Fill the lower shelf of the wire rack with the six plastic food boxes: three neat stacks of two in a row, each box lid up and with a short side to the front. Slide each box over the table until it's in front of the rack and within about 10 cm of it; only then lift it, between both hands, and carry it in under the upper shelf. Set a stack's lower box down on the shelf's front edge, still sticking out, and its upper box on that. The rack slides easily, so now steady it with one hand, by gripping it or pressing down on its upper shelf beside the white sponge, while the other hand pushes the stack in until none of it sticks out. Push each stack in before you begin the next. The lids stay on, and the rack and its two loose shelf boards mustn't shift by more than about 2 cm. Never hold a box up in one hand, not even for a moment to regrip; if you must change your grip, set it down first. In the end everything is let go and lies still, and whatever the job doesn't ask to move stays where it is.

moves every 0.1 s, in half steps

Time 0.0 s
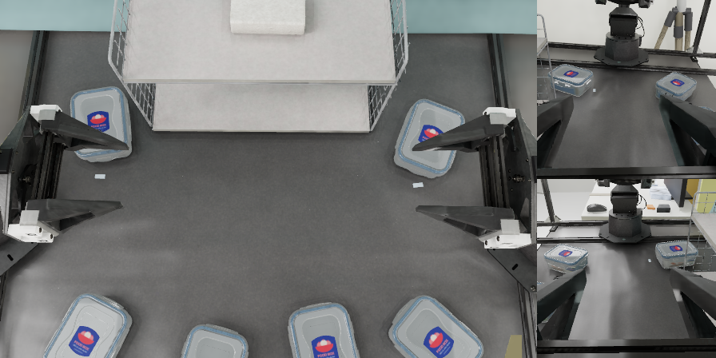C574 R543623287400504503503499600065 L458626290600502500500493400065

R498500496498502501500 L501504502500496500500
R497504495498504501500 L501508502501492502500
R498508492497506499500 L503506501496494502500
R497510490493510499500 L504510503492490502500
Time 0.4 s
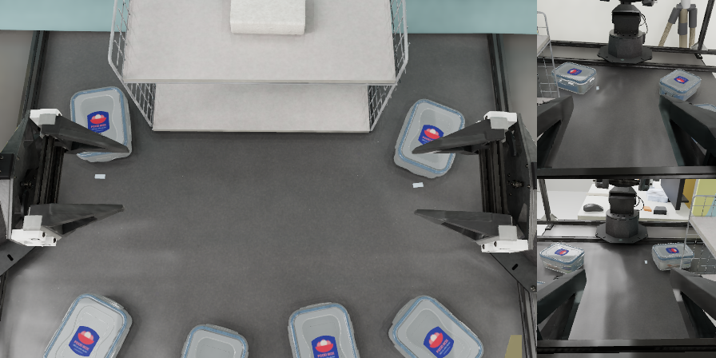C574 R543623286400503505505495600065 L458627290600503503503495400065

R498514492489512496500 L504508507496490500500
R493522481487520495500 L504520505494482501488
R497526484488522493500 L504520507495482503488
R494536470491530491500 L506534508495472507492
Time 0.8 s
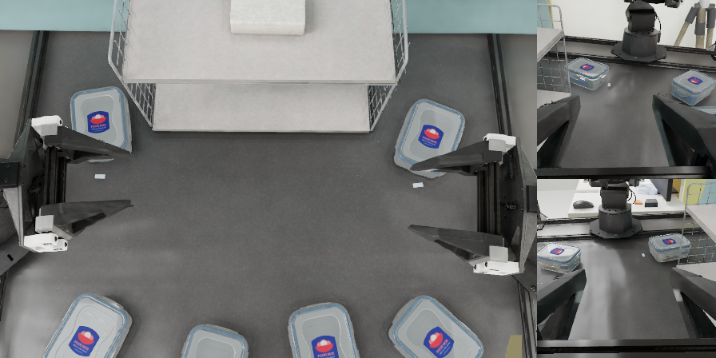C574 R542627282401506514514500599065 L459630290599505513513494401054

R491540464492540488500 L510546515493462508489
R488542448494544487500 L512556516495456509490
R487542442492542488500 L512554516495454507484
R486542444491542486500 L516550519494452505489
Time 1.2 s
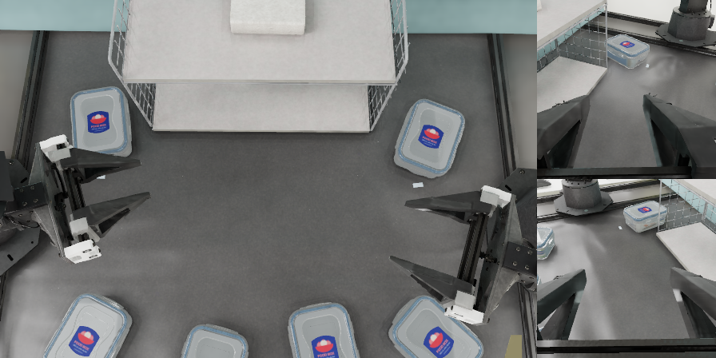C574 R540637273409517537538501593065 L460641293592512537538494408037

R491526462493528490500 L512526512496468502494
R491526458490524489500 L512530512495470503487
R487534451487526486500 L515540513490464503488
R489522459489518492500 L512530507494474501493
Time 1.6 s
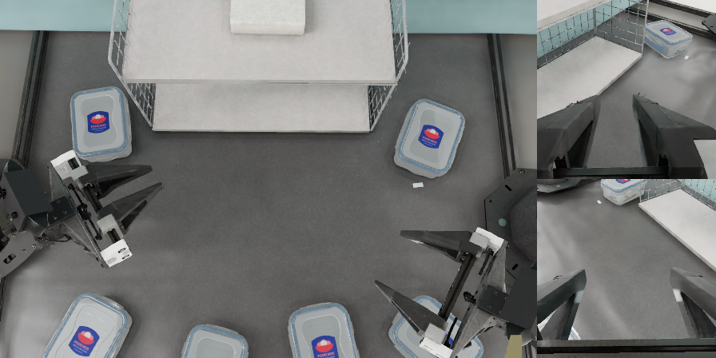C574 R538644266418527551552499585065 L462649296582517555557494418023

R490524456488516488500 L515536508491472500486
R487532451483518484500 L520546513488468499486
R485540436480518477500 L522562518485462501488
R483544433479514475500 L522566523483462502495
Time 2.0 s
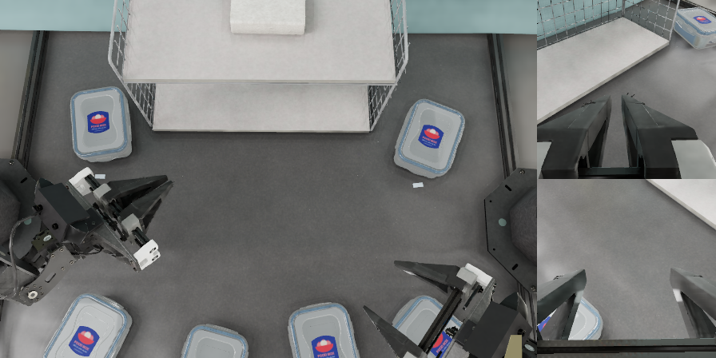C574 R536652257428541557562498579065 L464660297569523568571491430004

R483544433475510472500 L521568525480466501493
R481544434474508470500 L521566525479470499500
R480544436472504469500 L523568524477474498500
R479542439469502468500 L523568524476476496500
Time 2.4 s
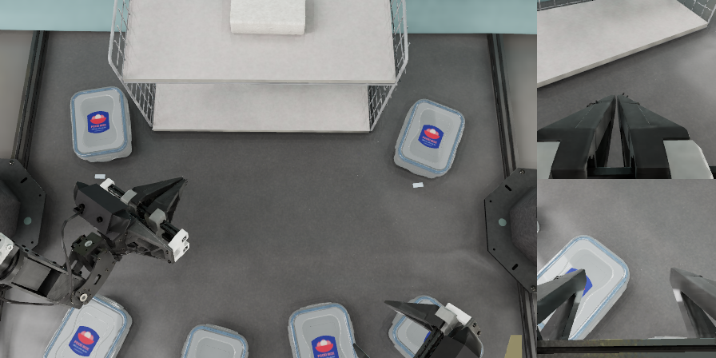C574 R535662246441562552563495577065 L467674301556532577583486446000

R478538442466498472500 L521558521477482493500
R480528450468496476500 L519544517481488494500
R482518462476496483500 L515528513486492494500
R482510469478496486500 L512510507490496494500
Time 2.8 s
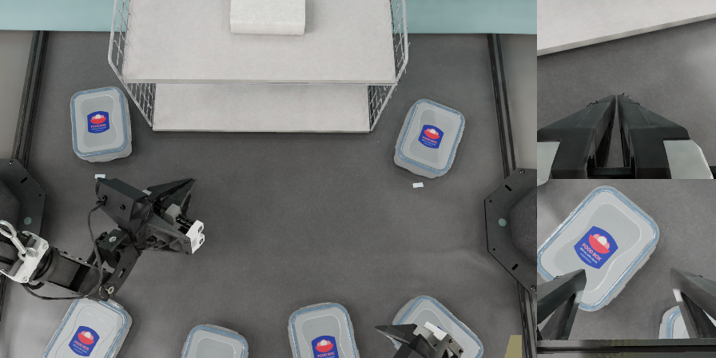C574 R533669238451576542561495579065 L469682303550539577586481454000

R484506472479496488500 L509498505493498495500
R483502475480496492500 L508492503495500494500
R483498479483498493500 L509490505497500495500
R484494481487498495500 L505490506
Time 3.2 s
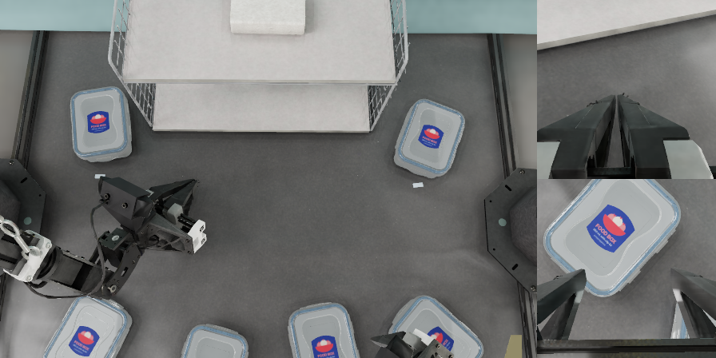C574 R533673234458584534558496581065 L469684303550541576586479454000

R485490487488500499500 L507488505
R485490487488498499500 L504488505
R484490486488496499500 L506486504497498495500
R482490486486498498500 L504488505497498495500
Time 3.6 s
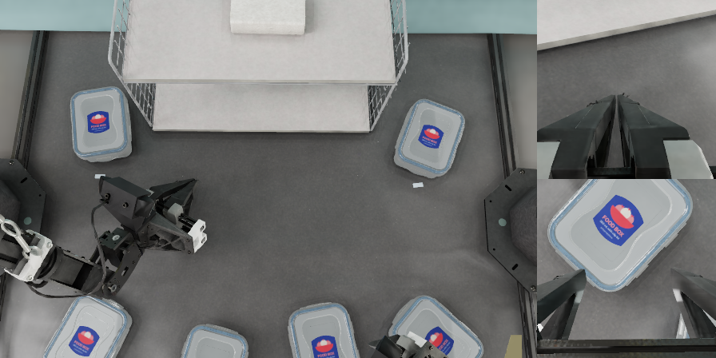C574 R532675232462588530557497582065 L469684303550541576586480454000

R485488487488498499500 L504486505497498495500
R486484494492500502500 L505488502497498495500
R487480495494500505500 L506486504497498495500
R487478495495500507500 L506488504497498495500
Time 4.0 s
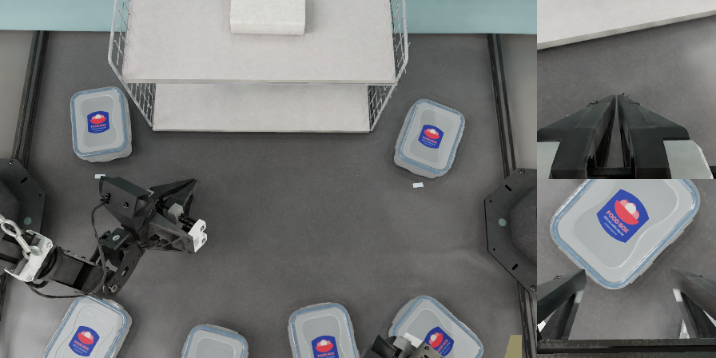C574 R532676231464589528556497583065 L469684303550541577587479455000

R487478495495500507500 L504486505497498495500
R488480497494500505500 L504488505
R488480497495500507500 L504488505
R488478497495500507500 L504488505
R488478499496500506500 L504488505
R488478499496500506500 L504488505
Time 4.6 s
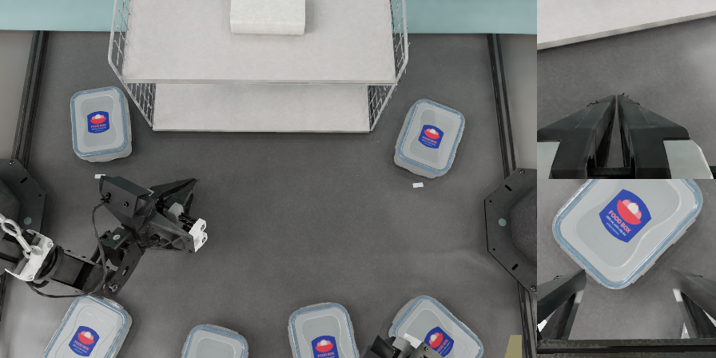C574 R532676231463589527556498583065 L469684304550541577587479455000

R488478499496500506500 L505488502
R488480499496500506500 L504488500
R488480499496500506500 L504488503
R488480499495500504500 L503488501
R488480497494500505500 L504488500
R488478497495502507500 L505488502
R488478499496502506500 L504488500
R488478499496502506500 L505488502
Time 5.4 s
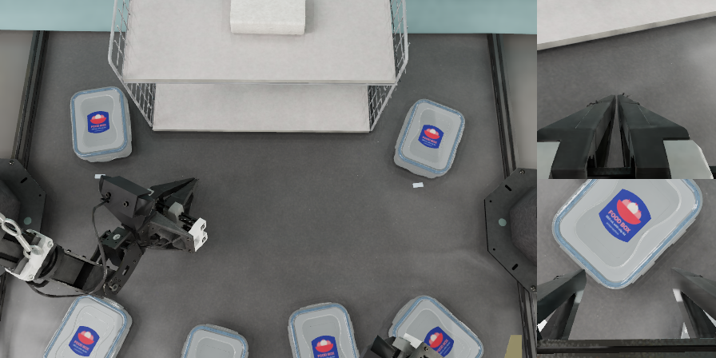C574 R532676231464589527556497583065 L469684304549541577587479455000

R488478497495500507500 L504488500
R487478495495500507500 L504488500
R488478497495500507500 L505488502
R488480499496500506500 L503488501
R488478499496500506500 L504488500
R488478497495500507500 L504488500
R488480497495500507500 L504488503
R488478497495502507500 L504488503
R488478499496500506500 L504488500
R488480499495502504500 L504488500
R495490489496500506500 L505486502
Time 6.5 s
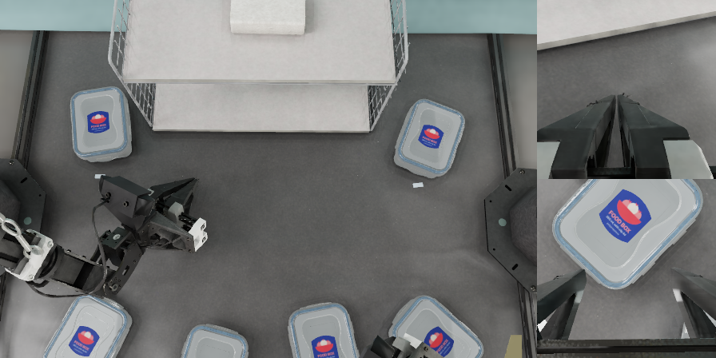C574 R532676231463589527556497583065 L469684304549541577587479455000

R498498479495500507500 L505488502
R507522470495500507500 L504488500
R516542463496498506500 L504488500
R496542487497498508500 L505488502
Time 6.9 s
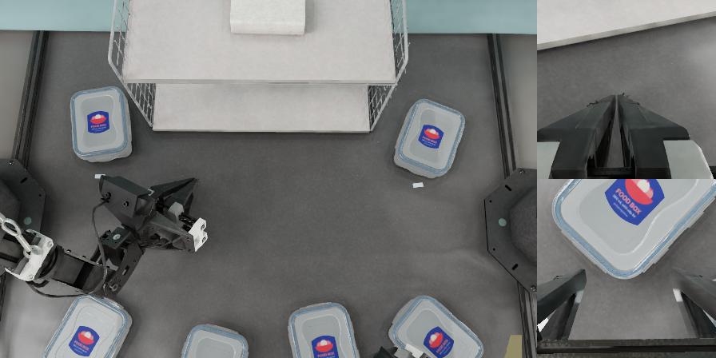C574 R534683227462589527557499582065 L469684304549541577587479455000

R477536513499500507500 L504488500
R456512546501504511500 L504488500
R446498568503506514500 L504488500
R457490559502506513500 L504488500
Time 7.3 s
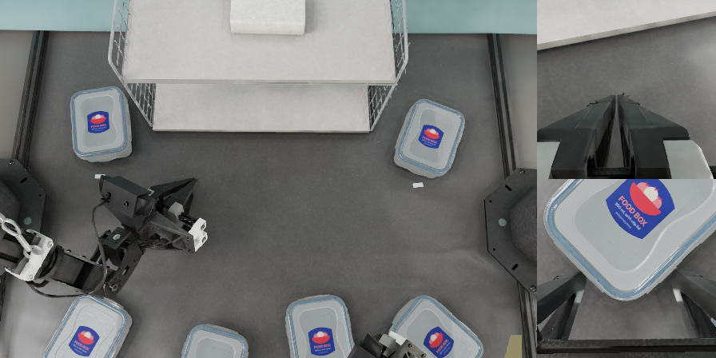C574 R528688233459586529557499582065 L469684304549541577587479455000

R461484561504506513500 L504488500
R462480568505506515500 L503488501
R461478570504506518500 L505488502
R460476577503506516500 L505488502
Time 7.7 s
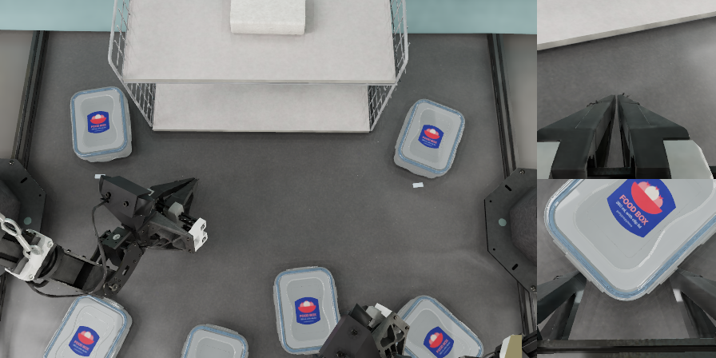C574 R523689244455582535560499580065 L469684304550541577587479455000

R457472576501506515500 L503488501
R460470573501506515500 L503490501
R461470575501506515500 L504488500
R462472577503506514500 L504488500
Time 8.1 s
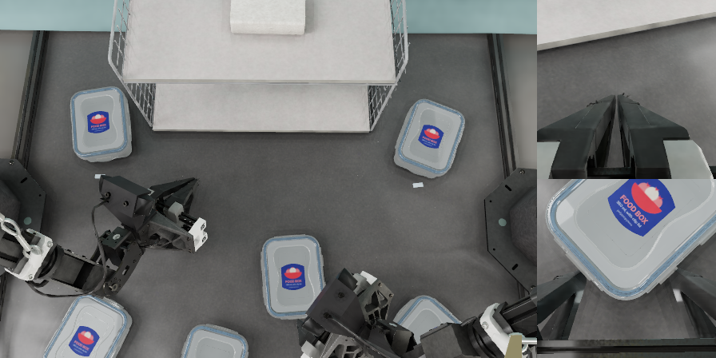C574 R518689257453579539562498578065 L469684304550541577587479455000

R464474573502506513500 L504490500
R464474577502506513500 L503490501
R465474579502506513500 L504490500
R468476576502506513500 L504488500
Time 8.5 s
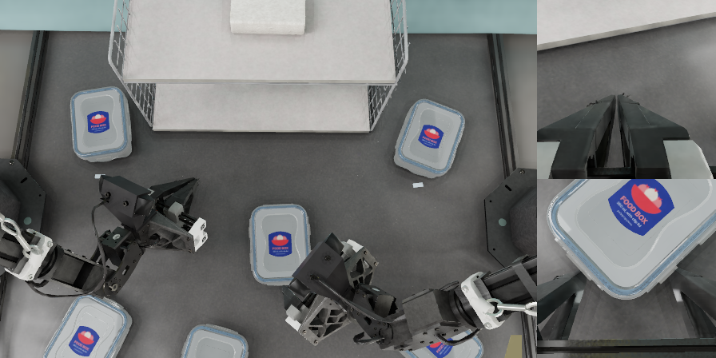C574 R512689269451576543565499576065 L470684304550541577587479455000

R469480577503506512500 L503490501
R471484581503506510500 L503492501
R473486578504506509500 L503494501
R471486578504508509500 L503492501
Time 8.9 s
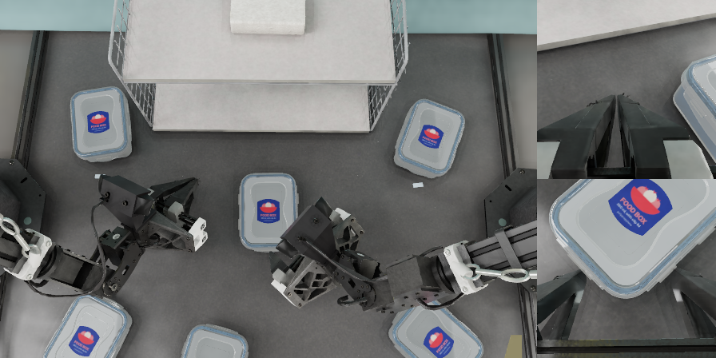C574 R508688282450573547567499574065 L470683304550541577587478455000

R470484579505506511500 L501494502
R472482562503504510500 L503492501
R473476555501504511500 L504492500
R473474549502504513500 L504494503
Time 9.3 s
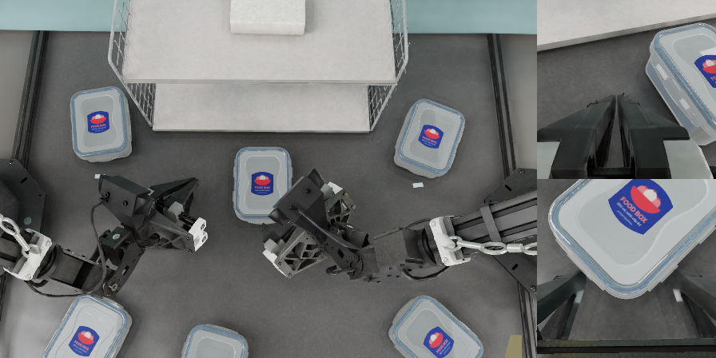C574 R505689293450571550569498572065 L470683304550541577587478455000

R492472520503506514500 L510498502
R514470493503506516500 L513502500
R540480472506512522486 L518510500
R557490461510518529486 L521518501
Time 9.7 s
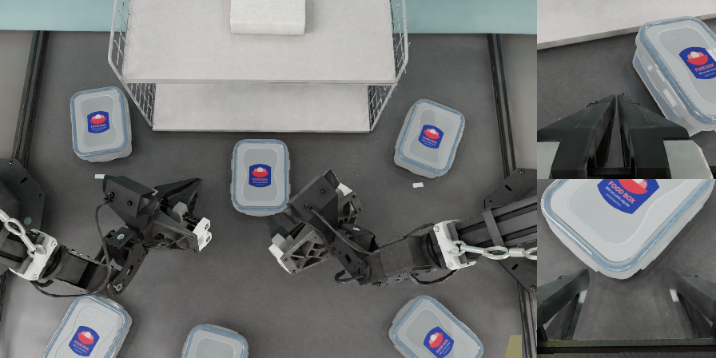C574 R509689293449566555575503566056 L472684304550540576587477455000

R552490484512522534463 L522520500
R545494509513524536470 L524520499
R526494534511522532466 L520518499
R512494543510518526481 L516516501501500497500
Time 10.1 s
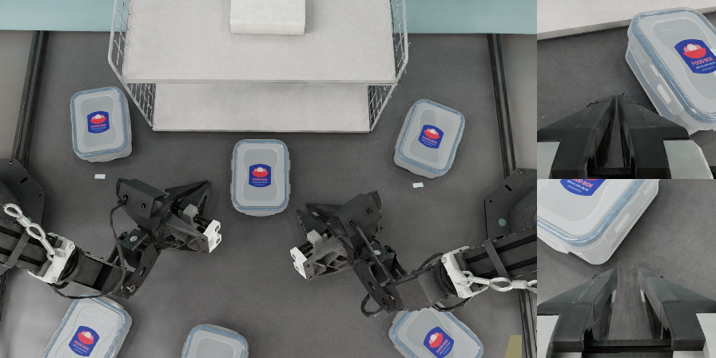C574 R515690293446552566582515555010 L475688303550540576586477455000

R503492538508512521491 L512512501
R500490538506512517500 L510510502
R502490532504510513500 L506506504
R500490527503508512496 L505504502
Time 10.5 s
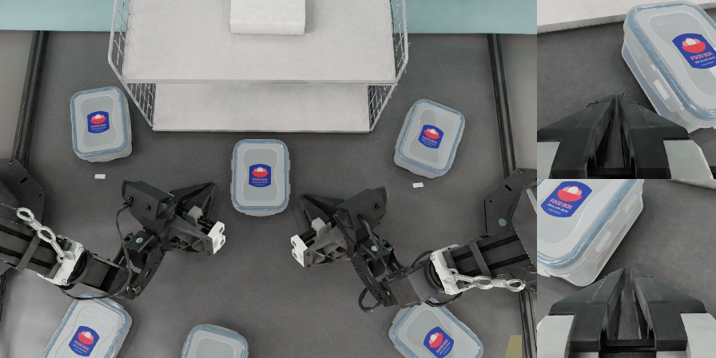C574 R516691298446545571584520550002 L476690303551540576586477455000

R500488522503506510500 L505504502
R499488525503506510500 L505504502
R498488523503506510500 L504504505
R495488522503506510500 L504504505
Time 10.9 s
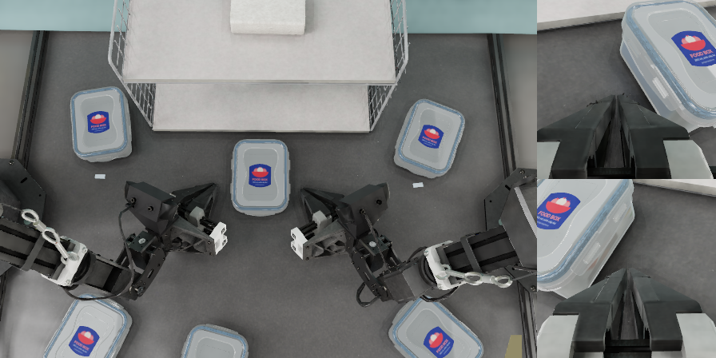C574 R516691301447542574585522548000 L477690303551540576586477455000

R496488515502504508500 L505502502
R495484509501502506500
R495484504
R495482504
R495484504
R495484504
R495484504
R495484504
R495484504498502505500
R496484506498502505500
R495484504
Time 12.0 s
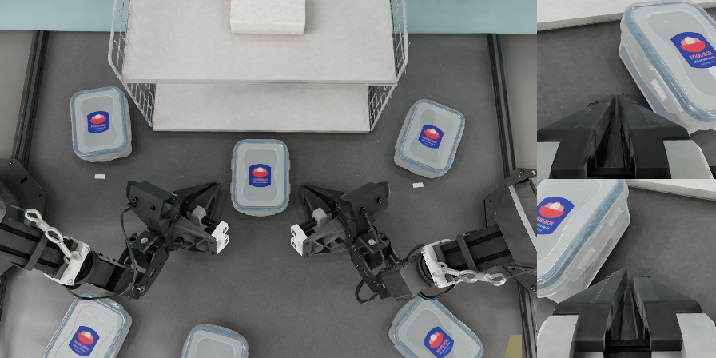C574 R516692303448541574585522548000 L477691304551540577586477455000

R496484502
R496484502
R496484502
R496484502
R496484502
R496484502
R496486502
R496484502
R496484502
R496484502
R495484503
R496484502
R496486502
R496488502
R487484500 L507500501
R479482499498504505500 L515500499499502498500
R462478496497506508500 L530498499499506498500
R450476493498504510500 L544496494499508498500
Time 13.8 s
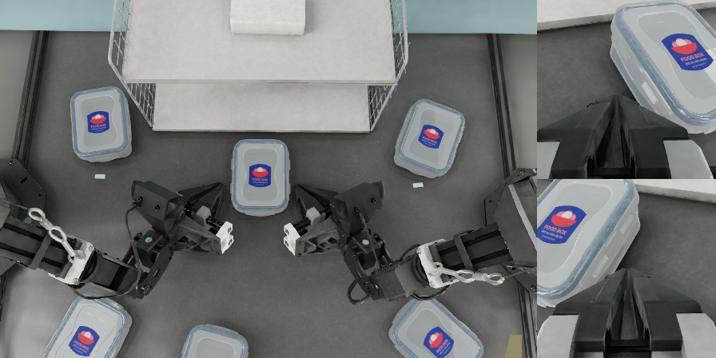C574 R512690302448541575585525546000 L481690303552539576585475454000

R451478491498500510500 L547492491498510496500
R457480490499496507500 L544490485498510496500
R463468492501494506500 L540474485500508496500
R456450488500490509500 L545454483498508492500
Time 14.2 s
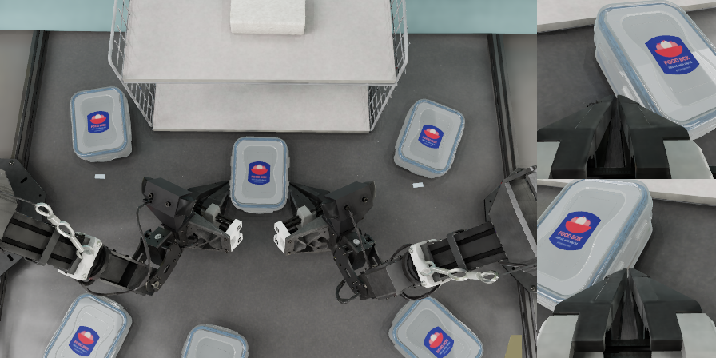C574 R510689303450541576586525544000 L483690305552540576586476454000

R460428500500488509500 L536436496499510494500
R461406512501486511500 L531418509501510493500
R460408533502484513500 L534418533502512490500
R459422544502482513500 L533432546502516490500
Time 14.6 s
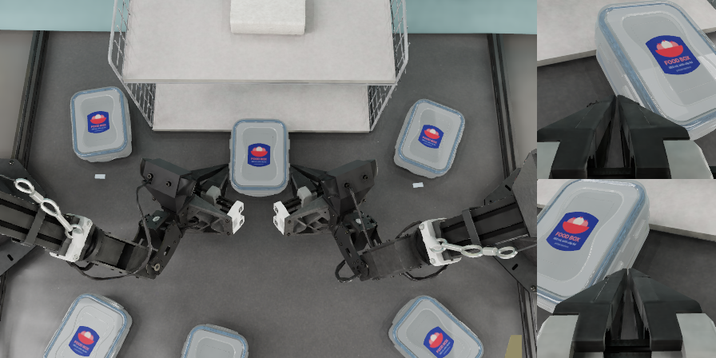C574 R510682311451542576587524542000 L483684312549541577587476457000

R458438532503482512500 L536448533503518492500
R459448526505482511500 L537458526503518492500
R458454518505480511500 L537464517505520493500
R456456515505480511500 L538466515505518491500
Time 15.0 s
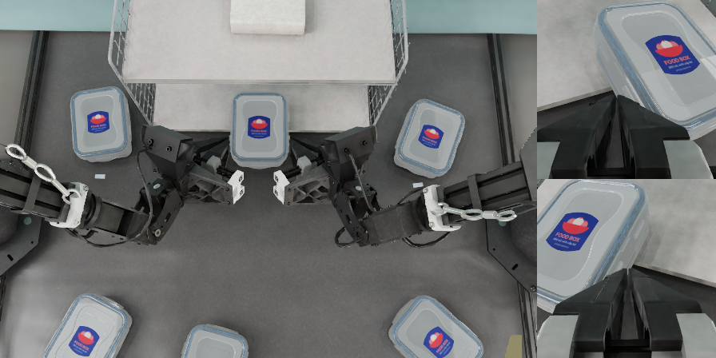C574 R510681321451542577587524543000 L483682322549541577587476457000

R456456506505480511500 L539466508505518491500
R454456498503480512500 L540466496503520492500
R455456486503482512500 L540466485503520492500
R454454483504482513500 L540464481505518491500
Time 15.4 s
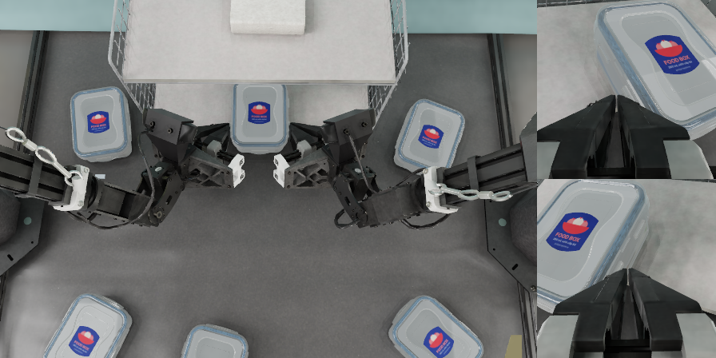C574 R510681327451542576587524543000 L483682327549541577587476457000

R455454480505480511500 L540466478505520491500
R454454483506480513500 L540464483505518491500
R455456480505480511500 L542466482503520492500
R453454481505482511500 L541466480503520492500
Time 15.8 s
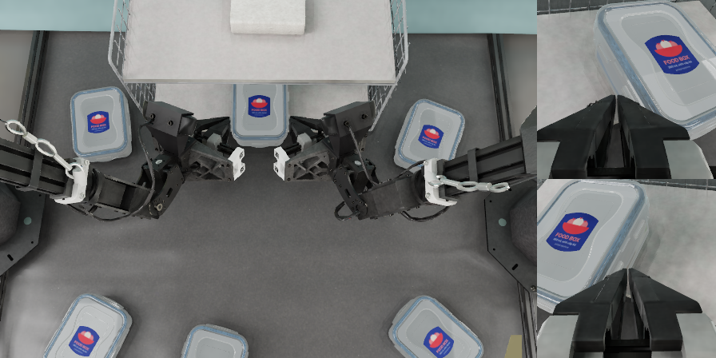C574 R510681330451542576587524543000 L483682330550541577587476457000

R453454476505482511500 L542466477505518491500
R453454472505482511500 L541466469505518491500
R450454466505480511500 L540466467505518493500
R450454466503480512500 L539466466505518493500
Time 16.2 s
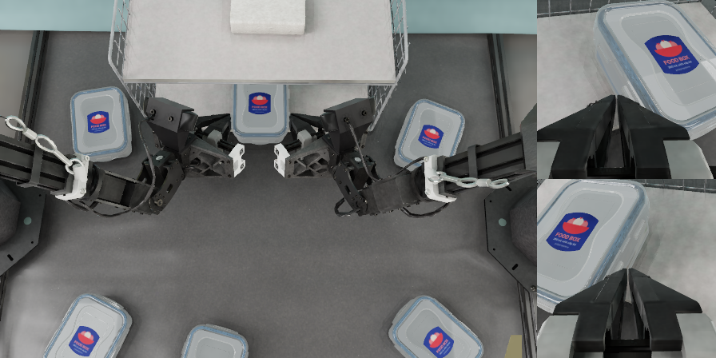C574 R510681331451542576587524543000 L484682331550541576587476457000

R450454466504480513500 L541466465505518491500
R451454464506482513500 L541466465503518492500
R451454464505482511500 L542468462504520494500
R453456463505482511500 L540466463505518493500
R452456461505480511500 L540468463505518493500
R450454462505482511500 L542466462505520493500
R452456461505482511500 L542466462505520493500
R451454464505482511500 L542466462505520493500
R450456462505480511500 L542466462505520493500
R450454462505482511500 L542468462504520494500
R456466464505482511500 L540478463505520496500
R460478464506484508500 L536490465505520497500
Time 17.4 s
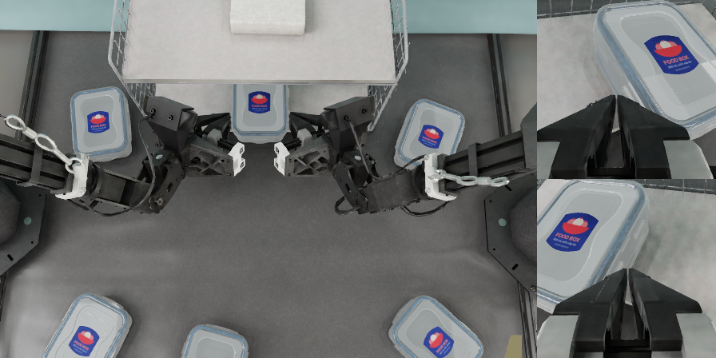C574 R510681331451542576587525543000 L484682332550541576587475457000

R463490465508484507500 L534502465505520497500
R465502466507484505500 L534512465505520497500
R465502464505484506500 L532512465505518497500
R466502463505484506500 L530510465505518497500
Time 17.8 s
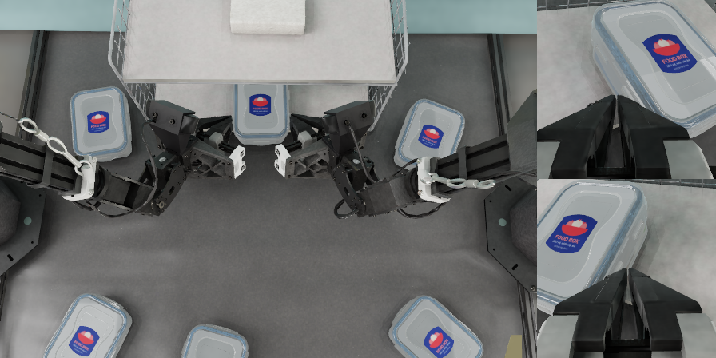C574 R511684332451540577587525542000 L484685332551540576586475455000

R473496471504486505500 L522502472504514498500
R480490477504488503500 L514498478502510499500
R491488478502492504500 L504494480502506499500
R501488479501496502500 L493494481502504499500
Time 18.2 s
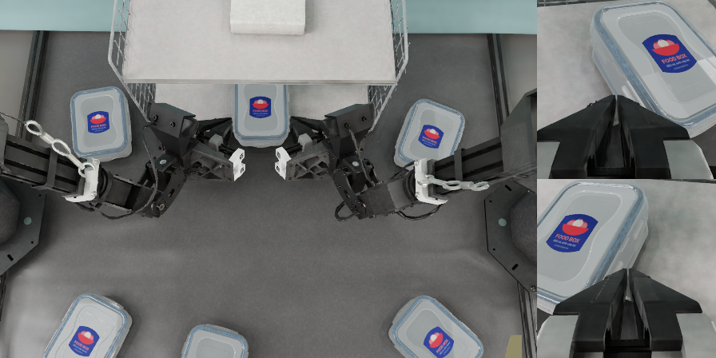C574 R511685331450540577587525543000 L484686331552540576586475454000

R513486463 L484494463
R520484450 L475490450
R527484436 L471486432498502501514
R527484427499498503500 L469486422496502502506
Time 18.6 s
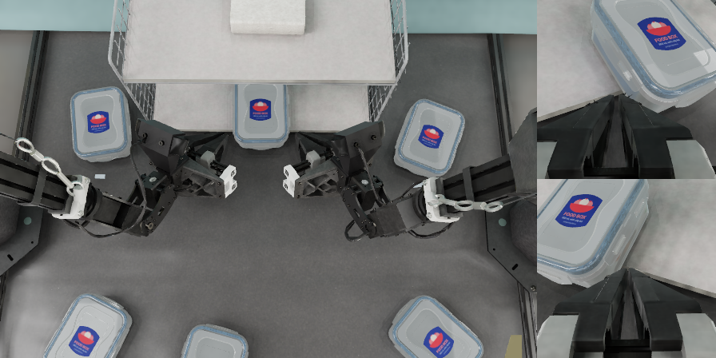C574 R514685322450540576586524544000 L480686323552540575585475454005

R524486435 L472488429
R518486449 L478486426498506505504
R515488462 L480486423496508511508
R515488466498500501500 L484486417495510512506
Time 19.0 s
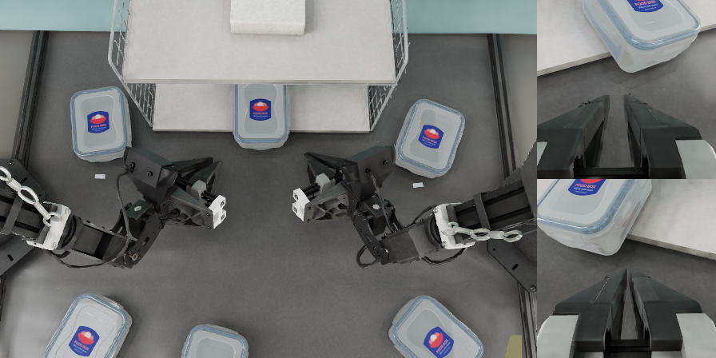C574 R517685314449541576586524544000 L477684310553543573585478452010

R509488469 L485486414493514512514
R507486470 L487486413491514513513
R506486475 L490486411491514513508
R506486475501496502500 L494484410491516513514
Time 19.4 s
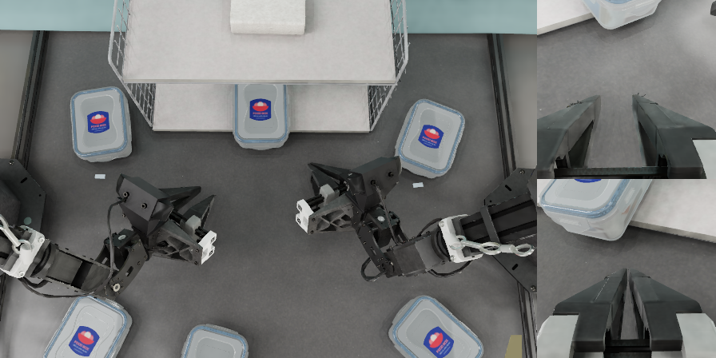C574 R518684310450542576586525544000 L474682296554551568583485446025

R507486477 L496484409491516513513
R507486477 L497482408488516512508
R507488477 L497484406488514512514
R506486475 L497482406488514512513
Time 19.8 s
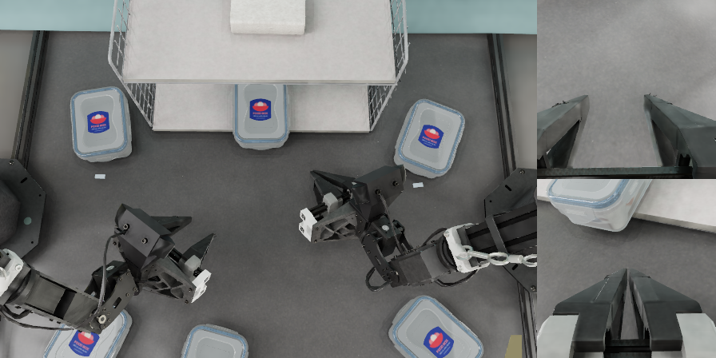C574 R519684307449541575586525545000 L473681284554558561580489441041

R506488475503496501500 L497482406490514512508
R506488475 L496480409490516512513
R506488475 L495480407490516512512
R507488477 L497480406488516512507
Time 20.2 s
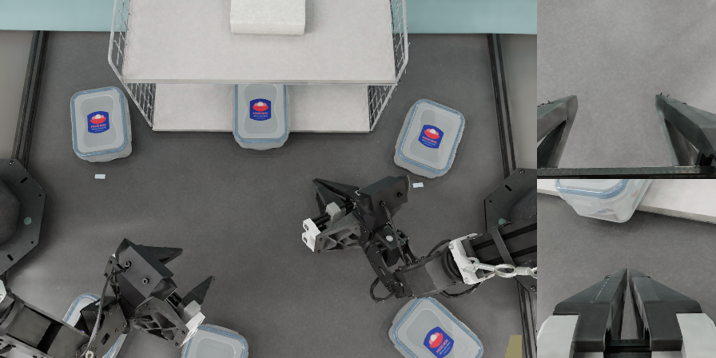C574 R520683302448541575586525545000 L471679267553566553575494434059

R507488477500496500500 L497480406490514512506
R507488477 L494482405488514512505
R506488475 L495484407491516513500
R507488474 L495488407491516513500
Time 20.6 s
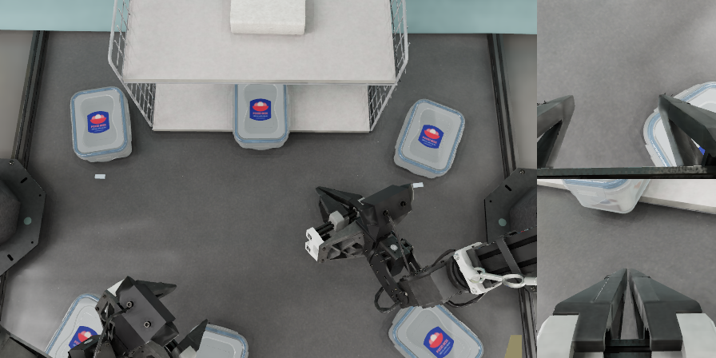C574 R521683299448541575585524546000 L470677253551573546570496428064

R507488477 L496490404491516513500
R507488477 L494488405491516513500
R506486479501496502500 L494488410491516513500
R504486480 L495490420492514511500
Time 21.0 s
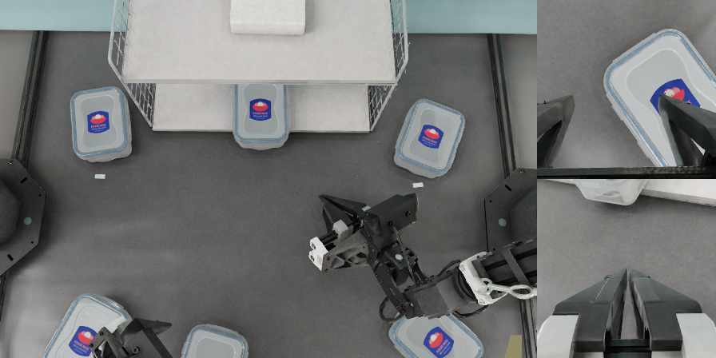C574 R522683296447541574585524547000 L469676239547579539564499423064

R502488481 L496490433491512509500
R504490485 L498490441492510506500
R504488489 L499490452494508505500
R501490493 L500490464496506502500
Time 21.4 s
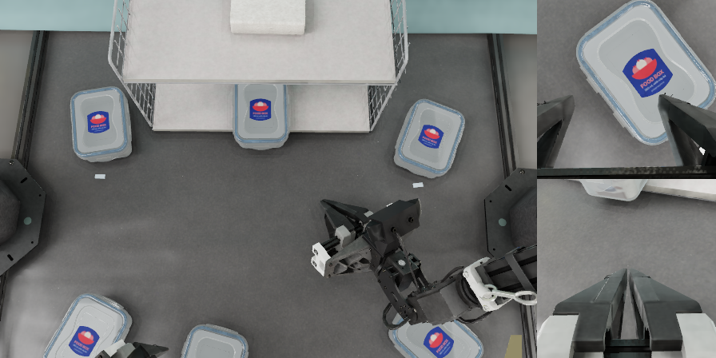C574 R523683294447541574585524547000 L468675231544583535561500421064

R499488494 L500492469496506502500
R498488492 L500492469496508502500
R500490491 L500492469496508502500
R499490494 L499490467496508502500
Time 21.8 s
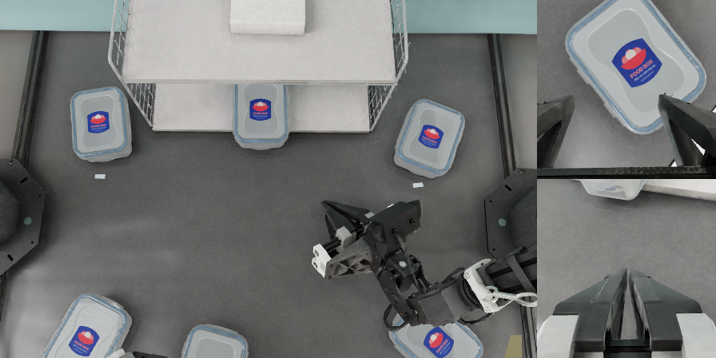C574 R523683293447541574585524547000 L468675228543584533560501420064

R499490494 L500490469496506500500
R498490492 L501490470496506500500
R498488492 L501492475496506500500
R499490494 L501490479497506499500
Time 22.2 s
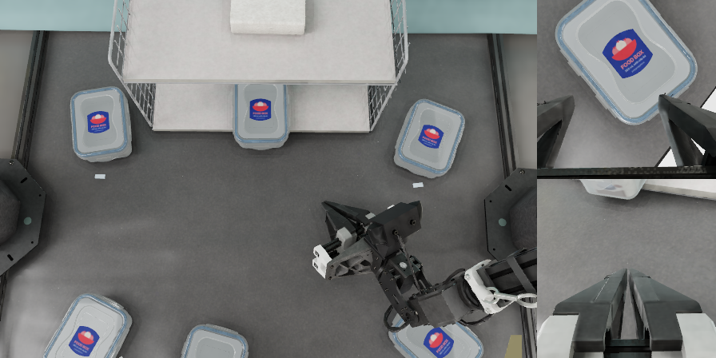C574 R523683293447541574585524547000 L468675226543585532559501419064

R497488495 L502492486
R497490495 L502492486
R497488495 L502492486
R497490495 L502492486
R497490495 L502492486
R497488495 L502494486
R498490496 L502492486
R497488495 L502490486
R497490495 L502492486
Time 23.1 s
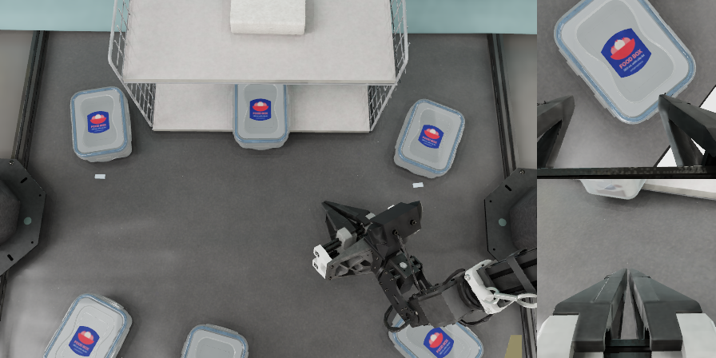C574 R523683293447541574585524547000 L468675225543585532558501419064

R497490495 L501494488
R497488495 L502494490
R497488495 L502494490
R497488495 L502494490
R497490495 L502492490
R497490495 L502494490
R497488495 L502494490
R497490495 L501494493
R497490495 L502494490
R496488495 L503494492
R497490495 L502494490
R497490495 L502494490
R497490495 L502494490
R498490496 L502494490
R496488495 L499504480
R497490495 L495514471496502497500
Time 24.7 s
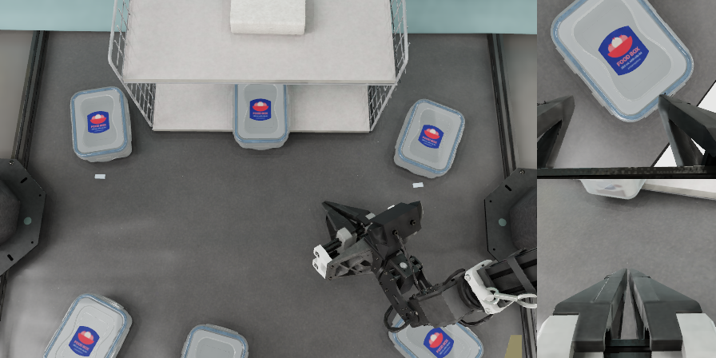C574 R523683293447541574585524547000 L467675224543585532558501418064

R497490495 L489538463
R497488495 L484556459495504498500
R497490495 L487546469
R497490495 L506542495499502498500
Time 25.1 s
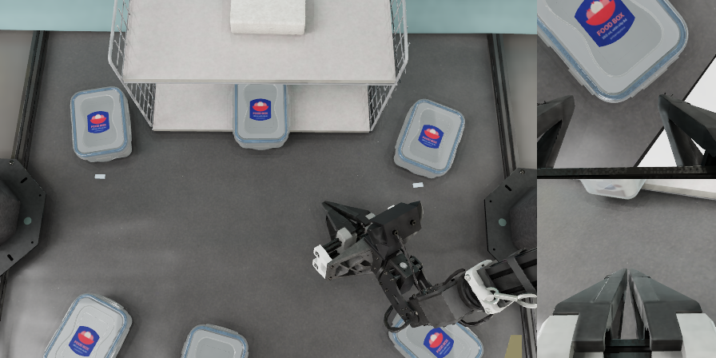C574 R523683293447541574585524547000 L466683219544585530557499418064

R497490495 L524542517
R497490495 L539534543501492497500
R497488495 L549520565503484496500
R497490495 L540508554503486496500
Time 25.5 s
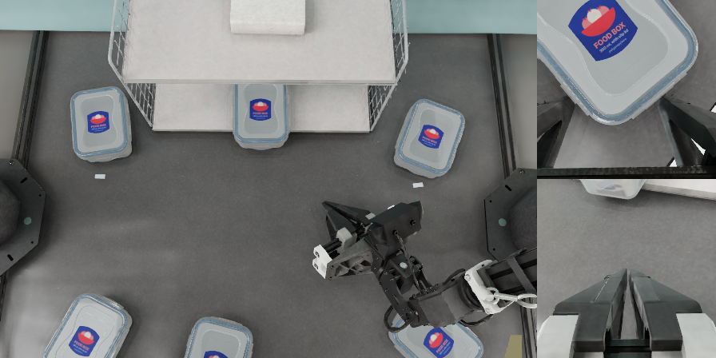C574 R523683293447541574585524547000 L472688225543584532561499421064

R497490495 L535504559505488496500
R497490495 L534502566505486493500
R497490495 L532500565505486493500
R497490495 L535496576505484493500
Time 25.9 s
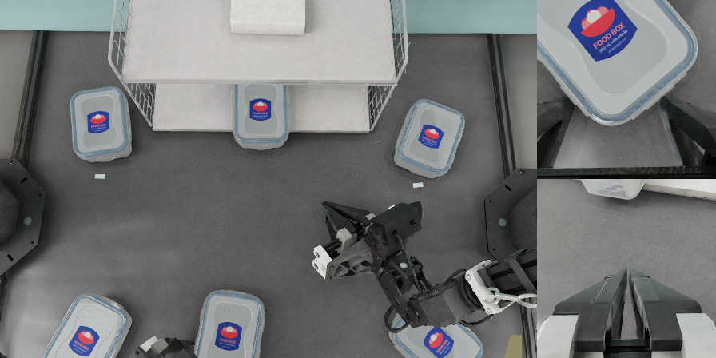C574 R523682293447541574585524547000 L477688235544581538567499426064

R498490496 L534492579503486492500
R499494498 L531490574503488492500
L529486577503490492500
L528484580505492491500
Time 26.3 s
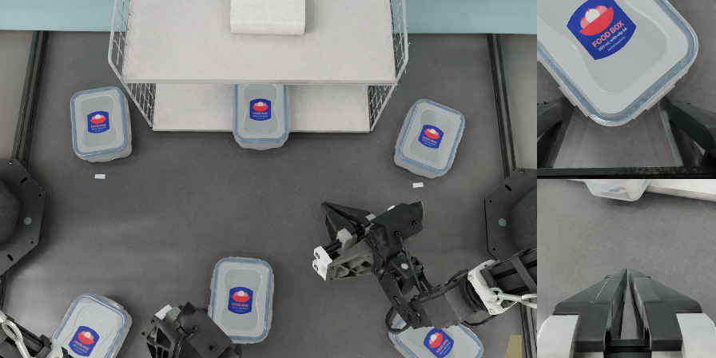C574 R523681292447541574584525548000 L482689247543579544572500430064

L524486573503494492500
L522488576505496491500
L519488580505498491500
L516488574505498491500
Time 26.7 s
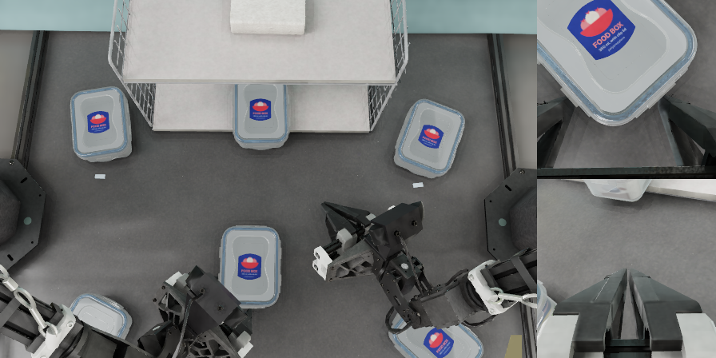C574 R523681292446541574584525548000 L486689260545576548573500432064

L516488579505498491500
L517488581505500491500
L514488575504500494500
L513490578505502493500
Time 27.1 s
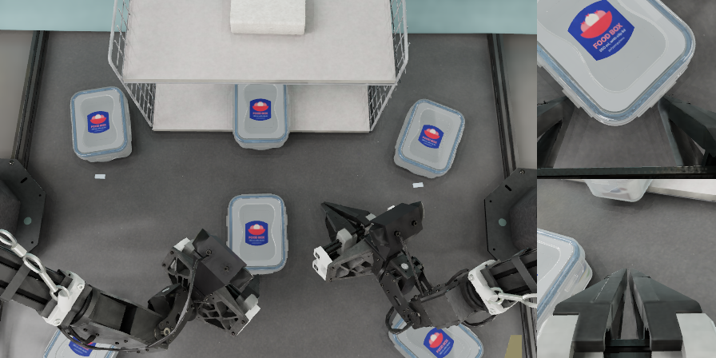C574 R523681292446541574584525548000 L489689273547573550573500432064

L513490581505502491500
L509490560503502492500
R500502500 L503490543
R497504499 L500490531503502496500
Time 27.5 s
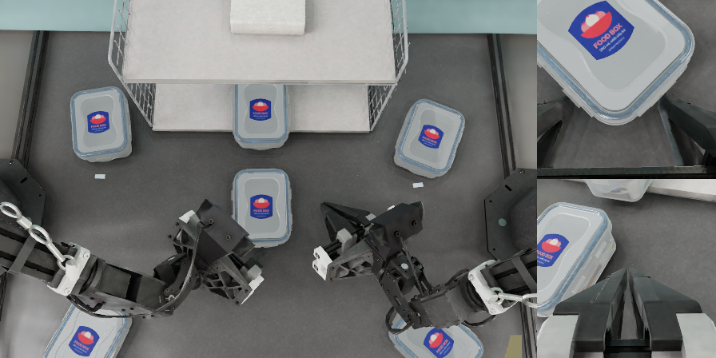C574 R523681292446541574584525548000 L491689283549570552573499432064

R496508500 L484490503503498492500
R489514501 L465488479505492488500
R484520499 L448496465508484480483
R480526501 L440504463512480474483
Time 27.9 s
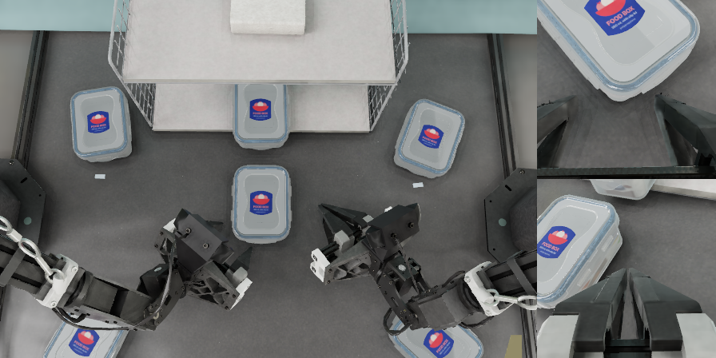C574 R521682292445540573584524549000 L485688280551564558578494438053

R479530502 L446508490515476471463
R479530502 L454510516515474471471
R484528503 L472508538515478475469
R486526503 L485508543511482481483
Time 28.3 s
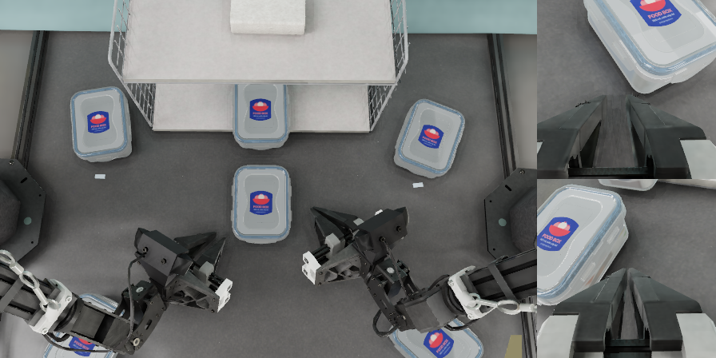C574 R519685291445540573584524549000 L479689281552551569584484449013

R489522505 L490508538509486487493
R491518504 L492506537508488489500
R491516504 L492504533507490492500
R493516504 L493506528506492495496
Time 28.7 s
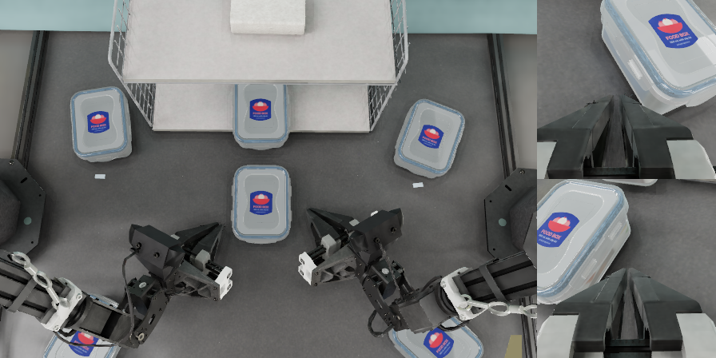C574 R518687291445540573584524549000 L479690286551544574586477455001

R493516504 L494506525505494497500
R493514504 L494504525505494496500
R493514504 L495504527505494496500
R493512504 L493504523503494496500
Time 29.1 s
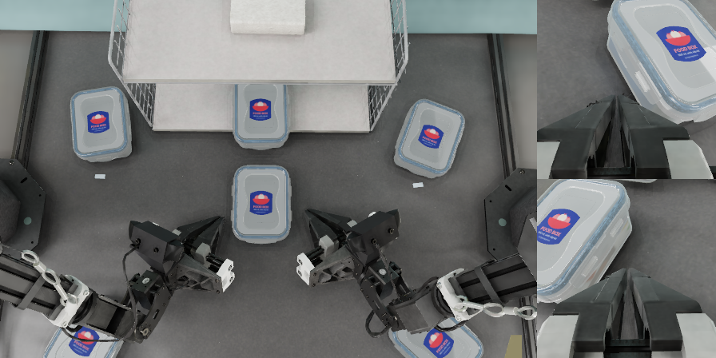C574 R517688291445540573584524549000 L480690289550541577587475457000

R495512504 L493502517
R498510505 L492504511
R496510506 L491504509
R498508505 L491502509
R497508504 L493504508
R497508504 L493502508
R497508504 L493502508
R498510505 L493502508
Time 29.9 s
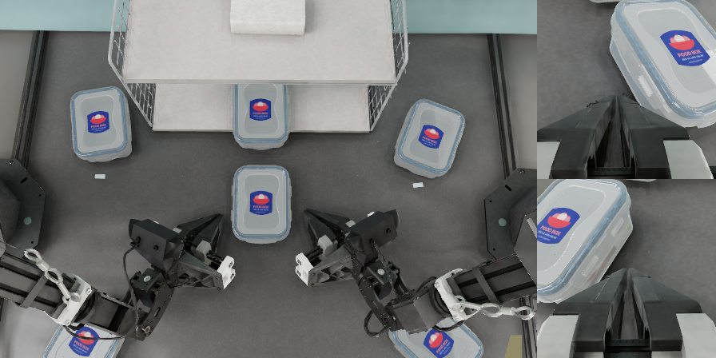C574 R517689291445540573584524549000 L480690290549540577587474458000

R500508504 L493502508
R499506503 L493502508
R499506503 L495502504
R499506503 L496502502
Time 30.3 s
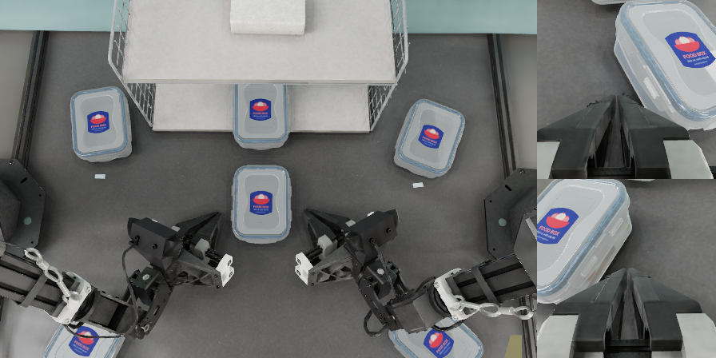C574 R516689291446540574584524549000 L479690291549540578587475458000

R499506503
R499506503
R499506503
R499506503
R499504503
R499506503
R499506503
R498506501
R499506503
R499506503
R497506504
R499506503
R499506503
R493506504 L507500501501504502500
R485504501 L514500502
R472506498498506501500 L528498502500508500500
R461504497498508501500 L539498503499512498500
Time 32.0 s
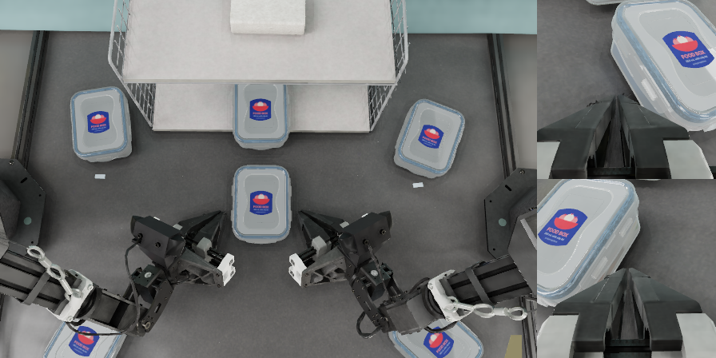C574 R513689291446540574584525548000 L481691291551540576586476455000

R461500497499506503500 L544492494498512496500
R462496496 L542488491497510495500
R470494497502498504500 L536486491498506496500
R473492500502494504500 L537484493499504494500
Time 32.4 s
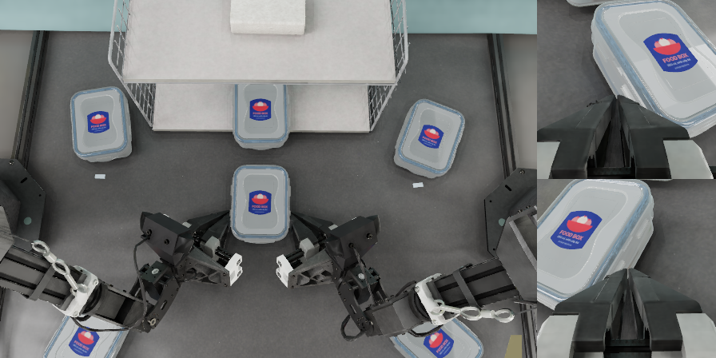C574 R510689290448540575585525545000 L484691292553540575585475453000

R473474504500490504500 L535464499498502492500
R473454509500488504500 L533442504496502491500
R476426505500488504500 L531412500497502490500
R478402500499490507500 L529388495497504490500
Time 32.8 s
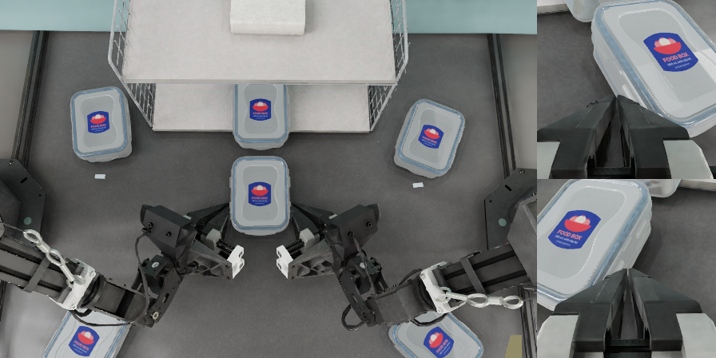C574 R510684294448541575585523546000 L484685294550541576587477455000

R475392494499492507500 L526380494499506489500
R474392497500492509500 L525382497497508488500
R473406518500492509500 L524402517499510489500
R472420538500490509500 L523418538500512491500
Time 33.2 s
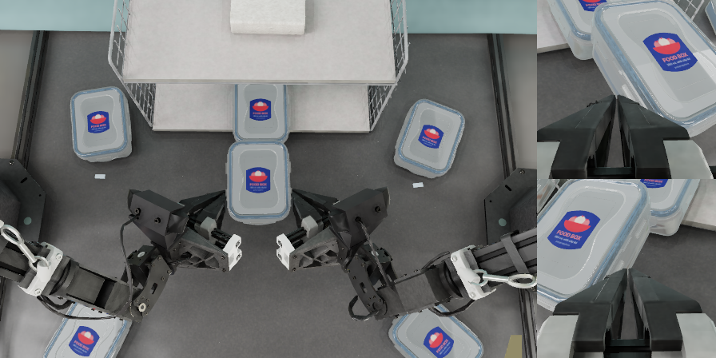C574 R510671296448541575585524546000 L483672297550541576586476456000

R473446558502490508500 L524442559501512493500
R472460565502488508500 L527458569503512492500
R472470547504488507500 L528468549503512492500
R473472544504486507500 L529470546503512492500
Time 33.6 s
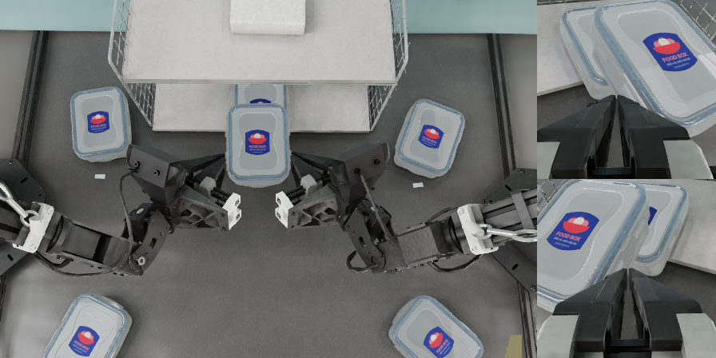C574 R510667310449541575586524546000 L483669310550541576587476456000

R472476543504486507500 L532470547503514492500
R471476536501486506500 L531470541503514492500
R468474531502486508500 L532470533503514492500
R468474520504486507500 L534470524503514492500
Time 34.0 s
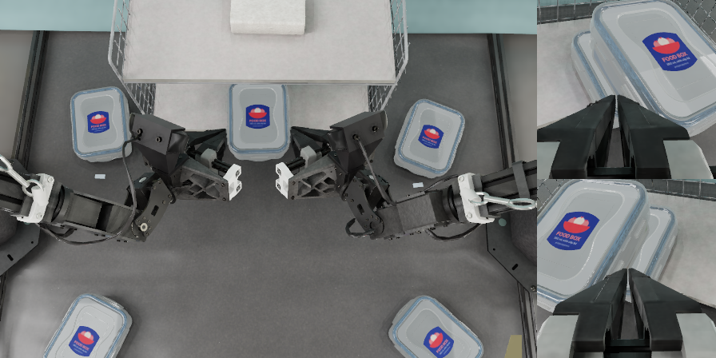C574 R510667320448541575586524546000 L483669320550541576586476456000

R468476516504486507500 L534470519503514492500
R469474509504486507500 L535470512503514492500
R467474501504484507500 L533470504503514492500
R467474492503486505500 L535468494503514492500
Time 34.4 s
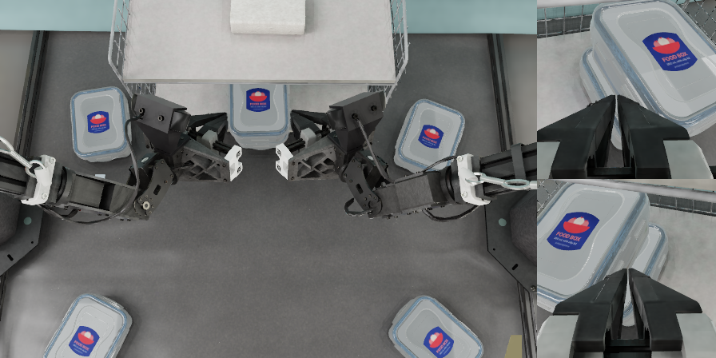C574 R510668327448541575586524546000 L483669327550541576587476456000

R467474487503486505500 L535468490503514492500
R466474485504486507500 L534470488503514492500
R464472491504486507500 L534468492503514492500
R463472492504484507500 L534470492503514492500
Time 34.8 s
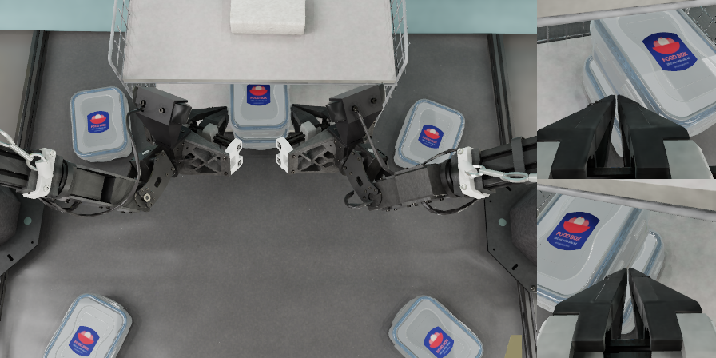C574 R510668329449541575586524546000 L483669329550541576586476456000

R463472487504484507500 L535470490503514492500
R464472482504486507500 L534468483503514492500
R464474475504486507500 L535468476503514492500
R465474473504486507500 L536468474503514492500
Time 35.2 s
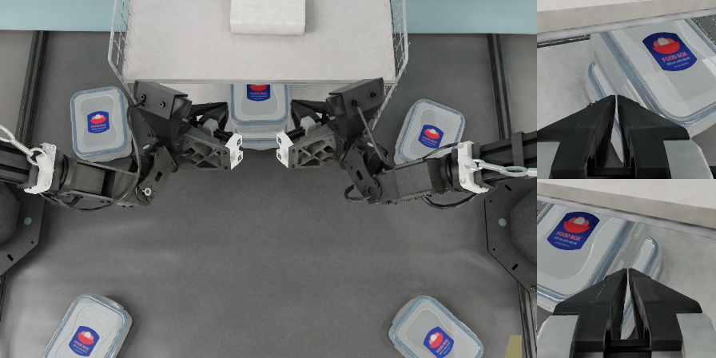C574 R510668331448541575586523546000 L483669331550541576586476456000

R465474473502486508500 L532470475503514492500
R465472473502486508500 L535468476503514492500
R465474473502486508500 L534468474503514492500
R464472471504486507500 L534468474503514492500
R464472471504486507500 L534468474503514492500
R467484474503488505500 L533478477504514494500
R470496475503488505500 L534488479504514494500
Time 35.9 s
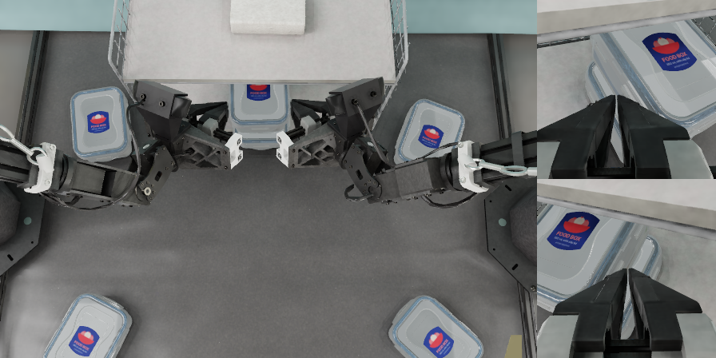C574 R510668331448541575586524546000 L484669331550541576586476456000

R471508476504490505500 L535498481504514494500
R470516475504490505500 L537508480505516496500
R472520474504490503500 L535506481505514496500
R471516472504488503500 L533504477505516496500
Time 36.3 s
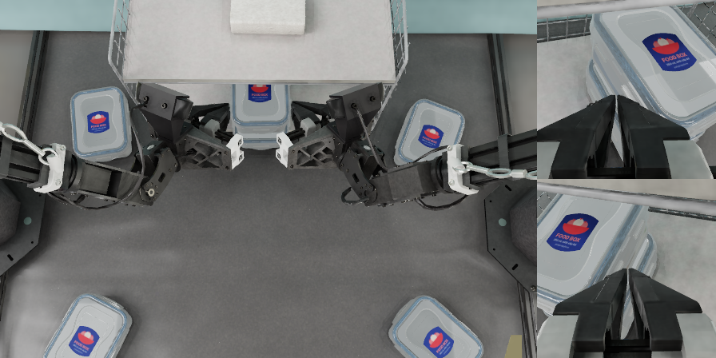C574 R510671332450540576586525544000 L484673332551540576586475455000

R479508479503490501500 L525498483505512496500
R486502485503492501500 L517490489503508496500
R494498483501496502500 L507486488501504497500
R506496484500498500500 L497484486501502497500
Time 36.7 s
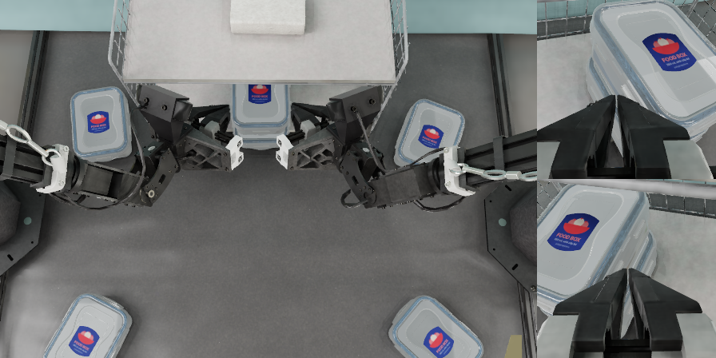C574 R510672331449540576586525544000 L484674331552540576585475455000

R516496463 L487484464
R528494448 L476484447
R531490431 L471476432498500501500
R529488423 L469470426497498504500
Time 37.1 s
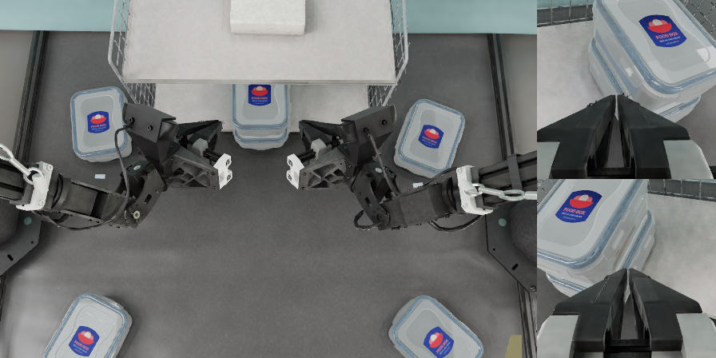C574 R514672324449540576586524545000 L480673325552540576586476454000

R520490441 L478470446
R511494463500502500514 L484452472494496505500
R506498481499504498505 L485432496490494512500
R504500489 L490420503487492511500
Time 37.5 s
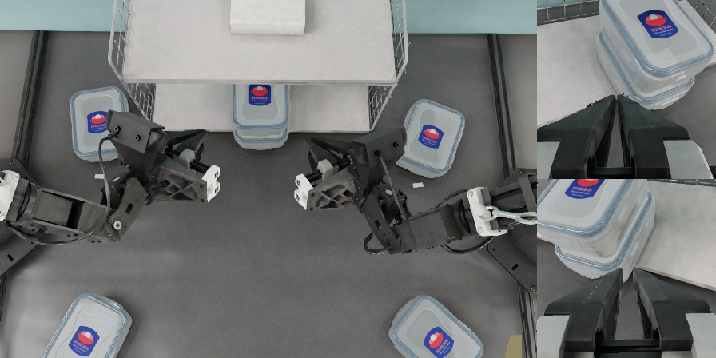C574 R517672316450541576587524544004 L475665318547546576588482456000

R487506486500508496500 L499414512484490508500
R474514488501516493508 L500412518483490511500
R467522487500520491509 L501406524482490509500
R457532485500526487514 L499410534483488511500
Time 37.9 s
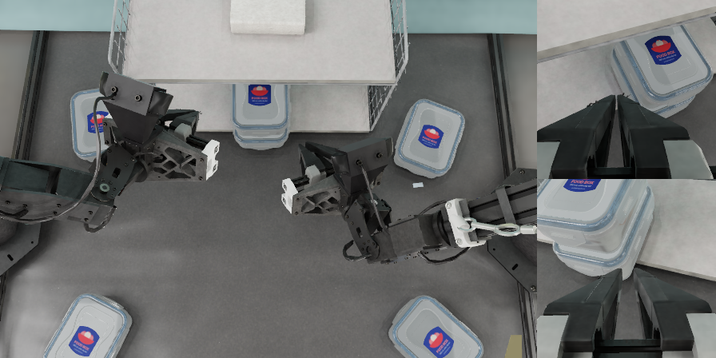C574 R514674315460543581592519535010 L473652321537557573592489462000

R448536485501530484509 L499414543481488511500
R458530487499524489505 L501436535486490507500
R455528491499526489506 L502448546486488507500
R448530494499530485505 L504456554483490511500
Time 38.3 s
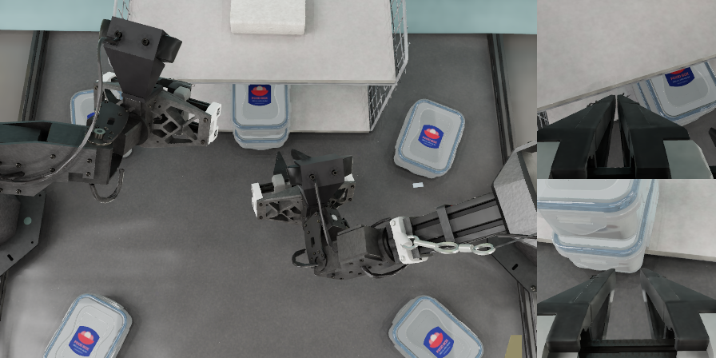C574 R507679313477545586597510520020 L471644328526567570595495469000

R458522496499522489500 L505464547487492506500
R462522503500524491500 L507486546489492505500
R458518505500524491500 L510500539492496506500
R461516508500522491500 L510500535494496505500
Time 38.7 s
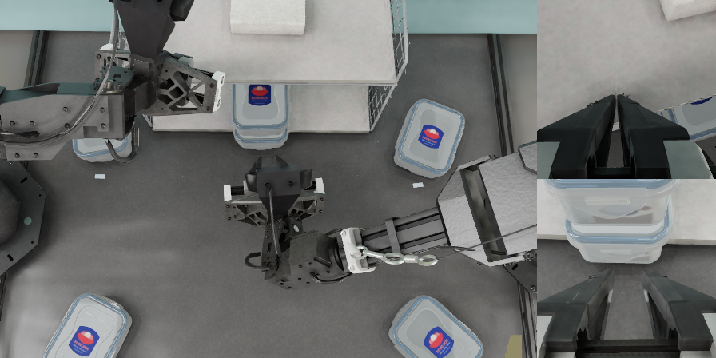C574 R500683313493545589600503507021 L470644335517573566597501474000

R475510508500516496500 L510504526
R486504507499510498500 L515510513
R488502503 L516510506
R488498503 L512512505498502496500
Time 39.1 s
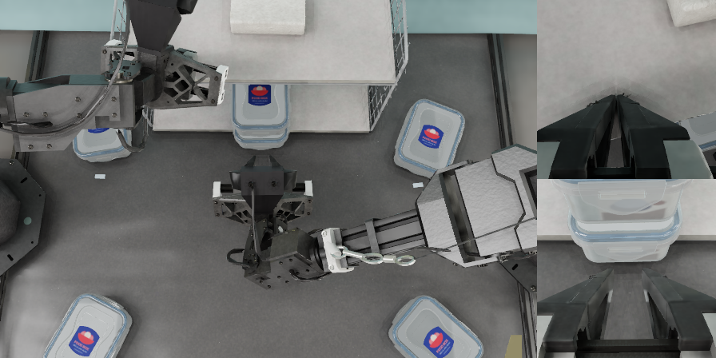C574 R498685313499546589600500501021 L471646337516574565597501475000

R491498504 L508508507
R493496504 L507512505
R493496504 L506516504
R493496504 L505522502
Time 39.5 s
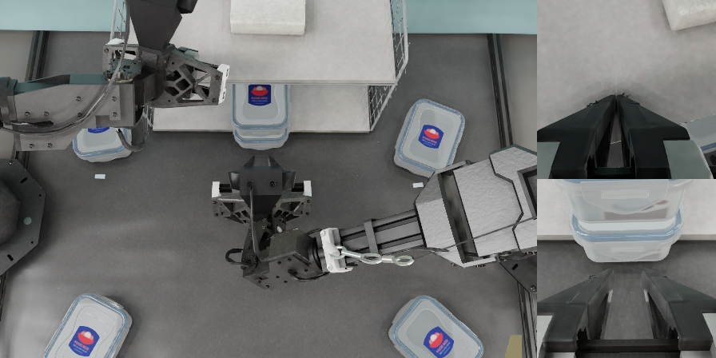C574 R498685313499546589600500501021 L471646338518573566597500475000

R494496505 L505524502
R495498504 L503524501
R495498504 L502522499
R493496504 L502524499
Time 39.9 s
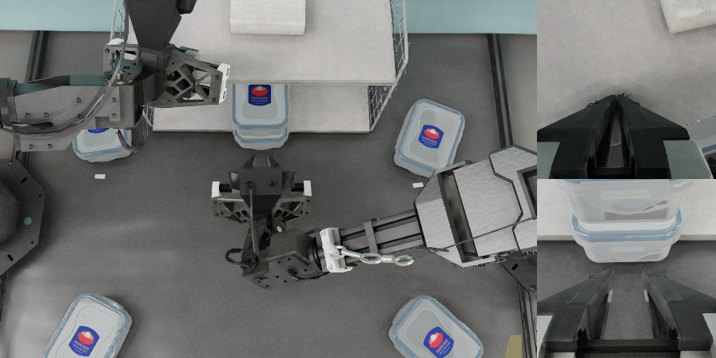C574 R498685314499546589600500501021 L472646338519572567597499474000

R495498504 L504522498
R495498503 L502524499
R493496504 L502524499
R494496505 L500524500
R495496503 L500524500
R493496504 L502522499
R495498504 L502522499
R495496504 L502522499
R493496504 L500524500
R495498503 L500524500
R495496503 L502522499
R493496504 L500522500
R493496504 L502522499
R495496504 L502522499
R495496503 L502522499
R495498503 L500524500
R495496503 L502522499
R495498503 L502522499
R495496503 L502522499
R495496503 L502522499
R493496504 L502522499
R493496504 L502522499
R495498503 L502522499
R495498503 L502522499
R495496503 L501524497
R495496503 L502522499
R495496509 L500522500
R493496517 L502520499
R491494531 L502518499
R491492542 L500516500
R492490548 L501514497
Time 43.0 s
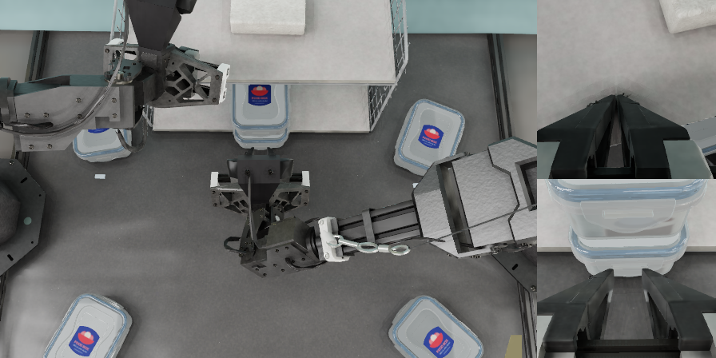C574 R497685318500546589600500501021 L472646338519572567597499474000

R494490552502500504500 L502514499
R495488554 L504514498
R497488557 L504512498
R499488558501502502500 L502514499
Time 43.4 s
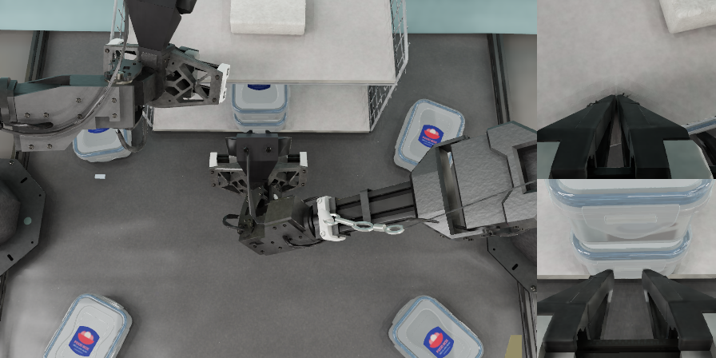C574 R496685327500545589600500500021 L472646338519572567597499474000

R499488558 L500514500
R499486547 L502514499
R497486535 L502514499
R494486516 L501514497
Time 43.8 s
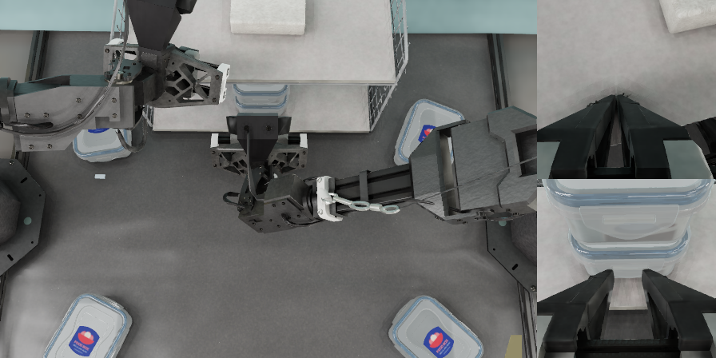C574 R497685333501545589600500499021 L472646338519572567597499474000

R494486505 L502514499
R492484475 L499498498
R494484447 L501480497
R494484423498496505500 L501464479
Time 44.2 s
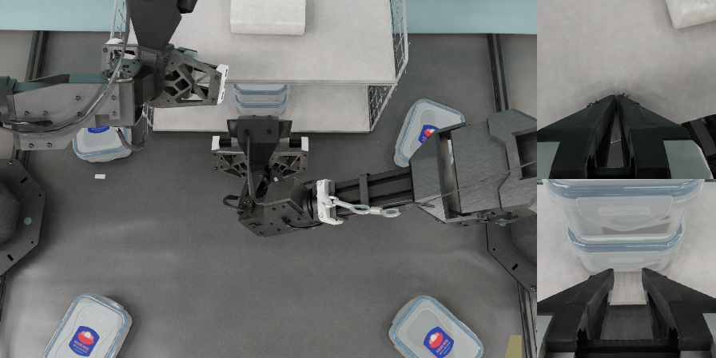C574 R498685330502545589600499499021 L470646337515574565597502475000

R492486410499490507500 L507448459
R494484427498486510495 L509454436499498494514
R495480449499482512495 L506466417500496491507
R495480471499486512500 L506476430500494491500
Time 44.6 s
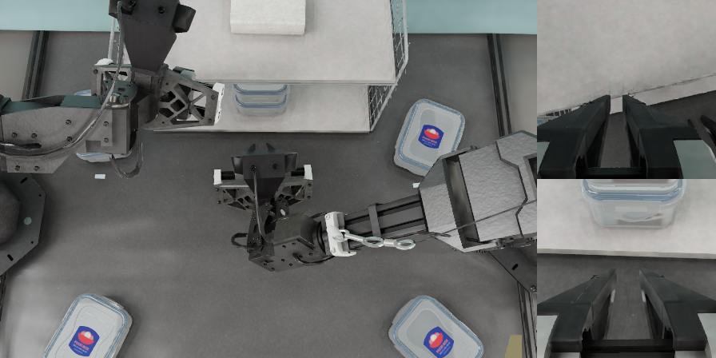C574 R497685319494546589600502506017 L469643327512575565598503479006

R492480475499482512495 L490492443497484490505
R491478469500478513495 L474506451495470489508
R490478461498474514494 L458518451493462490517
R491480458498472514500 L453528449492460493512
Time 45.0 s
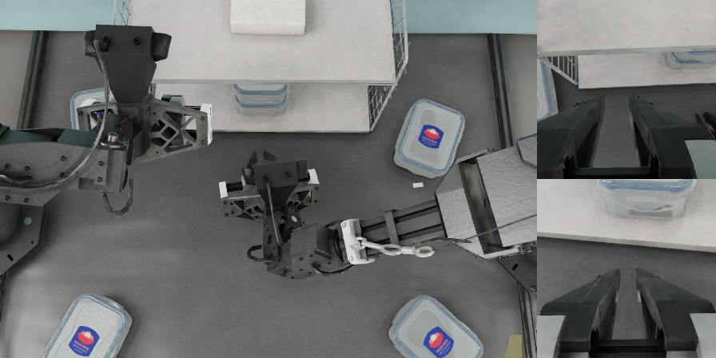C574 R497685314481546587598507518010 L463645318502577564600498499019

R491480460498472514500 L449532456491460495518
R492482461498474514500 L447534459491458495512
R492482461498474514500 L443536465491458495518
R493484459498472514500 L440538469491458495512
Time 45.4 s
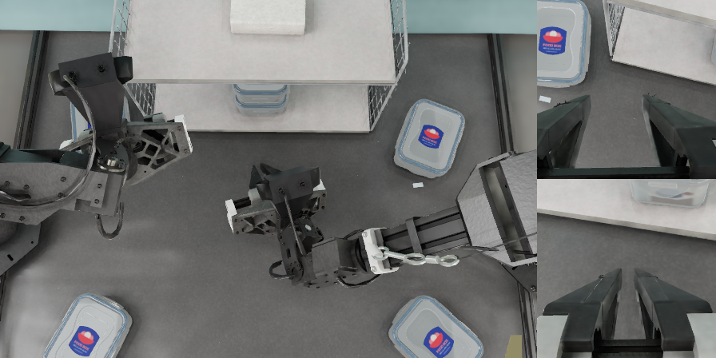C574 R496684309465545582594514532008 L452652312486579559596497526041

R493482459498472514492 L439536476490458494518
R493484459499472512492 L438536481490458494512
R494484461499472512500 L434538492492458493514
R494484461499472512500 L429540501491456495508
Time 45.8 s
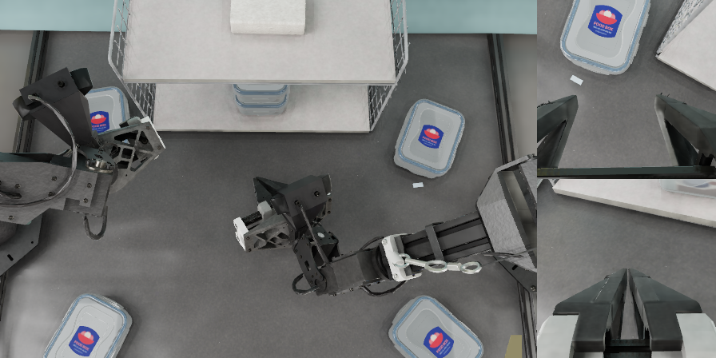C574 R496683303450543575587519546000 L440659309474582550586497551060

R495486471498482510500 L455524504494472496505
R497488475499484507500 L456526510493472495500
R497488475499484507500 L450530516493468495500
R498488479499488507500 L460526517495472494500
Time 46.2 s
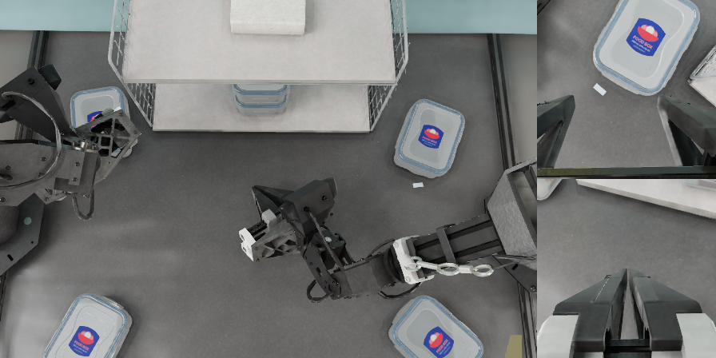C574 R495683300443542571582522553000 L432663310467584543577497564063

R498488481498492505500 L459526525493470495500
R499490489497494504500 L455530531493468495500
R500490491 L460526528496470495500
R498488492 L467524529496474495500
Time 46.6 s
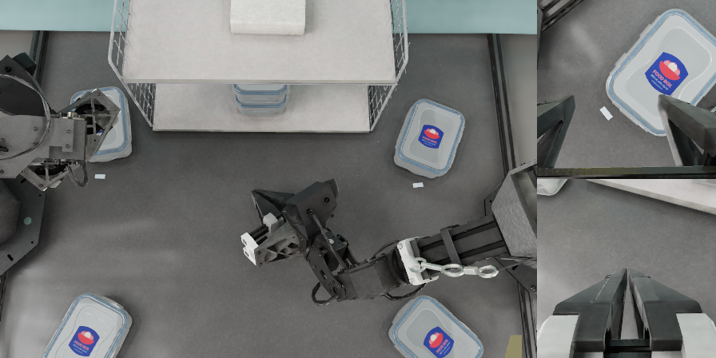C574 R495682298440541568580523556000 L423668315461586533562499578063

R499488494 L474522528496478495500
R500490496 L477520531496480495500
R500490496 L482518527496484497500
R500492496 L485514520496488497500
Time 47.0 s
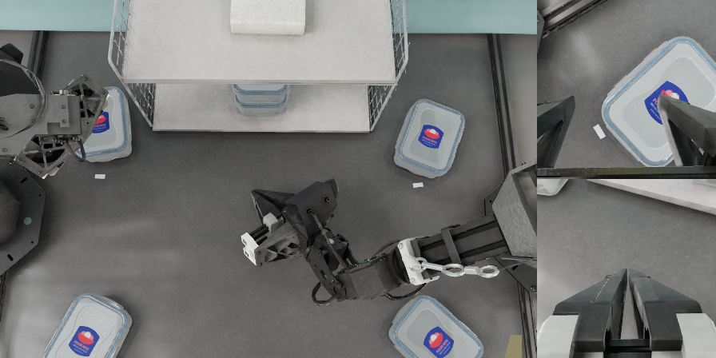C574 R495682298440541568579523556000 L419671320459587526552499585063

R500492496 L493510512497492499500
R500490496 L496508511497494499500
R500492496 L496510511497494499500
R500490496 L495510513497494499500
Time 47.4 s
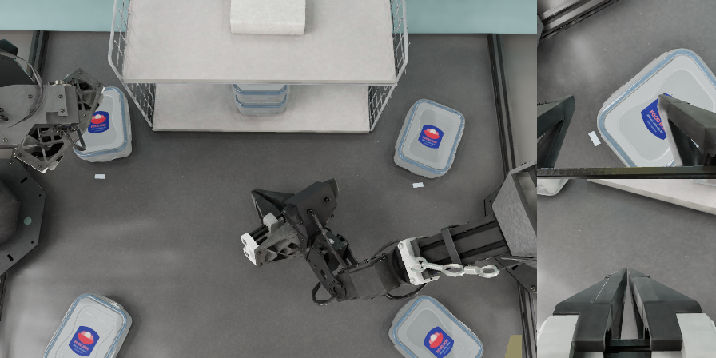C574 R495682298440541568579523556000 L417672322458588524548499588063

R500490496 L495510513497494499500
R500490496 L495510513497494499500
R500490496 L496510511
R500490496 L499508507
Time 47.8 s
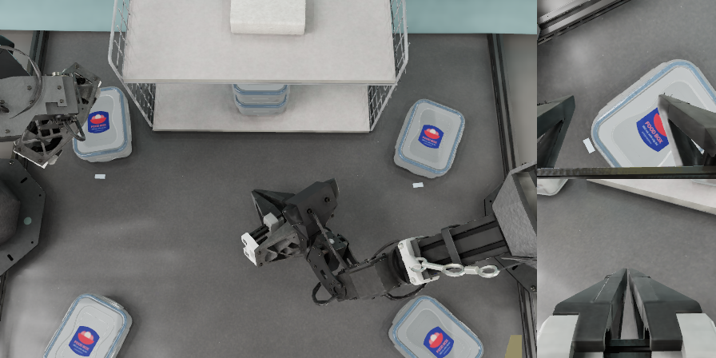C574 R495682298440541568579523556000 L416674323458588522545500589063

R500490496 L502506504
R500490496 L504504503
R499494494 L504502503
L504502500
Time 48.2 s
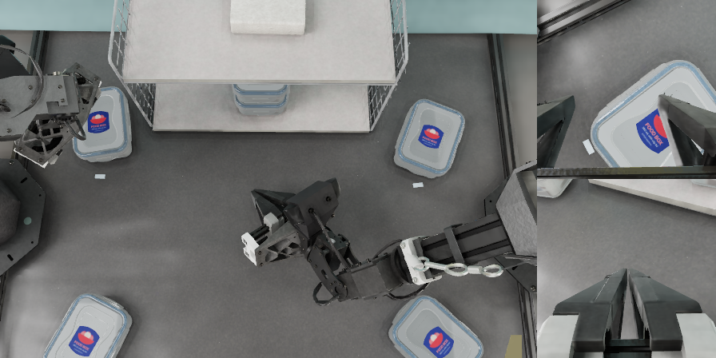C574 R495681298439541568579524556000 L416674324458588522545500589063

hold
hold
L504500503
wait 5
L504498500
hold
L499502516
L497504530
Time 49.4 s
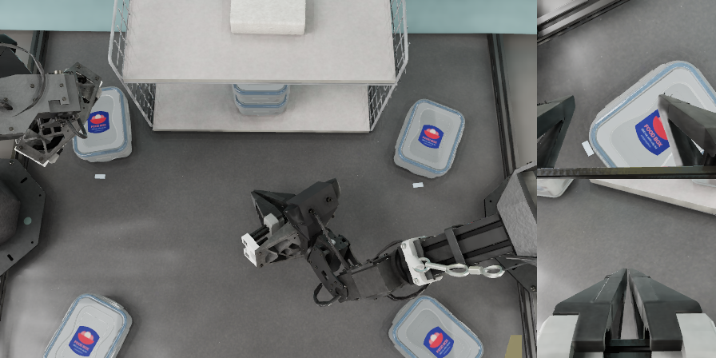C574 R495681297439541568579524556000 L416675324458588521546501589063

L492510557
L491516573
L495512563
L493526554
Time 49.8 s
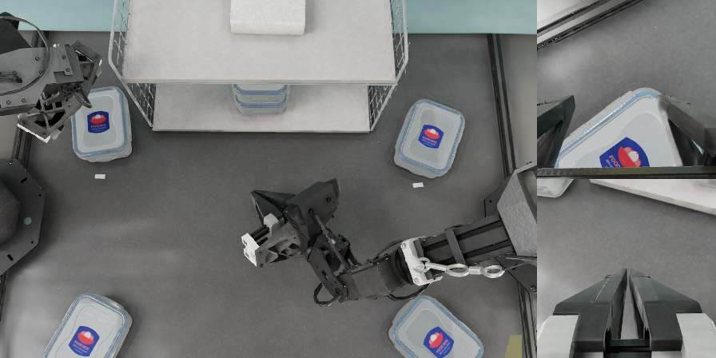C574 R495681297439541568579524556000 L414678335458588520545501589063

L491542551
L496556538
L500562518
L520548481501498497500
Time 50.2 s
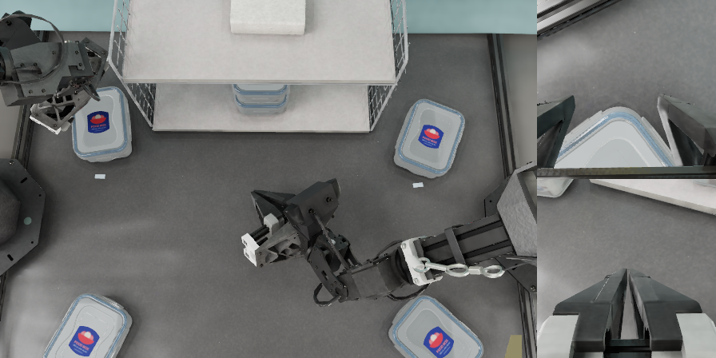C574 R495681297439541568579524556000 L414687341459589521544500590063

L532530456497494495500
L537514431494490487500
L537506420493484481500
L526500430494484483500
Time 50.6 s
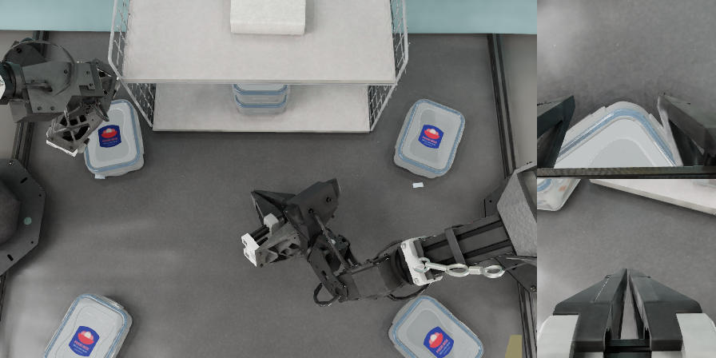C574 R495681297439541568579524556000 L420689331464592515538499593063

L525498428494482483500
L527498422494478483500
L526498425494480483500
L537498431497488486500
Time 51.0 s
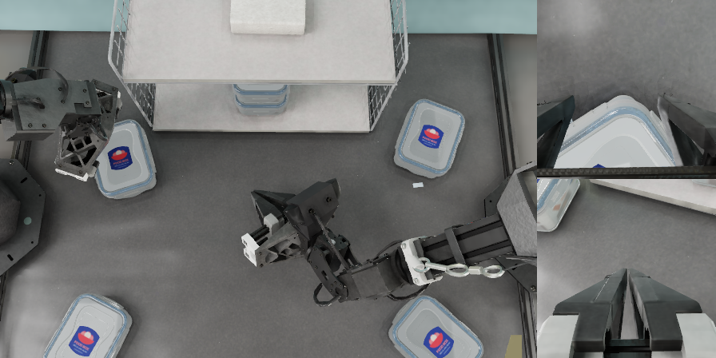C574 R495681297439541568579524556000 L425689319471595509526499597063

L548498434499494485500
L552498437500498487500
L562496445500508496500
L571496454502516504500
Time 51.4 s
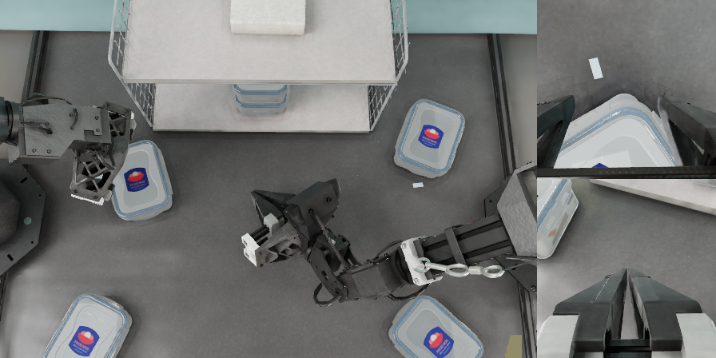C574 R495681297439541568579524556000 L434689310475596509527498596063

L560496464502516508500
L565494477503524512500
L574492488503530516500
L561492493503526512500
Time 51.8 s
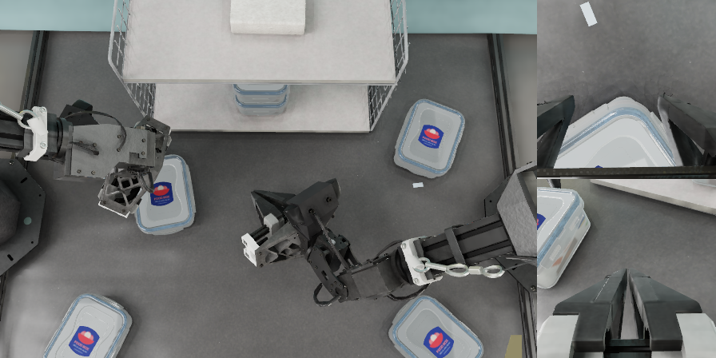C574 R495681297439541568579524556000 L445689307469594515540499591063

L561492497504528509500
L570490502507534510500
L579488502510538511500
L575488499512536512500
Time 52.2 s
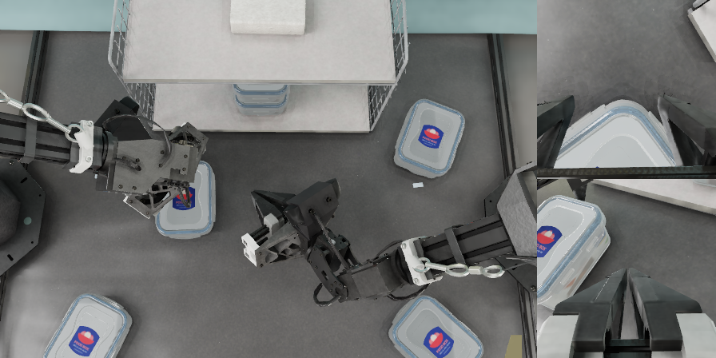C574 R495681297439541568579524556000 L456689308466591524558500582063

L546478504510526506500
L520470508507516501500
L494462514510516497500
L480458514514520497500
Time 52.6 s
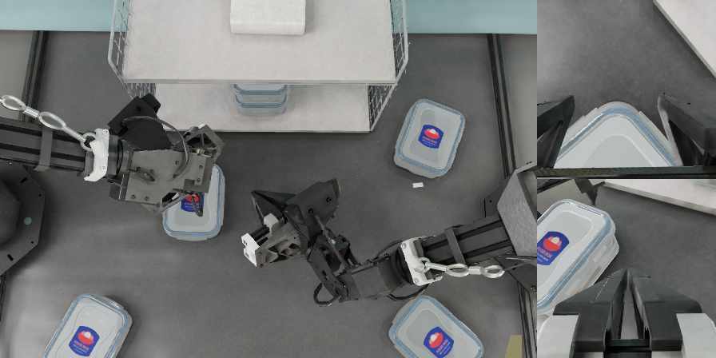C574 R495681297439541568579524556000 L459686310466588533567498574063

L472456511521530497500
L472460502524536495500
L477464493526540494491
L478468491529540495491
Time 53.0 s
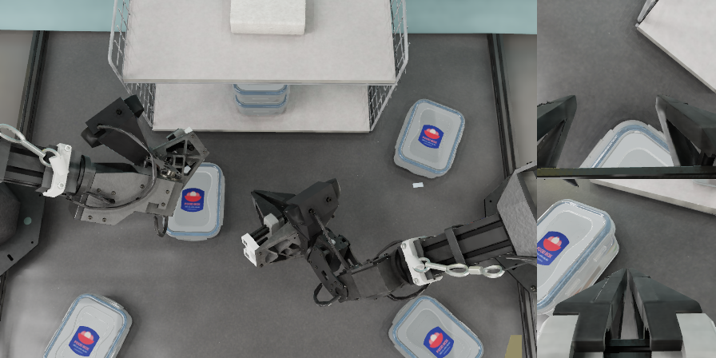C574 R495681297439541568579524556000 L454681311475582551581488558058

L481476485529540495483
L481480480527540496488
R498502501 L483488475527540496482
R497504499 L484494472527542496487
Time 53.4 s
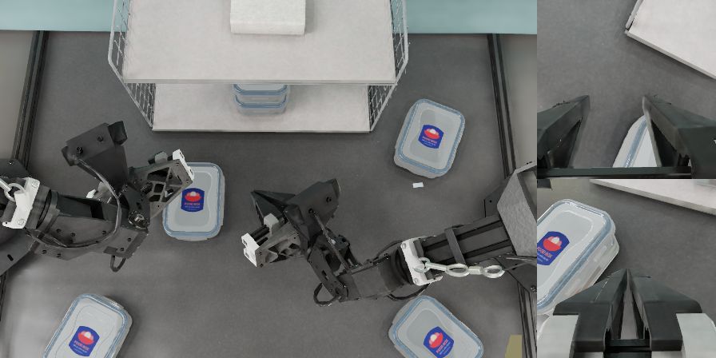C574 R495681297439541568579524556000 L451680308490573568591480535037

R493510499 L489502468528542498481
R488516499 L490508465528542498487
R483522497 L494514461528542498482
R481530498 L494522461529542499487
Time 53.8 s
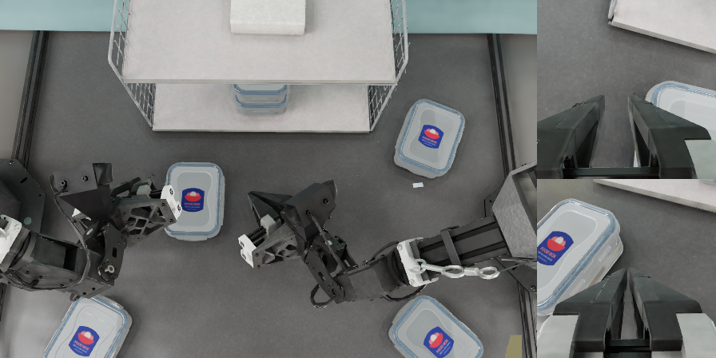C574 R493682297438541568579525556000 L450681302509561579596474509014

R481534498 L500528458529542499489
R482532500 L501528462526538498495
R487526502 L500520473520528499500
R490524503 L498516481516522501496
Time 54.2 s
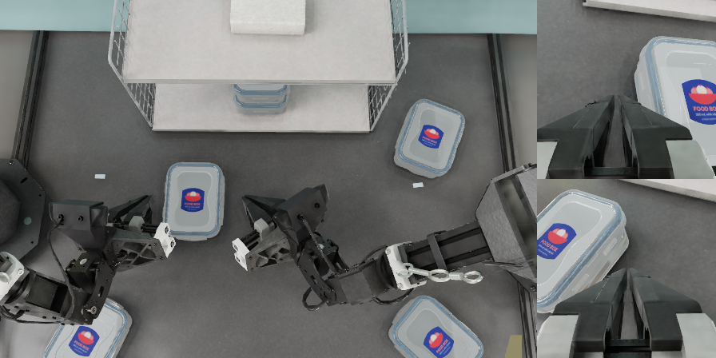C574 R491685296438541567578525557000 L451686296526551582595474486001

R489524501 L497514486515520499500
R490524503 L497514486515518499500
R493522504 L496510487513516498500
R493520504 L497508488511514499500
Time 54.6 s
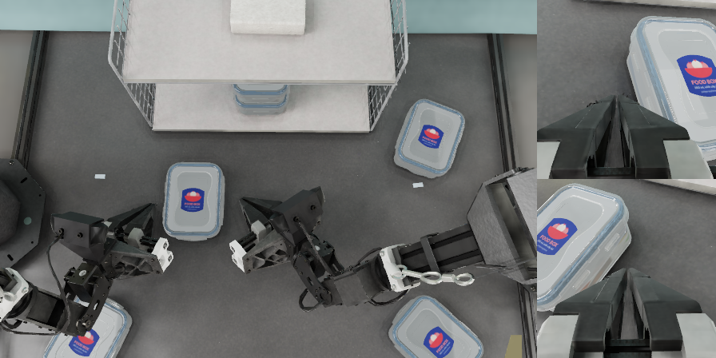C574 R490687296438541567578525557000 L452689294534545583593474475000

R493520504 L496508491509512500500
R494520505 L496508491509512500500
R494520505 L496508491511512499500
R495518504 L493504495509510500500
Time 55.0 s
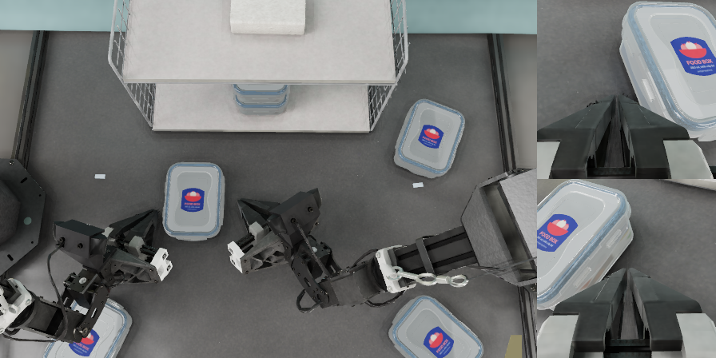C574 R489688295438541567578525557000 L452691292539541582592475469000

R495516504 L493498499504506500500
R498512505 L493496504
R499514507 L491496504
R499514507 L492496502
R498512505 L490496503
R499512507 L491496504
R498512505 L493496504
R499512507 L493496504
R498512505 L492496502
R499512507 L492496502
R499512507 L492496502
R499512507 L492496502
R498512505 L493496504
R498512505 L492496502
R499512507 L492496502
R498512505 L493496504
R501514506 L491496504
R499512507 L493496504
R499512507 L492496502
R498514505 L493496504
R498512505 L493496504
R498512505 L493496504
R499512507 L492496502
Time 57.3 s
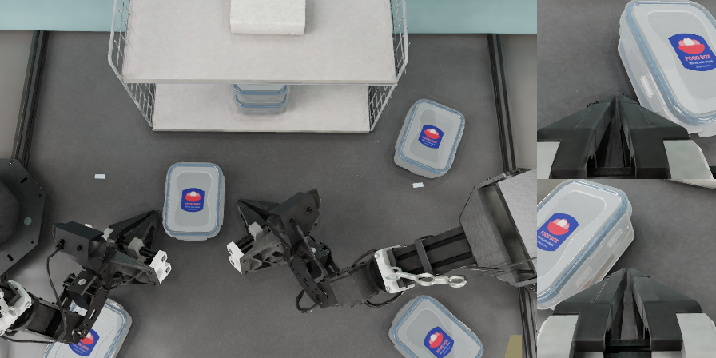C574 R489688295438541567578525557000 L452691292541541582591475467000

R499512507 L493496504
R498510505 L494496501
R498508505 L494496501
R500508504 L494496501
R496508500502510499500 L497494504502508499500
R490508494503516501500 L499494507502514499500
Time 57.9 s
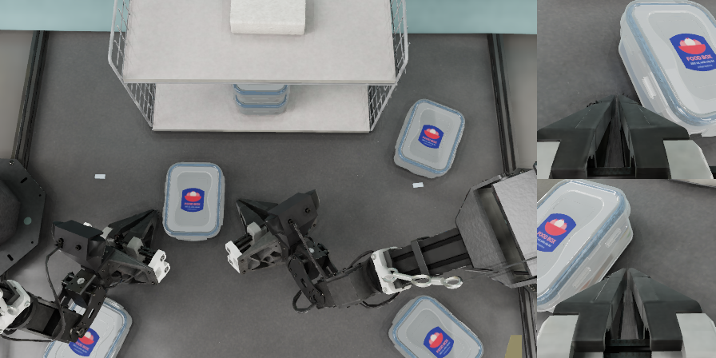C574 R488689296440541569580525554000 L452691292542540581590476465000

R481506483503524501500 L505492511502520499500
R473504471502526499500 L511490514501524497500
R467502474500518500500 L523488507498520496500
R467500483501510502500 L531488500497514495500
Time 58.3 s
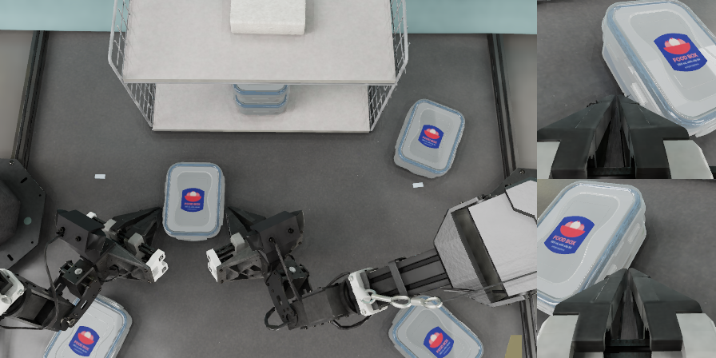C574 R483688292449539576586526544000 L455691293553540575585476454000

R471496494 L530488494497508495500
R473492495501498502500 L529488490499506494500
R477492513501494502500 L524488504499506494500
R477488527502492504500 L522488518499506494500
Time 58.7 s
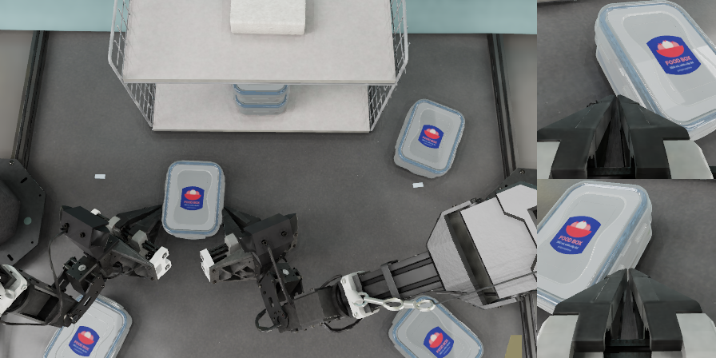C574 R482689293451539578587525542000 L456691295552540575585475454000

R476484547502490504500 L523486542499506494500
R477476562503486505500 L525484552499506494500
R475456554501486506500 L524466544501508493500
R475436541500488504500 L522452527501510493500
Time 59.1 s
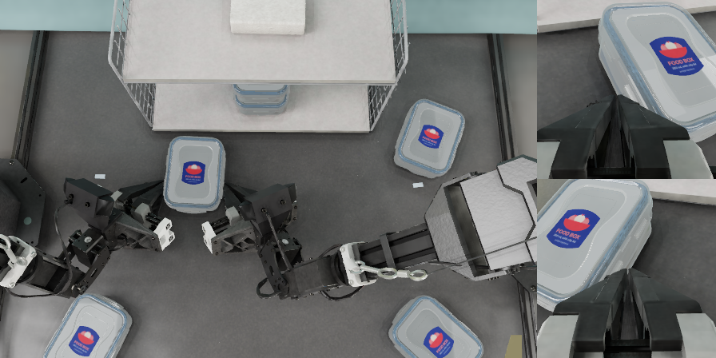C574 R482689304450540577587524543000 L456689305550540577587476456000

R473418527501488506500 L520440519502512495500
R475408526503490505500 L519436522502512495500
R472420543504490507500 L521448539501512493500
R474436551504490507500 L525462550501512493500
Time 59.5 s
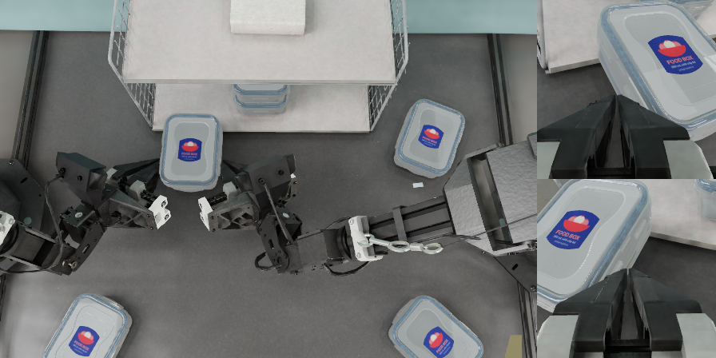C574 R482681312450541577587524543000 L455683313550540577586475456000

R473448540504488507500 L526472539502514495500
R474456533504488507500 L526478532502514495500
R473460522504486507500 L529480524504516494500
R474462519504488507500 L530482521504514494500
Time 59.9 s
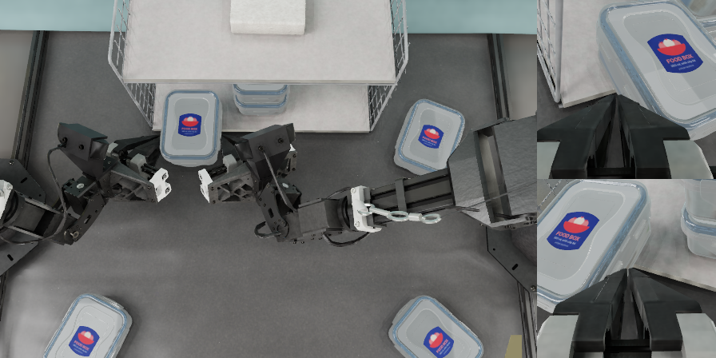C574 R482680321450541576587524544000 L455682322550540577586475456000

R472462511504488507500 L530480516504514494500
R470462503504488509500 L532482507502514495500
R472464493504488507500 L530482499502514495500
R471464490504488507500 L532480493503514492500
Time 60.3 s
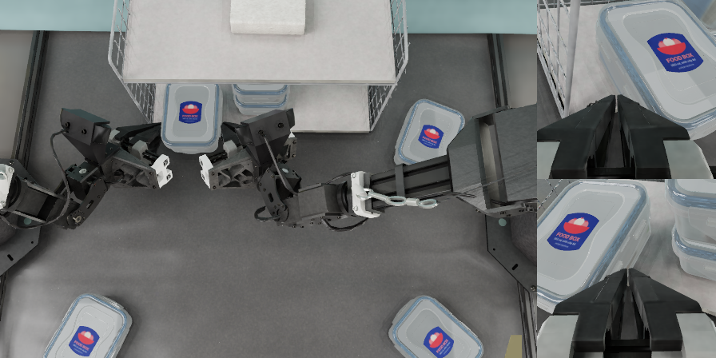C574 R482680327450541577587524544000 L455682328550540577587476456000

R471462490504488507500 L532480493503514492500
R471462490504488509500 L530480494503514492500
R471464490504488507500 L531480496503514492500
R470464488504486507500 L532480493504514494500
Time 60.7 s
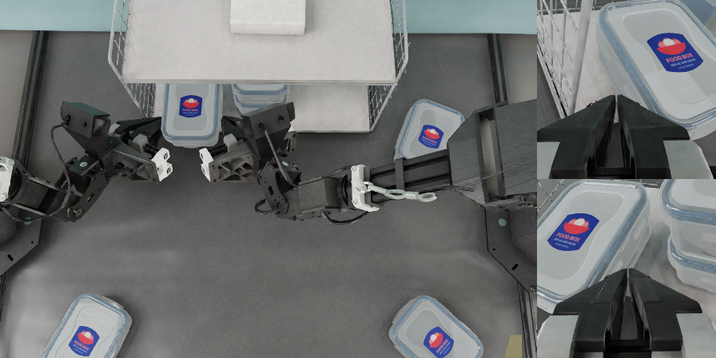C574 R482679329450540577587524544000 L455682330550540577586475456000

R470466484504486507500 L531480490504514494500
R470464479504488507500 L534480483504516494500
R471464472504488507500 L532480480504516494500
R471464472502488508500 L533480477503514492500
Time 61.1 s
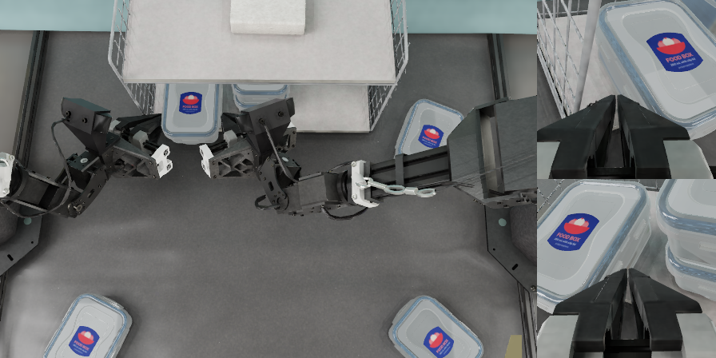C574 R482679331450540577587524544000 L455682331550540577586476456000

R470464470504488507500 L532480475503514492500
R470464470504488507500 L532480478503514492500
R470464470504488507500 L532480475504514494500
R470464470502488508500 L532480478504514494500
R472476469503486505500 L533488477504514494500
R474484468503486505500 L534496474505514496500
R474498468502486504500 L541506474504516494500
R474508468502484504500 L546510471503516492500
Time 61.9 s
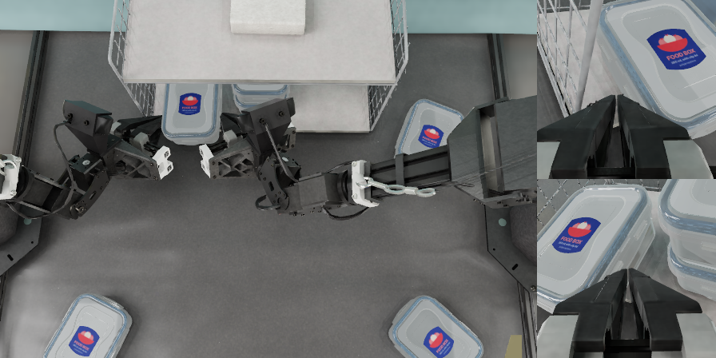C574 R481679330449539576586525545000 L455684331550540577587476456000

R475520468501484502500 L549508472503516492500
R478530468502484499500 L549500474504514489500
R480524472502486499500 L547490477504512489500
R483522475502488499500 L542484477504512489500
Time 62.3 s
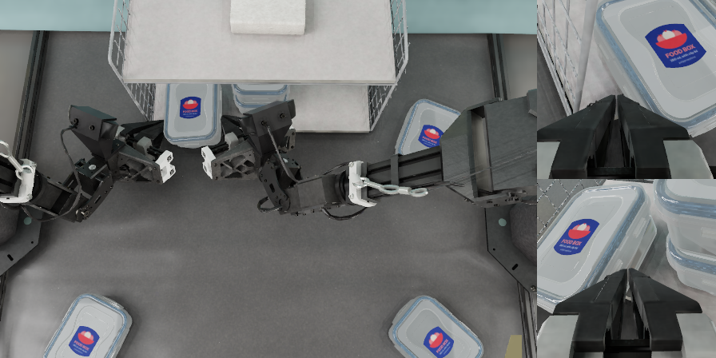C574 R481683331447539575585526546000 L455688331550540577587477456000

R494514483501492497500 L530482483503508492500
R502514495501496497500 L517482489501506493500
R509508487 L505486482502504495500
R516502479499500498500 L489486477500502496500
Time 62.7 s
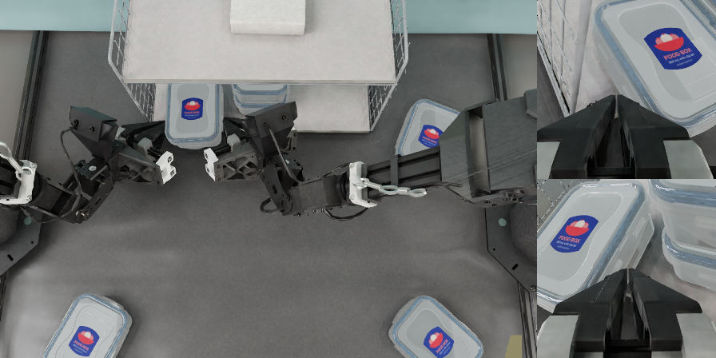C574 R482685330447540575585526546000 L456687330551540576586476455000

R524500453 L477486453
R532496433 L464490440
R529490428 L465488424499502503514
R526488430500500500500 L464486422498504505507
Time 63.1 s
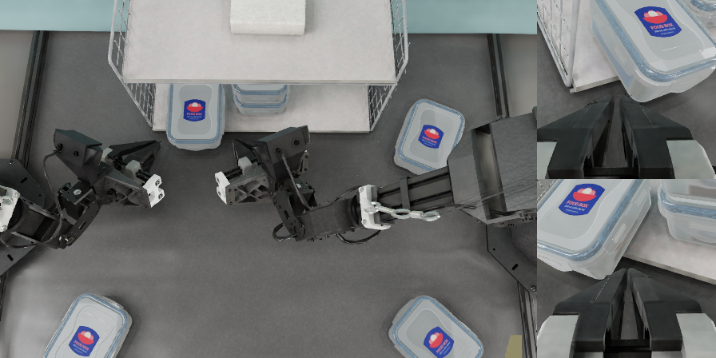C574 R487686320447541575585525546000 L452686319552540576586476454005

R523488442 L467486427498506505500
R517488456 L464488431496510511509
R513488467 L463486429495516513512
R509490473 L462486427494518514508
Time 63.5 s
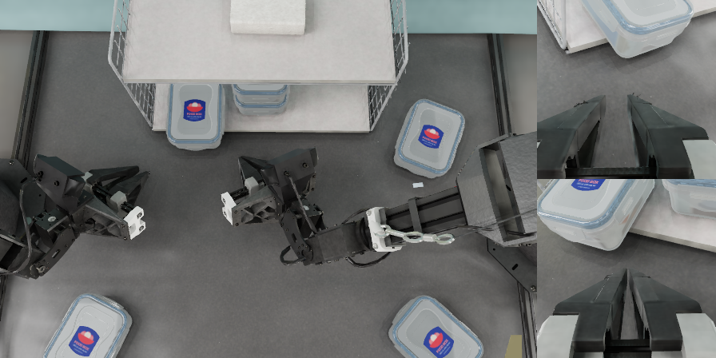C574 R489685313448541575585525546000 L447683306554545571583480448015

R507490474 L461488425494520516515
R507490474502502499500 L463488424494522519515
R508490476 L463490429494522519509
R506490475 L467488427493520517515
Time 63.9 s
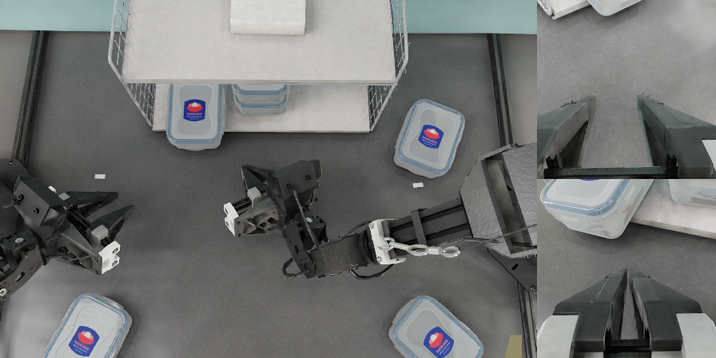C574 R491685309449541576586524545000 L441681293558554561577488438033

R505490473 L466488425493520517514
R503488474 L470486421492522515508
R502488472500502500500 L470486421492522515515
R502486472 L471486418493522517514
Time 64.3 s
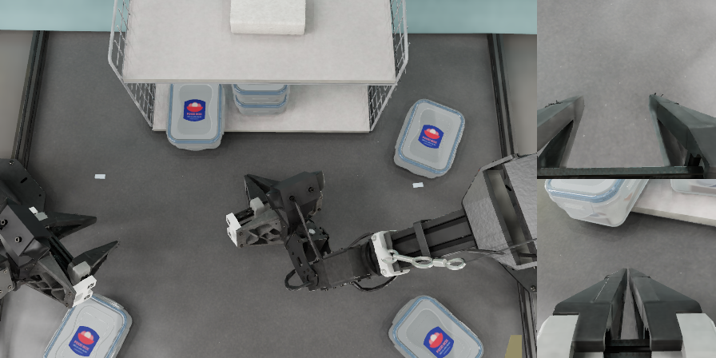C574 R492685305450541576586524544000 L436680282559561553571493429049

R500484473 L472486420494522514508
R499484471 L471486418492522515508
R498484472 L470486416493522517507
R498484472 L474486419492522515505
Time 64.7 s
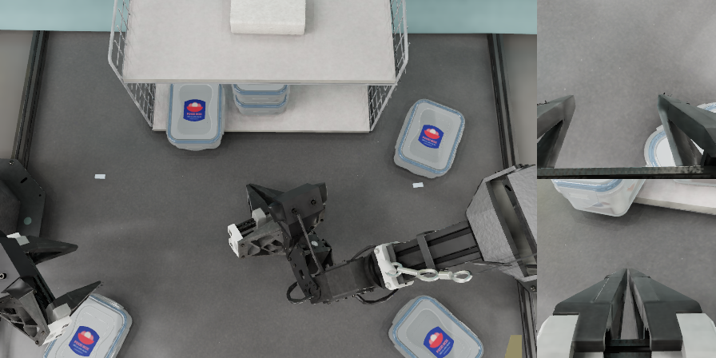C574 R493684300450541576587523544000 L430678268558570541560498420063

R498482472500502504500 L474486419492522515500
R499486471 L473486413492524515500
R499486471 L470486416493522517500
R498488474 L473488422492520515500
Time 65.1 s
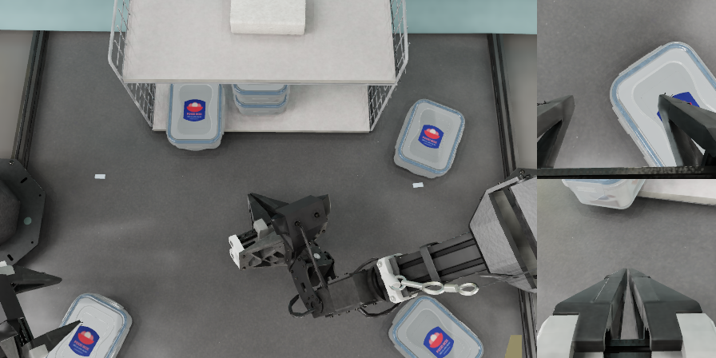C574 R493683297451541577587524543000 L426676256556576532550500413064

R498488477 L477490431493518512500
R497488479 L482492440495516512500
R498490481 L484494448495514509500
R497490486 L488494457495510507500
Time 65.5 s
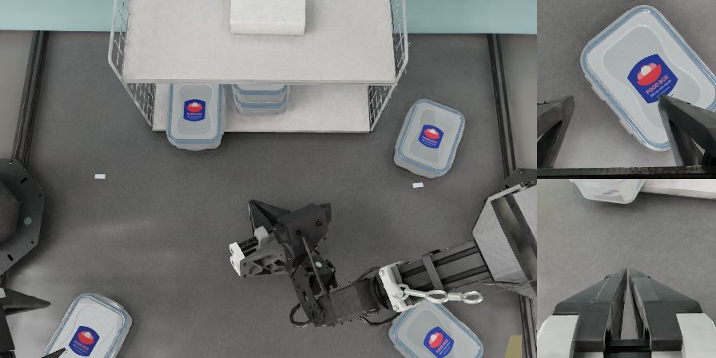C574 R494683294451541577587525543000 L422675246552581525541501409064

R497490490500502500500 L491494467495508504500
R496490491 L493494472495508504500
R496492491 L493494472495508503500
R496494491 L493494472496508502500
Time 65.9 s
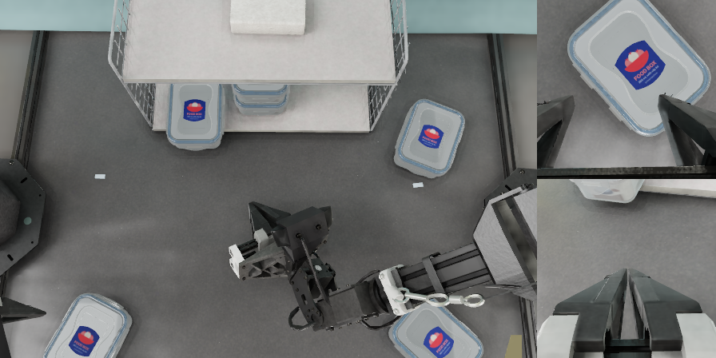C574 R494682293452541577588525542000 L421675243551583522538501408064

R497494488 L492494470497508504500
R497494490 L492494470497506504500
R497496490 L496494473496506502500
R496496493 L497494479496506502500
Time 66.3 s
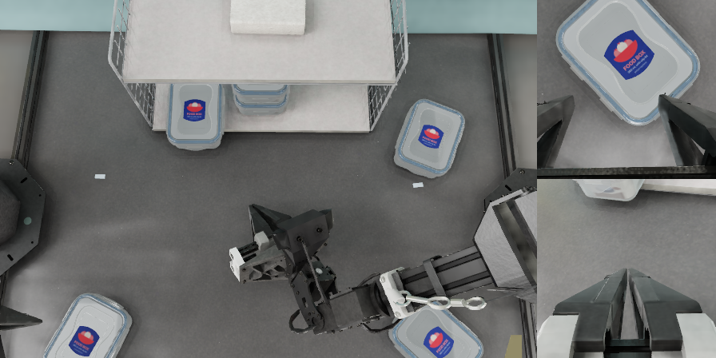C574 R494682292452541577588525542000 L420675241550584520536502407064

R497496495 L499494485
R496494495 L498494487
R498496496 L501494488
R496496497 L500494487
R498496496 L500494487
R496494495 L501494488
R498496496 L499496489
R496496497 L499496489
R496496497 L501494488
R496496497 L499496489
R496496497 L499496489
R496494495 L500496491
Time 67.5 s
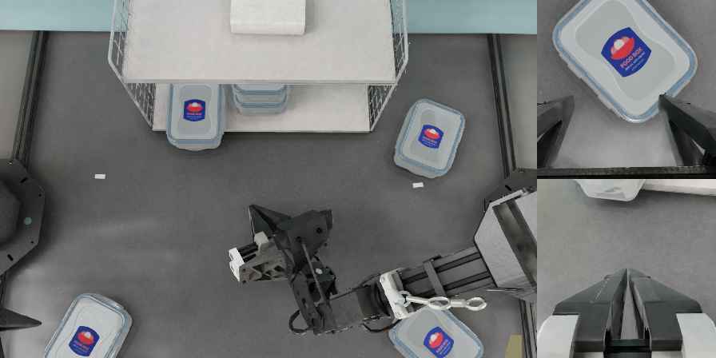C574 R494682292452541577588525542000 L420675240550585520535502406064

R496496497 L499496489
L499496489
L499496489
R498498496 L499496489
L500496491
L500496491
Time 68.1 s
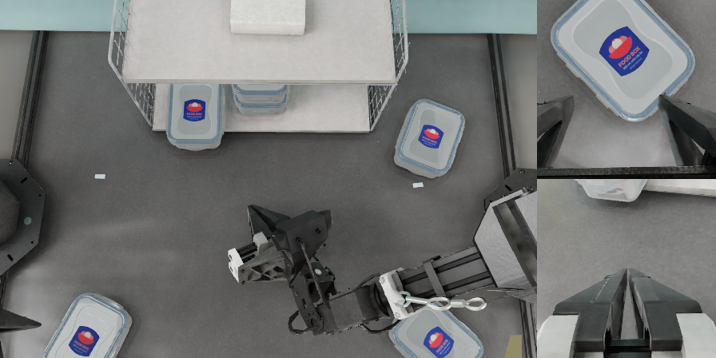C574 R493681291451541577587525542000 L420675239550585519535501406064

L501496493
L502496495
L500498496
L501498497
L500498496
L501498497
L496508487
L489518478
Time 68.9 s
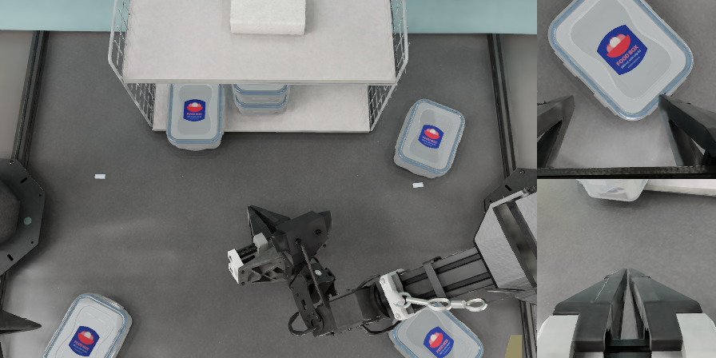C574 R493681291451541577587525542000 L420675239550585519534501406064

L481542469
L477560467
L484544477497500499500
L505538497
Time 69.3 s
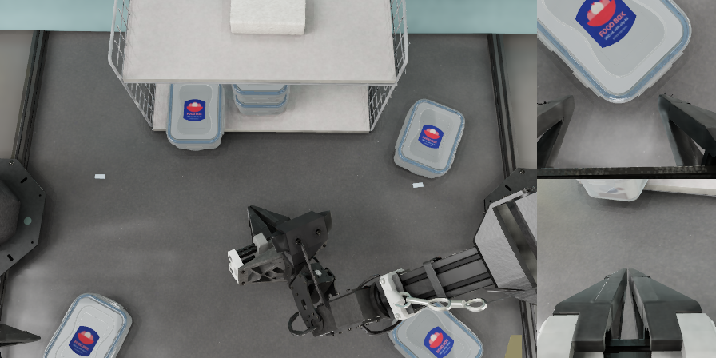C574 R493681291451541577587525542000 L416683234550585518534500406064

L525540515501496497500
L546534535503492496500
L560522551505490496500
L547510542503492496500
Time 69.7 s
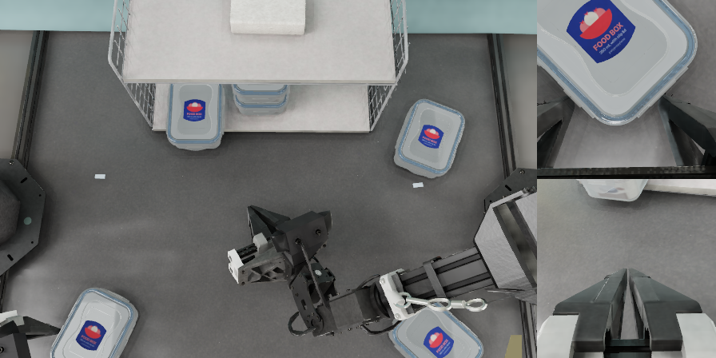C574 R493681291451541577587525542000 L424688238551584520538499407064

L545504547504490494500
L549500554503488492500
L550498558504486494500
L553496563503484492500
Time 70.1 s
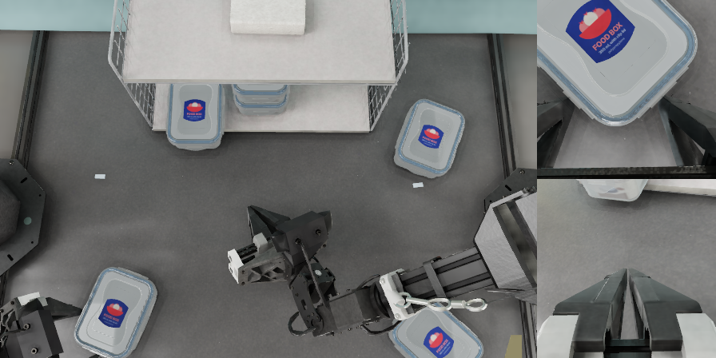C574 R493681291451541577587525542000 L432688245552581525544500410064

L554496565503484492500
L548498561503486492500
L549498563504486494500
L548500568505486493500
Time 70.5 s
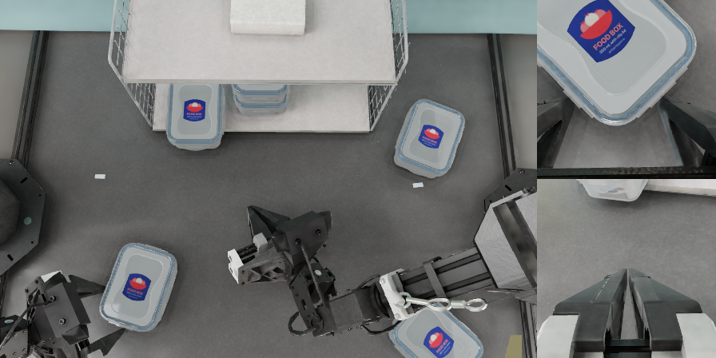C574 R493681291451541577587525542000 L441688255554579531550499414064

L543500566505486493500
L541502571508484494500
L542506573508484494500
L539506570506486495500
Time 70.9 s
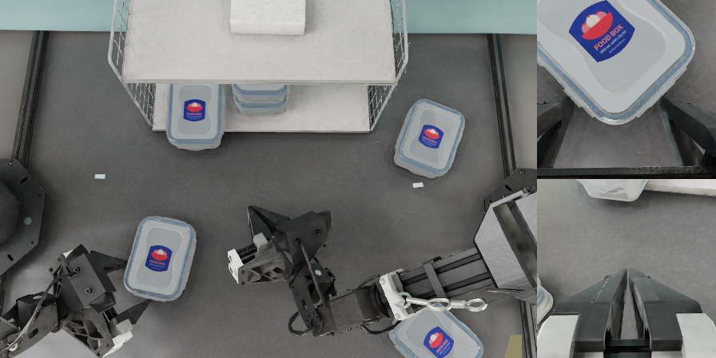C574 R493681291451541577587525542000 L449688265554575538558499418064

L538506573506486495500
L539504575506484495500
L533502568506486495500
L536500569506486495500
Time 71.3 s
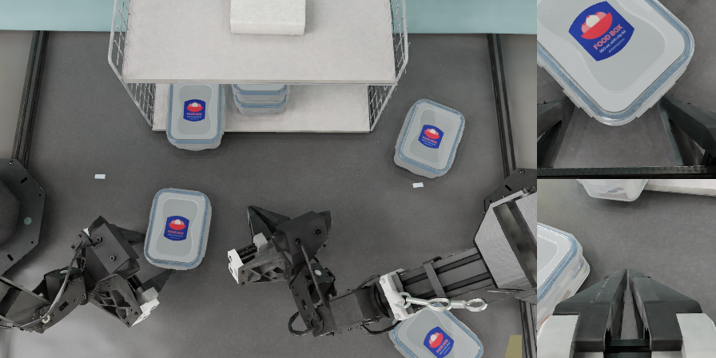C574 R493681291451541577587525542000 L456688276553572544564500423064

L540498569505484493500
L530498552504488494500
L523494533502490495500
R497500499 L518492523502494495500
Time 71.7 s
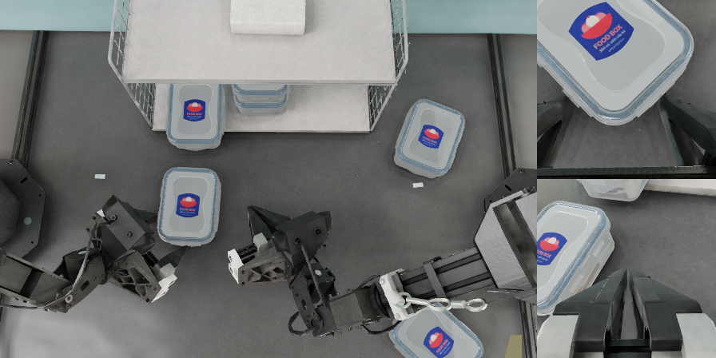C574 R493681291451541577587525542000 L460688284552570549569500427064

R494506501 L489494505503490492500
R489514501 L462500490506488490500
R485520501 L441504475509484482483
R484528503 L432506475511480477483
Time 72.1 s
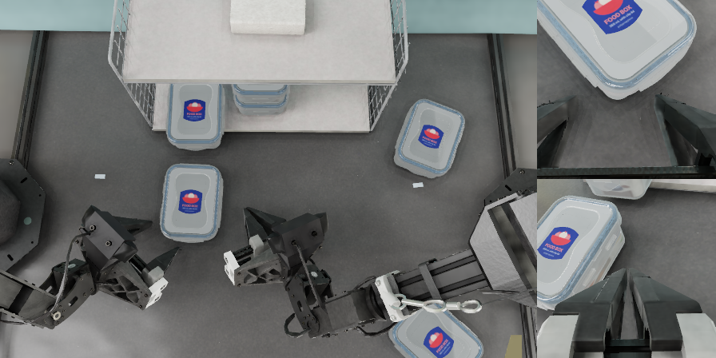C574 R492682290451541577587526542000 L457688282553565554574495433058

R485530505 L441508502513476472463
R483530506 L454508525515476471471
R486528507 L472508547515478475469
R492528511 L484506550513482480483
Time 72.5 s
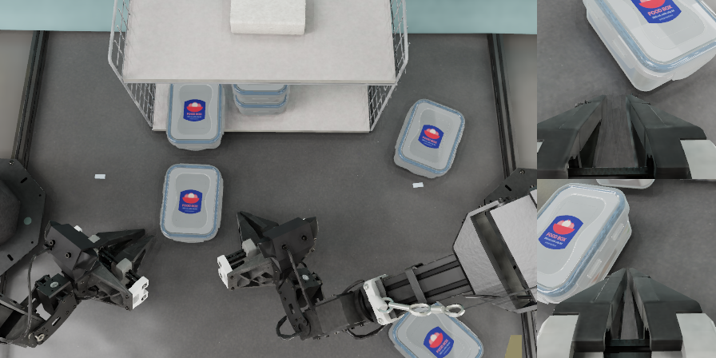C574 R489686290450541577587525543000 L450690283556550566581483445009

R492520511 L491504546511488486493
R494520510 L493502541507490488500
R495516509 L493500537507490492500
R497514508 L493500532505492493496
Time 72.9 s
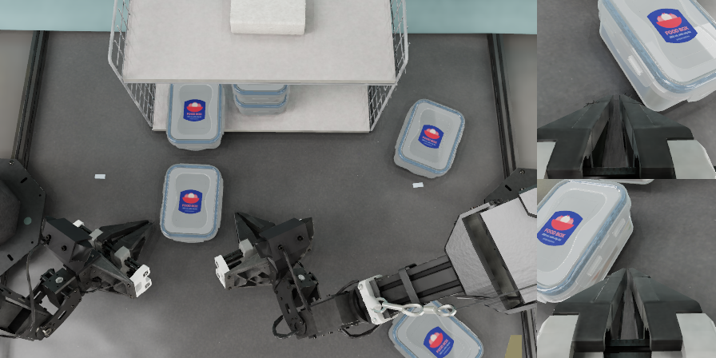C574 R488687290450541577587525543000 L450690287556544570583478449001

R497514508 L493500532506492495500
R495514509 L492500535506492495500
R496516511 L492500535506494495500
R498514510 L492500529505494497500
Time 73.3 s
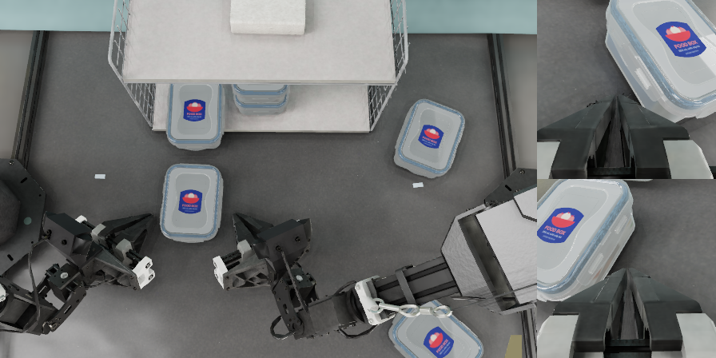C574 R487688290450541577587525543000 L451691290555541572583475451000

R500512509 L493498521504496500500
R500510509 L490498516
R500508509 L491498513
R500510509 L491498513
R500508509 L489498514
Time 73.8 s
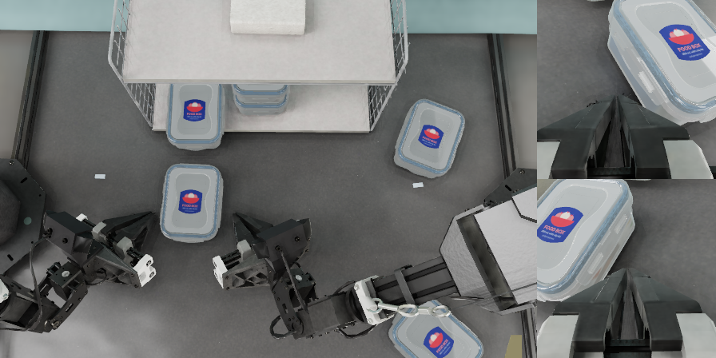C574 R487689290450541577587525543000 L451691291555541573584475451000

R501508511 L489498514
R502506508 L491496513
R500504504 L491496513
R501504502 L491498513
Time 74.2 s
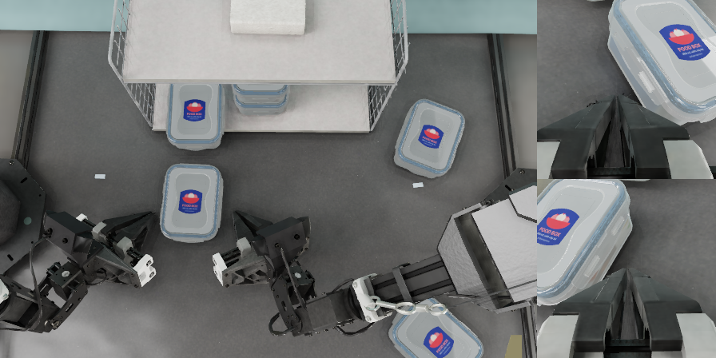C574 R487689291451541577587525542000 L451691291555541573584475451000

R501506502 L489496514
R503504501 L489498514
L491498513
L489496514
L489498514
L489496514
L491498513
L491496513
L491496513
L489496514
L489496514
L491498513
L491496513
L491498513
L491498513
L491498513
R494500501 L494496516
R487500500 L502496517504498500500
R472496498501502502500 L516494514504500500500
R461492497 L527494509504502498500
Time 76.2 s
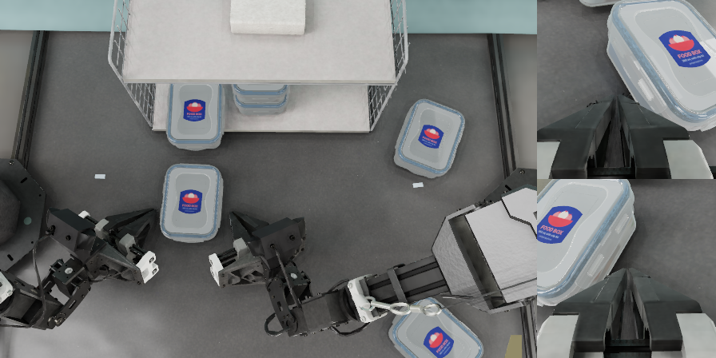C574 R486690291451541577587525542000 L452691292555540573584475451000

R458484496 L533492499503504496500
R461480497501500506500 L532492493501506497500
R471478501501496506500 L524490495501502497500
R475474503501490506500 L521490497
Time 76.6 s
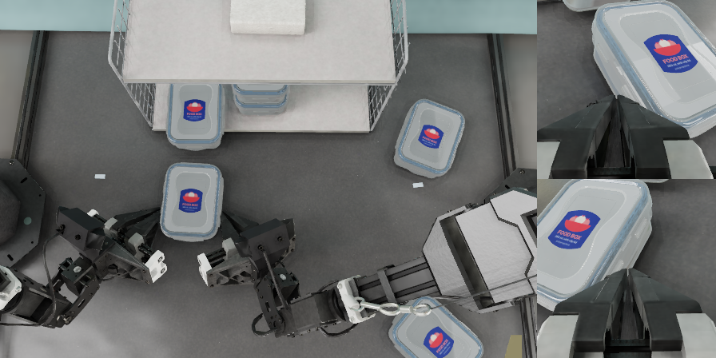C574 R482690291452540578588525542000 L455690293555539573583476450000

R476456505501484506500 L523470498497496495500
R478438509501480506500 L526450498496494493500
R480408505499486507500 L523422498496496491500
R479384499500490509500 L522404494497498490500
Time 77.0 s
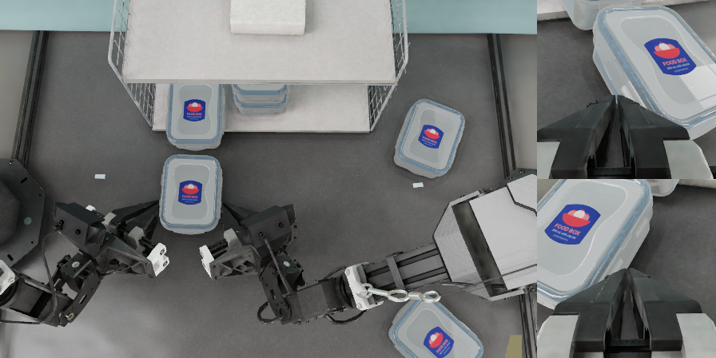C574 R482685294449541575586523546000 L455684295551540576586477455000

R479374494500492509500 L521400492498502492500
R482374495500492509500 L520404495498504492500
R482386513500492509500 L519422515498506492500
R480398532501492511500 L518438536499508494500
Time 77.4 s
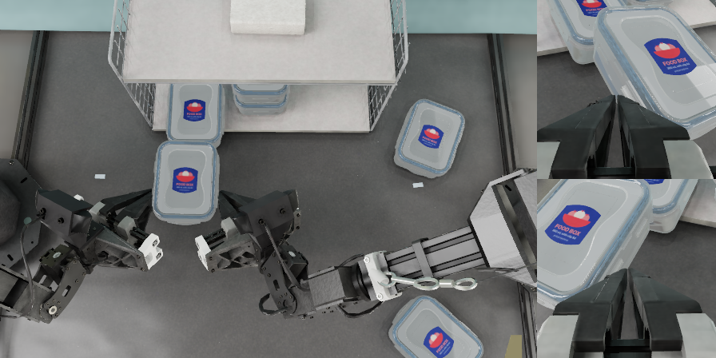C574 R482672296449541575586522546000 L456671297550540577586476456000

R477418553501492511500 L516460561500508496500
R477438562503490510500 L519474571503510496500
R478450546504490507500 L521482552503510496500
R475456541504488507500 L521484552503512496500
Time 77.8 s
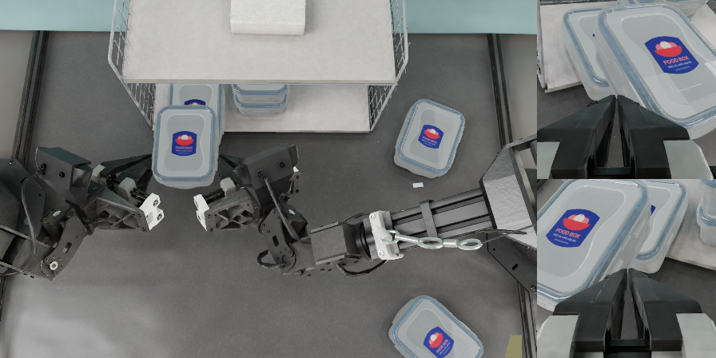C574 R482668309449542576586523545000 L455669310550540577587475457000

R475456541504488509500 L524484553503514496500
R475456536503488510500 L523484547505514496500
R474456528503486510500 L523484542505512496500
R473456518503486510500 L524484531503512496500
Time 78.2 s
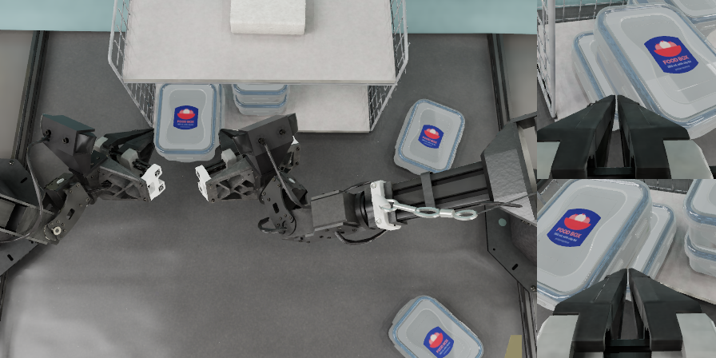C574 R482668320449542575586523546000 L456669320550540577587476456000

R474456515503488510500 L525484528503512496500
R471456505504488509500 L525484519505512496500
R472456498504488509500 L526484512505512496500
R472458487503488510500 L525484501503512496500
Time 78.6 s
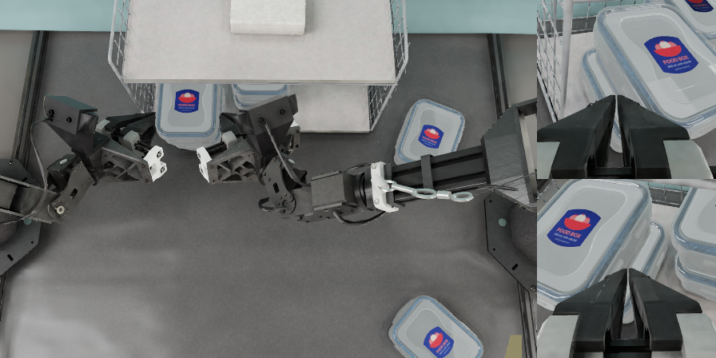C574 R482668326449541576586522546000 L456669327550540577587476456000

R470458484502486508500 L526484498503512496500
R470456484502486508500 L526484498503512496500
R470456484504486509500 L526482498505514496500
R470454484504486509500 L527482500504514494500
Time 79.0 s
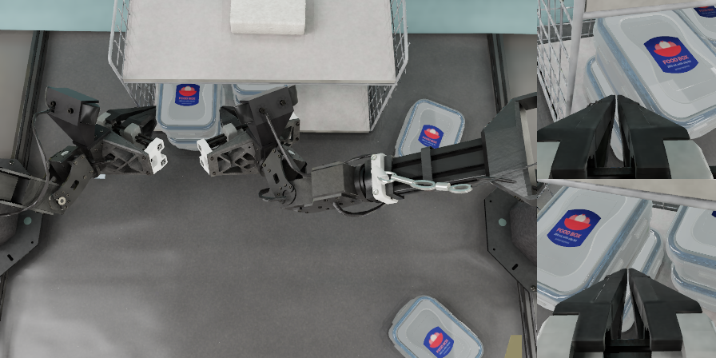C574 R482668328449542575586523546000 L456669329550540577587476456000

R470456484504486509500 L526482498504512494500
R469456477503488510500 L525482492503512496500
R468456471503488510500 L527482487503512496500
R468456467503488510500 L528482484503512496500
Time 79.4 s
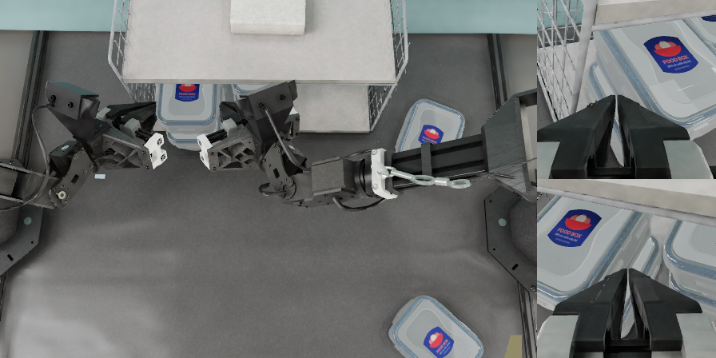C574 R482668330449541575586523546000 L456669331550540577587475456000

R468456467503488510500 L527484482505512496500
R468456467503488510500 L525482483505512496500
R468456467503488510500 L527482482505512496500
R468456467503488510500 L527482482505512496500
R469456468503488510500 L527482482505512496500
R469456468503488510500 L527484482503512496500
R470464470502488508500 L527494482504514498500
R469474468502488508500 L529504482504514500500
R468480471503488510500 L530514479504514500500
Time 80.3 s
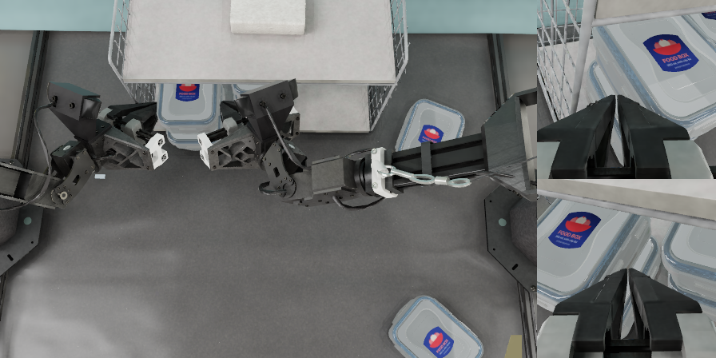C574 R482668331449541575586524546000 L456670331550540577587476456000

R466492467503486510500 L532520475504514498500
R466500467504486507500 L532514475504516498500
R470510466504486503500 L532504475505516497500
R476508469503488501500 L527494478505514496500
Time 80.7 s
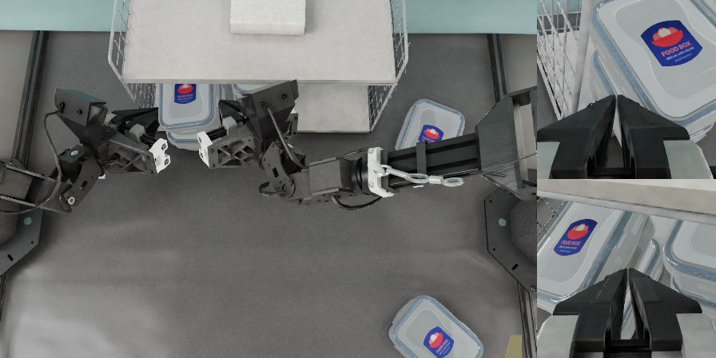C574 R481670332447539575585526546000 L455675331549541577587477456000

R484504477502490499500 L521488483505510496500
R494500483502494499500 L510488484503506496500
R504500489500498500500 L500490487501504497500
R513496472 L490490474
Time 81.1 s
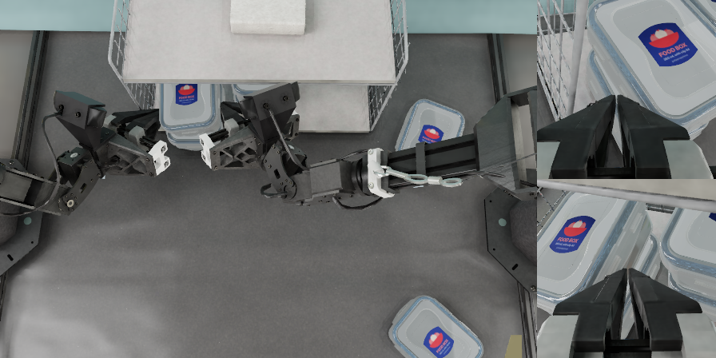C574 R482671331447540575585525546000 L456674330550540577586476455000

R519488453 L477492462500500500500
R527482431498500501500 L469492442
R532472420 L468488429
R526474434498500501500 L472490442
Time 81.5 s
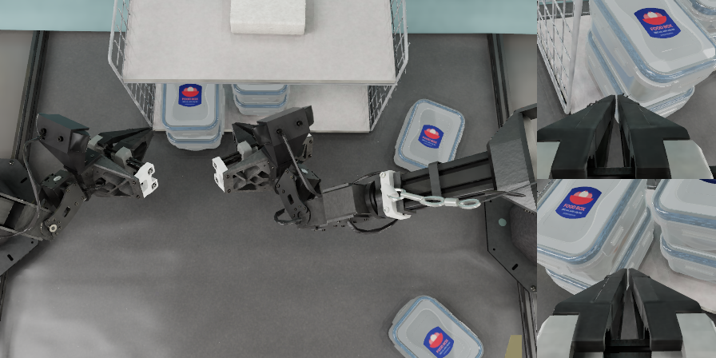C574 R488672321448542575586524546000 L452672320551540576586476455000

R532456456496502495500 L479492461500498500500
R543434479494506492500 L482496477
R541432489492506493500 L487496482
R540430496490506494500 L500502487502494504514
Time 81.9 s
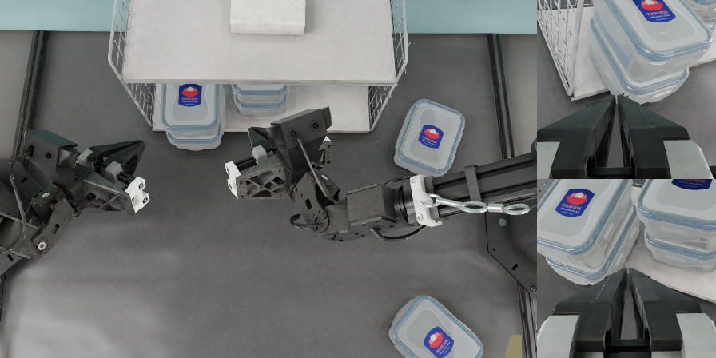C574 R495664318453547575588520542000 L449672315549540577587476457001

R540428500488506490500 L511508490501490506508
R544420508486508489500 L521512492501486506500
R530442507490506494500 L516510492500492504500
R530440516489508496500 L523514493502488508507
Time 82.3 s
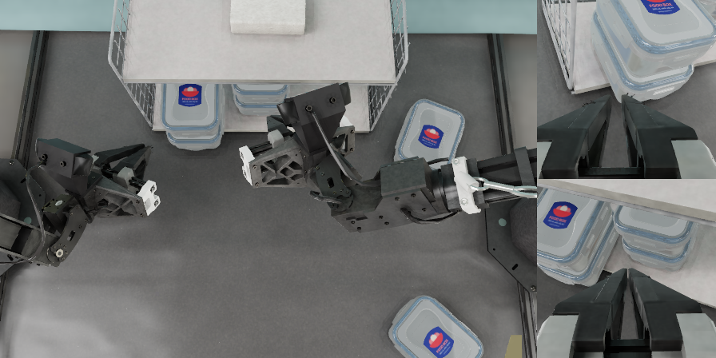C574 R502655319460555573591515539000 L451674315542542580591479463007

R535436521488508493500 L533520491501482511507
R536426525488510493500 L538524491502478513505
R541428534487512491500 L539526494500472513508
R545436538484510490500 L542526500500470513507
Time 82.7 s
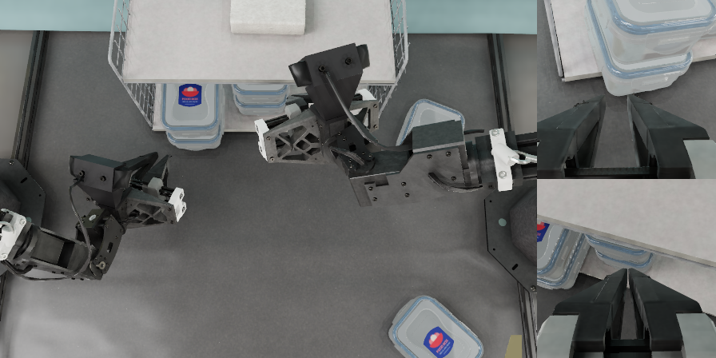C574 R509647323468562572594509534000 L456678313531544585595486472016

R537448535486510494500 L538520501501474511500
R539460543486510494500 L540520505501474511500
R539472548486508489500 L543520506501472511500
R532476542489508492500 L539514508500474509500
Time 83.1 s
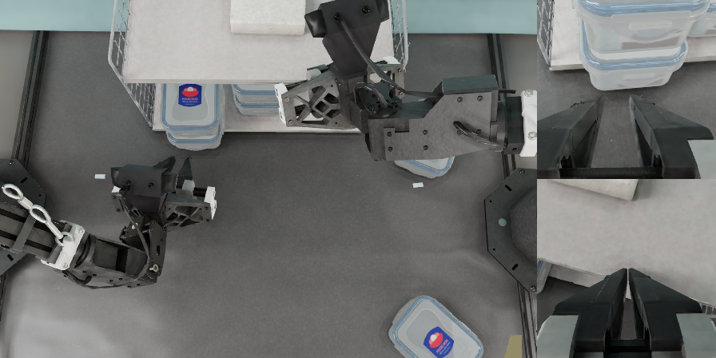C574 R518642332480571568596502526000 L464683313511545589599496490019

R526486541491508495500 L530510507499478507500
R519498531492504497500 L528506507501484506500
R511500523493502499500 L523502507500488504500
R505506515 L515496504501492502500
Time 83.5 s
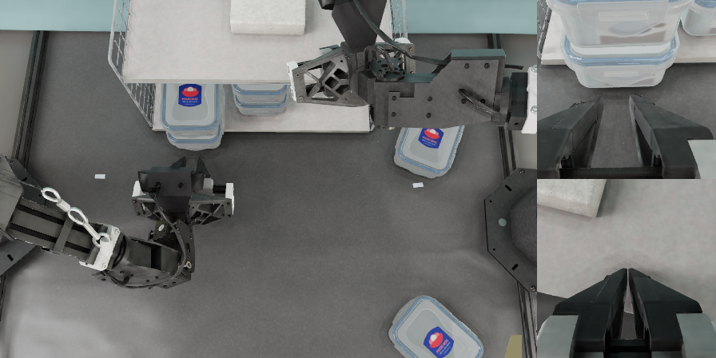C574 R523644337486575565597499522000 L468686313501545590600501499019

R496510506 L510494502
R493514499 L505494502
R495516498 L504494500
R495516498 L504492500
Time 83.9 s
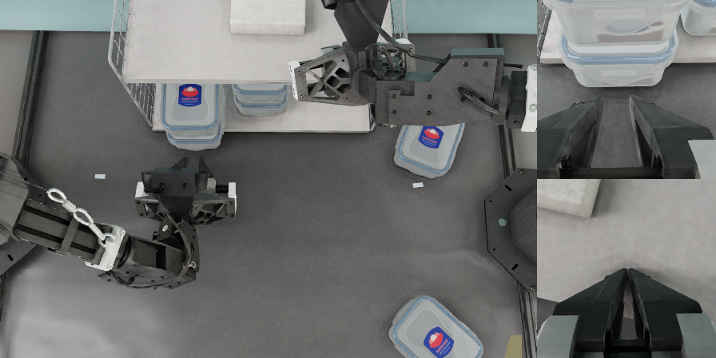C574 R523645338485575565598500522000 L468686313500544590600501500019

R493518499 L504492503
R493522499 L504492503
R496526497 L505492502
R496524495 L505490502
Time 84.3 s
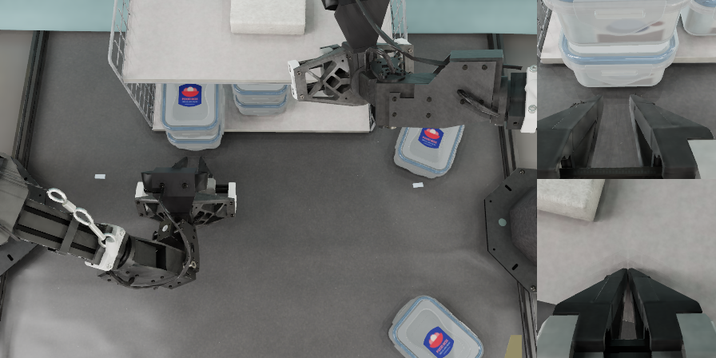C574 R523646339484573566597501523000 L468686313500544590600501500019

R496522495 L505490502
R497522495 L503492501
R497522495 L505492502
R497522495 L505492502
R497524495 L505490502
R497522495 L505490502
R497522495 L505490502
R497522495 L505492502
R497522495 L504492503
R497522495 L505492502
R497522495 L504492500
R497522495 L504492500
R497522495 L504492500
R497522495 L504492500
R497522495 L504492500
R497522495 L504492500
R497522495 L503492501
R496522493 L504492500
R497522495 L503492501
R497524495 L504494500
R497522495 L503494501
R497522495 L503492501
R496522493 L503492501
R497522495 L503492501
R496522493 L504492507
R497522495 L504492513
R497522495 L502490528498500496500
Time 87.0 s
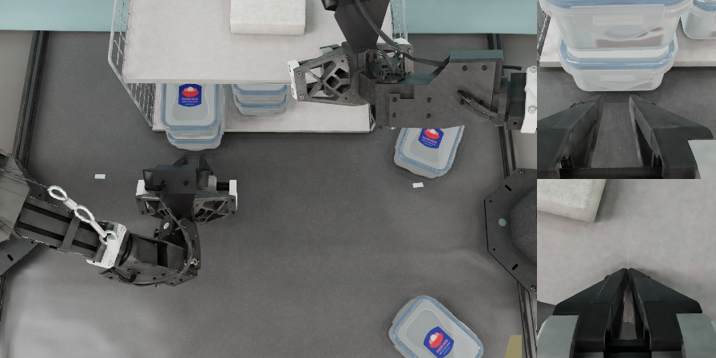C574 R523646339483573566597501523000 L468686315499544590600501500019

R497522495 L502490537
R499522494 L500488545497500495500
R499522494 L497488548
R497522495 L497490553
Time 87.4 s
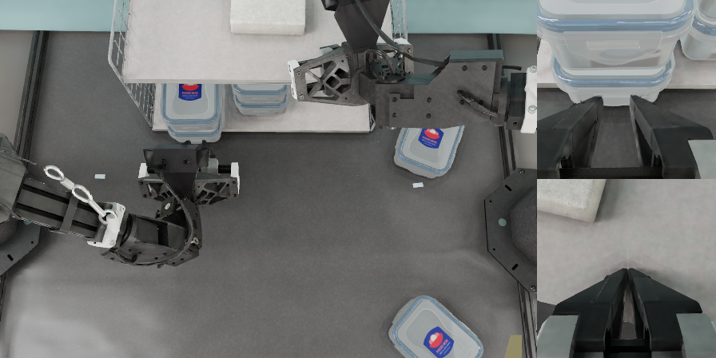C574 R523646339483573566597501523000 L469685322500545589600499500019

R497524495 L497492557
R499522494 L497492557
R499522494 L498492555
R496522493 L496494542
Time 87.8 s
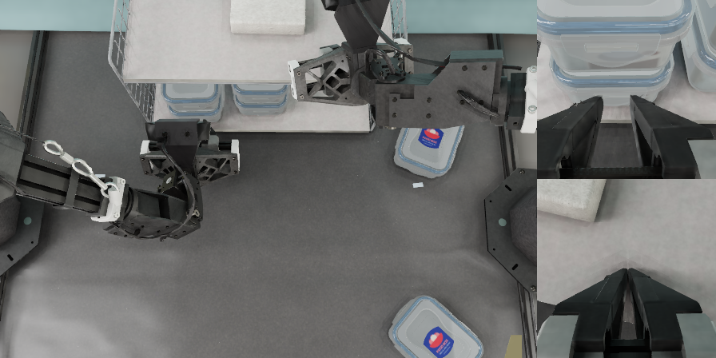C574 R523646339483573566597501523000 L469685331500546589600499501019

R499522494 L497492530
R499520494 L499492512
R499518494 L499494498
R498498492 L499494467502502499500
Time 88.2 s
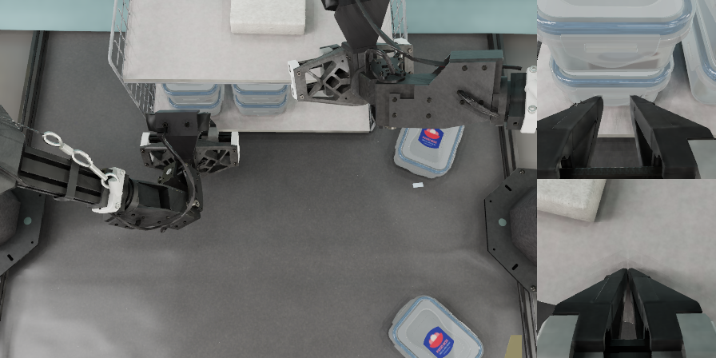C574 R523646339484573566597501523000 L469685333499546589600499501019

R497478490 L499494438
R497468466 L508494420502510499500
R491456440 L517494421500514496500
R484458445500496504500 L513496449498510496500
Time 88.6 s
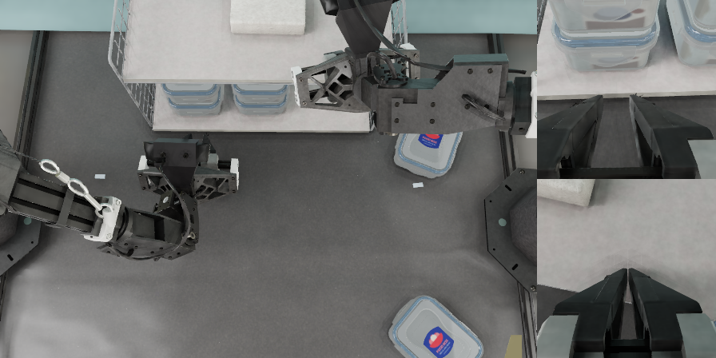C574 R524643333488575565598497522000 L470684322504545589600500496019

R494472438499502507514 L519496466499512494495
R510486433497512508507 L526494472498516492495
R510490439499510507505 L526494476498516492500
R529506446496518506506 L529494473497520490495
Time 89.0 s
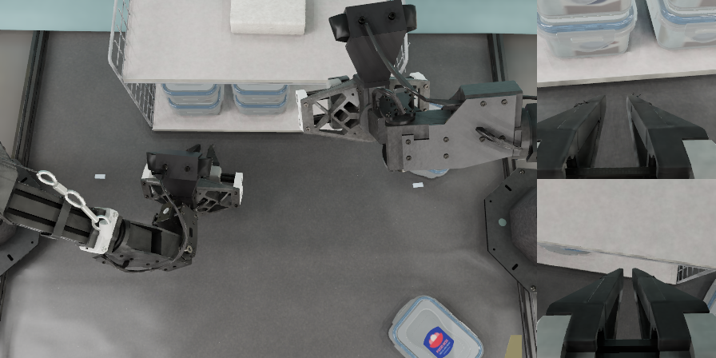C574 R526642324490576565599501515007 L474684318512545588599497488014

R551518458492530506508 L533490468498524487495
R541514471494524505505 L525490474499520489500
R545516469493526504511 L526492472498520492500
R555522467492532506511 L529492468497522490500
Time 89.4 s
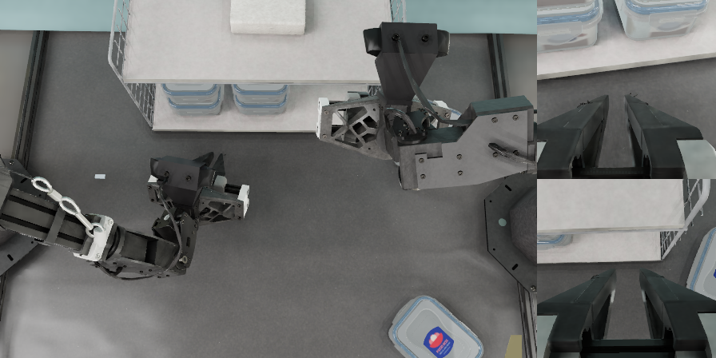C574 R535645319499578563600504496020 L479684314524545586597492477010

R542516473494524505506 L523492473498518492500
R544520472493526504510 L524490473498520492495
R553526467491534504510 L529490468499524489495
R541520474493524504506 L522492476498518492500
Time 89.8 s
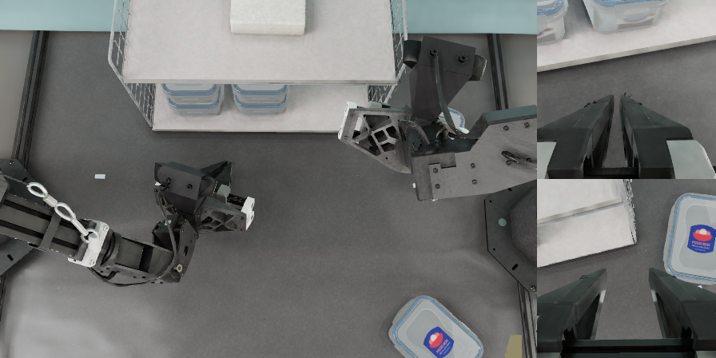C574 R544649315509581558597507476032 L483683310536544582593487466002

R542520473493524504511 L523494473498520492496
R551526473492532506510 L529492468497524490500
R562532472489540505516 L536490460498528487500
R563536474487542506511 L538490459498530487500
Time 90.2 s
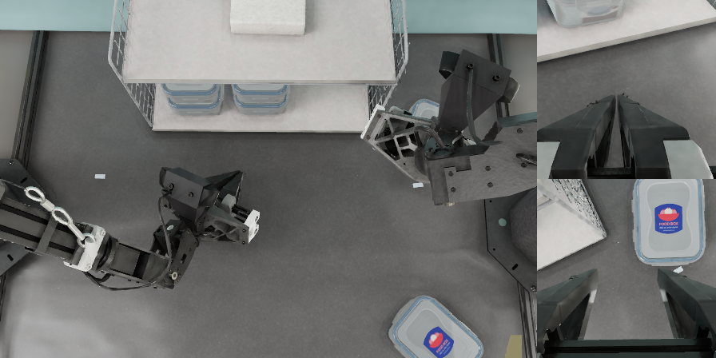C574 R553653311517584551589509456048 L489683306548542577587482455000

R562538481489544505515 L538488459498530487500
R560538486489546505510 L534490461497530490500
R556538493487544504509 L529490468498524492500
R552538497487544504505 L521492474499518494500
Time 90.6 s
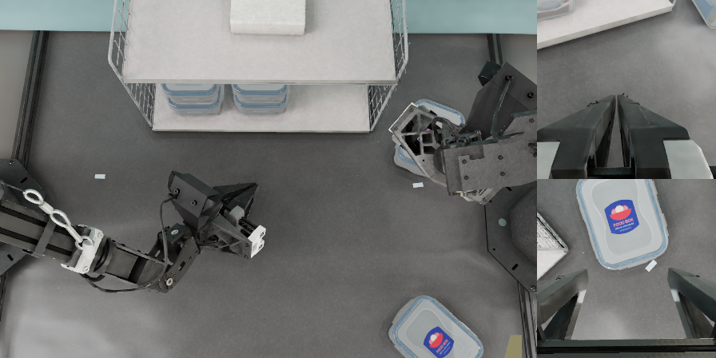C574 R564659309526588540574509433063 L495682301561540568579477443000

R546540504487546506500 L510492484500510496500
R542542509487546506500 L503494488499506498500
R534540515487546506500 L497498490
R528540520487544504500 L498498492
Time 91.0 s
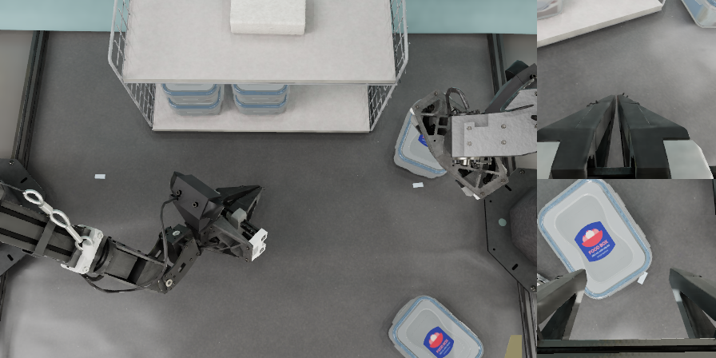C574 R571666312531592526552507415064 L496682300563539567577477441000

R516528514490530503500 L498498492
R510528515491524500500 L498498492
R504526513494522501500 L497498495
R505524515494522501500 L497498495
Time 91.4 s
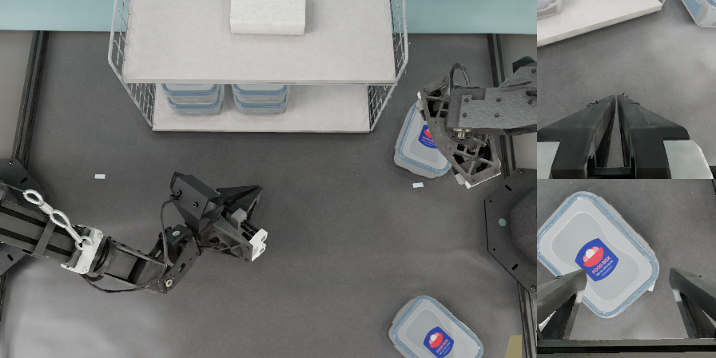C574 R573669315532593517538504407064 L496682300563540567577477441000

R504520513494518501500 L497498495
R503518510493514499500 L497498495
R500518509495514498500 L497498495
R498516510496512500500 L497496495
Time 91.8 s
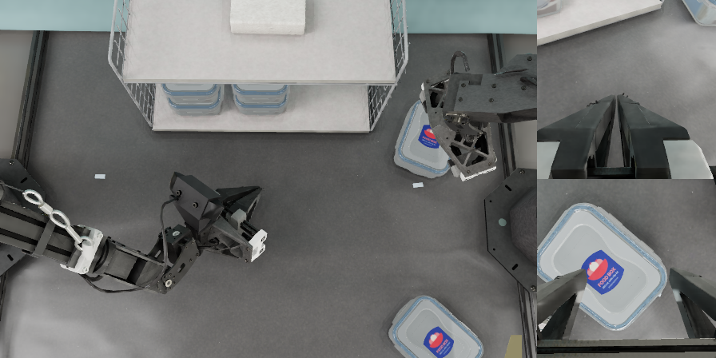C574 R574672317533594512529502404064 L496682300563540566577477440000

R495516512496512502500 L498496496
R494512510496510502500 L500496496
R494508505496506502500
R490504503
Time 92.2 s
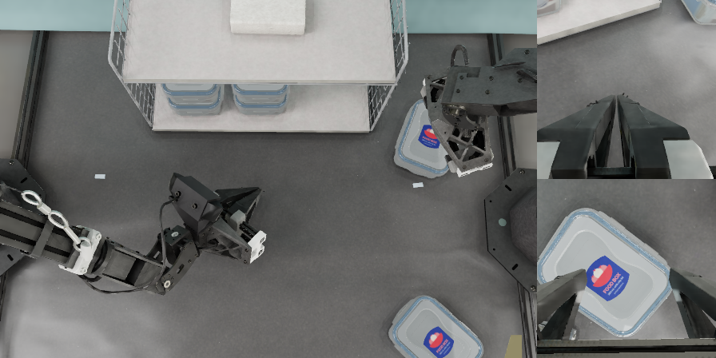C574 R574673319533594510525501403064 L496682299564540566577477440000

R490502503
R492502502
R491502500
R492502502
R491502500
R492502502
R492502502
R491502500
R491502500
R492502502
R491502500
R491502500
R491502500
R491502500
R492502502
R491502500
R492502502
R492502502
R491502500
R491502500
R491502500
R492502502
R492502502
R502506513
R512508525
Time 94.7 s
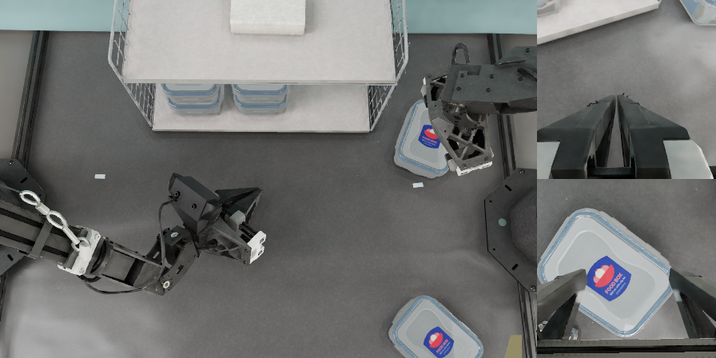C574 R575673320532594509524501403064 L496682299564540566576476440000

R530518543
R545526551496502497500
R541524542
R540540532
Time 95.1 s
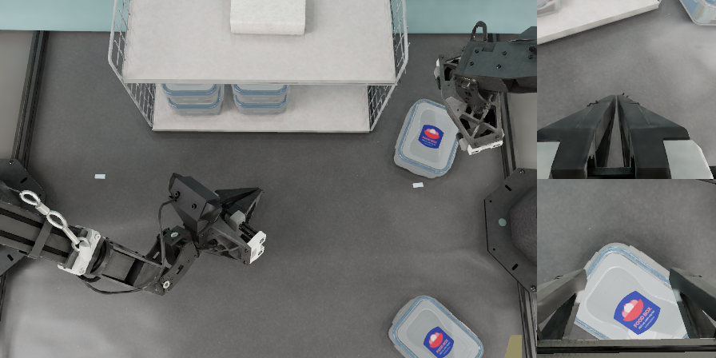C574 R581676328532594509523501403064 L496682299564540566576476440000

R540556527
R528548517
R513552505
R497560495496496497500
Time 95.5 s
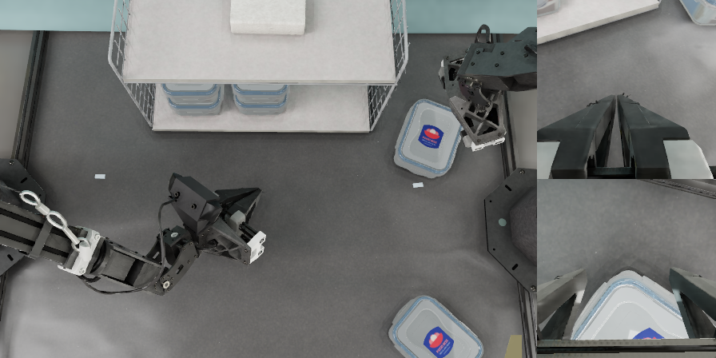C574 R585684332533594508523501403064 L496682299564540566576476440000

R473550476496498502500
R449534460495500509500
R438516441495500513500
R438508432497502517500
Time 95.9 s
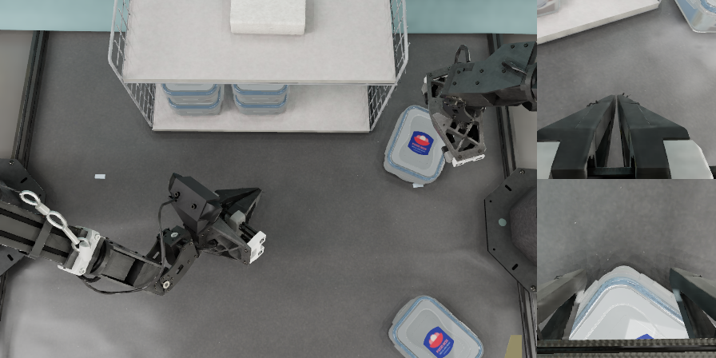C574 R579689327528596508522501402064 L496682299564540566576476440000

R448504434497502517500
R443502439500500513500
R438504441502498508500
R435506445504496507500
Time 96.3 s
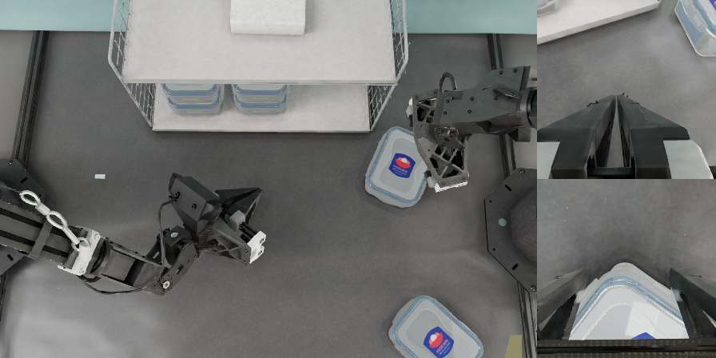C574 R569689316520598509521504402065 L496682299564540566576476440000

R427504451500492500500
R421502456498488492500
R428500462498488487500
R425502470499482485500
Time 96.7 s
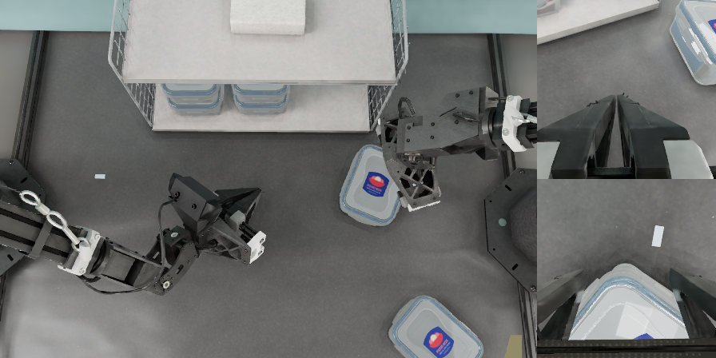C574 R557689309524597511527504404065 L496682299564540566576476440000

R418500478500476482500
R424500486501476484500
R420498490503472483500
R416498496505470482500
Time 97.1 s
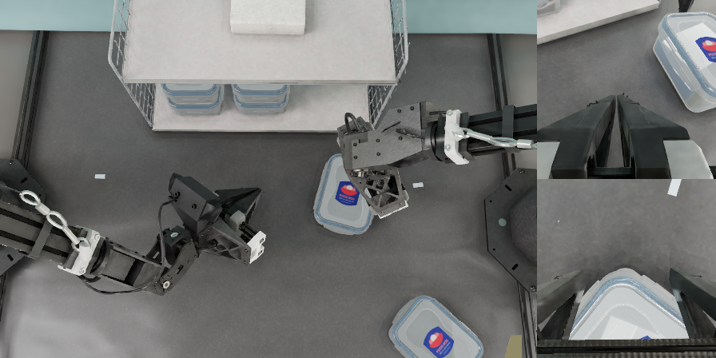C574 R544688308532593516541502409065 L496682299564540566576476440000

R429498497505474487500
R437498498505474488500
R433496499505472488500
R455486504506478490500
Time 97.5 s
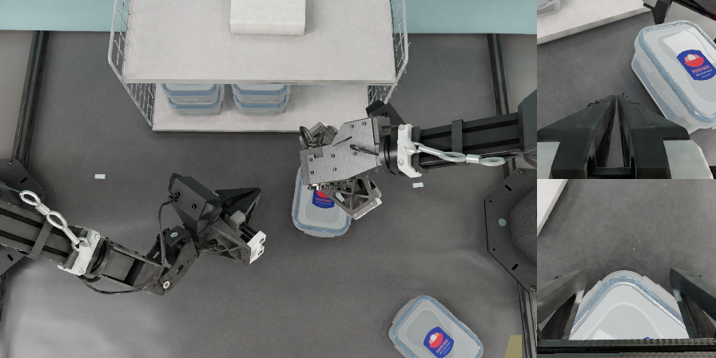C574 R534688309536590525554501416065 L496682299564540566576476440000

R480478505505484496500
R504472509508482498500
R516466510512476501500
R522462505519468502500
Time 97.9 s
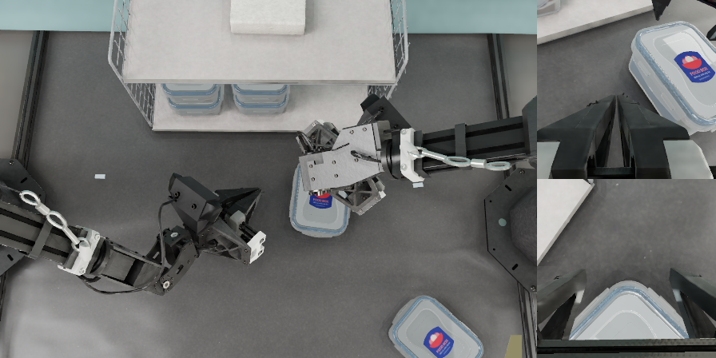C574 R536684311535587534563505422065 L496682299564540566576476440000

R520464499523462502500
R518470491525458501490
R516474488525458501490
R514480482525458501482
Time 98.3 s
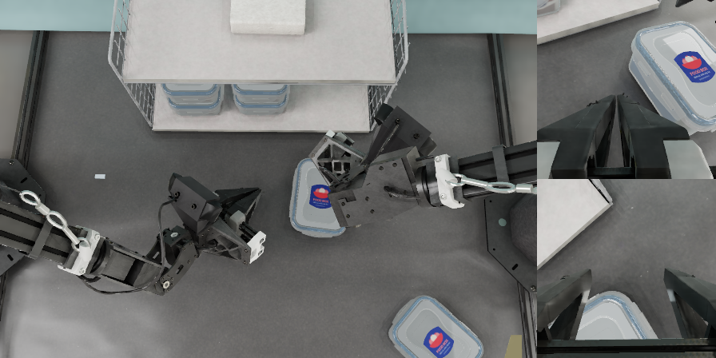C574 R539680310525580554579515441053 L496682299564540566576476440000

R512484479527458500488
R508490471528456502482 L500502500
R507496468527456500487 L503502501
R505504464527456500481 L508508498
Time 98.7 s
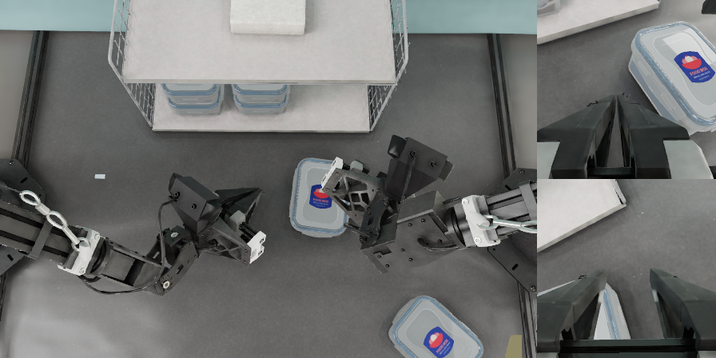C574 R541679307512571569590522462034 L496682299564540566576476440000

R503512465526458498487 L513514498
R500518462526458498482 L517522498
R499524461528458498488 L521522497
R495532458527456496489 L523524498
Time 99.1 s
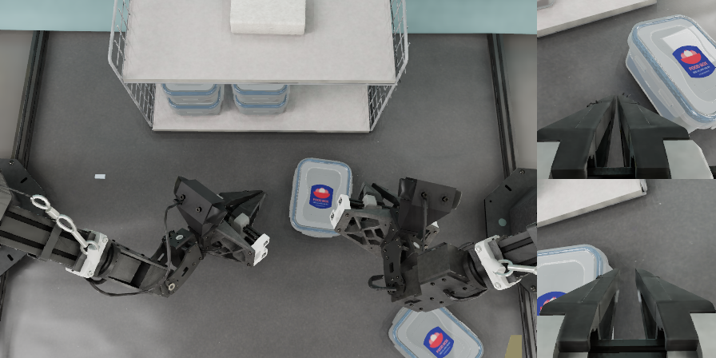C574 R541681300490558581596528491009 L498684298564540566576476440000

R494534461527458496495 L522524496
R497526470518472496500 L518520500
R498522479516478497496 L513518500
R498520483514480497500 L514518502
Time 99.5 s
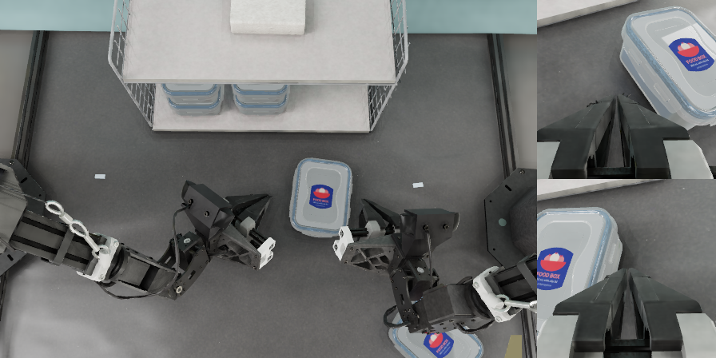C574 R539685294476550583595528511000 L500687297564540565576476439000

R500520482513480496500 L513516500
R500518482513484496500 L512514503
R503516488512488497500 L511512504
R503514488512488497500 L511514504
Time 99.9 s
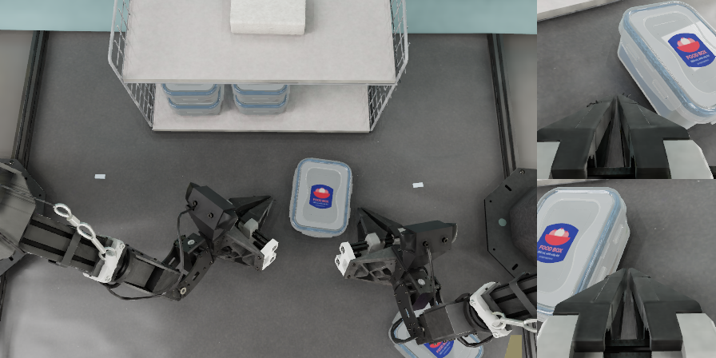C574 R539688292469545584594527520000 L501688297565540565576476439000

R501514488510488497500 L511512504499500498500
R504514489512488497500 L512514501
R506510495509490496500 L510510502
R508506498505496497500 L506508504
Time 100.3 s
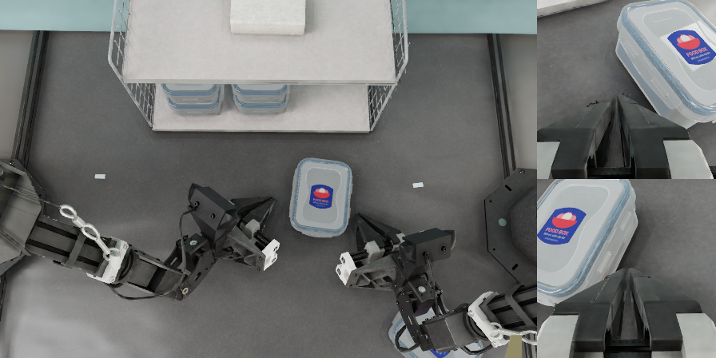C574 R538689290463542583592526527000 L501690297565539565575476439000

R510504502 L505506502
R508504503 L504508503
R508504503 L504508503
R508504503 L505506502
R508504503 L504506503
R507504501 L505506502
R510504502 L505506502
R508502503 L505504502
R507504501 L504506503
R507504501 L504506503
R510504502 L506506504
R508502503 L505506502
R510504502 L505506502
R508502503 L505504502
R510504502 L505504502
R508502503 L505506502
R508502503 L506506504
R507502501 L505504502
R507502501 L504506505
R508502503 L504506505
R508502503 L505506502
R508502503 L504506503
R507502501 L506504504
R507504501 L504506503
R503504505505498496500 L512506503
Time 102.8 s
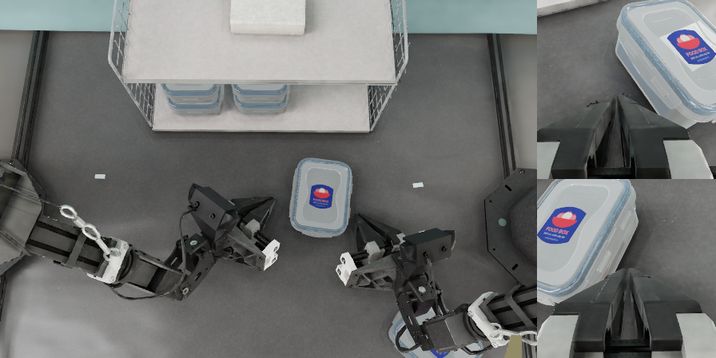C574 R538690290463541583592526528000 L502690297565539565575476439000

R496502511505496496500 L521506501500496500500
R489504514505494496500 L536506496498494501500
R483506519505494496500 L545504496498492501500
R482504513503494496500 L545500492499496498500
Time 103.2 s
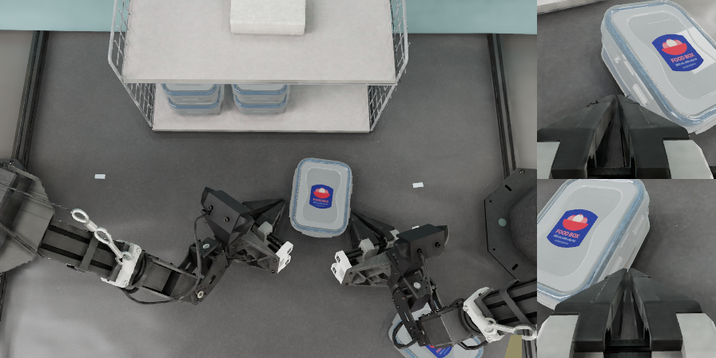C574 R535690291460540582591526532000 L507690296564540566577475441000

R481502507503494496500 L540494487498500496500
R483498506502494499500 L534494492
R483498511502492499500 L535490494500502496500
R484496530501482502500 L536488518502492495500
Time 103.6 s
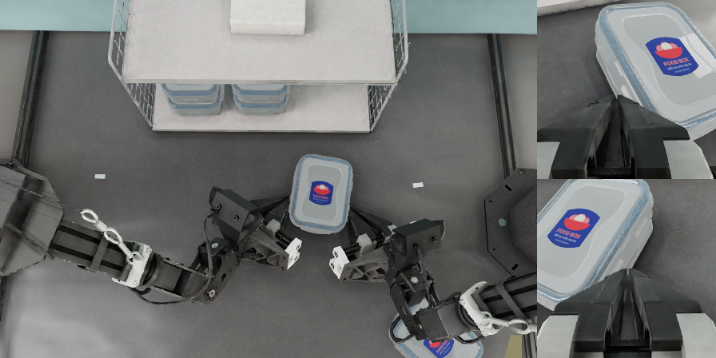C574 R534690293459540582591525533000 L508690298560540569580475445000

R483492546500472504500 L536486538502484495500
R484478550500470504500 L541464534499486494500
R483462544502470504500 L544442521497494490500
R485446529502476504500 L545420509499502489500
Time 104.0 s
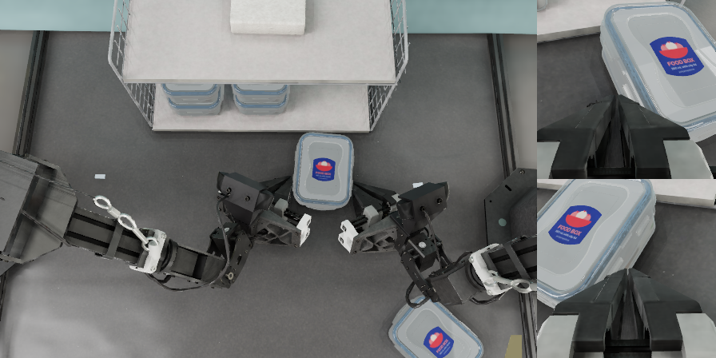C574 R536688304451541577587524542000 L509688307551540576586476455000

R491436522502482504500 L547402506499508489500
R487446537503486505500 L544410523499512489500
R485460552503488505500 L542428542500512491500
R480474541504488503500 L538444533503514492500
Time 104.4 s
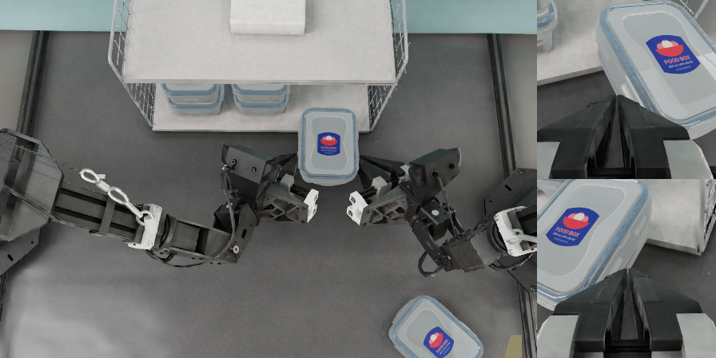C574 R538681314450541576587525543000 L511681315550541576587476456000

R476480532502486504500 L535452527505514491500
R470484526504484503500 L531462518503514492500
R469484524504486505500 L532462516503514492500
R469484518503486505500 L531464509503514492500
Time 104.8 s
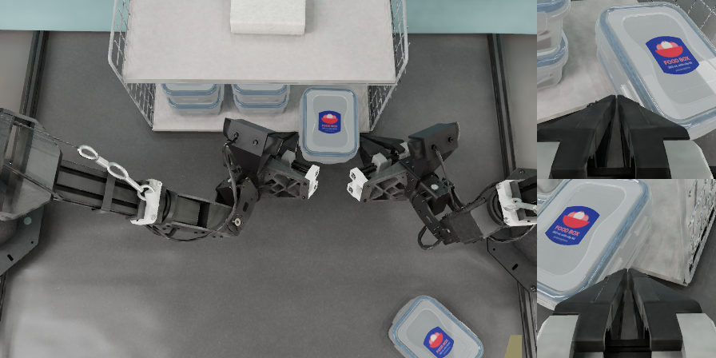C574 R538681321450541576587524544000 L512680323550541576587476456000

R469486510503486505500 L531466500503514492500
R469486500503486505500 L533464491503514492500
R469484495503486505500 L533466486503514492500
R469484495504486505500 L532464484503514492500
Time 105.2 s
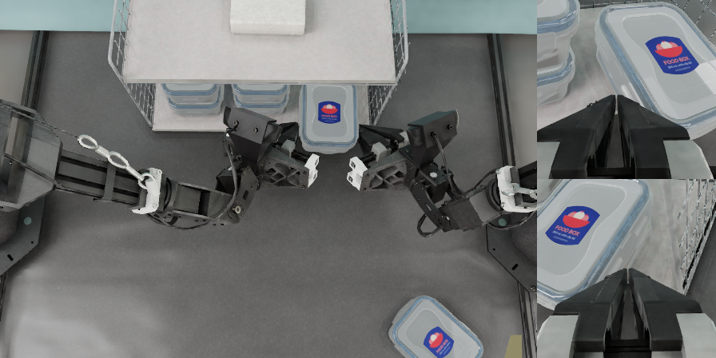C574 R538681326450541576586524544000 L512680327550541576586476456000

R467484496503486505500 L533466486503514492500
R467484496503486505500 L534464483503514492500
R467484496504486505500 L535464485503516492500
R467482492504486505500 L532464480503516492500
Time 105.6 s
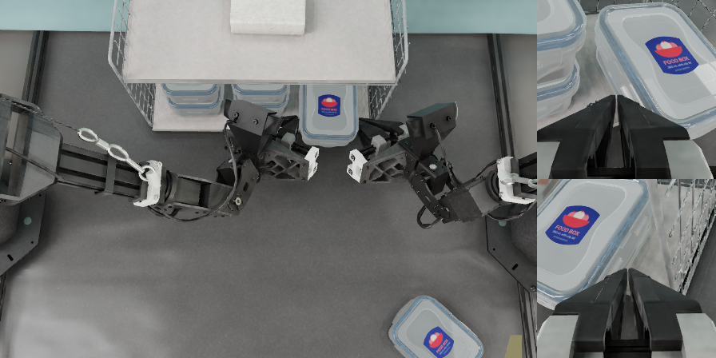C574 R538681329450541576586524544000 L512680330550541576586476456000

R467482487503488505500 L534462474503514492500
R464484482504488507500 L532464469503514492500
R466484481504488507500 L532466469503514492500
R464482482505486506500 L533466466503514492500
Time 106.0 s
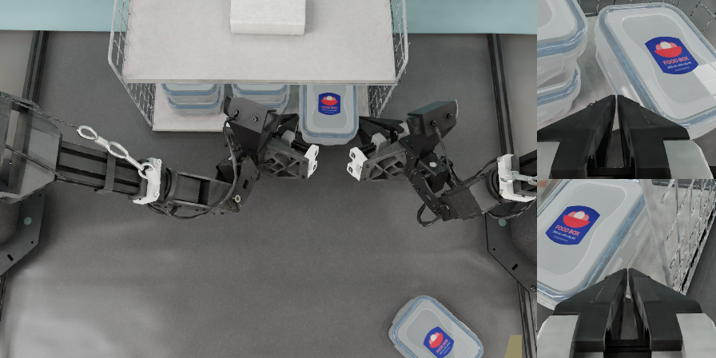C574 R538681329449541576586524544000 L512680331551540576586476455000

R466484481504486505500 L533466466503514492500
R465484479504486505500 L533466466503514492500
R465484479504488505500 L534464465503514492500
R465484479504486505500 L533464468503514492500
R467494478504486505500 L532476469502512495500
R470504479505486502500 L533488468502512495500
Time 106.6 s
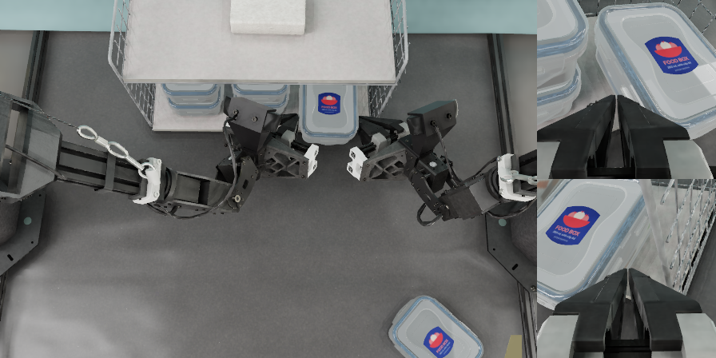C574 R538681330449541576586525544000 L512680331551540576586476455000

R468516480505484502500 L534498470504510494500
R469524477505482502500 L540506467503510492500
R470520479505484502500 L540508467503510492500
R471514481505484502500 L544506463503510492500
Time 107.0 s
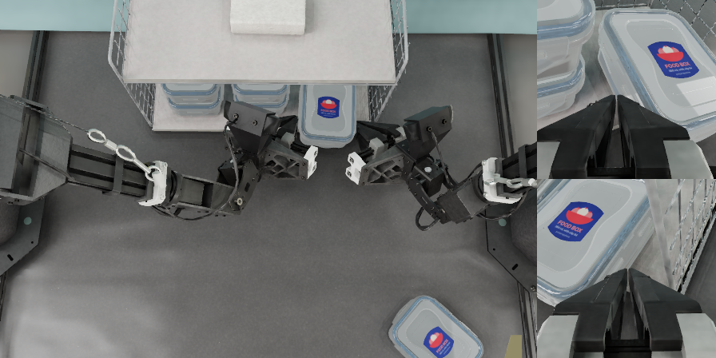C574 R538686329448541575585524546000 L512684331549540577587475457000

R476504483504488503500 L536500469504510494500
R483498488503492501500 L529496473502510495500
R496496491503496501500 L517496476501508497500
R506496495502498499500 L505498482500504500500
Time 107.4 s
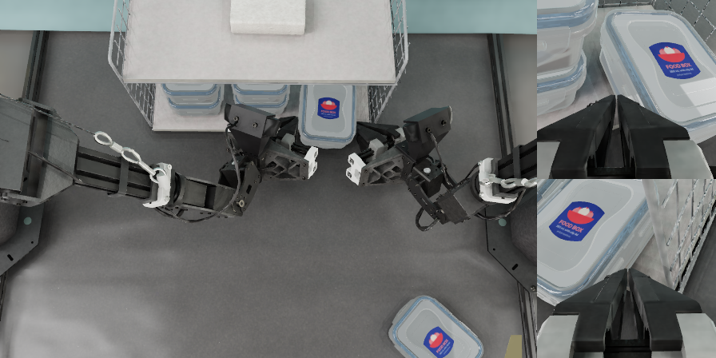C574 R538687329448541575585524547000 L512685331549539578587475458000

R516494479502498499500 L494498465
R522492463501500502500 L484496452499502498500
R529490441500500500514 L477490438
R537488429501498497505 L472486429499500498500
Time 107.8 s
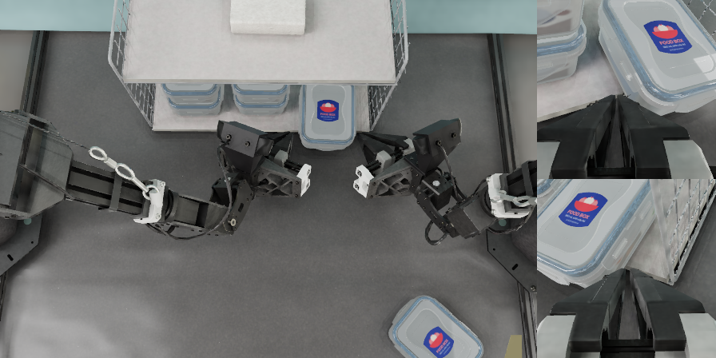C574 R541685322447541574585524547005 L509686323550539577587475457000

R535490439 L477488435
R532490438499492494504 L483488446
R535488434499488489509 L485492456498500501500
R534486432498484487506 L486490462
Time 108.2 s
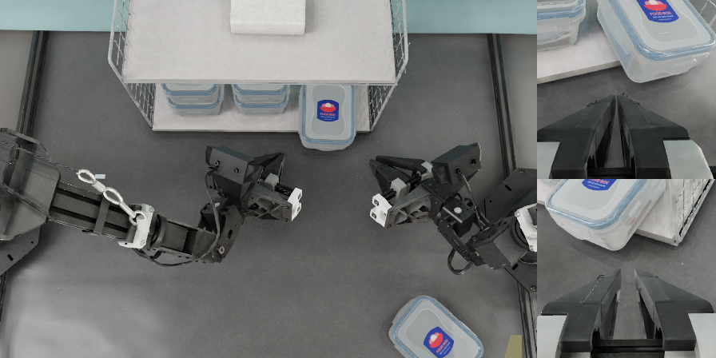C574 R546683310444543571582523552009 L505685314549540577587476457000

R534490428498478483513 L490492465
R537490429497476479513 L492490470
R534492437498478481508 L495490476
R535494434498476481514 L498490477
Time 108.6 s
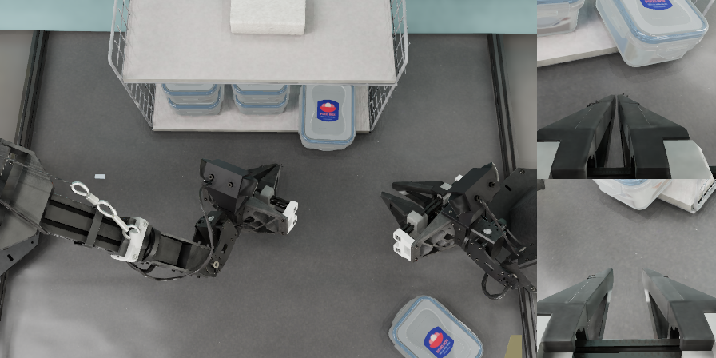C574 R550680297438550561576517563025 L504685310549540577587476457000

R537494431498474479513 L497490475
R534496437498474481508 L497490475
R533496435497474479514 L496490473
R534494432498474479514 L496490473
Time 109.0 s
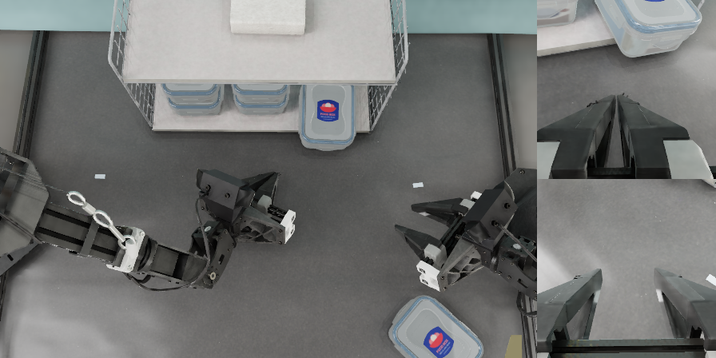C574 R555678286435557549565510575043 L502684306549540577587476457000

R534496437498476481508 L497490475
R531496431498474481513 L497490475
R530492425497474479512 L497492475
R526492430496476482507 L498490477
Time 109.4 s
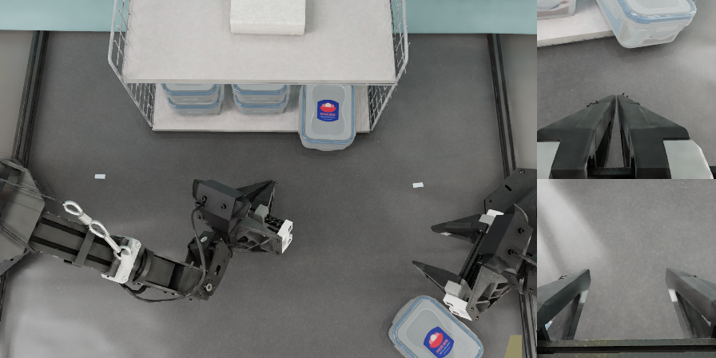C574 R561677274435566538553504585059 L501684302549540577587476457000

R527492427496474482506 L497490475
R529492423498472481506 L496490473
R527494427498474483500 L498490474
R529494426496474482500 L496490473
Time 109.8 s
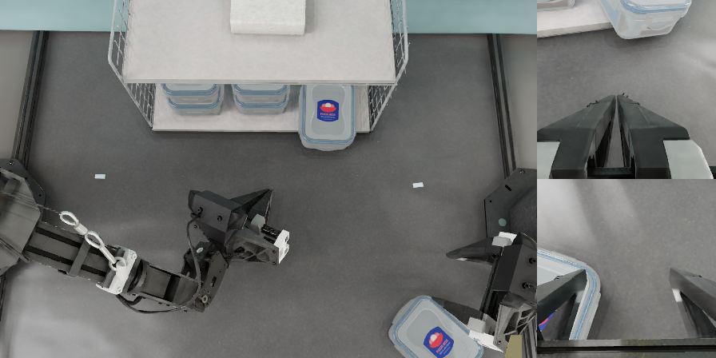C574 R566675263437573526539501592064 L500684299549540577587476457000

R531494423497472479500 L496490473
R529494426496474482500 L498488474
R528494429497476484500 L500490478
R525496437497480486500 L501490479
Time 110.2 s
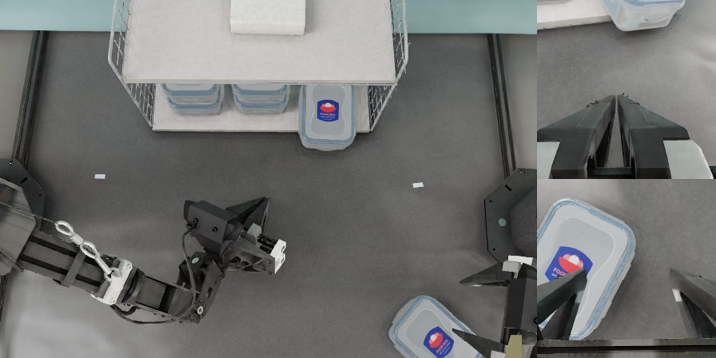C574 R571674252441579516525500597064 L499683295549540578587477457000

R521496443497482488500 L503488483
R518498451497484490500 L505488482
R516498459500486491500 L506490484
R510500471501490493500 L507488488
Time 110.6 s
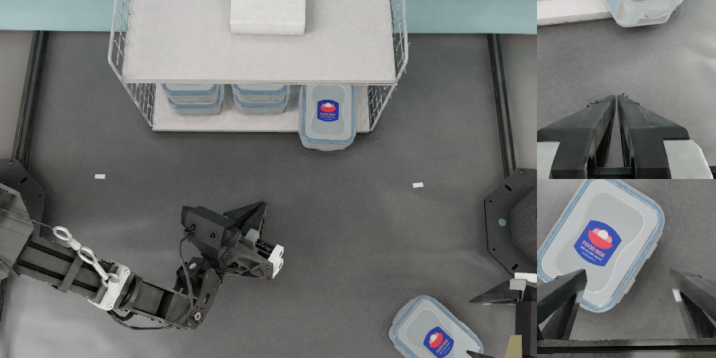C574 R574673246444582510517500599064 L498683293549540578587477457000

R509500473499492494500 L508488489
R507502474499492494500 L507490492
R509502473502490495500 L508490489
R508500471500490496500 L508488489
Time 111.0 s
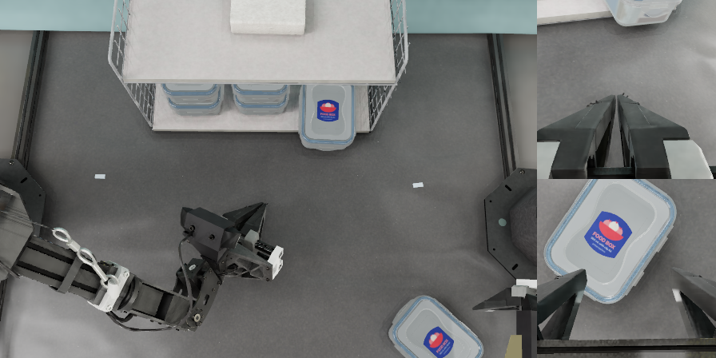C574 R575673243446584507514500599064 L498683293549540578587477457000

R510500471500490496500 L508488489
R507500474500492496500 L509488491
R506502479500494496500 L509488491
R504502485 L508490494
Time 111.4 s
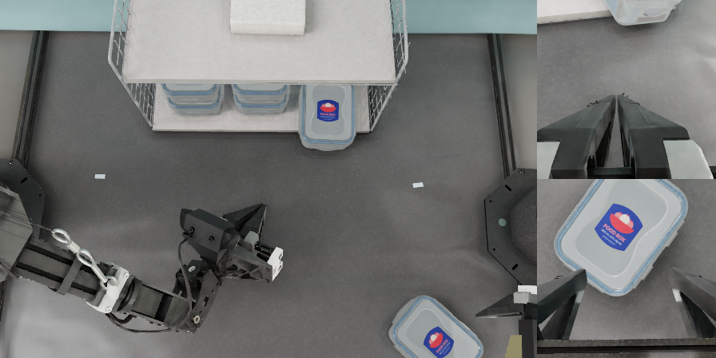C574 R576673241448585505511500599064 L498683293549540578587477457000

R503502488 L510490493
R501500488 L508490494
R501500488 L508490494
R499500489 L508490494
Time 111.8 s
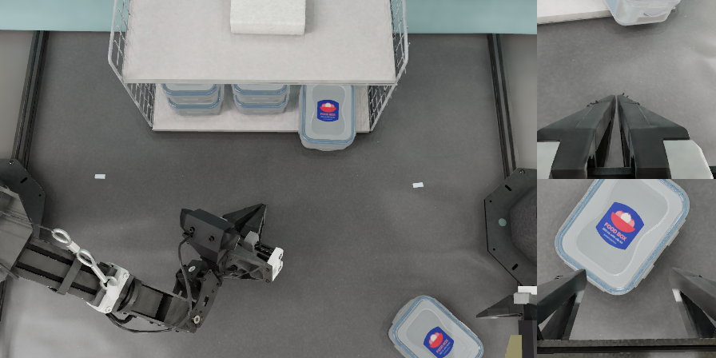C574 R576673241448585505511501599064 L498683293549540578587477457000

R501500488 L508490494
R500502491 L510488493
R501500488 L506490495
R502502490 L506494495
R500500491 L506492495
R499500489 L506494495
R500500491 L506494495
R500502491 L506494495
R501500488 L505494496
R499500489 L506492495
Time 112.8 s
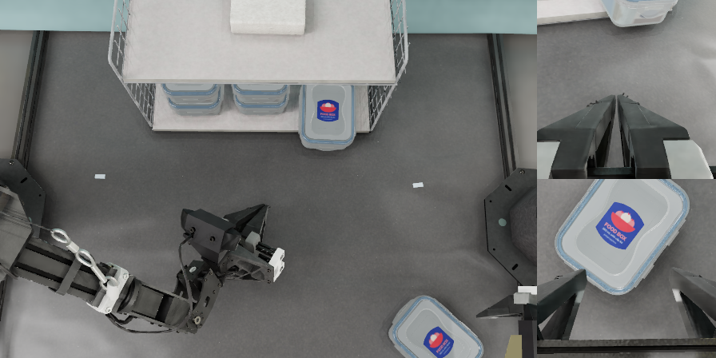C574 R576673241448585505510500599064 L498682292549540577587476457000

R499500489 L503496496
R500500491 L503496496
R501500488 L503496496
R501500488 L503496496
R500502491 L503496496
R500502491
R499500489 L503498496
R501500488 L504496498
R499500489
R508512485 L503496496
R516522479 L503496496
R526546476503498501500 L504496498
R532566480
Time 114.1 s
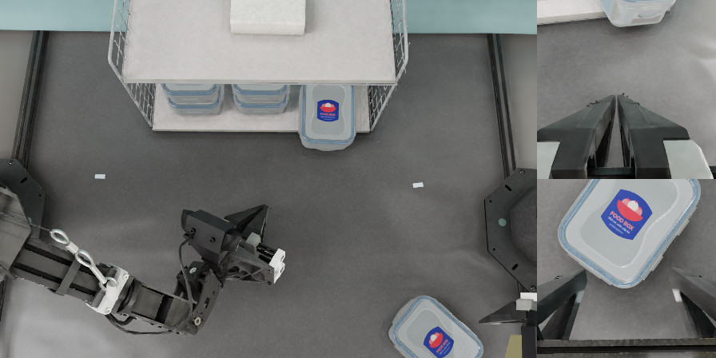C574 R579678238447585505512501599064 L499682292550540577587476457000

R526554485504494500500
R501550497506496499500
R478550504506500499500
R450538507503512501500
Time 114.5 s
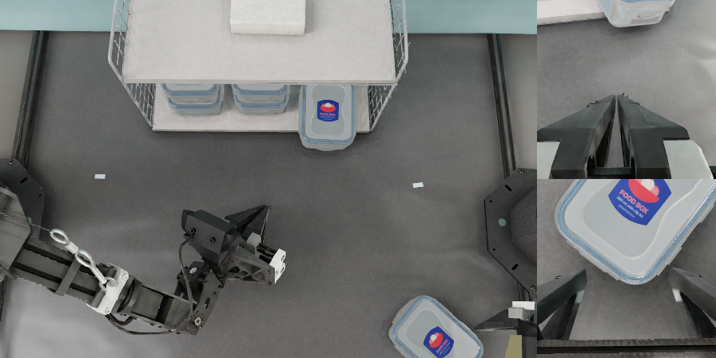C574 R578686237447585505510500599064 L499682292550540577587476457000

R429522510502522504500
R418510518501530506500
R418506524502534508500
R434504528504530507500
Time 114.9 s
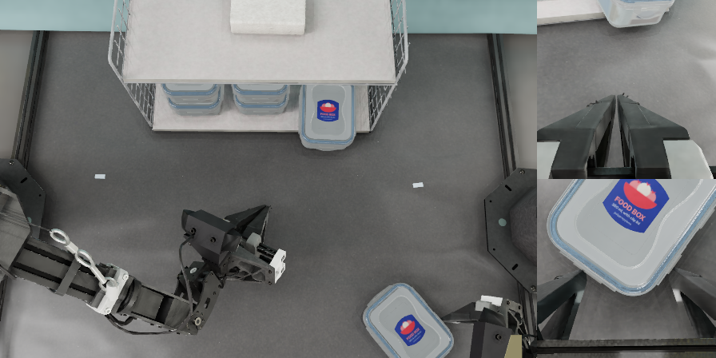C574 R565687240445583515527501596065 L499682292550540577587476457000

R437502531504530507500
R433502537504530507500
R437502535503528505500
R437502544505528506500
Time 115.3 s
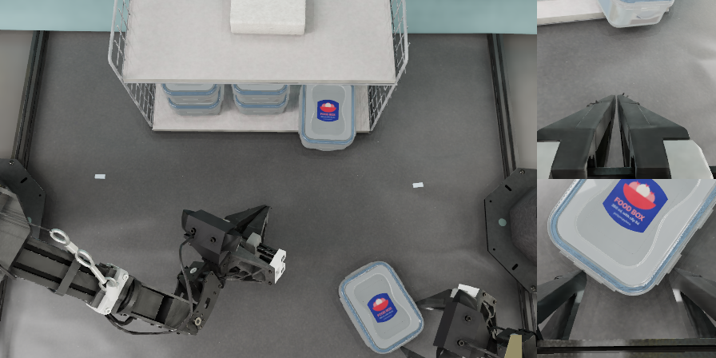C574 R555687246445580524541501591065 L499682292550540577587476457000

R440502549505526506500
R444502549504524507500
R447502555504524507500
R448502558505524506500
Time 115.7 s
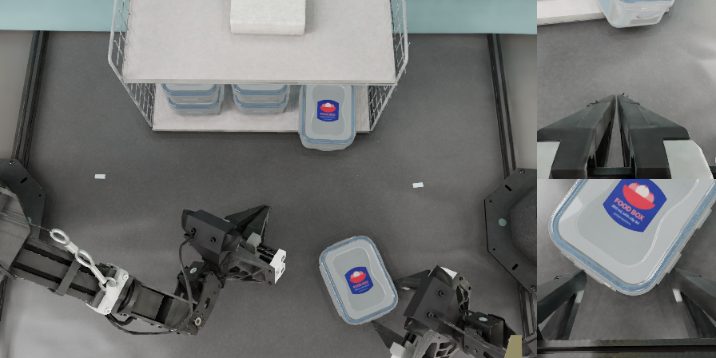C574 R545687256446577534555501583065 L499682292550540577587476457000

R452502557505522506500
R454502560505520506500
R455502564505520506500
R458502560505520506500
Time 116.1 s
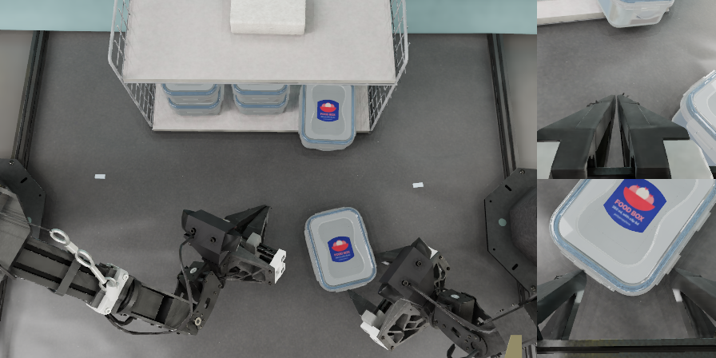C574 R537687267448574543565501576065 L499682292550540577587476457000

R461500566507520505500
R463500569507520505500
R470500557504516505500
R474504552504516503500
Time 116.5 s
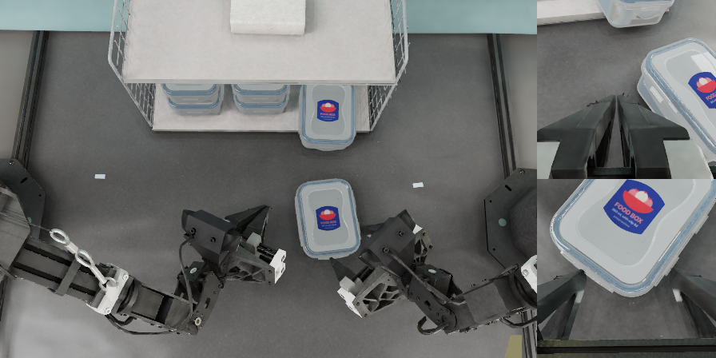C574 R532687278451571551573501569065 L499682292550540577587476457000

R476502547504514505500 L500502500
R499504525506512504500 L504504500
R521504501506510504500 L507510501
R545506474508510512488 L513518500
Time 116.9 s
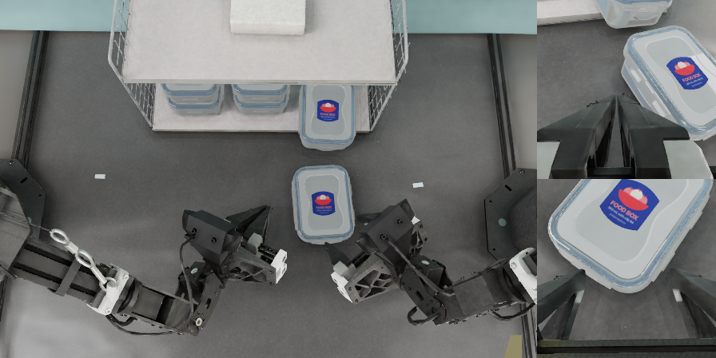C574 R531686283453568556578503563065 L499681291550539577587475457000

R567510463511512519488 L517528503
R566512481515516526464 L518536505
R558512505518518531470 L520538504
R537512535518518527464 L515536508
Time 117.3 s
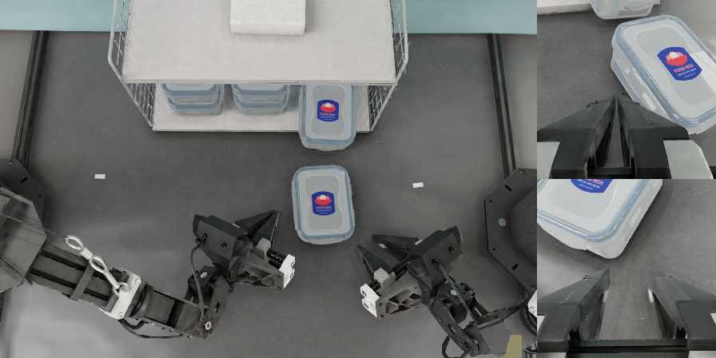C574 R541688279448555565583516554022 L503685290551539577586475456000

R521510543514514520479 L512532510
R512508543511510514491 L509526509
R510508539512508510500 L507524510
R510506535510508506500 L506522508
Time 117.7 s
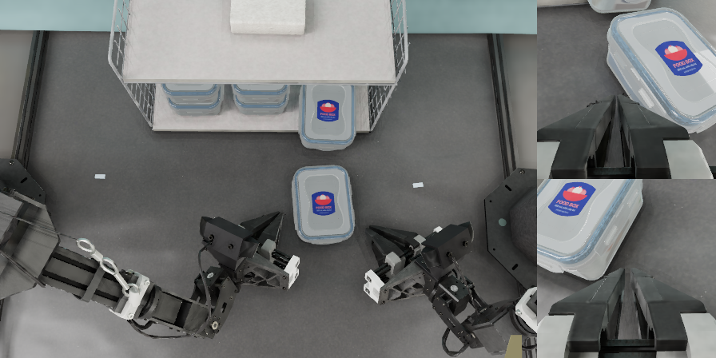C574 R542689285446546570584523550003 L505687290551539577586475456000

R510506529508506503496 L503522510
R510506529506506504500 L503522510
R507506528506506504500 L502520508
R508506530508506503500 L502520508
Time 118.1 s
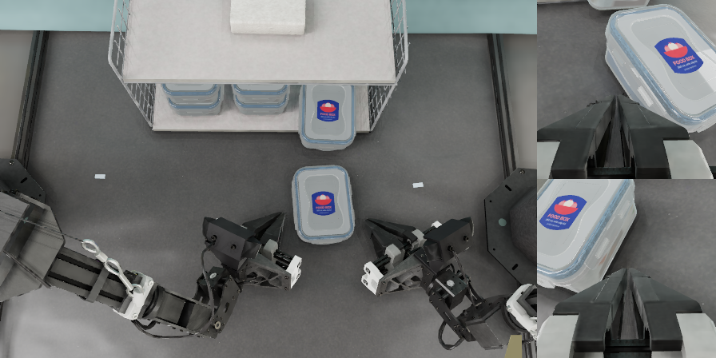C574 R542689288446543572584526548000 L505688290551539577586475456000

R508506525507506501500 L501520511
R510504520506504499500 L502516508
R511504517504504498500 L499516512
R510504511 L498514510
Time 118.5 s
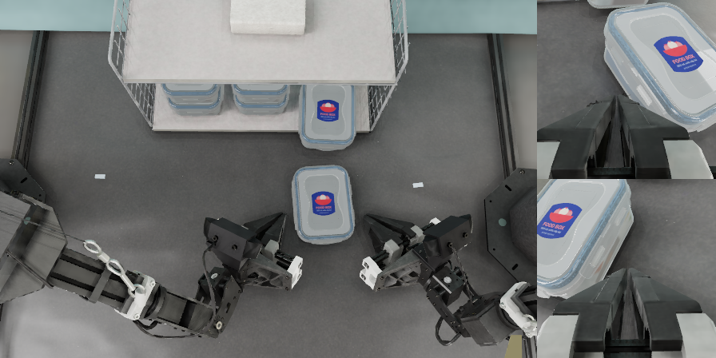C574 R542689289446541573584527547000 L506688290551539577586475456000

R510504511 L498514510
R512504510505502497500 L498514510
R512502510 L498516510
R512502510505502496500 L498516510
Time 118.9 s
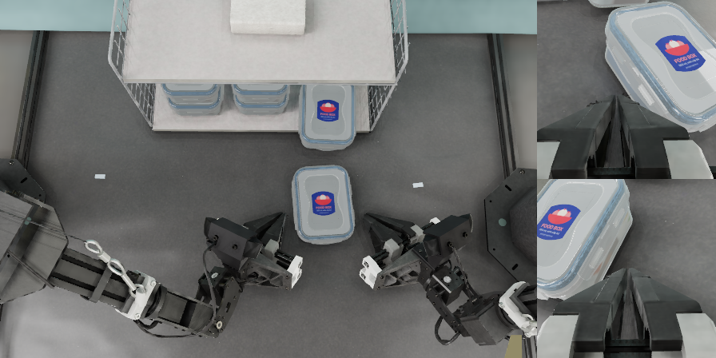C574 R542690290446541574584527547000 L506689290551539577586475456000

R509502509 L498512510
R509502509 L499510507
R511502508 L500510504
R511504508 L498508505
R509504509 L498510505
R511504508 L498508505
R512504510 L498508505
R511504508 L500508504
R511502508 L500506504
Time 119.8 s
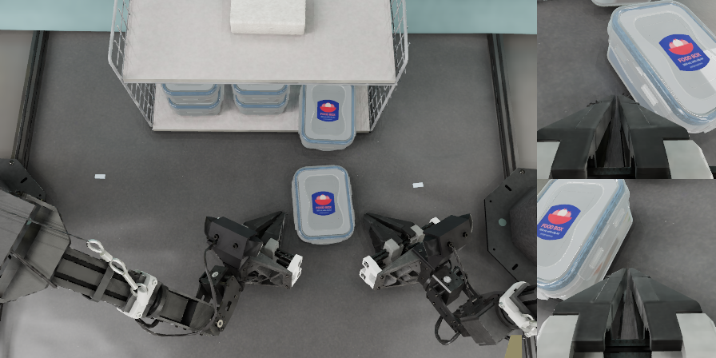C574 R542690290446541574584527547000 L506690291550540577586476456000

R512502510 L500504504
R508502507
R507502505
R507502505 L499504503
R507504505 L500504500
R507502505
R507502505
R507502505
R507502505
R499502507 L506500499
R492504506504498498500 L513502498500496500500
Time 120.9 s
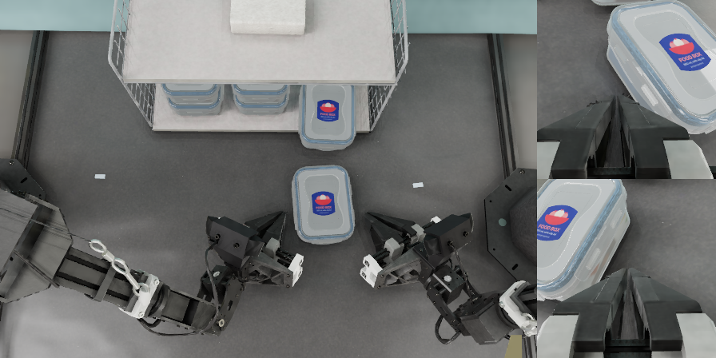C574 R542690290447541574585526547000 L506690291550540577587476456000

R473504504502494499500 L521500498500494500500
R459502502502490499500 L523496498500492500500
R455500495501490502500 L522492500
R457498490501492502500 L522486500501498497500
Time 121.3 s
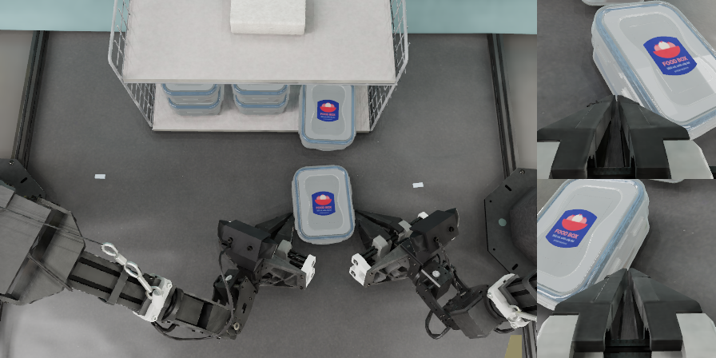C574 R537690291443540572582526551000 L510690290547540579588475460000

R468498489 L517486503501506497500
R466496485499498503500 L518482505503512496500
R466482485498508505500 L521470507502522495500
R463468489495514509500 L520458510500530496500
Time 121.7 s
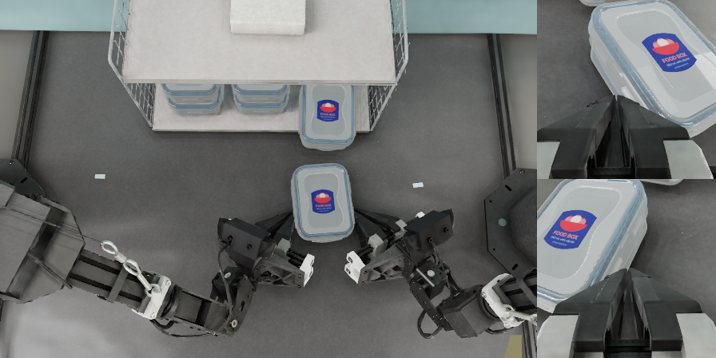C574 R536690292448541575586523546000 L510691292550540577586476456000

R470440488497510508500 L521430512500526496500
R477414489499504507500 L521400506501518493500
R480398485498498510500 L524376495502514490500
R480398487498494510500 L527366491500510491500
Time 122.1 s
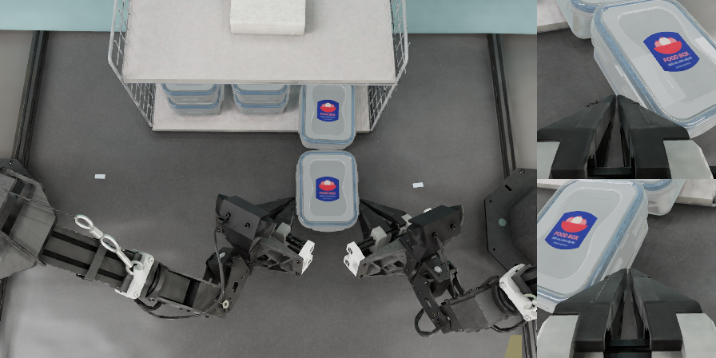C574 R537680293454541579589522540000 L510682295554540574584476452000

R480412501498490510500 L530378501500512491500
R481426516499488507500 L533388517500510491500
R481448543501488506500 L531414541502510490500
R479464561503488505500 L526436558502510490500
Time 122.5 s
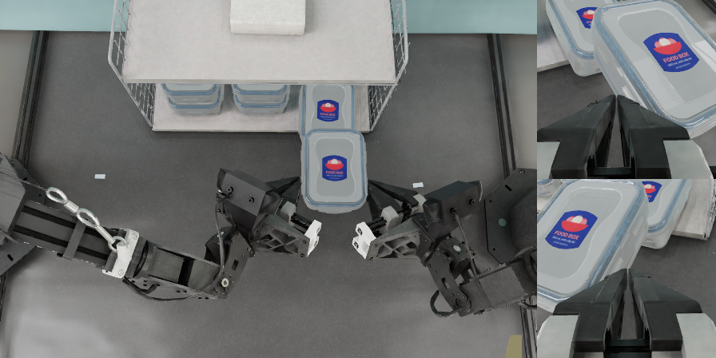C574 R538669300454541579589524539000 L512670302554541574584476452000

R474476548503488505500 L524454544503512492500
R469480546503486505500 L520460541504514494500
R466482550503484505500 L520464541504516494500
R465480546503484505500 L521464539504516494500
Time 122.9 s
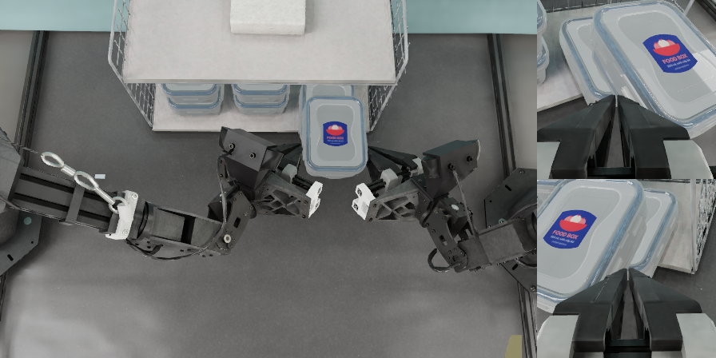C574 R539668313454541579589524539000 L512668315554541574584476452000

R466482539503484505500 L522466532504514494500
R464482531503484505500 L524466517504516494500
R463482525504484505500 L523468511504516494500
R461480517504484505500 L523466502504516494500
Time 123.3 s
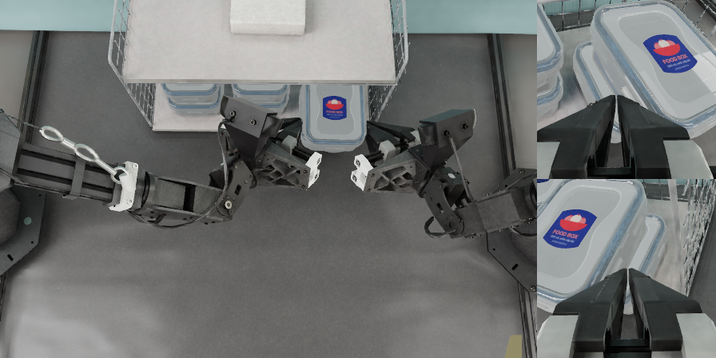C574 R539668323455541579589524539000 L512668324554541573584476451000

R461480508504484507500 L523466493504516494500
R462480496504484507500 L524468481504514494500
R461480492504484507500 L524466477504514494500
R461480492503484505500 L524468477504514494500
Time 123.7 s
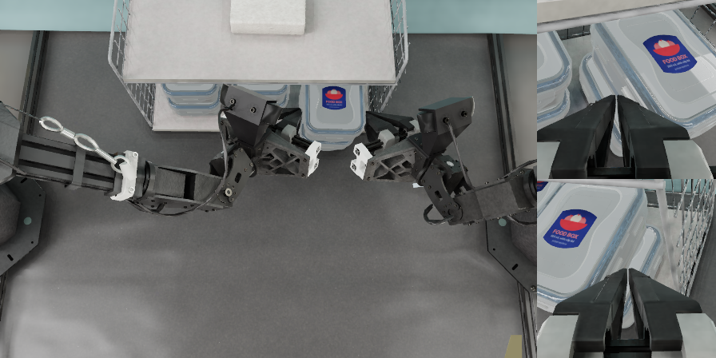C574 R539668326454541579589524539000 L512668328554541574584476451000

R462480494504484505500 L524468477504516494500
R462480496505484506500 L527466478504516494500
R460480495505484506500 L526470476502516495500
R460480491504484505500 L526468472502516495500
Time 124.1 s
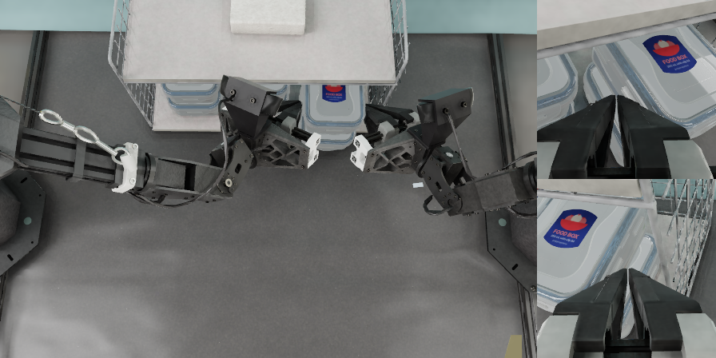C574 R539668329454541579589524539000 L512668331554541574584476451000

R459480484504484505500 L526468467502516495500
R459480480503484505500 L526468463504516494500
R461480479504486505500 L525468461504514494500
R461480479504486505500 L526468458504516494500
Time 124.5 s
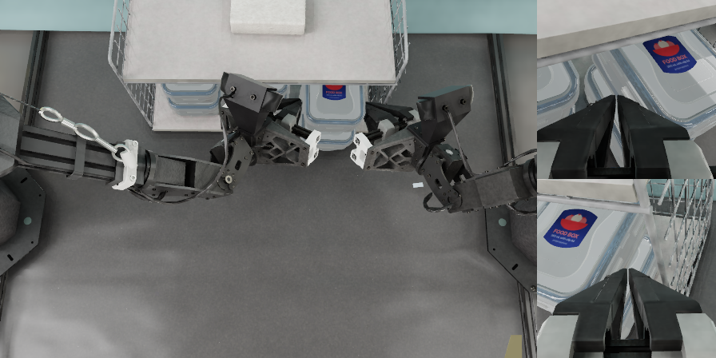C574 R539668330454541578589524539000 L512668332554541573584476451000

R458478478505484506500 L525468459504516494500
R460480477504484505500 L526468458504516494500
R460480477504484505500 L526468458502514495500
R460480477504484505500 L526468458502514495500
R460478477505486506500 L525468459504514494500
R460478477505486506500 L526468458504516494500
R460480477503486505500 L526468458502514495500
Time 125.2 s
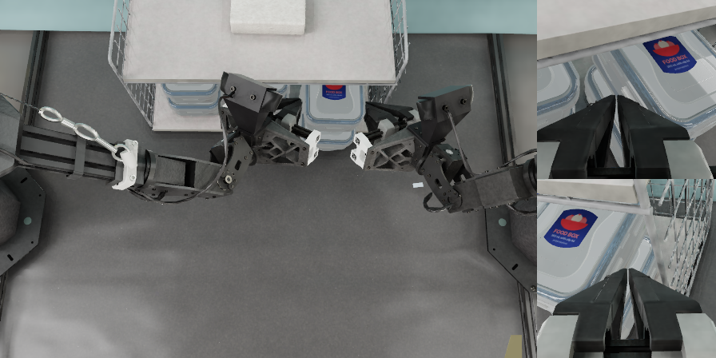C574 R539668330454541578589524540000 L512668332555540573584476451000

R460480477503484505500 L525470459502514495500
R460480477503484505500 L525468459502514495500
R461480479505486506500 L526466458504516494500
R460478477505486506500 L526466458504514494500
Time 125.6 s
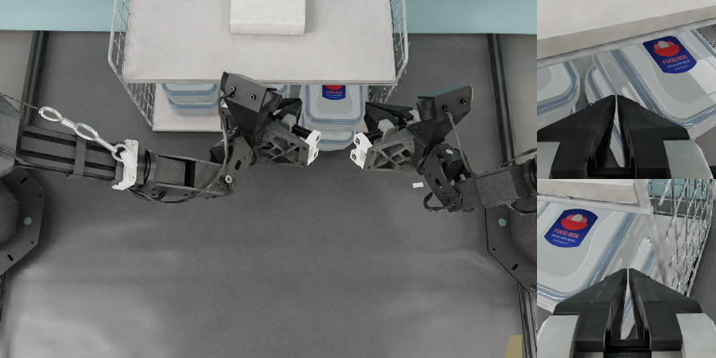C574 R539668330454541578589524540000 L512668332555541573584476451000

R461480479504484505500 L526468458502514495500
R460482477504484505500 L526468458502514495500
R460480477504486505500 L526468458502514495500
R460480477504486505500 L526468458504516494500
R462480476504486505500 L526468458504516494500
R460490477504486505500 L526476456502516495500
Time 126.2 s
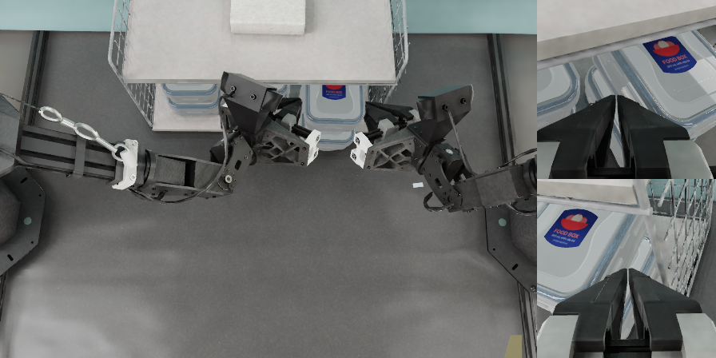C574 R539668330454541578589524539000 L512668332555540573584476451000

R462500476505486502500 L526482456502516495500
R459510475505486502500 L526496456503516496500
R456514473506486504500 L526506456503518496500
R455510471506486504500 L526516456504518498500
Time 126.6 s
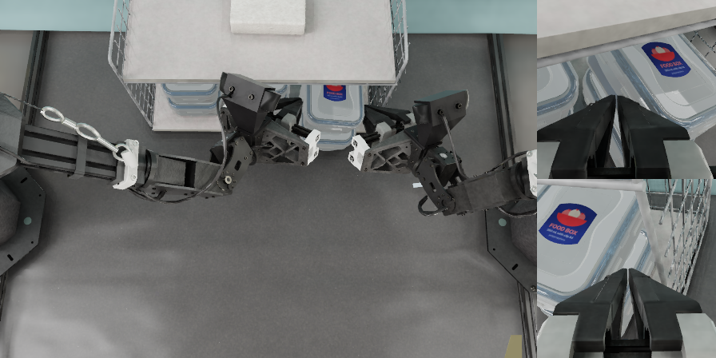C574 R539672330455541579589524538000 L513669332556539573583474451000

R454504469506484504500 L525522455504518500500
R457496472504486505500 L521518456503516501500
R461490475505486506500 L517512463503514501500
R471488481503490505500 L507508472501510502500
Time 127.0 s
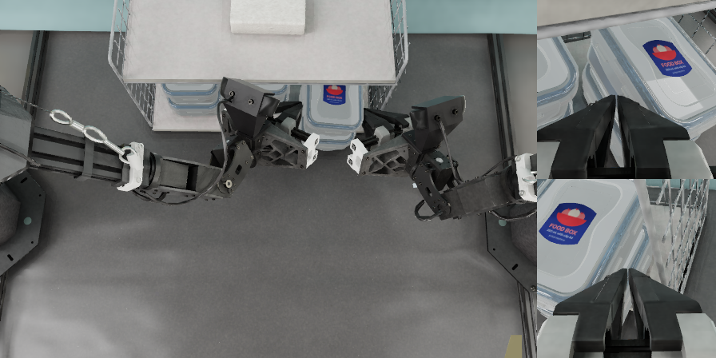C574 R539674330456541580590523538000 L513672332557539573582474450000

R481488485502492504500 L497506484502506504500
R491488478502494504500 L489500477501504502500
R499488471502496504500 L483494466
R515490448 L473488444500502500500
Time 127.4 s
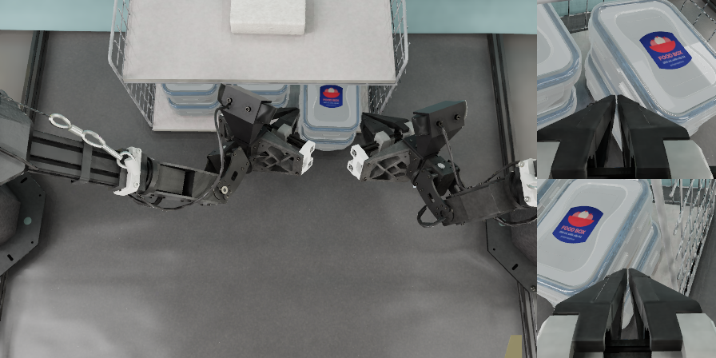C574 R539673327454540579589524539000 L511673329557539572582476449000

R525492432 L462486432
R526488425500500500500 L451472431496498502500
R526488430 L443460439495496507500
R516492455499504498514 L444440467494492510500
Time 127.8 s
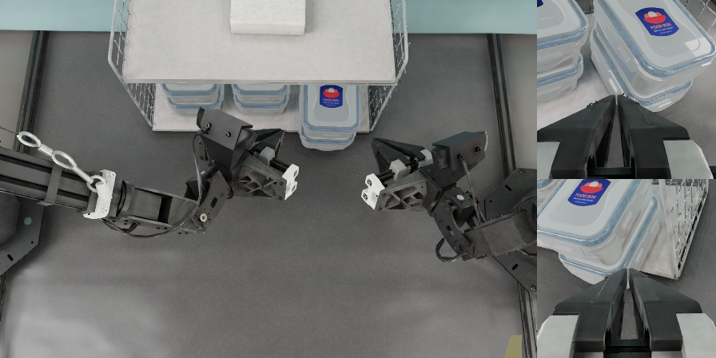C574 R543671315454540579589525539001 L504669319555542572584477450000

R507500477498504496506 L446432489490490512500
R500502491 L448430503488490512500
R485510492500510496500 L449430509488490512500
R470516488500516491506 L448432516486490513500
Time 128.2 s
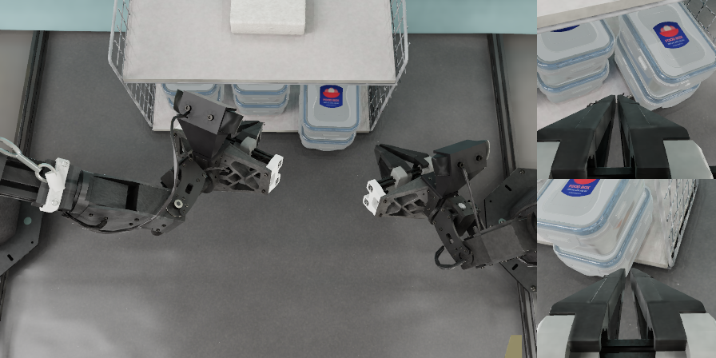C574 R544672314459542581591522534003 L495658319547551572588483455000

R465520488502518490507 L451430519488488512500
R461524488501520488512 L451430524487488511500
R456528488500522487509 L451432526486488511500
R460524491499520489505 L458442527487490511500
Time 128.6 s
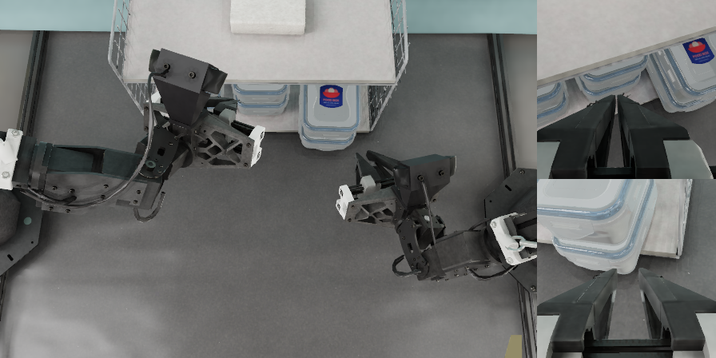C574 R538677312472544585596515523016 L486647323537560571592489462000

R460526495500524487506 L457452534486488511500
R456528501500530487505 L451458542486488513500
R462520500499524489500 L463466534489490510500
R462520505499524489500 L462478541489490510500
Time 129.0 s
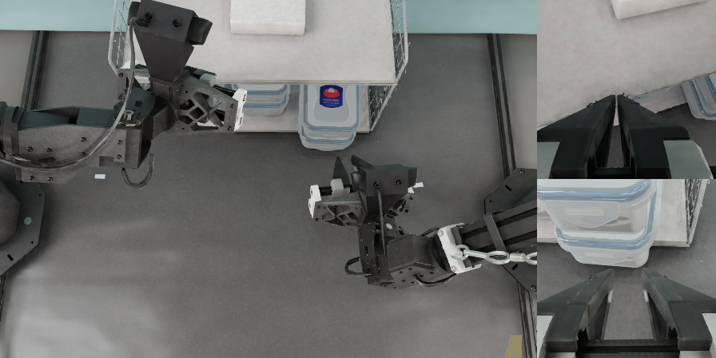C574 R532681312488546588599507509020 L479642330526568569595495470000

R459520507501524488500 L461490543488490512500
R462516505500520491500 L466492541489492510500
R470512503499516494500 L475502535492494506500
R474508502500514496500 L483512524495496503500
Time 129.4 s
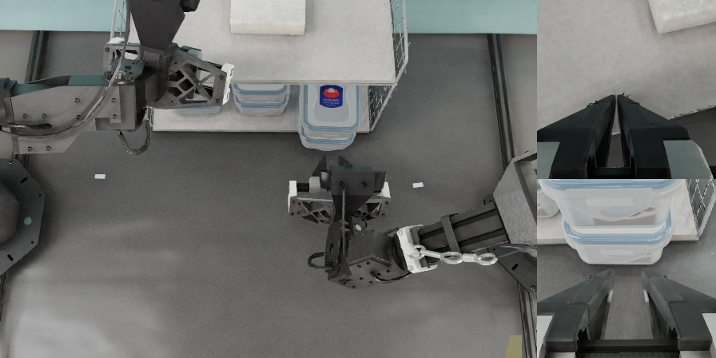C574 R527684313501546589600501498020 L473642336517573566597500475000

R479504502499510498500 L488514517496498502500
R485500501 L494520510
R491500500 L497524504
R490498498 L499526498
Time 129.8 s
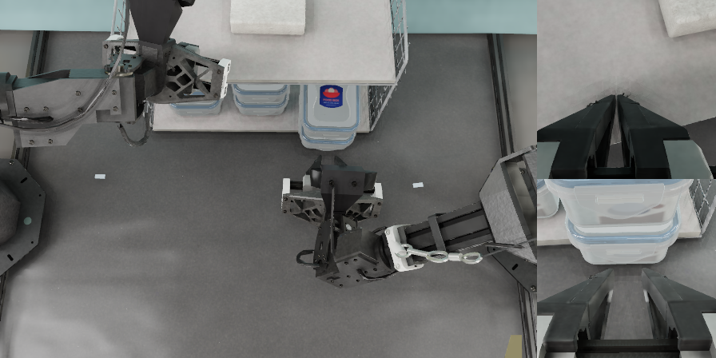C574 R526685314505546589600500495020 L472644338517574566597499476000

R492498497 L500526500
R490496498 L500524500
R492496497 L500526500
R493498499 L502526499
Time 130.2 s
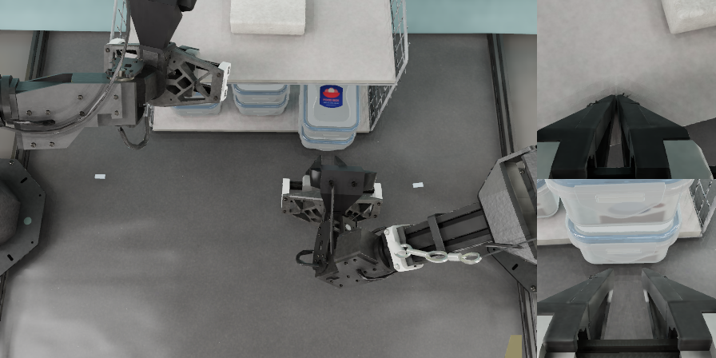C574 R526685314505546589600500495020 L472646338518573566597499476000

R493496499 L500528500
R493496499 L499528498
R493496499 L498526496496500506500
R492496497 L496526497496500506500
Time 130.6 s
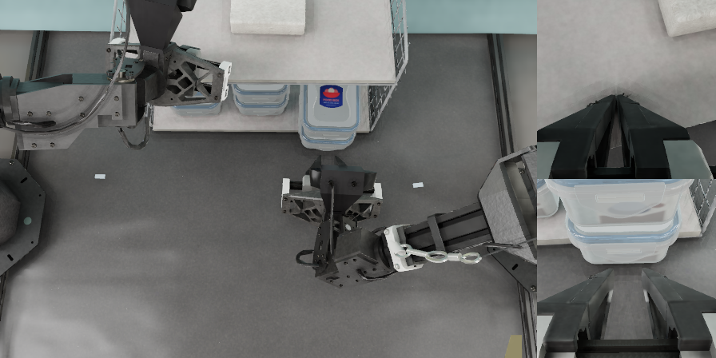C574 R526685314505546589600500495020 L472646339518572567597498475000

R491496500 L496526497496500506500
R492496497 L498526496496500506500
R493496499 L498526496496500506500
R492496497 L496526497496500506500
R493496499 L496526497496500506500
R493496499 L498526496496500506500
R491496500 L496526497496500506500
R493498499 L498526496496500506500
R493496499 L498528496496500506500
R492496497 L498526496496500506500
R493496499 L496524497496500506500
R492496497 L497524495496500506500
R492496497 L498526496496500506500
R493496499 L496526497496500506500
R493496499 L496526497496500506500
R492496497 L498528496496500506500
R490496498 L498526496496500506500
R492496497 L498526496496500506500
R492496497 L498526496496500506500
R490496498 L497524495496500506500
R493496499 L496526497496500506500
R492496497 L498526496496500506500
R491496504 L496526497496500506500
R489496510 L496526497496500506500
R490494525 L498526496496500506500
R491492536501498502500 L498524496496500506500
R491490542 L498524496496500506500
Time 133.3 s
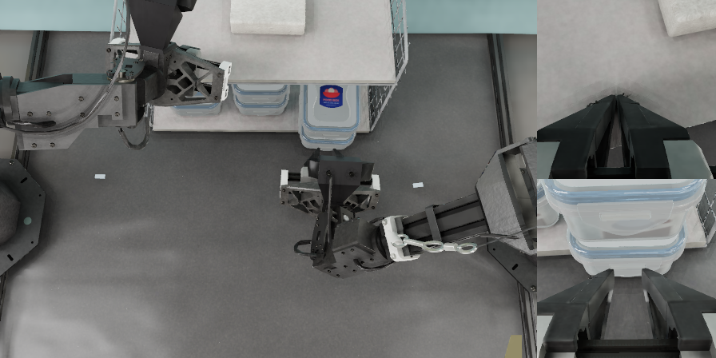C574 R525685318505546589600500495020 L472646339518572567597498475000

R493486546 L497524495496500506500
R497486548501496502500 L498524496496500506500
R499486552500496504500 L498524496496500506500
R499488554500494504500 L498526496496500506500
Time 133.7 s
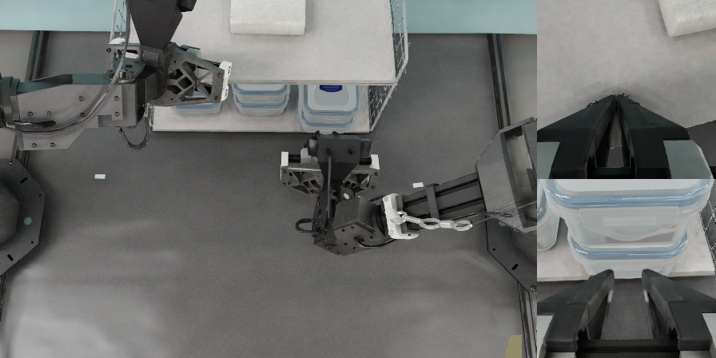C574 R525685326503545589600499497020 L472646339518572567597498475000

R497486553500494504500 L498524496496500506500
R496486542500494504500 L498524496496500506500
R495486531 L497524495496500506500
R494486516 L498524496496500506500
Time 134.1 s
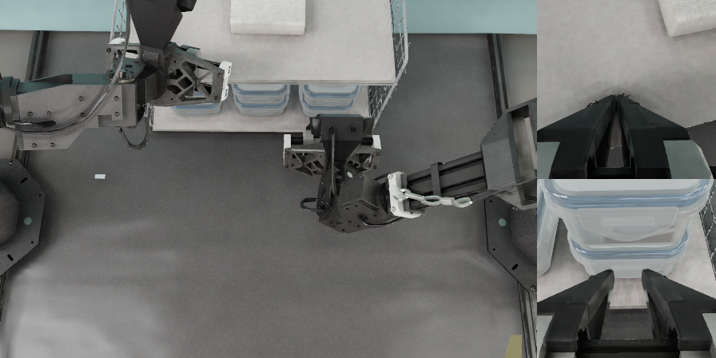C574 R526685333501546589600499499020 L472646339518572567597498475000

R493486504 L498522496496500506500
R494486474 L496506495496500506500
R495486449 L498490496496500506500
R499482425501500502506 L498476479
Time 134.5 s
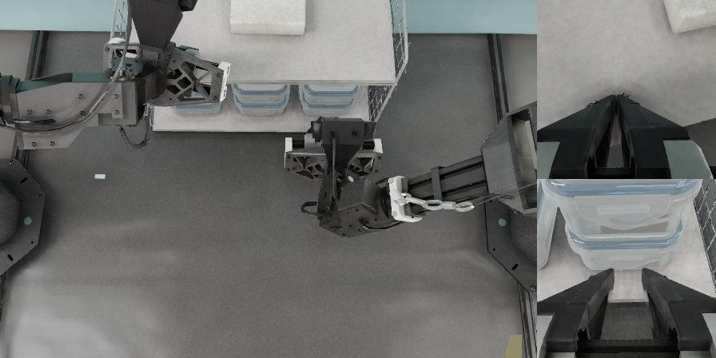C574 R526685329502546589600499498022 L471645338516574566597500476000

R499476411499498503506 L503460461
R500478436 L506466462
R505472451499498503513 L506474444501504497514
R513466458500500504512 L502484430501504497508
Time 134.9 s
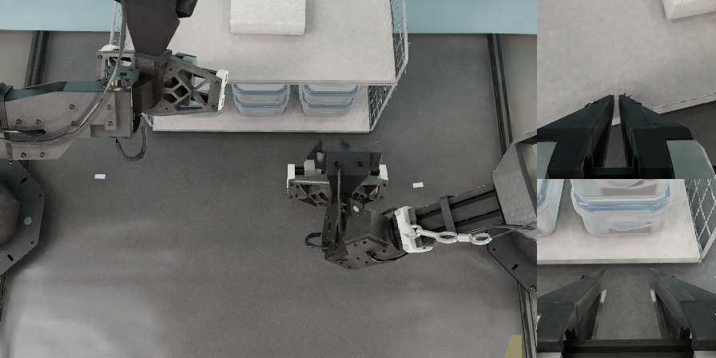C574 R528683319502546589600499498034 L471641331514574566597502477005

R514466464499500503507 L501486428
R515464453499498503513 L494492434499504498513
R519460448499498503513 L485496441499502498515
R520458446501498502519 L476500443500502500528
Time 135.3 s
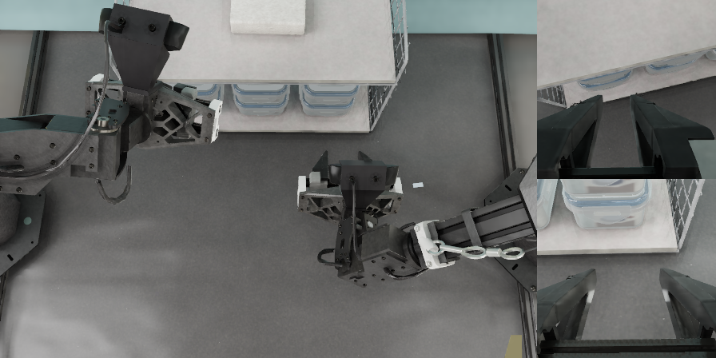C574 R531678312502546589600499498052 L469639321516574565597500477024

R517460447501498502513 L476504445500504500520
R512470461499500503507 L481504460500504500511
R507478474499500503505 L482504469501502502519
R503484483 L485504474501502502518
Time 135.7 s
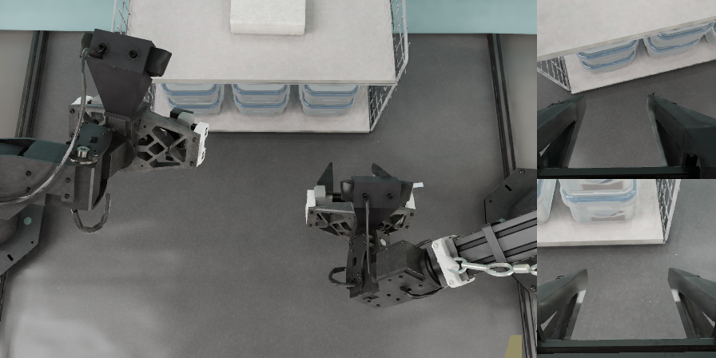C574 R534674307502546589600500498062 L466639315516574565597500476046

R502486486 L487506473501502502510
R501486488 L490506476
R498486487 L491506478
R499488489 L490506480501502502509
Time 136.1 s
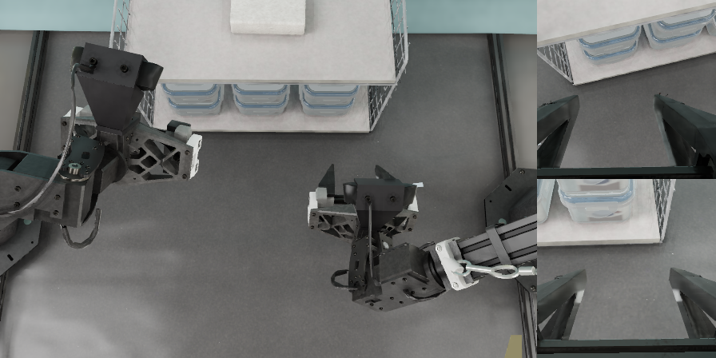C574 R534673306503546589600500497065 L464639311516574565597500476056

R498490492 L490506480501502502509
R497492495 L489506483501502502505
R496490493 L493506486
R497492495 L497504490
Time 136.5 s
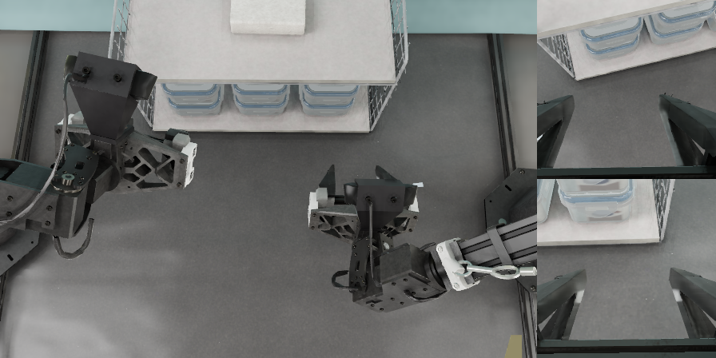C574 R534673306503546589600500497065 L463639309516574566597500476064

R496492493 L497506495
R496492491 L498504496
R496492493 L498506496
R496492493 L500506496
R496490493 L500506496
R497492495 L498506496
R498494496 L498506496
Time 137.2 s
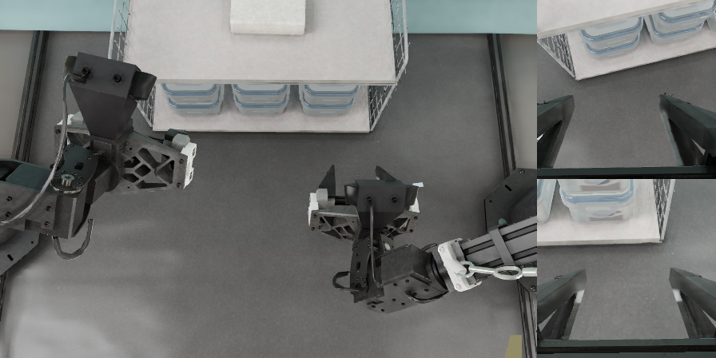C574 R534673305502546589600500498065 L463639309516574566597500476064

R498494496 L500506496
R498494496 L498506496
R498496496 L500506496
R498496496 L498506496
R496494495 L499506494
R498496496 L499506494
R496496497 L500506496
L500506496
L498506496
L497506495
L498506496
L500506496
L500506496
L500506496
L500506496
L500506496
L500506496
L500504496
L501504497
L499504498
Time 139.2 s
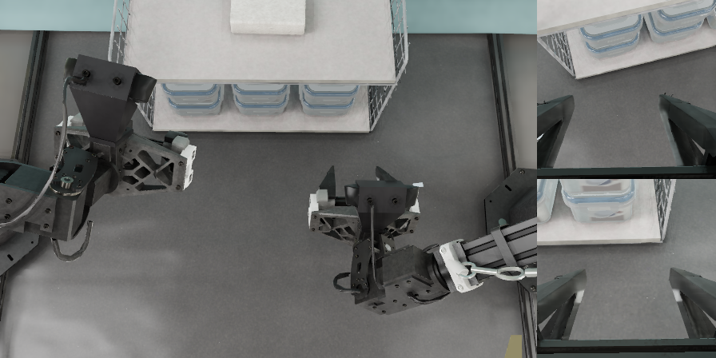C574 R534672305502546589600500498065 L463639308516574566597500475064

L500504500
hold
hold
hold
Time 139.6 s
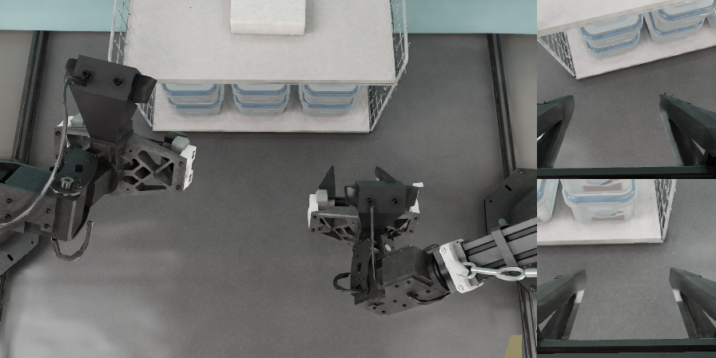C574 R534672305501546589600500498065 L463640308516574566597500475064

hold
hold
hold
hold
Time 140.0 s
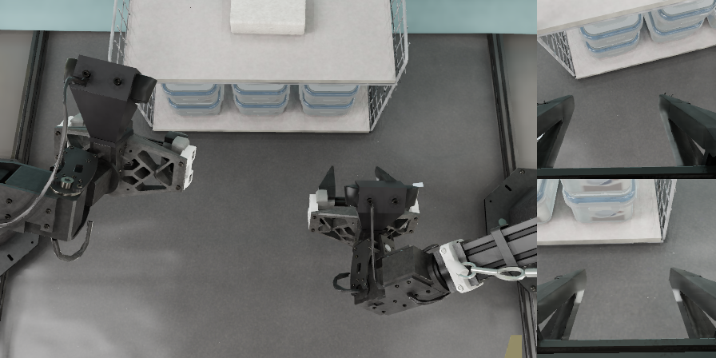C574 R534672305501546589600500498065 L463640308516574566597500475064

done
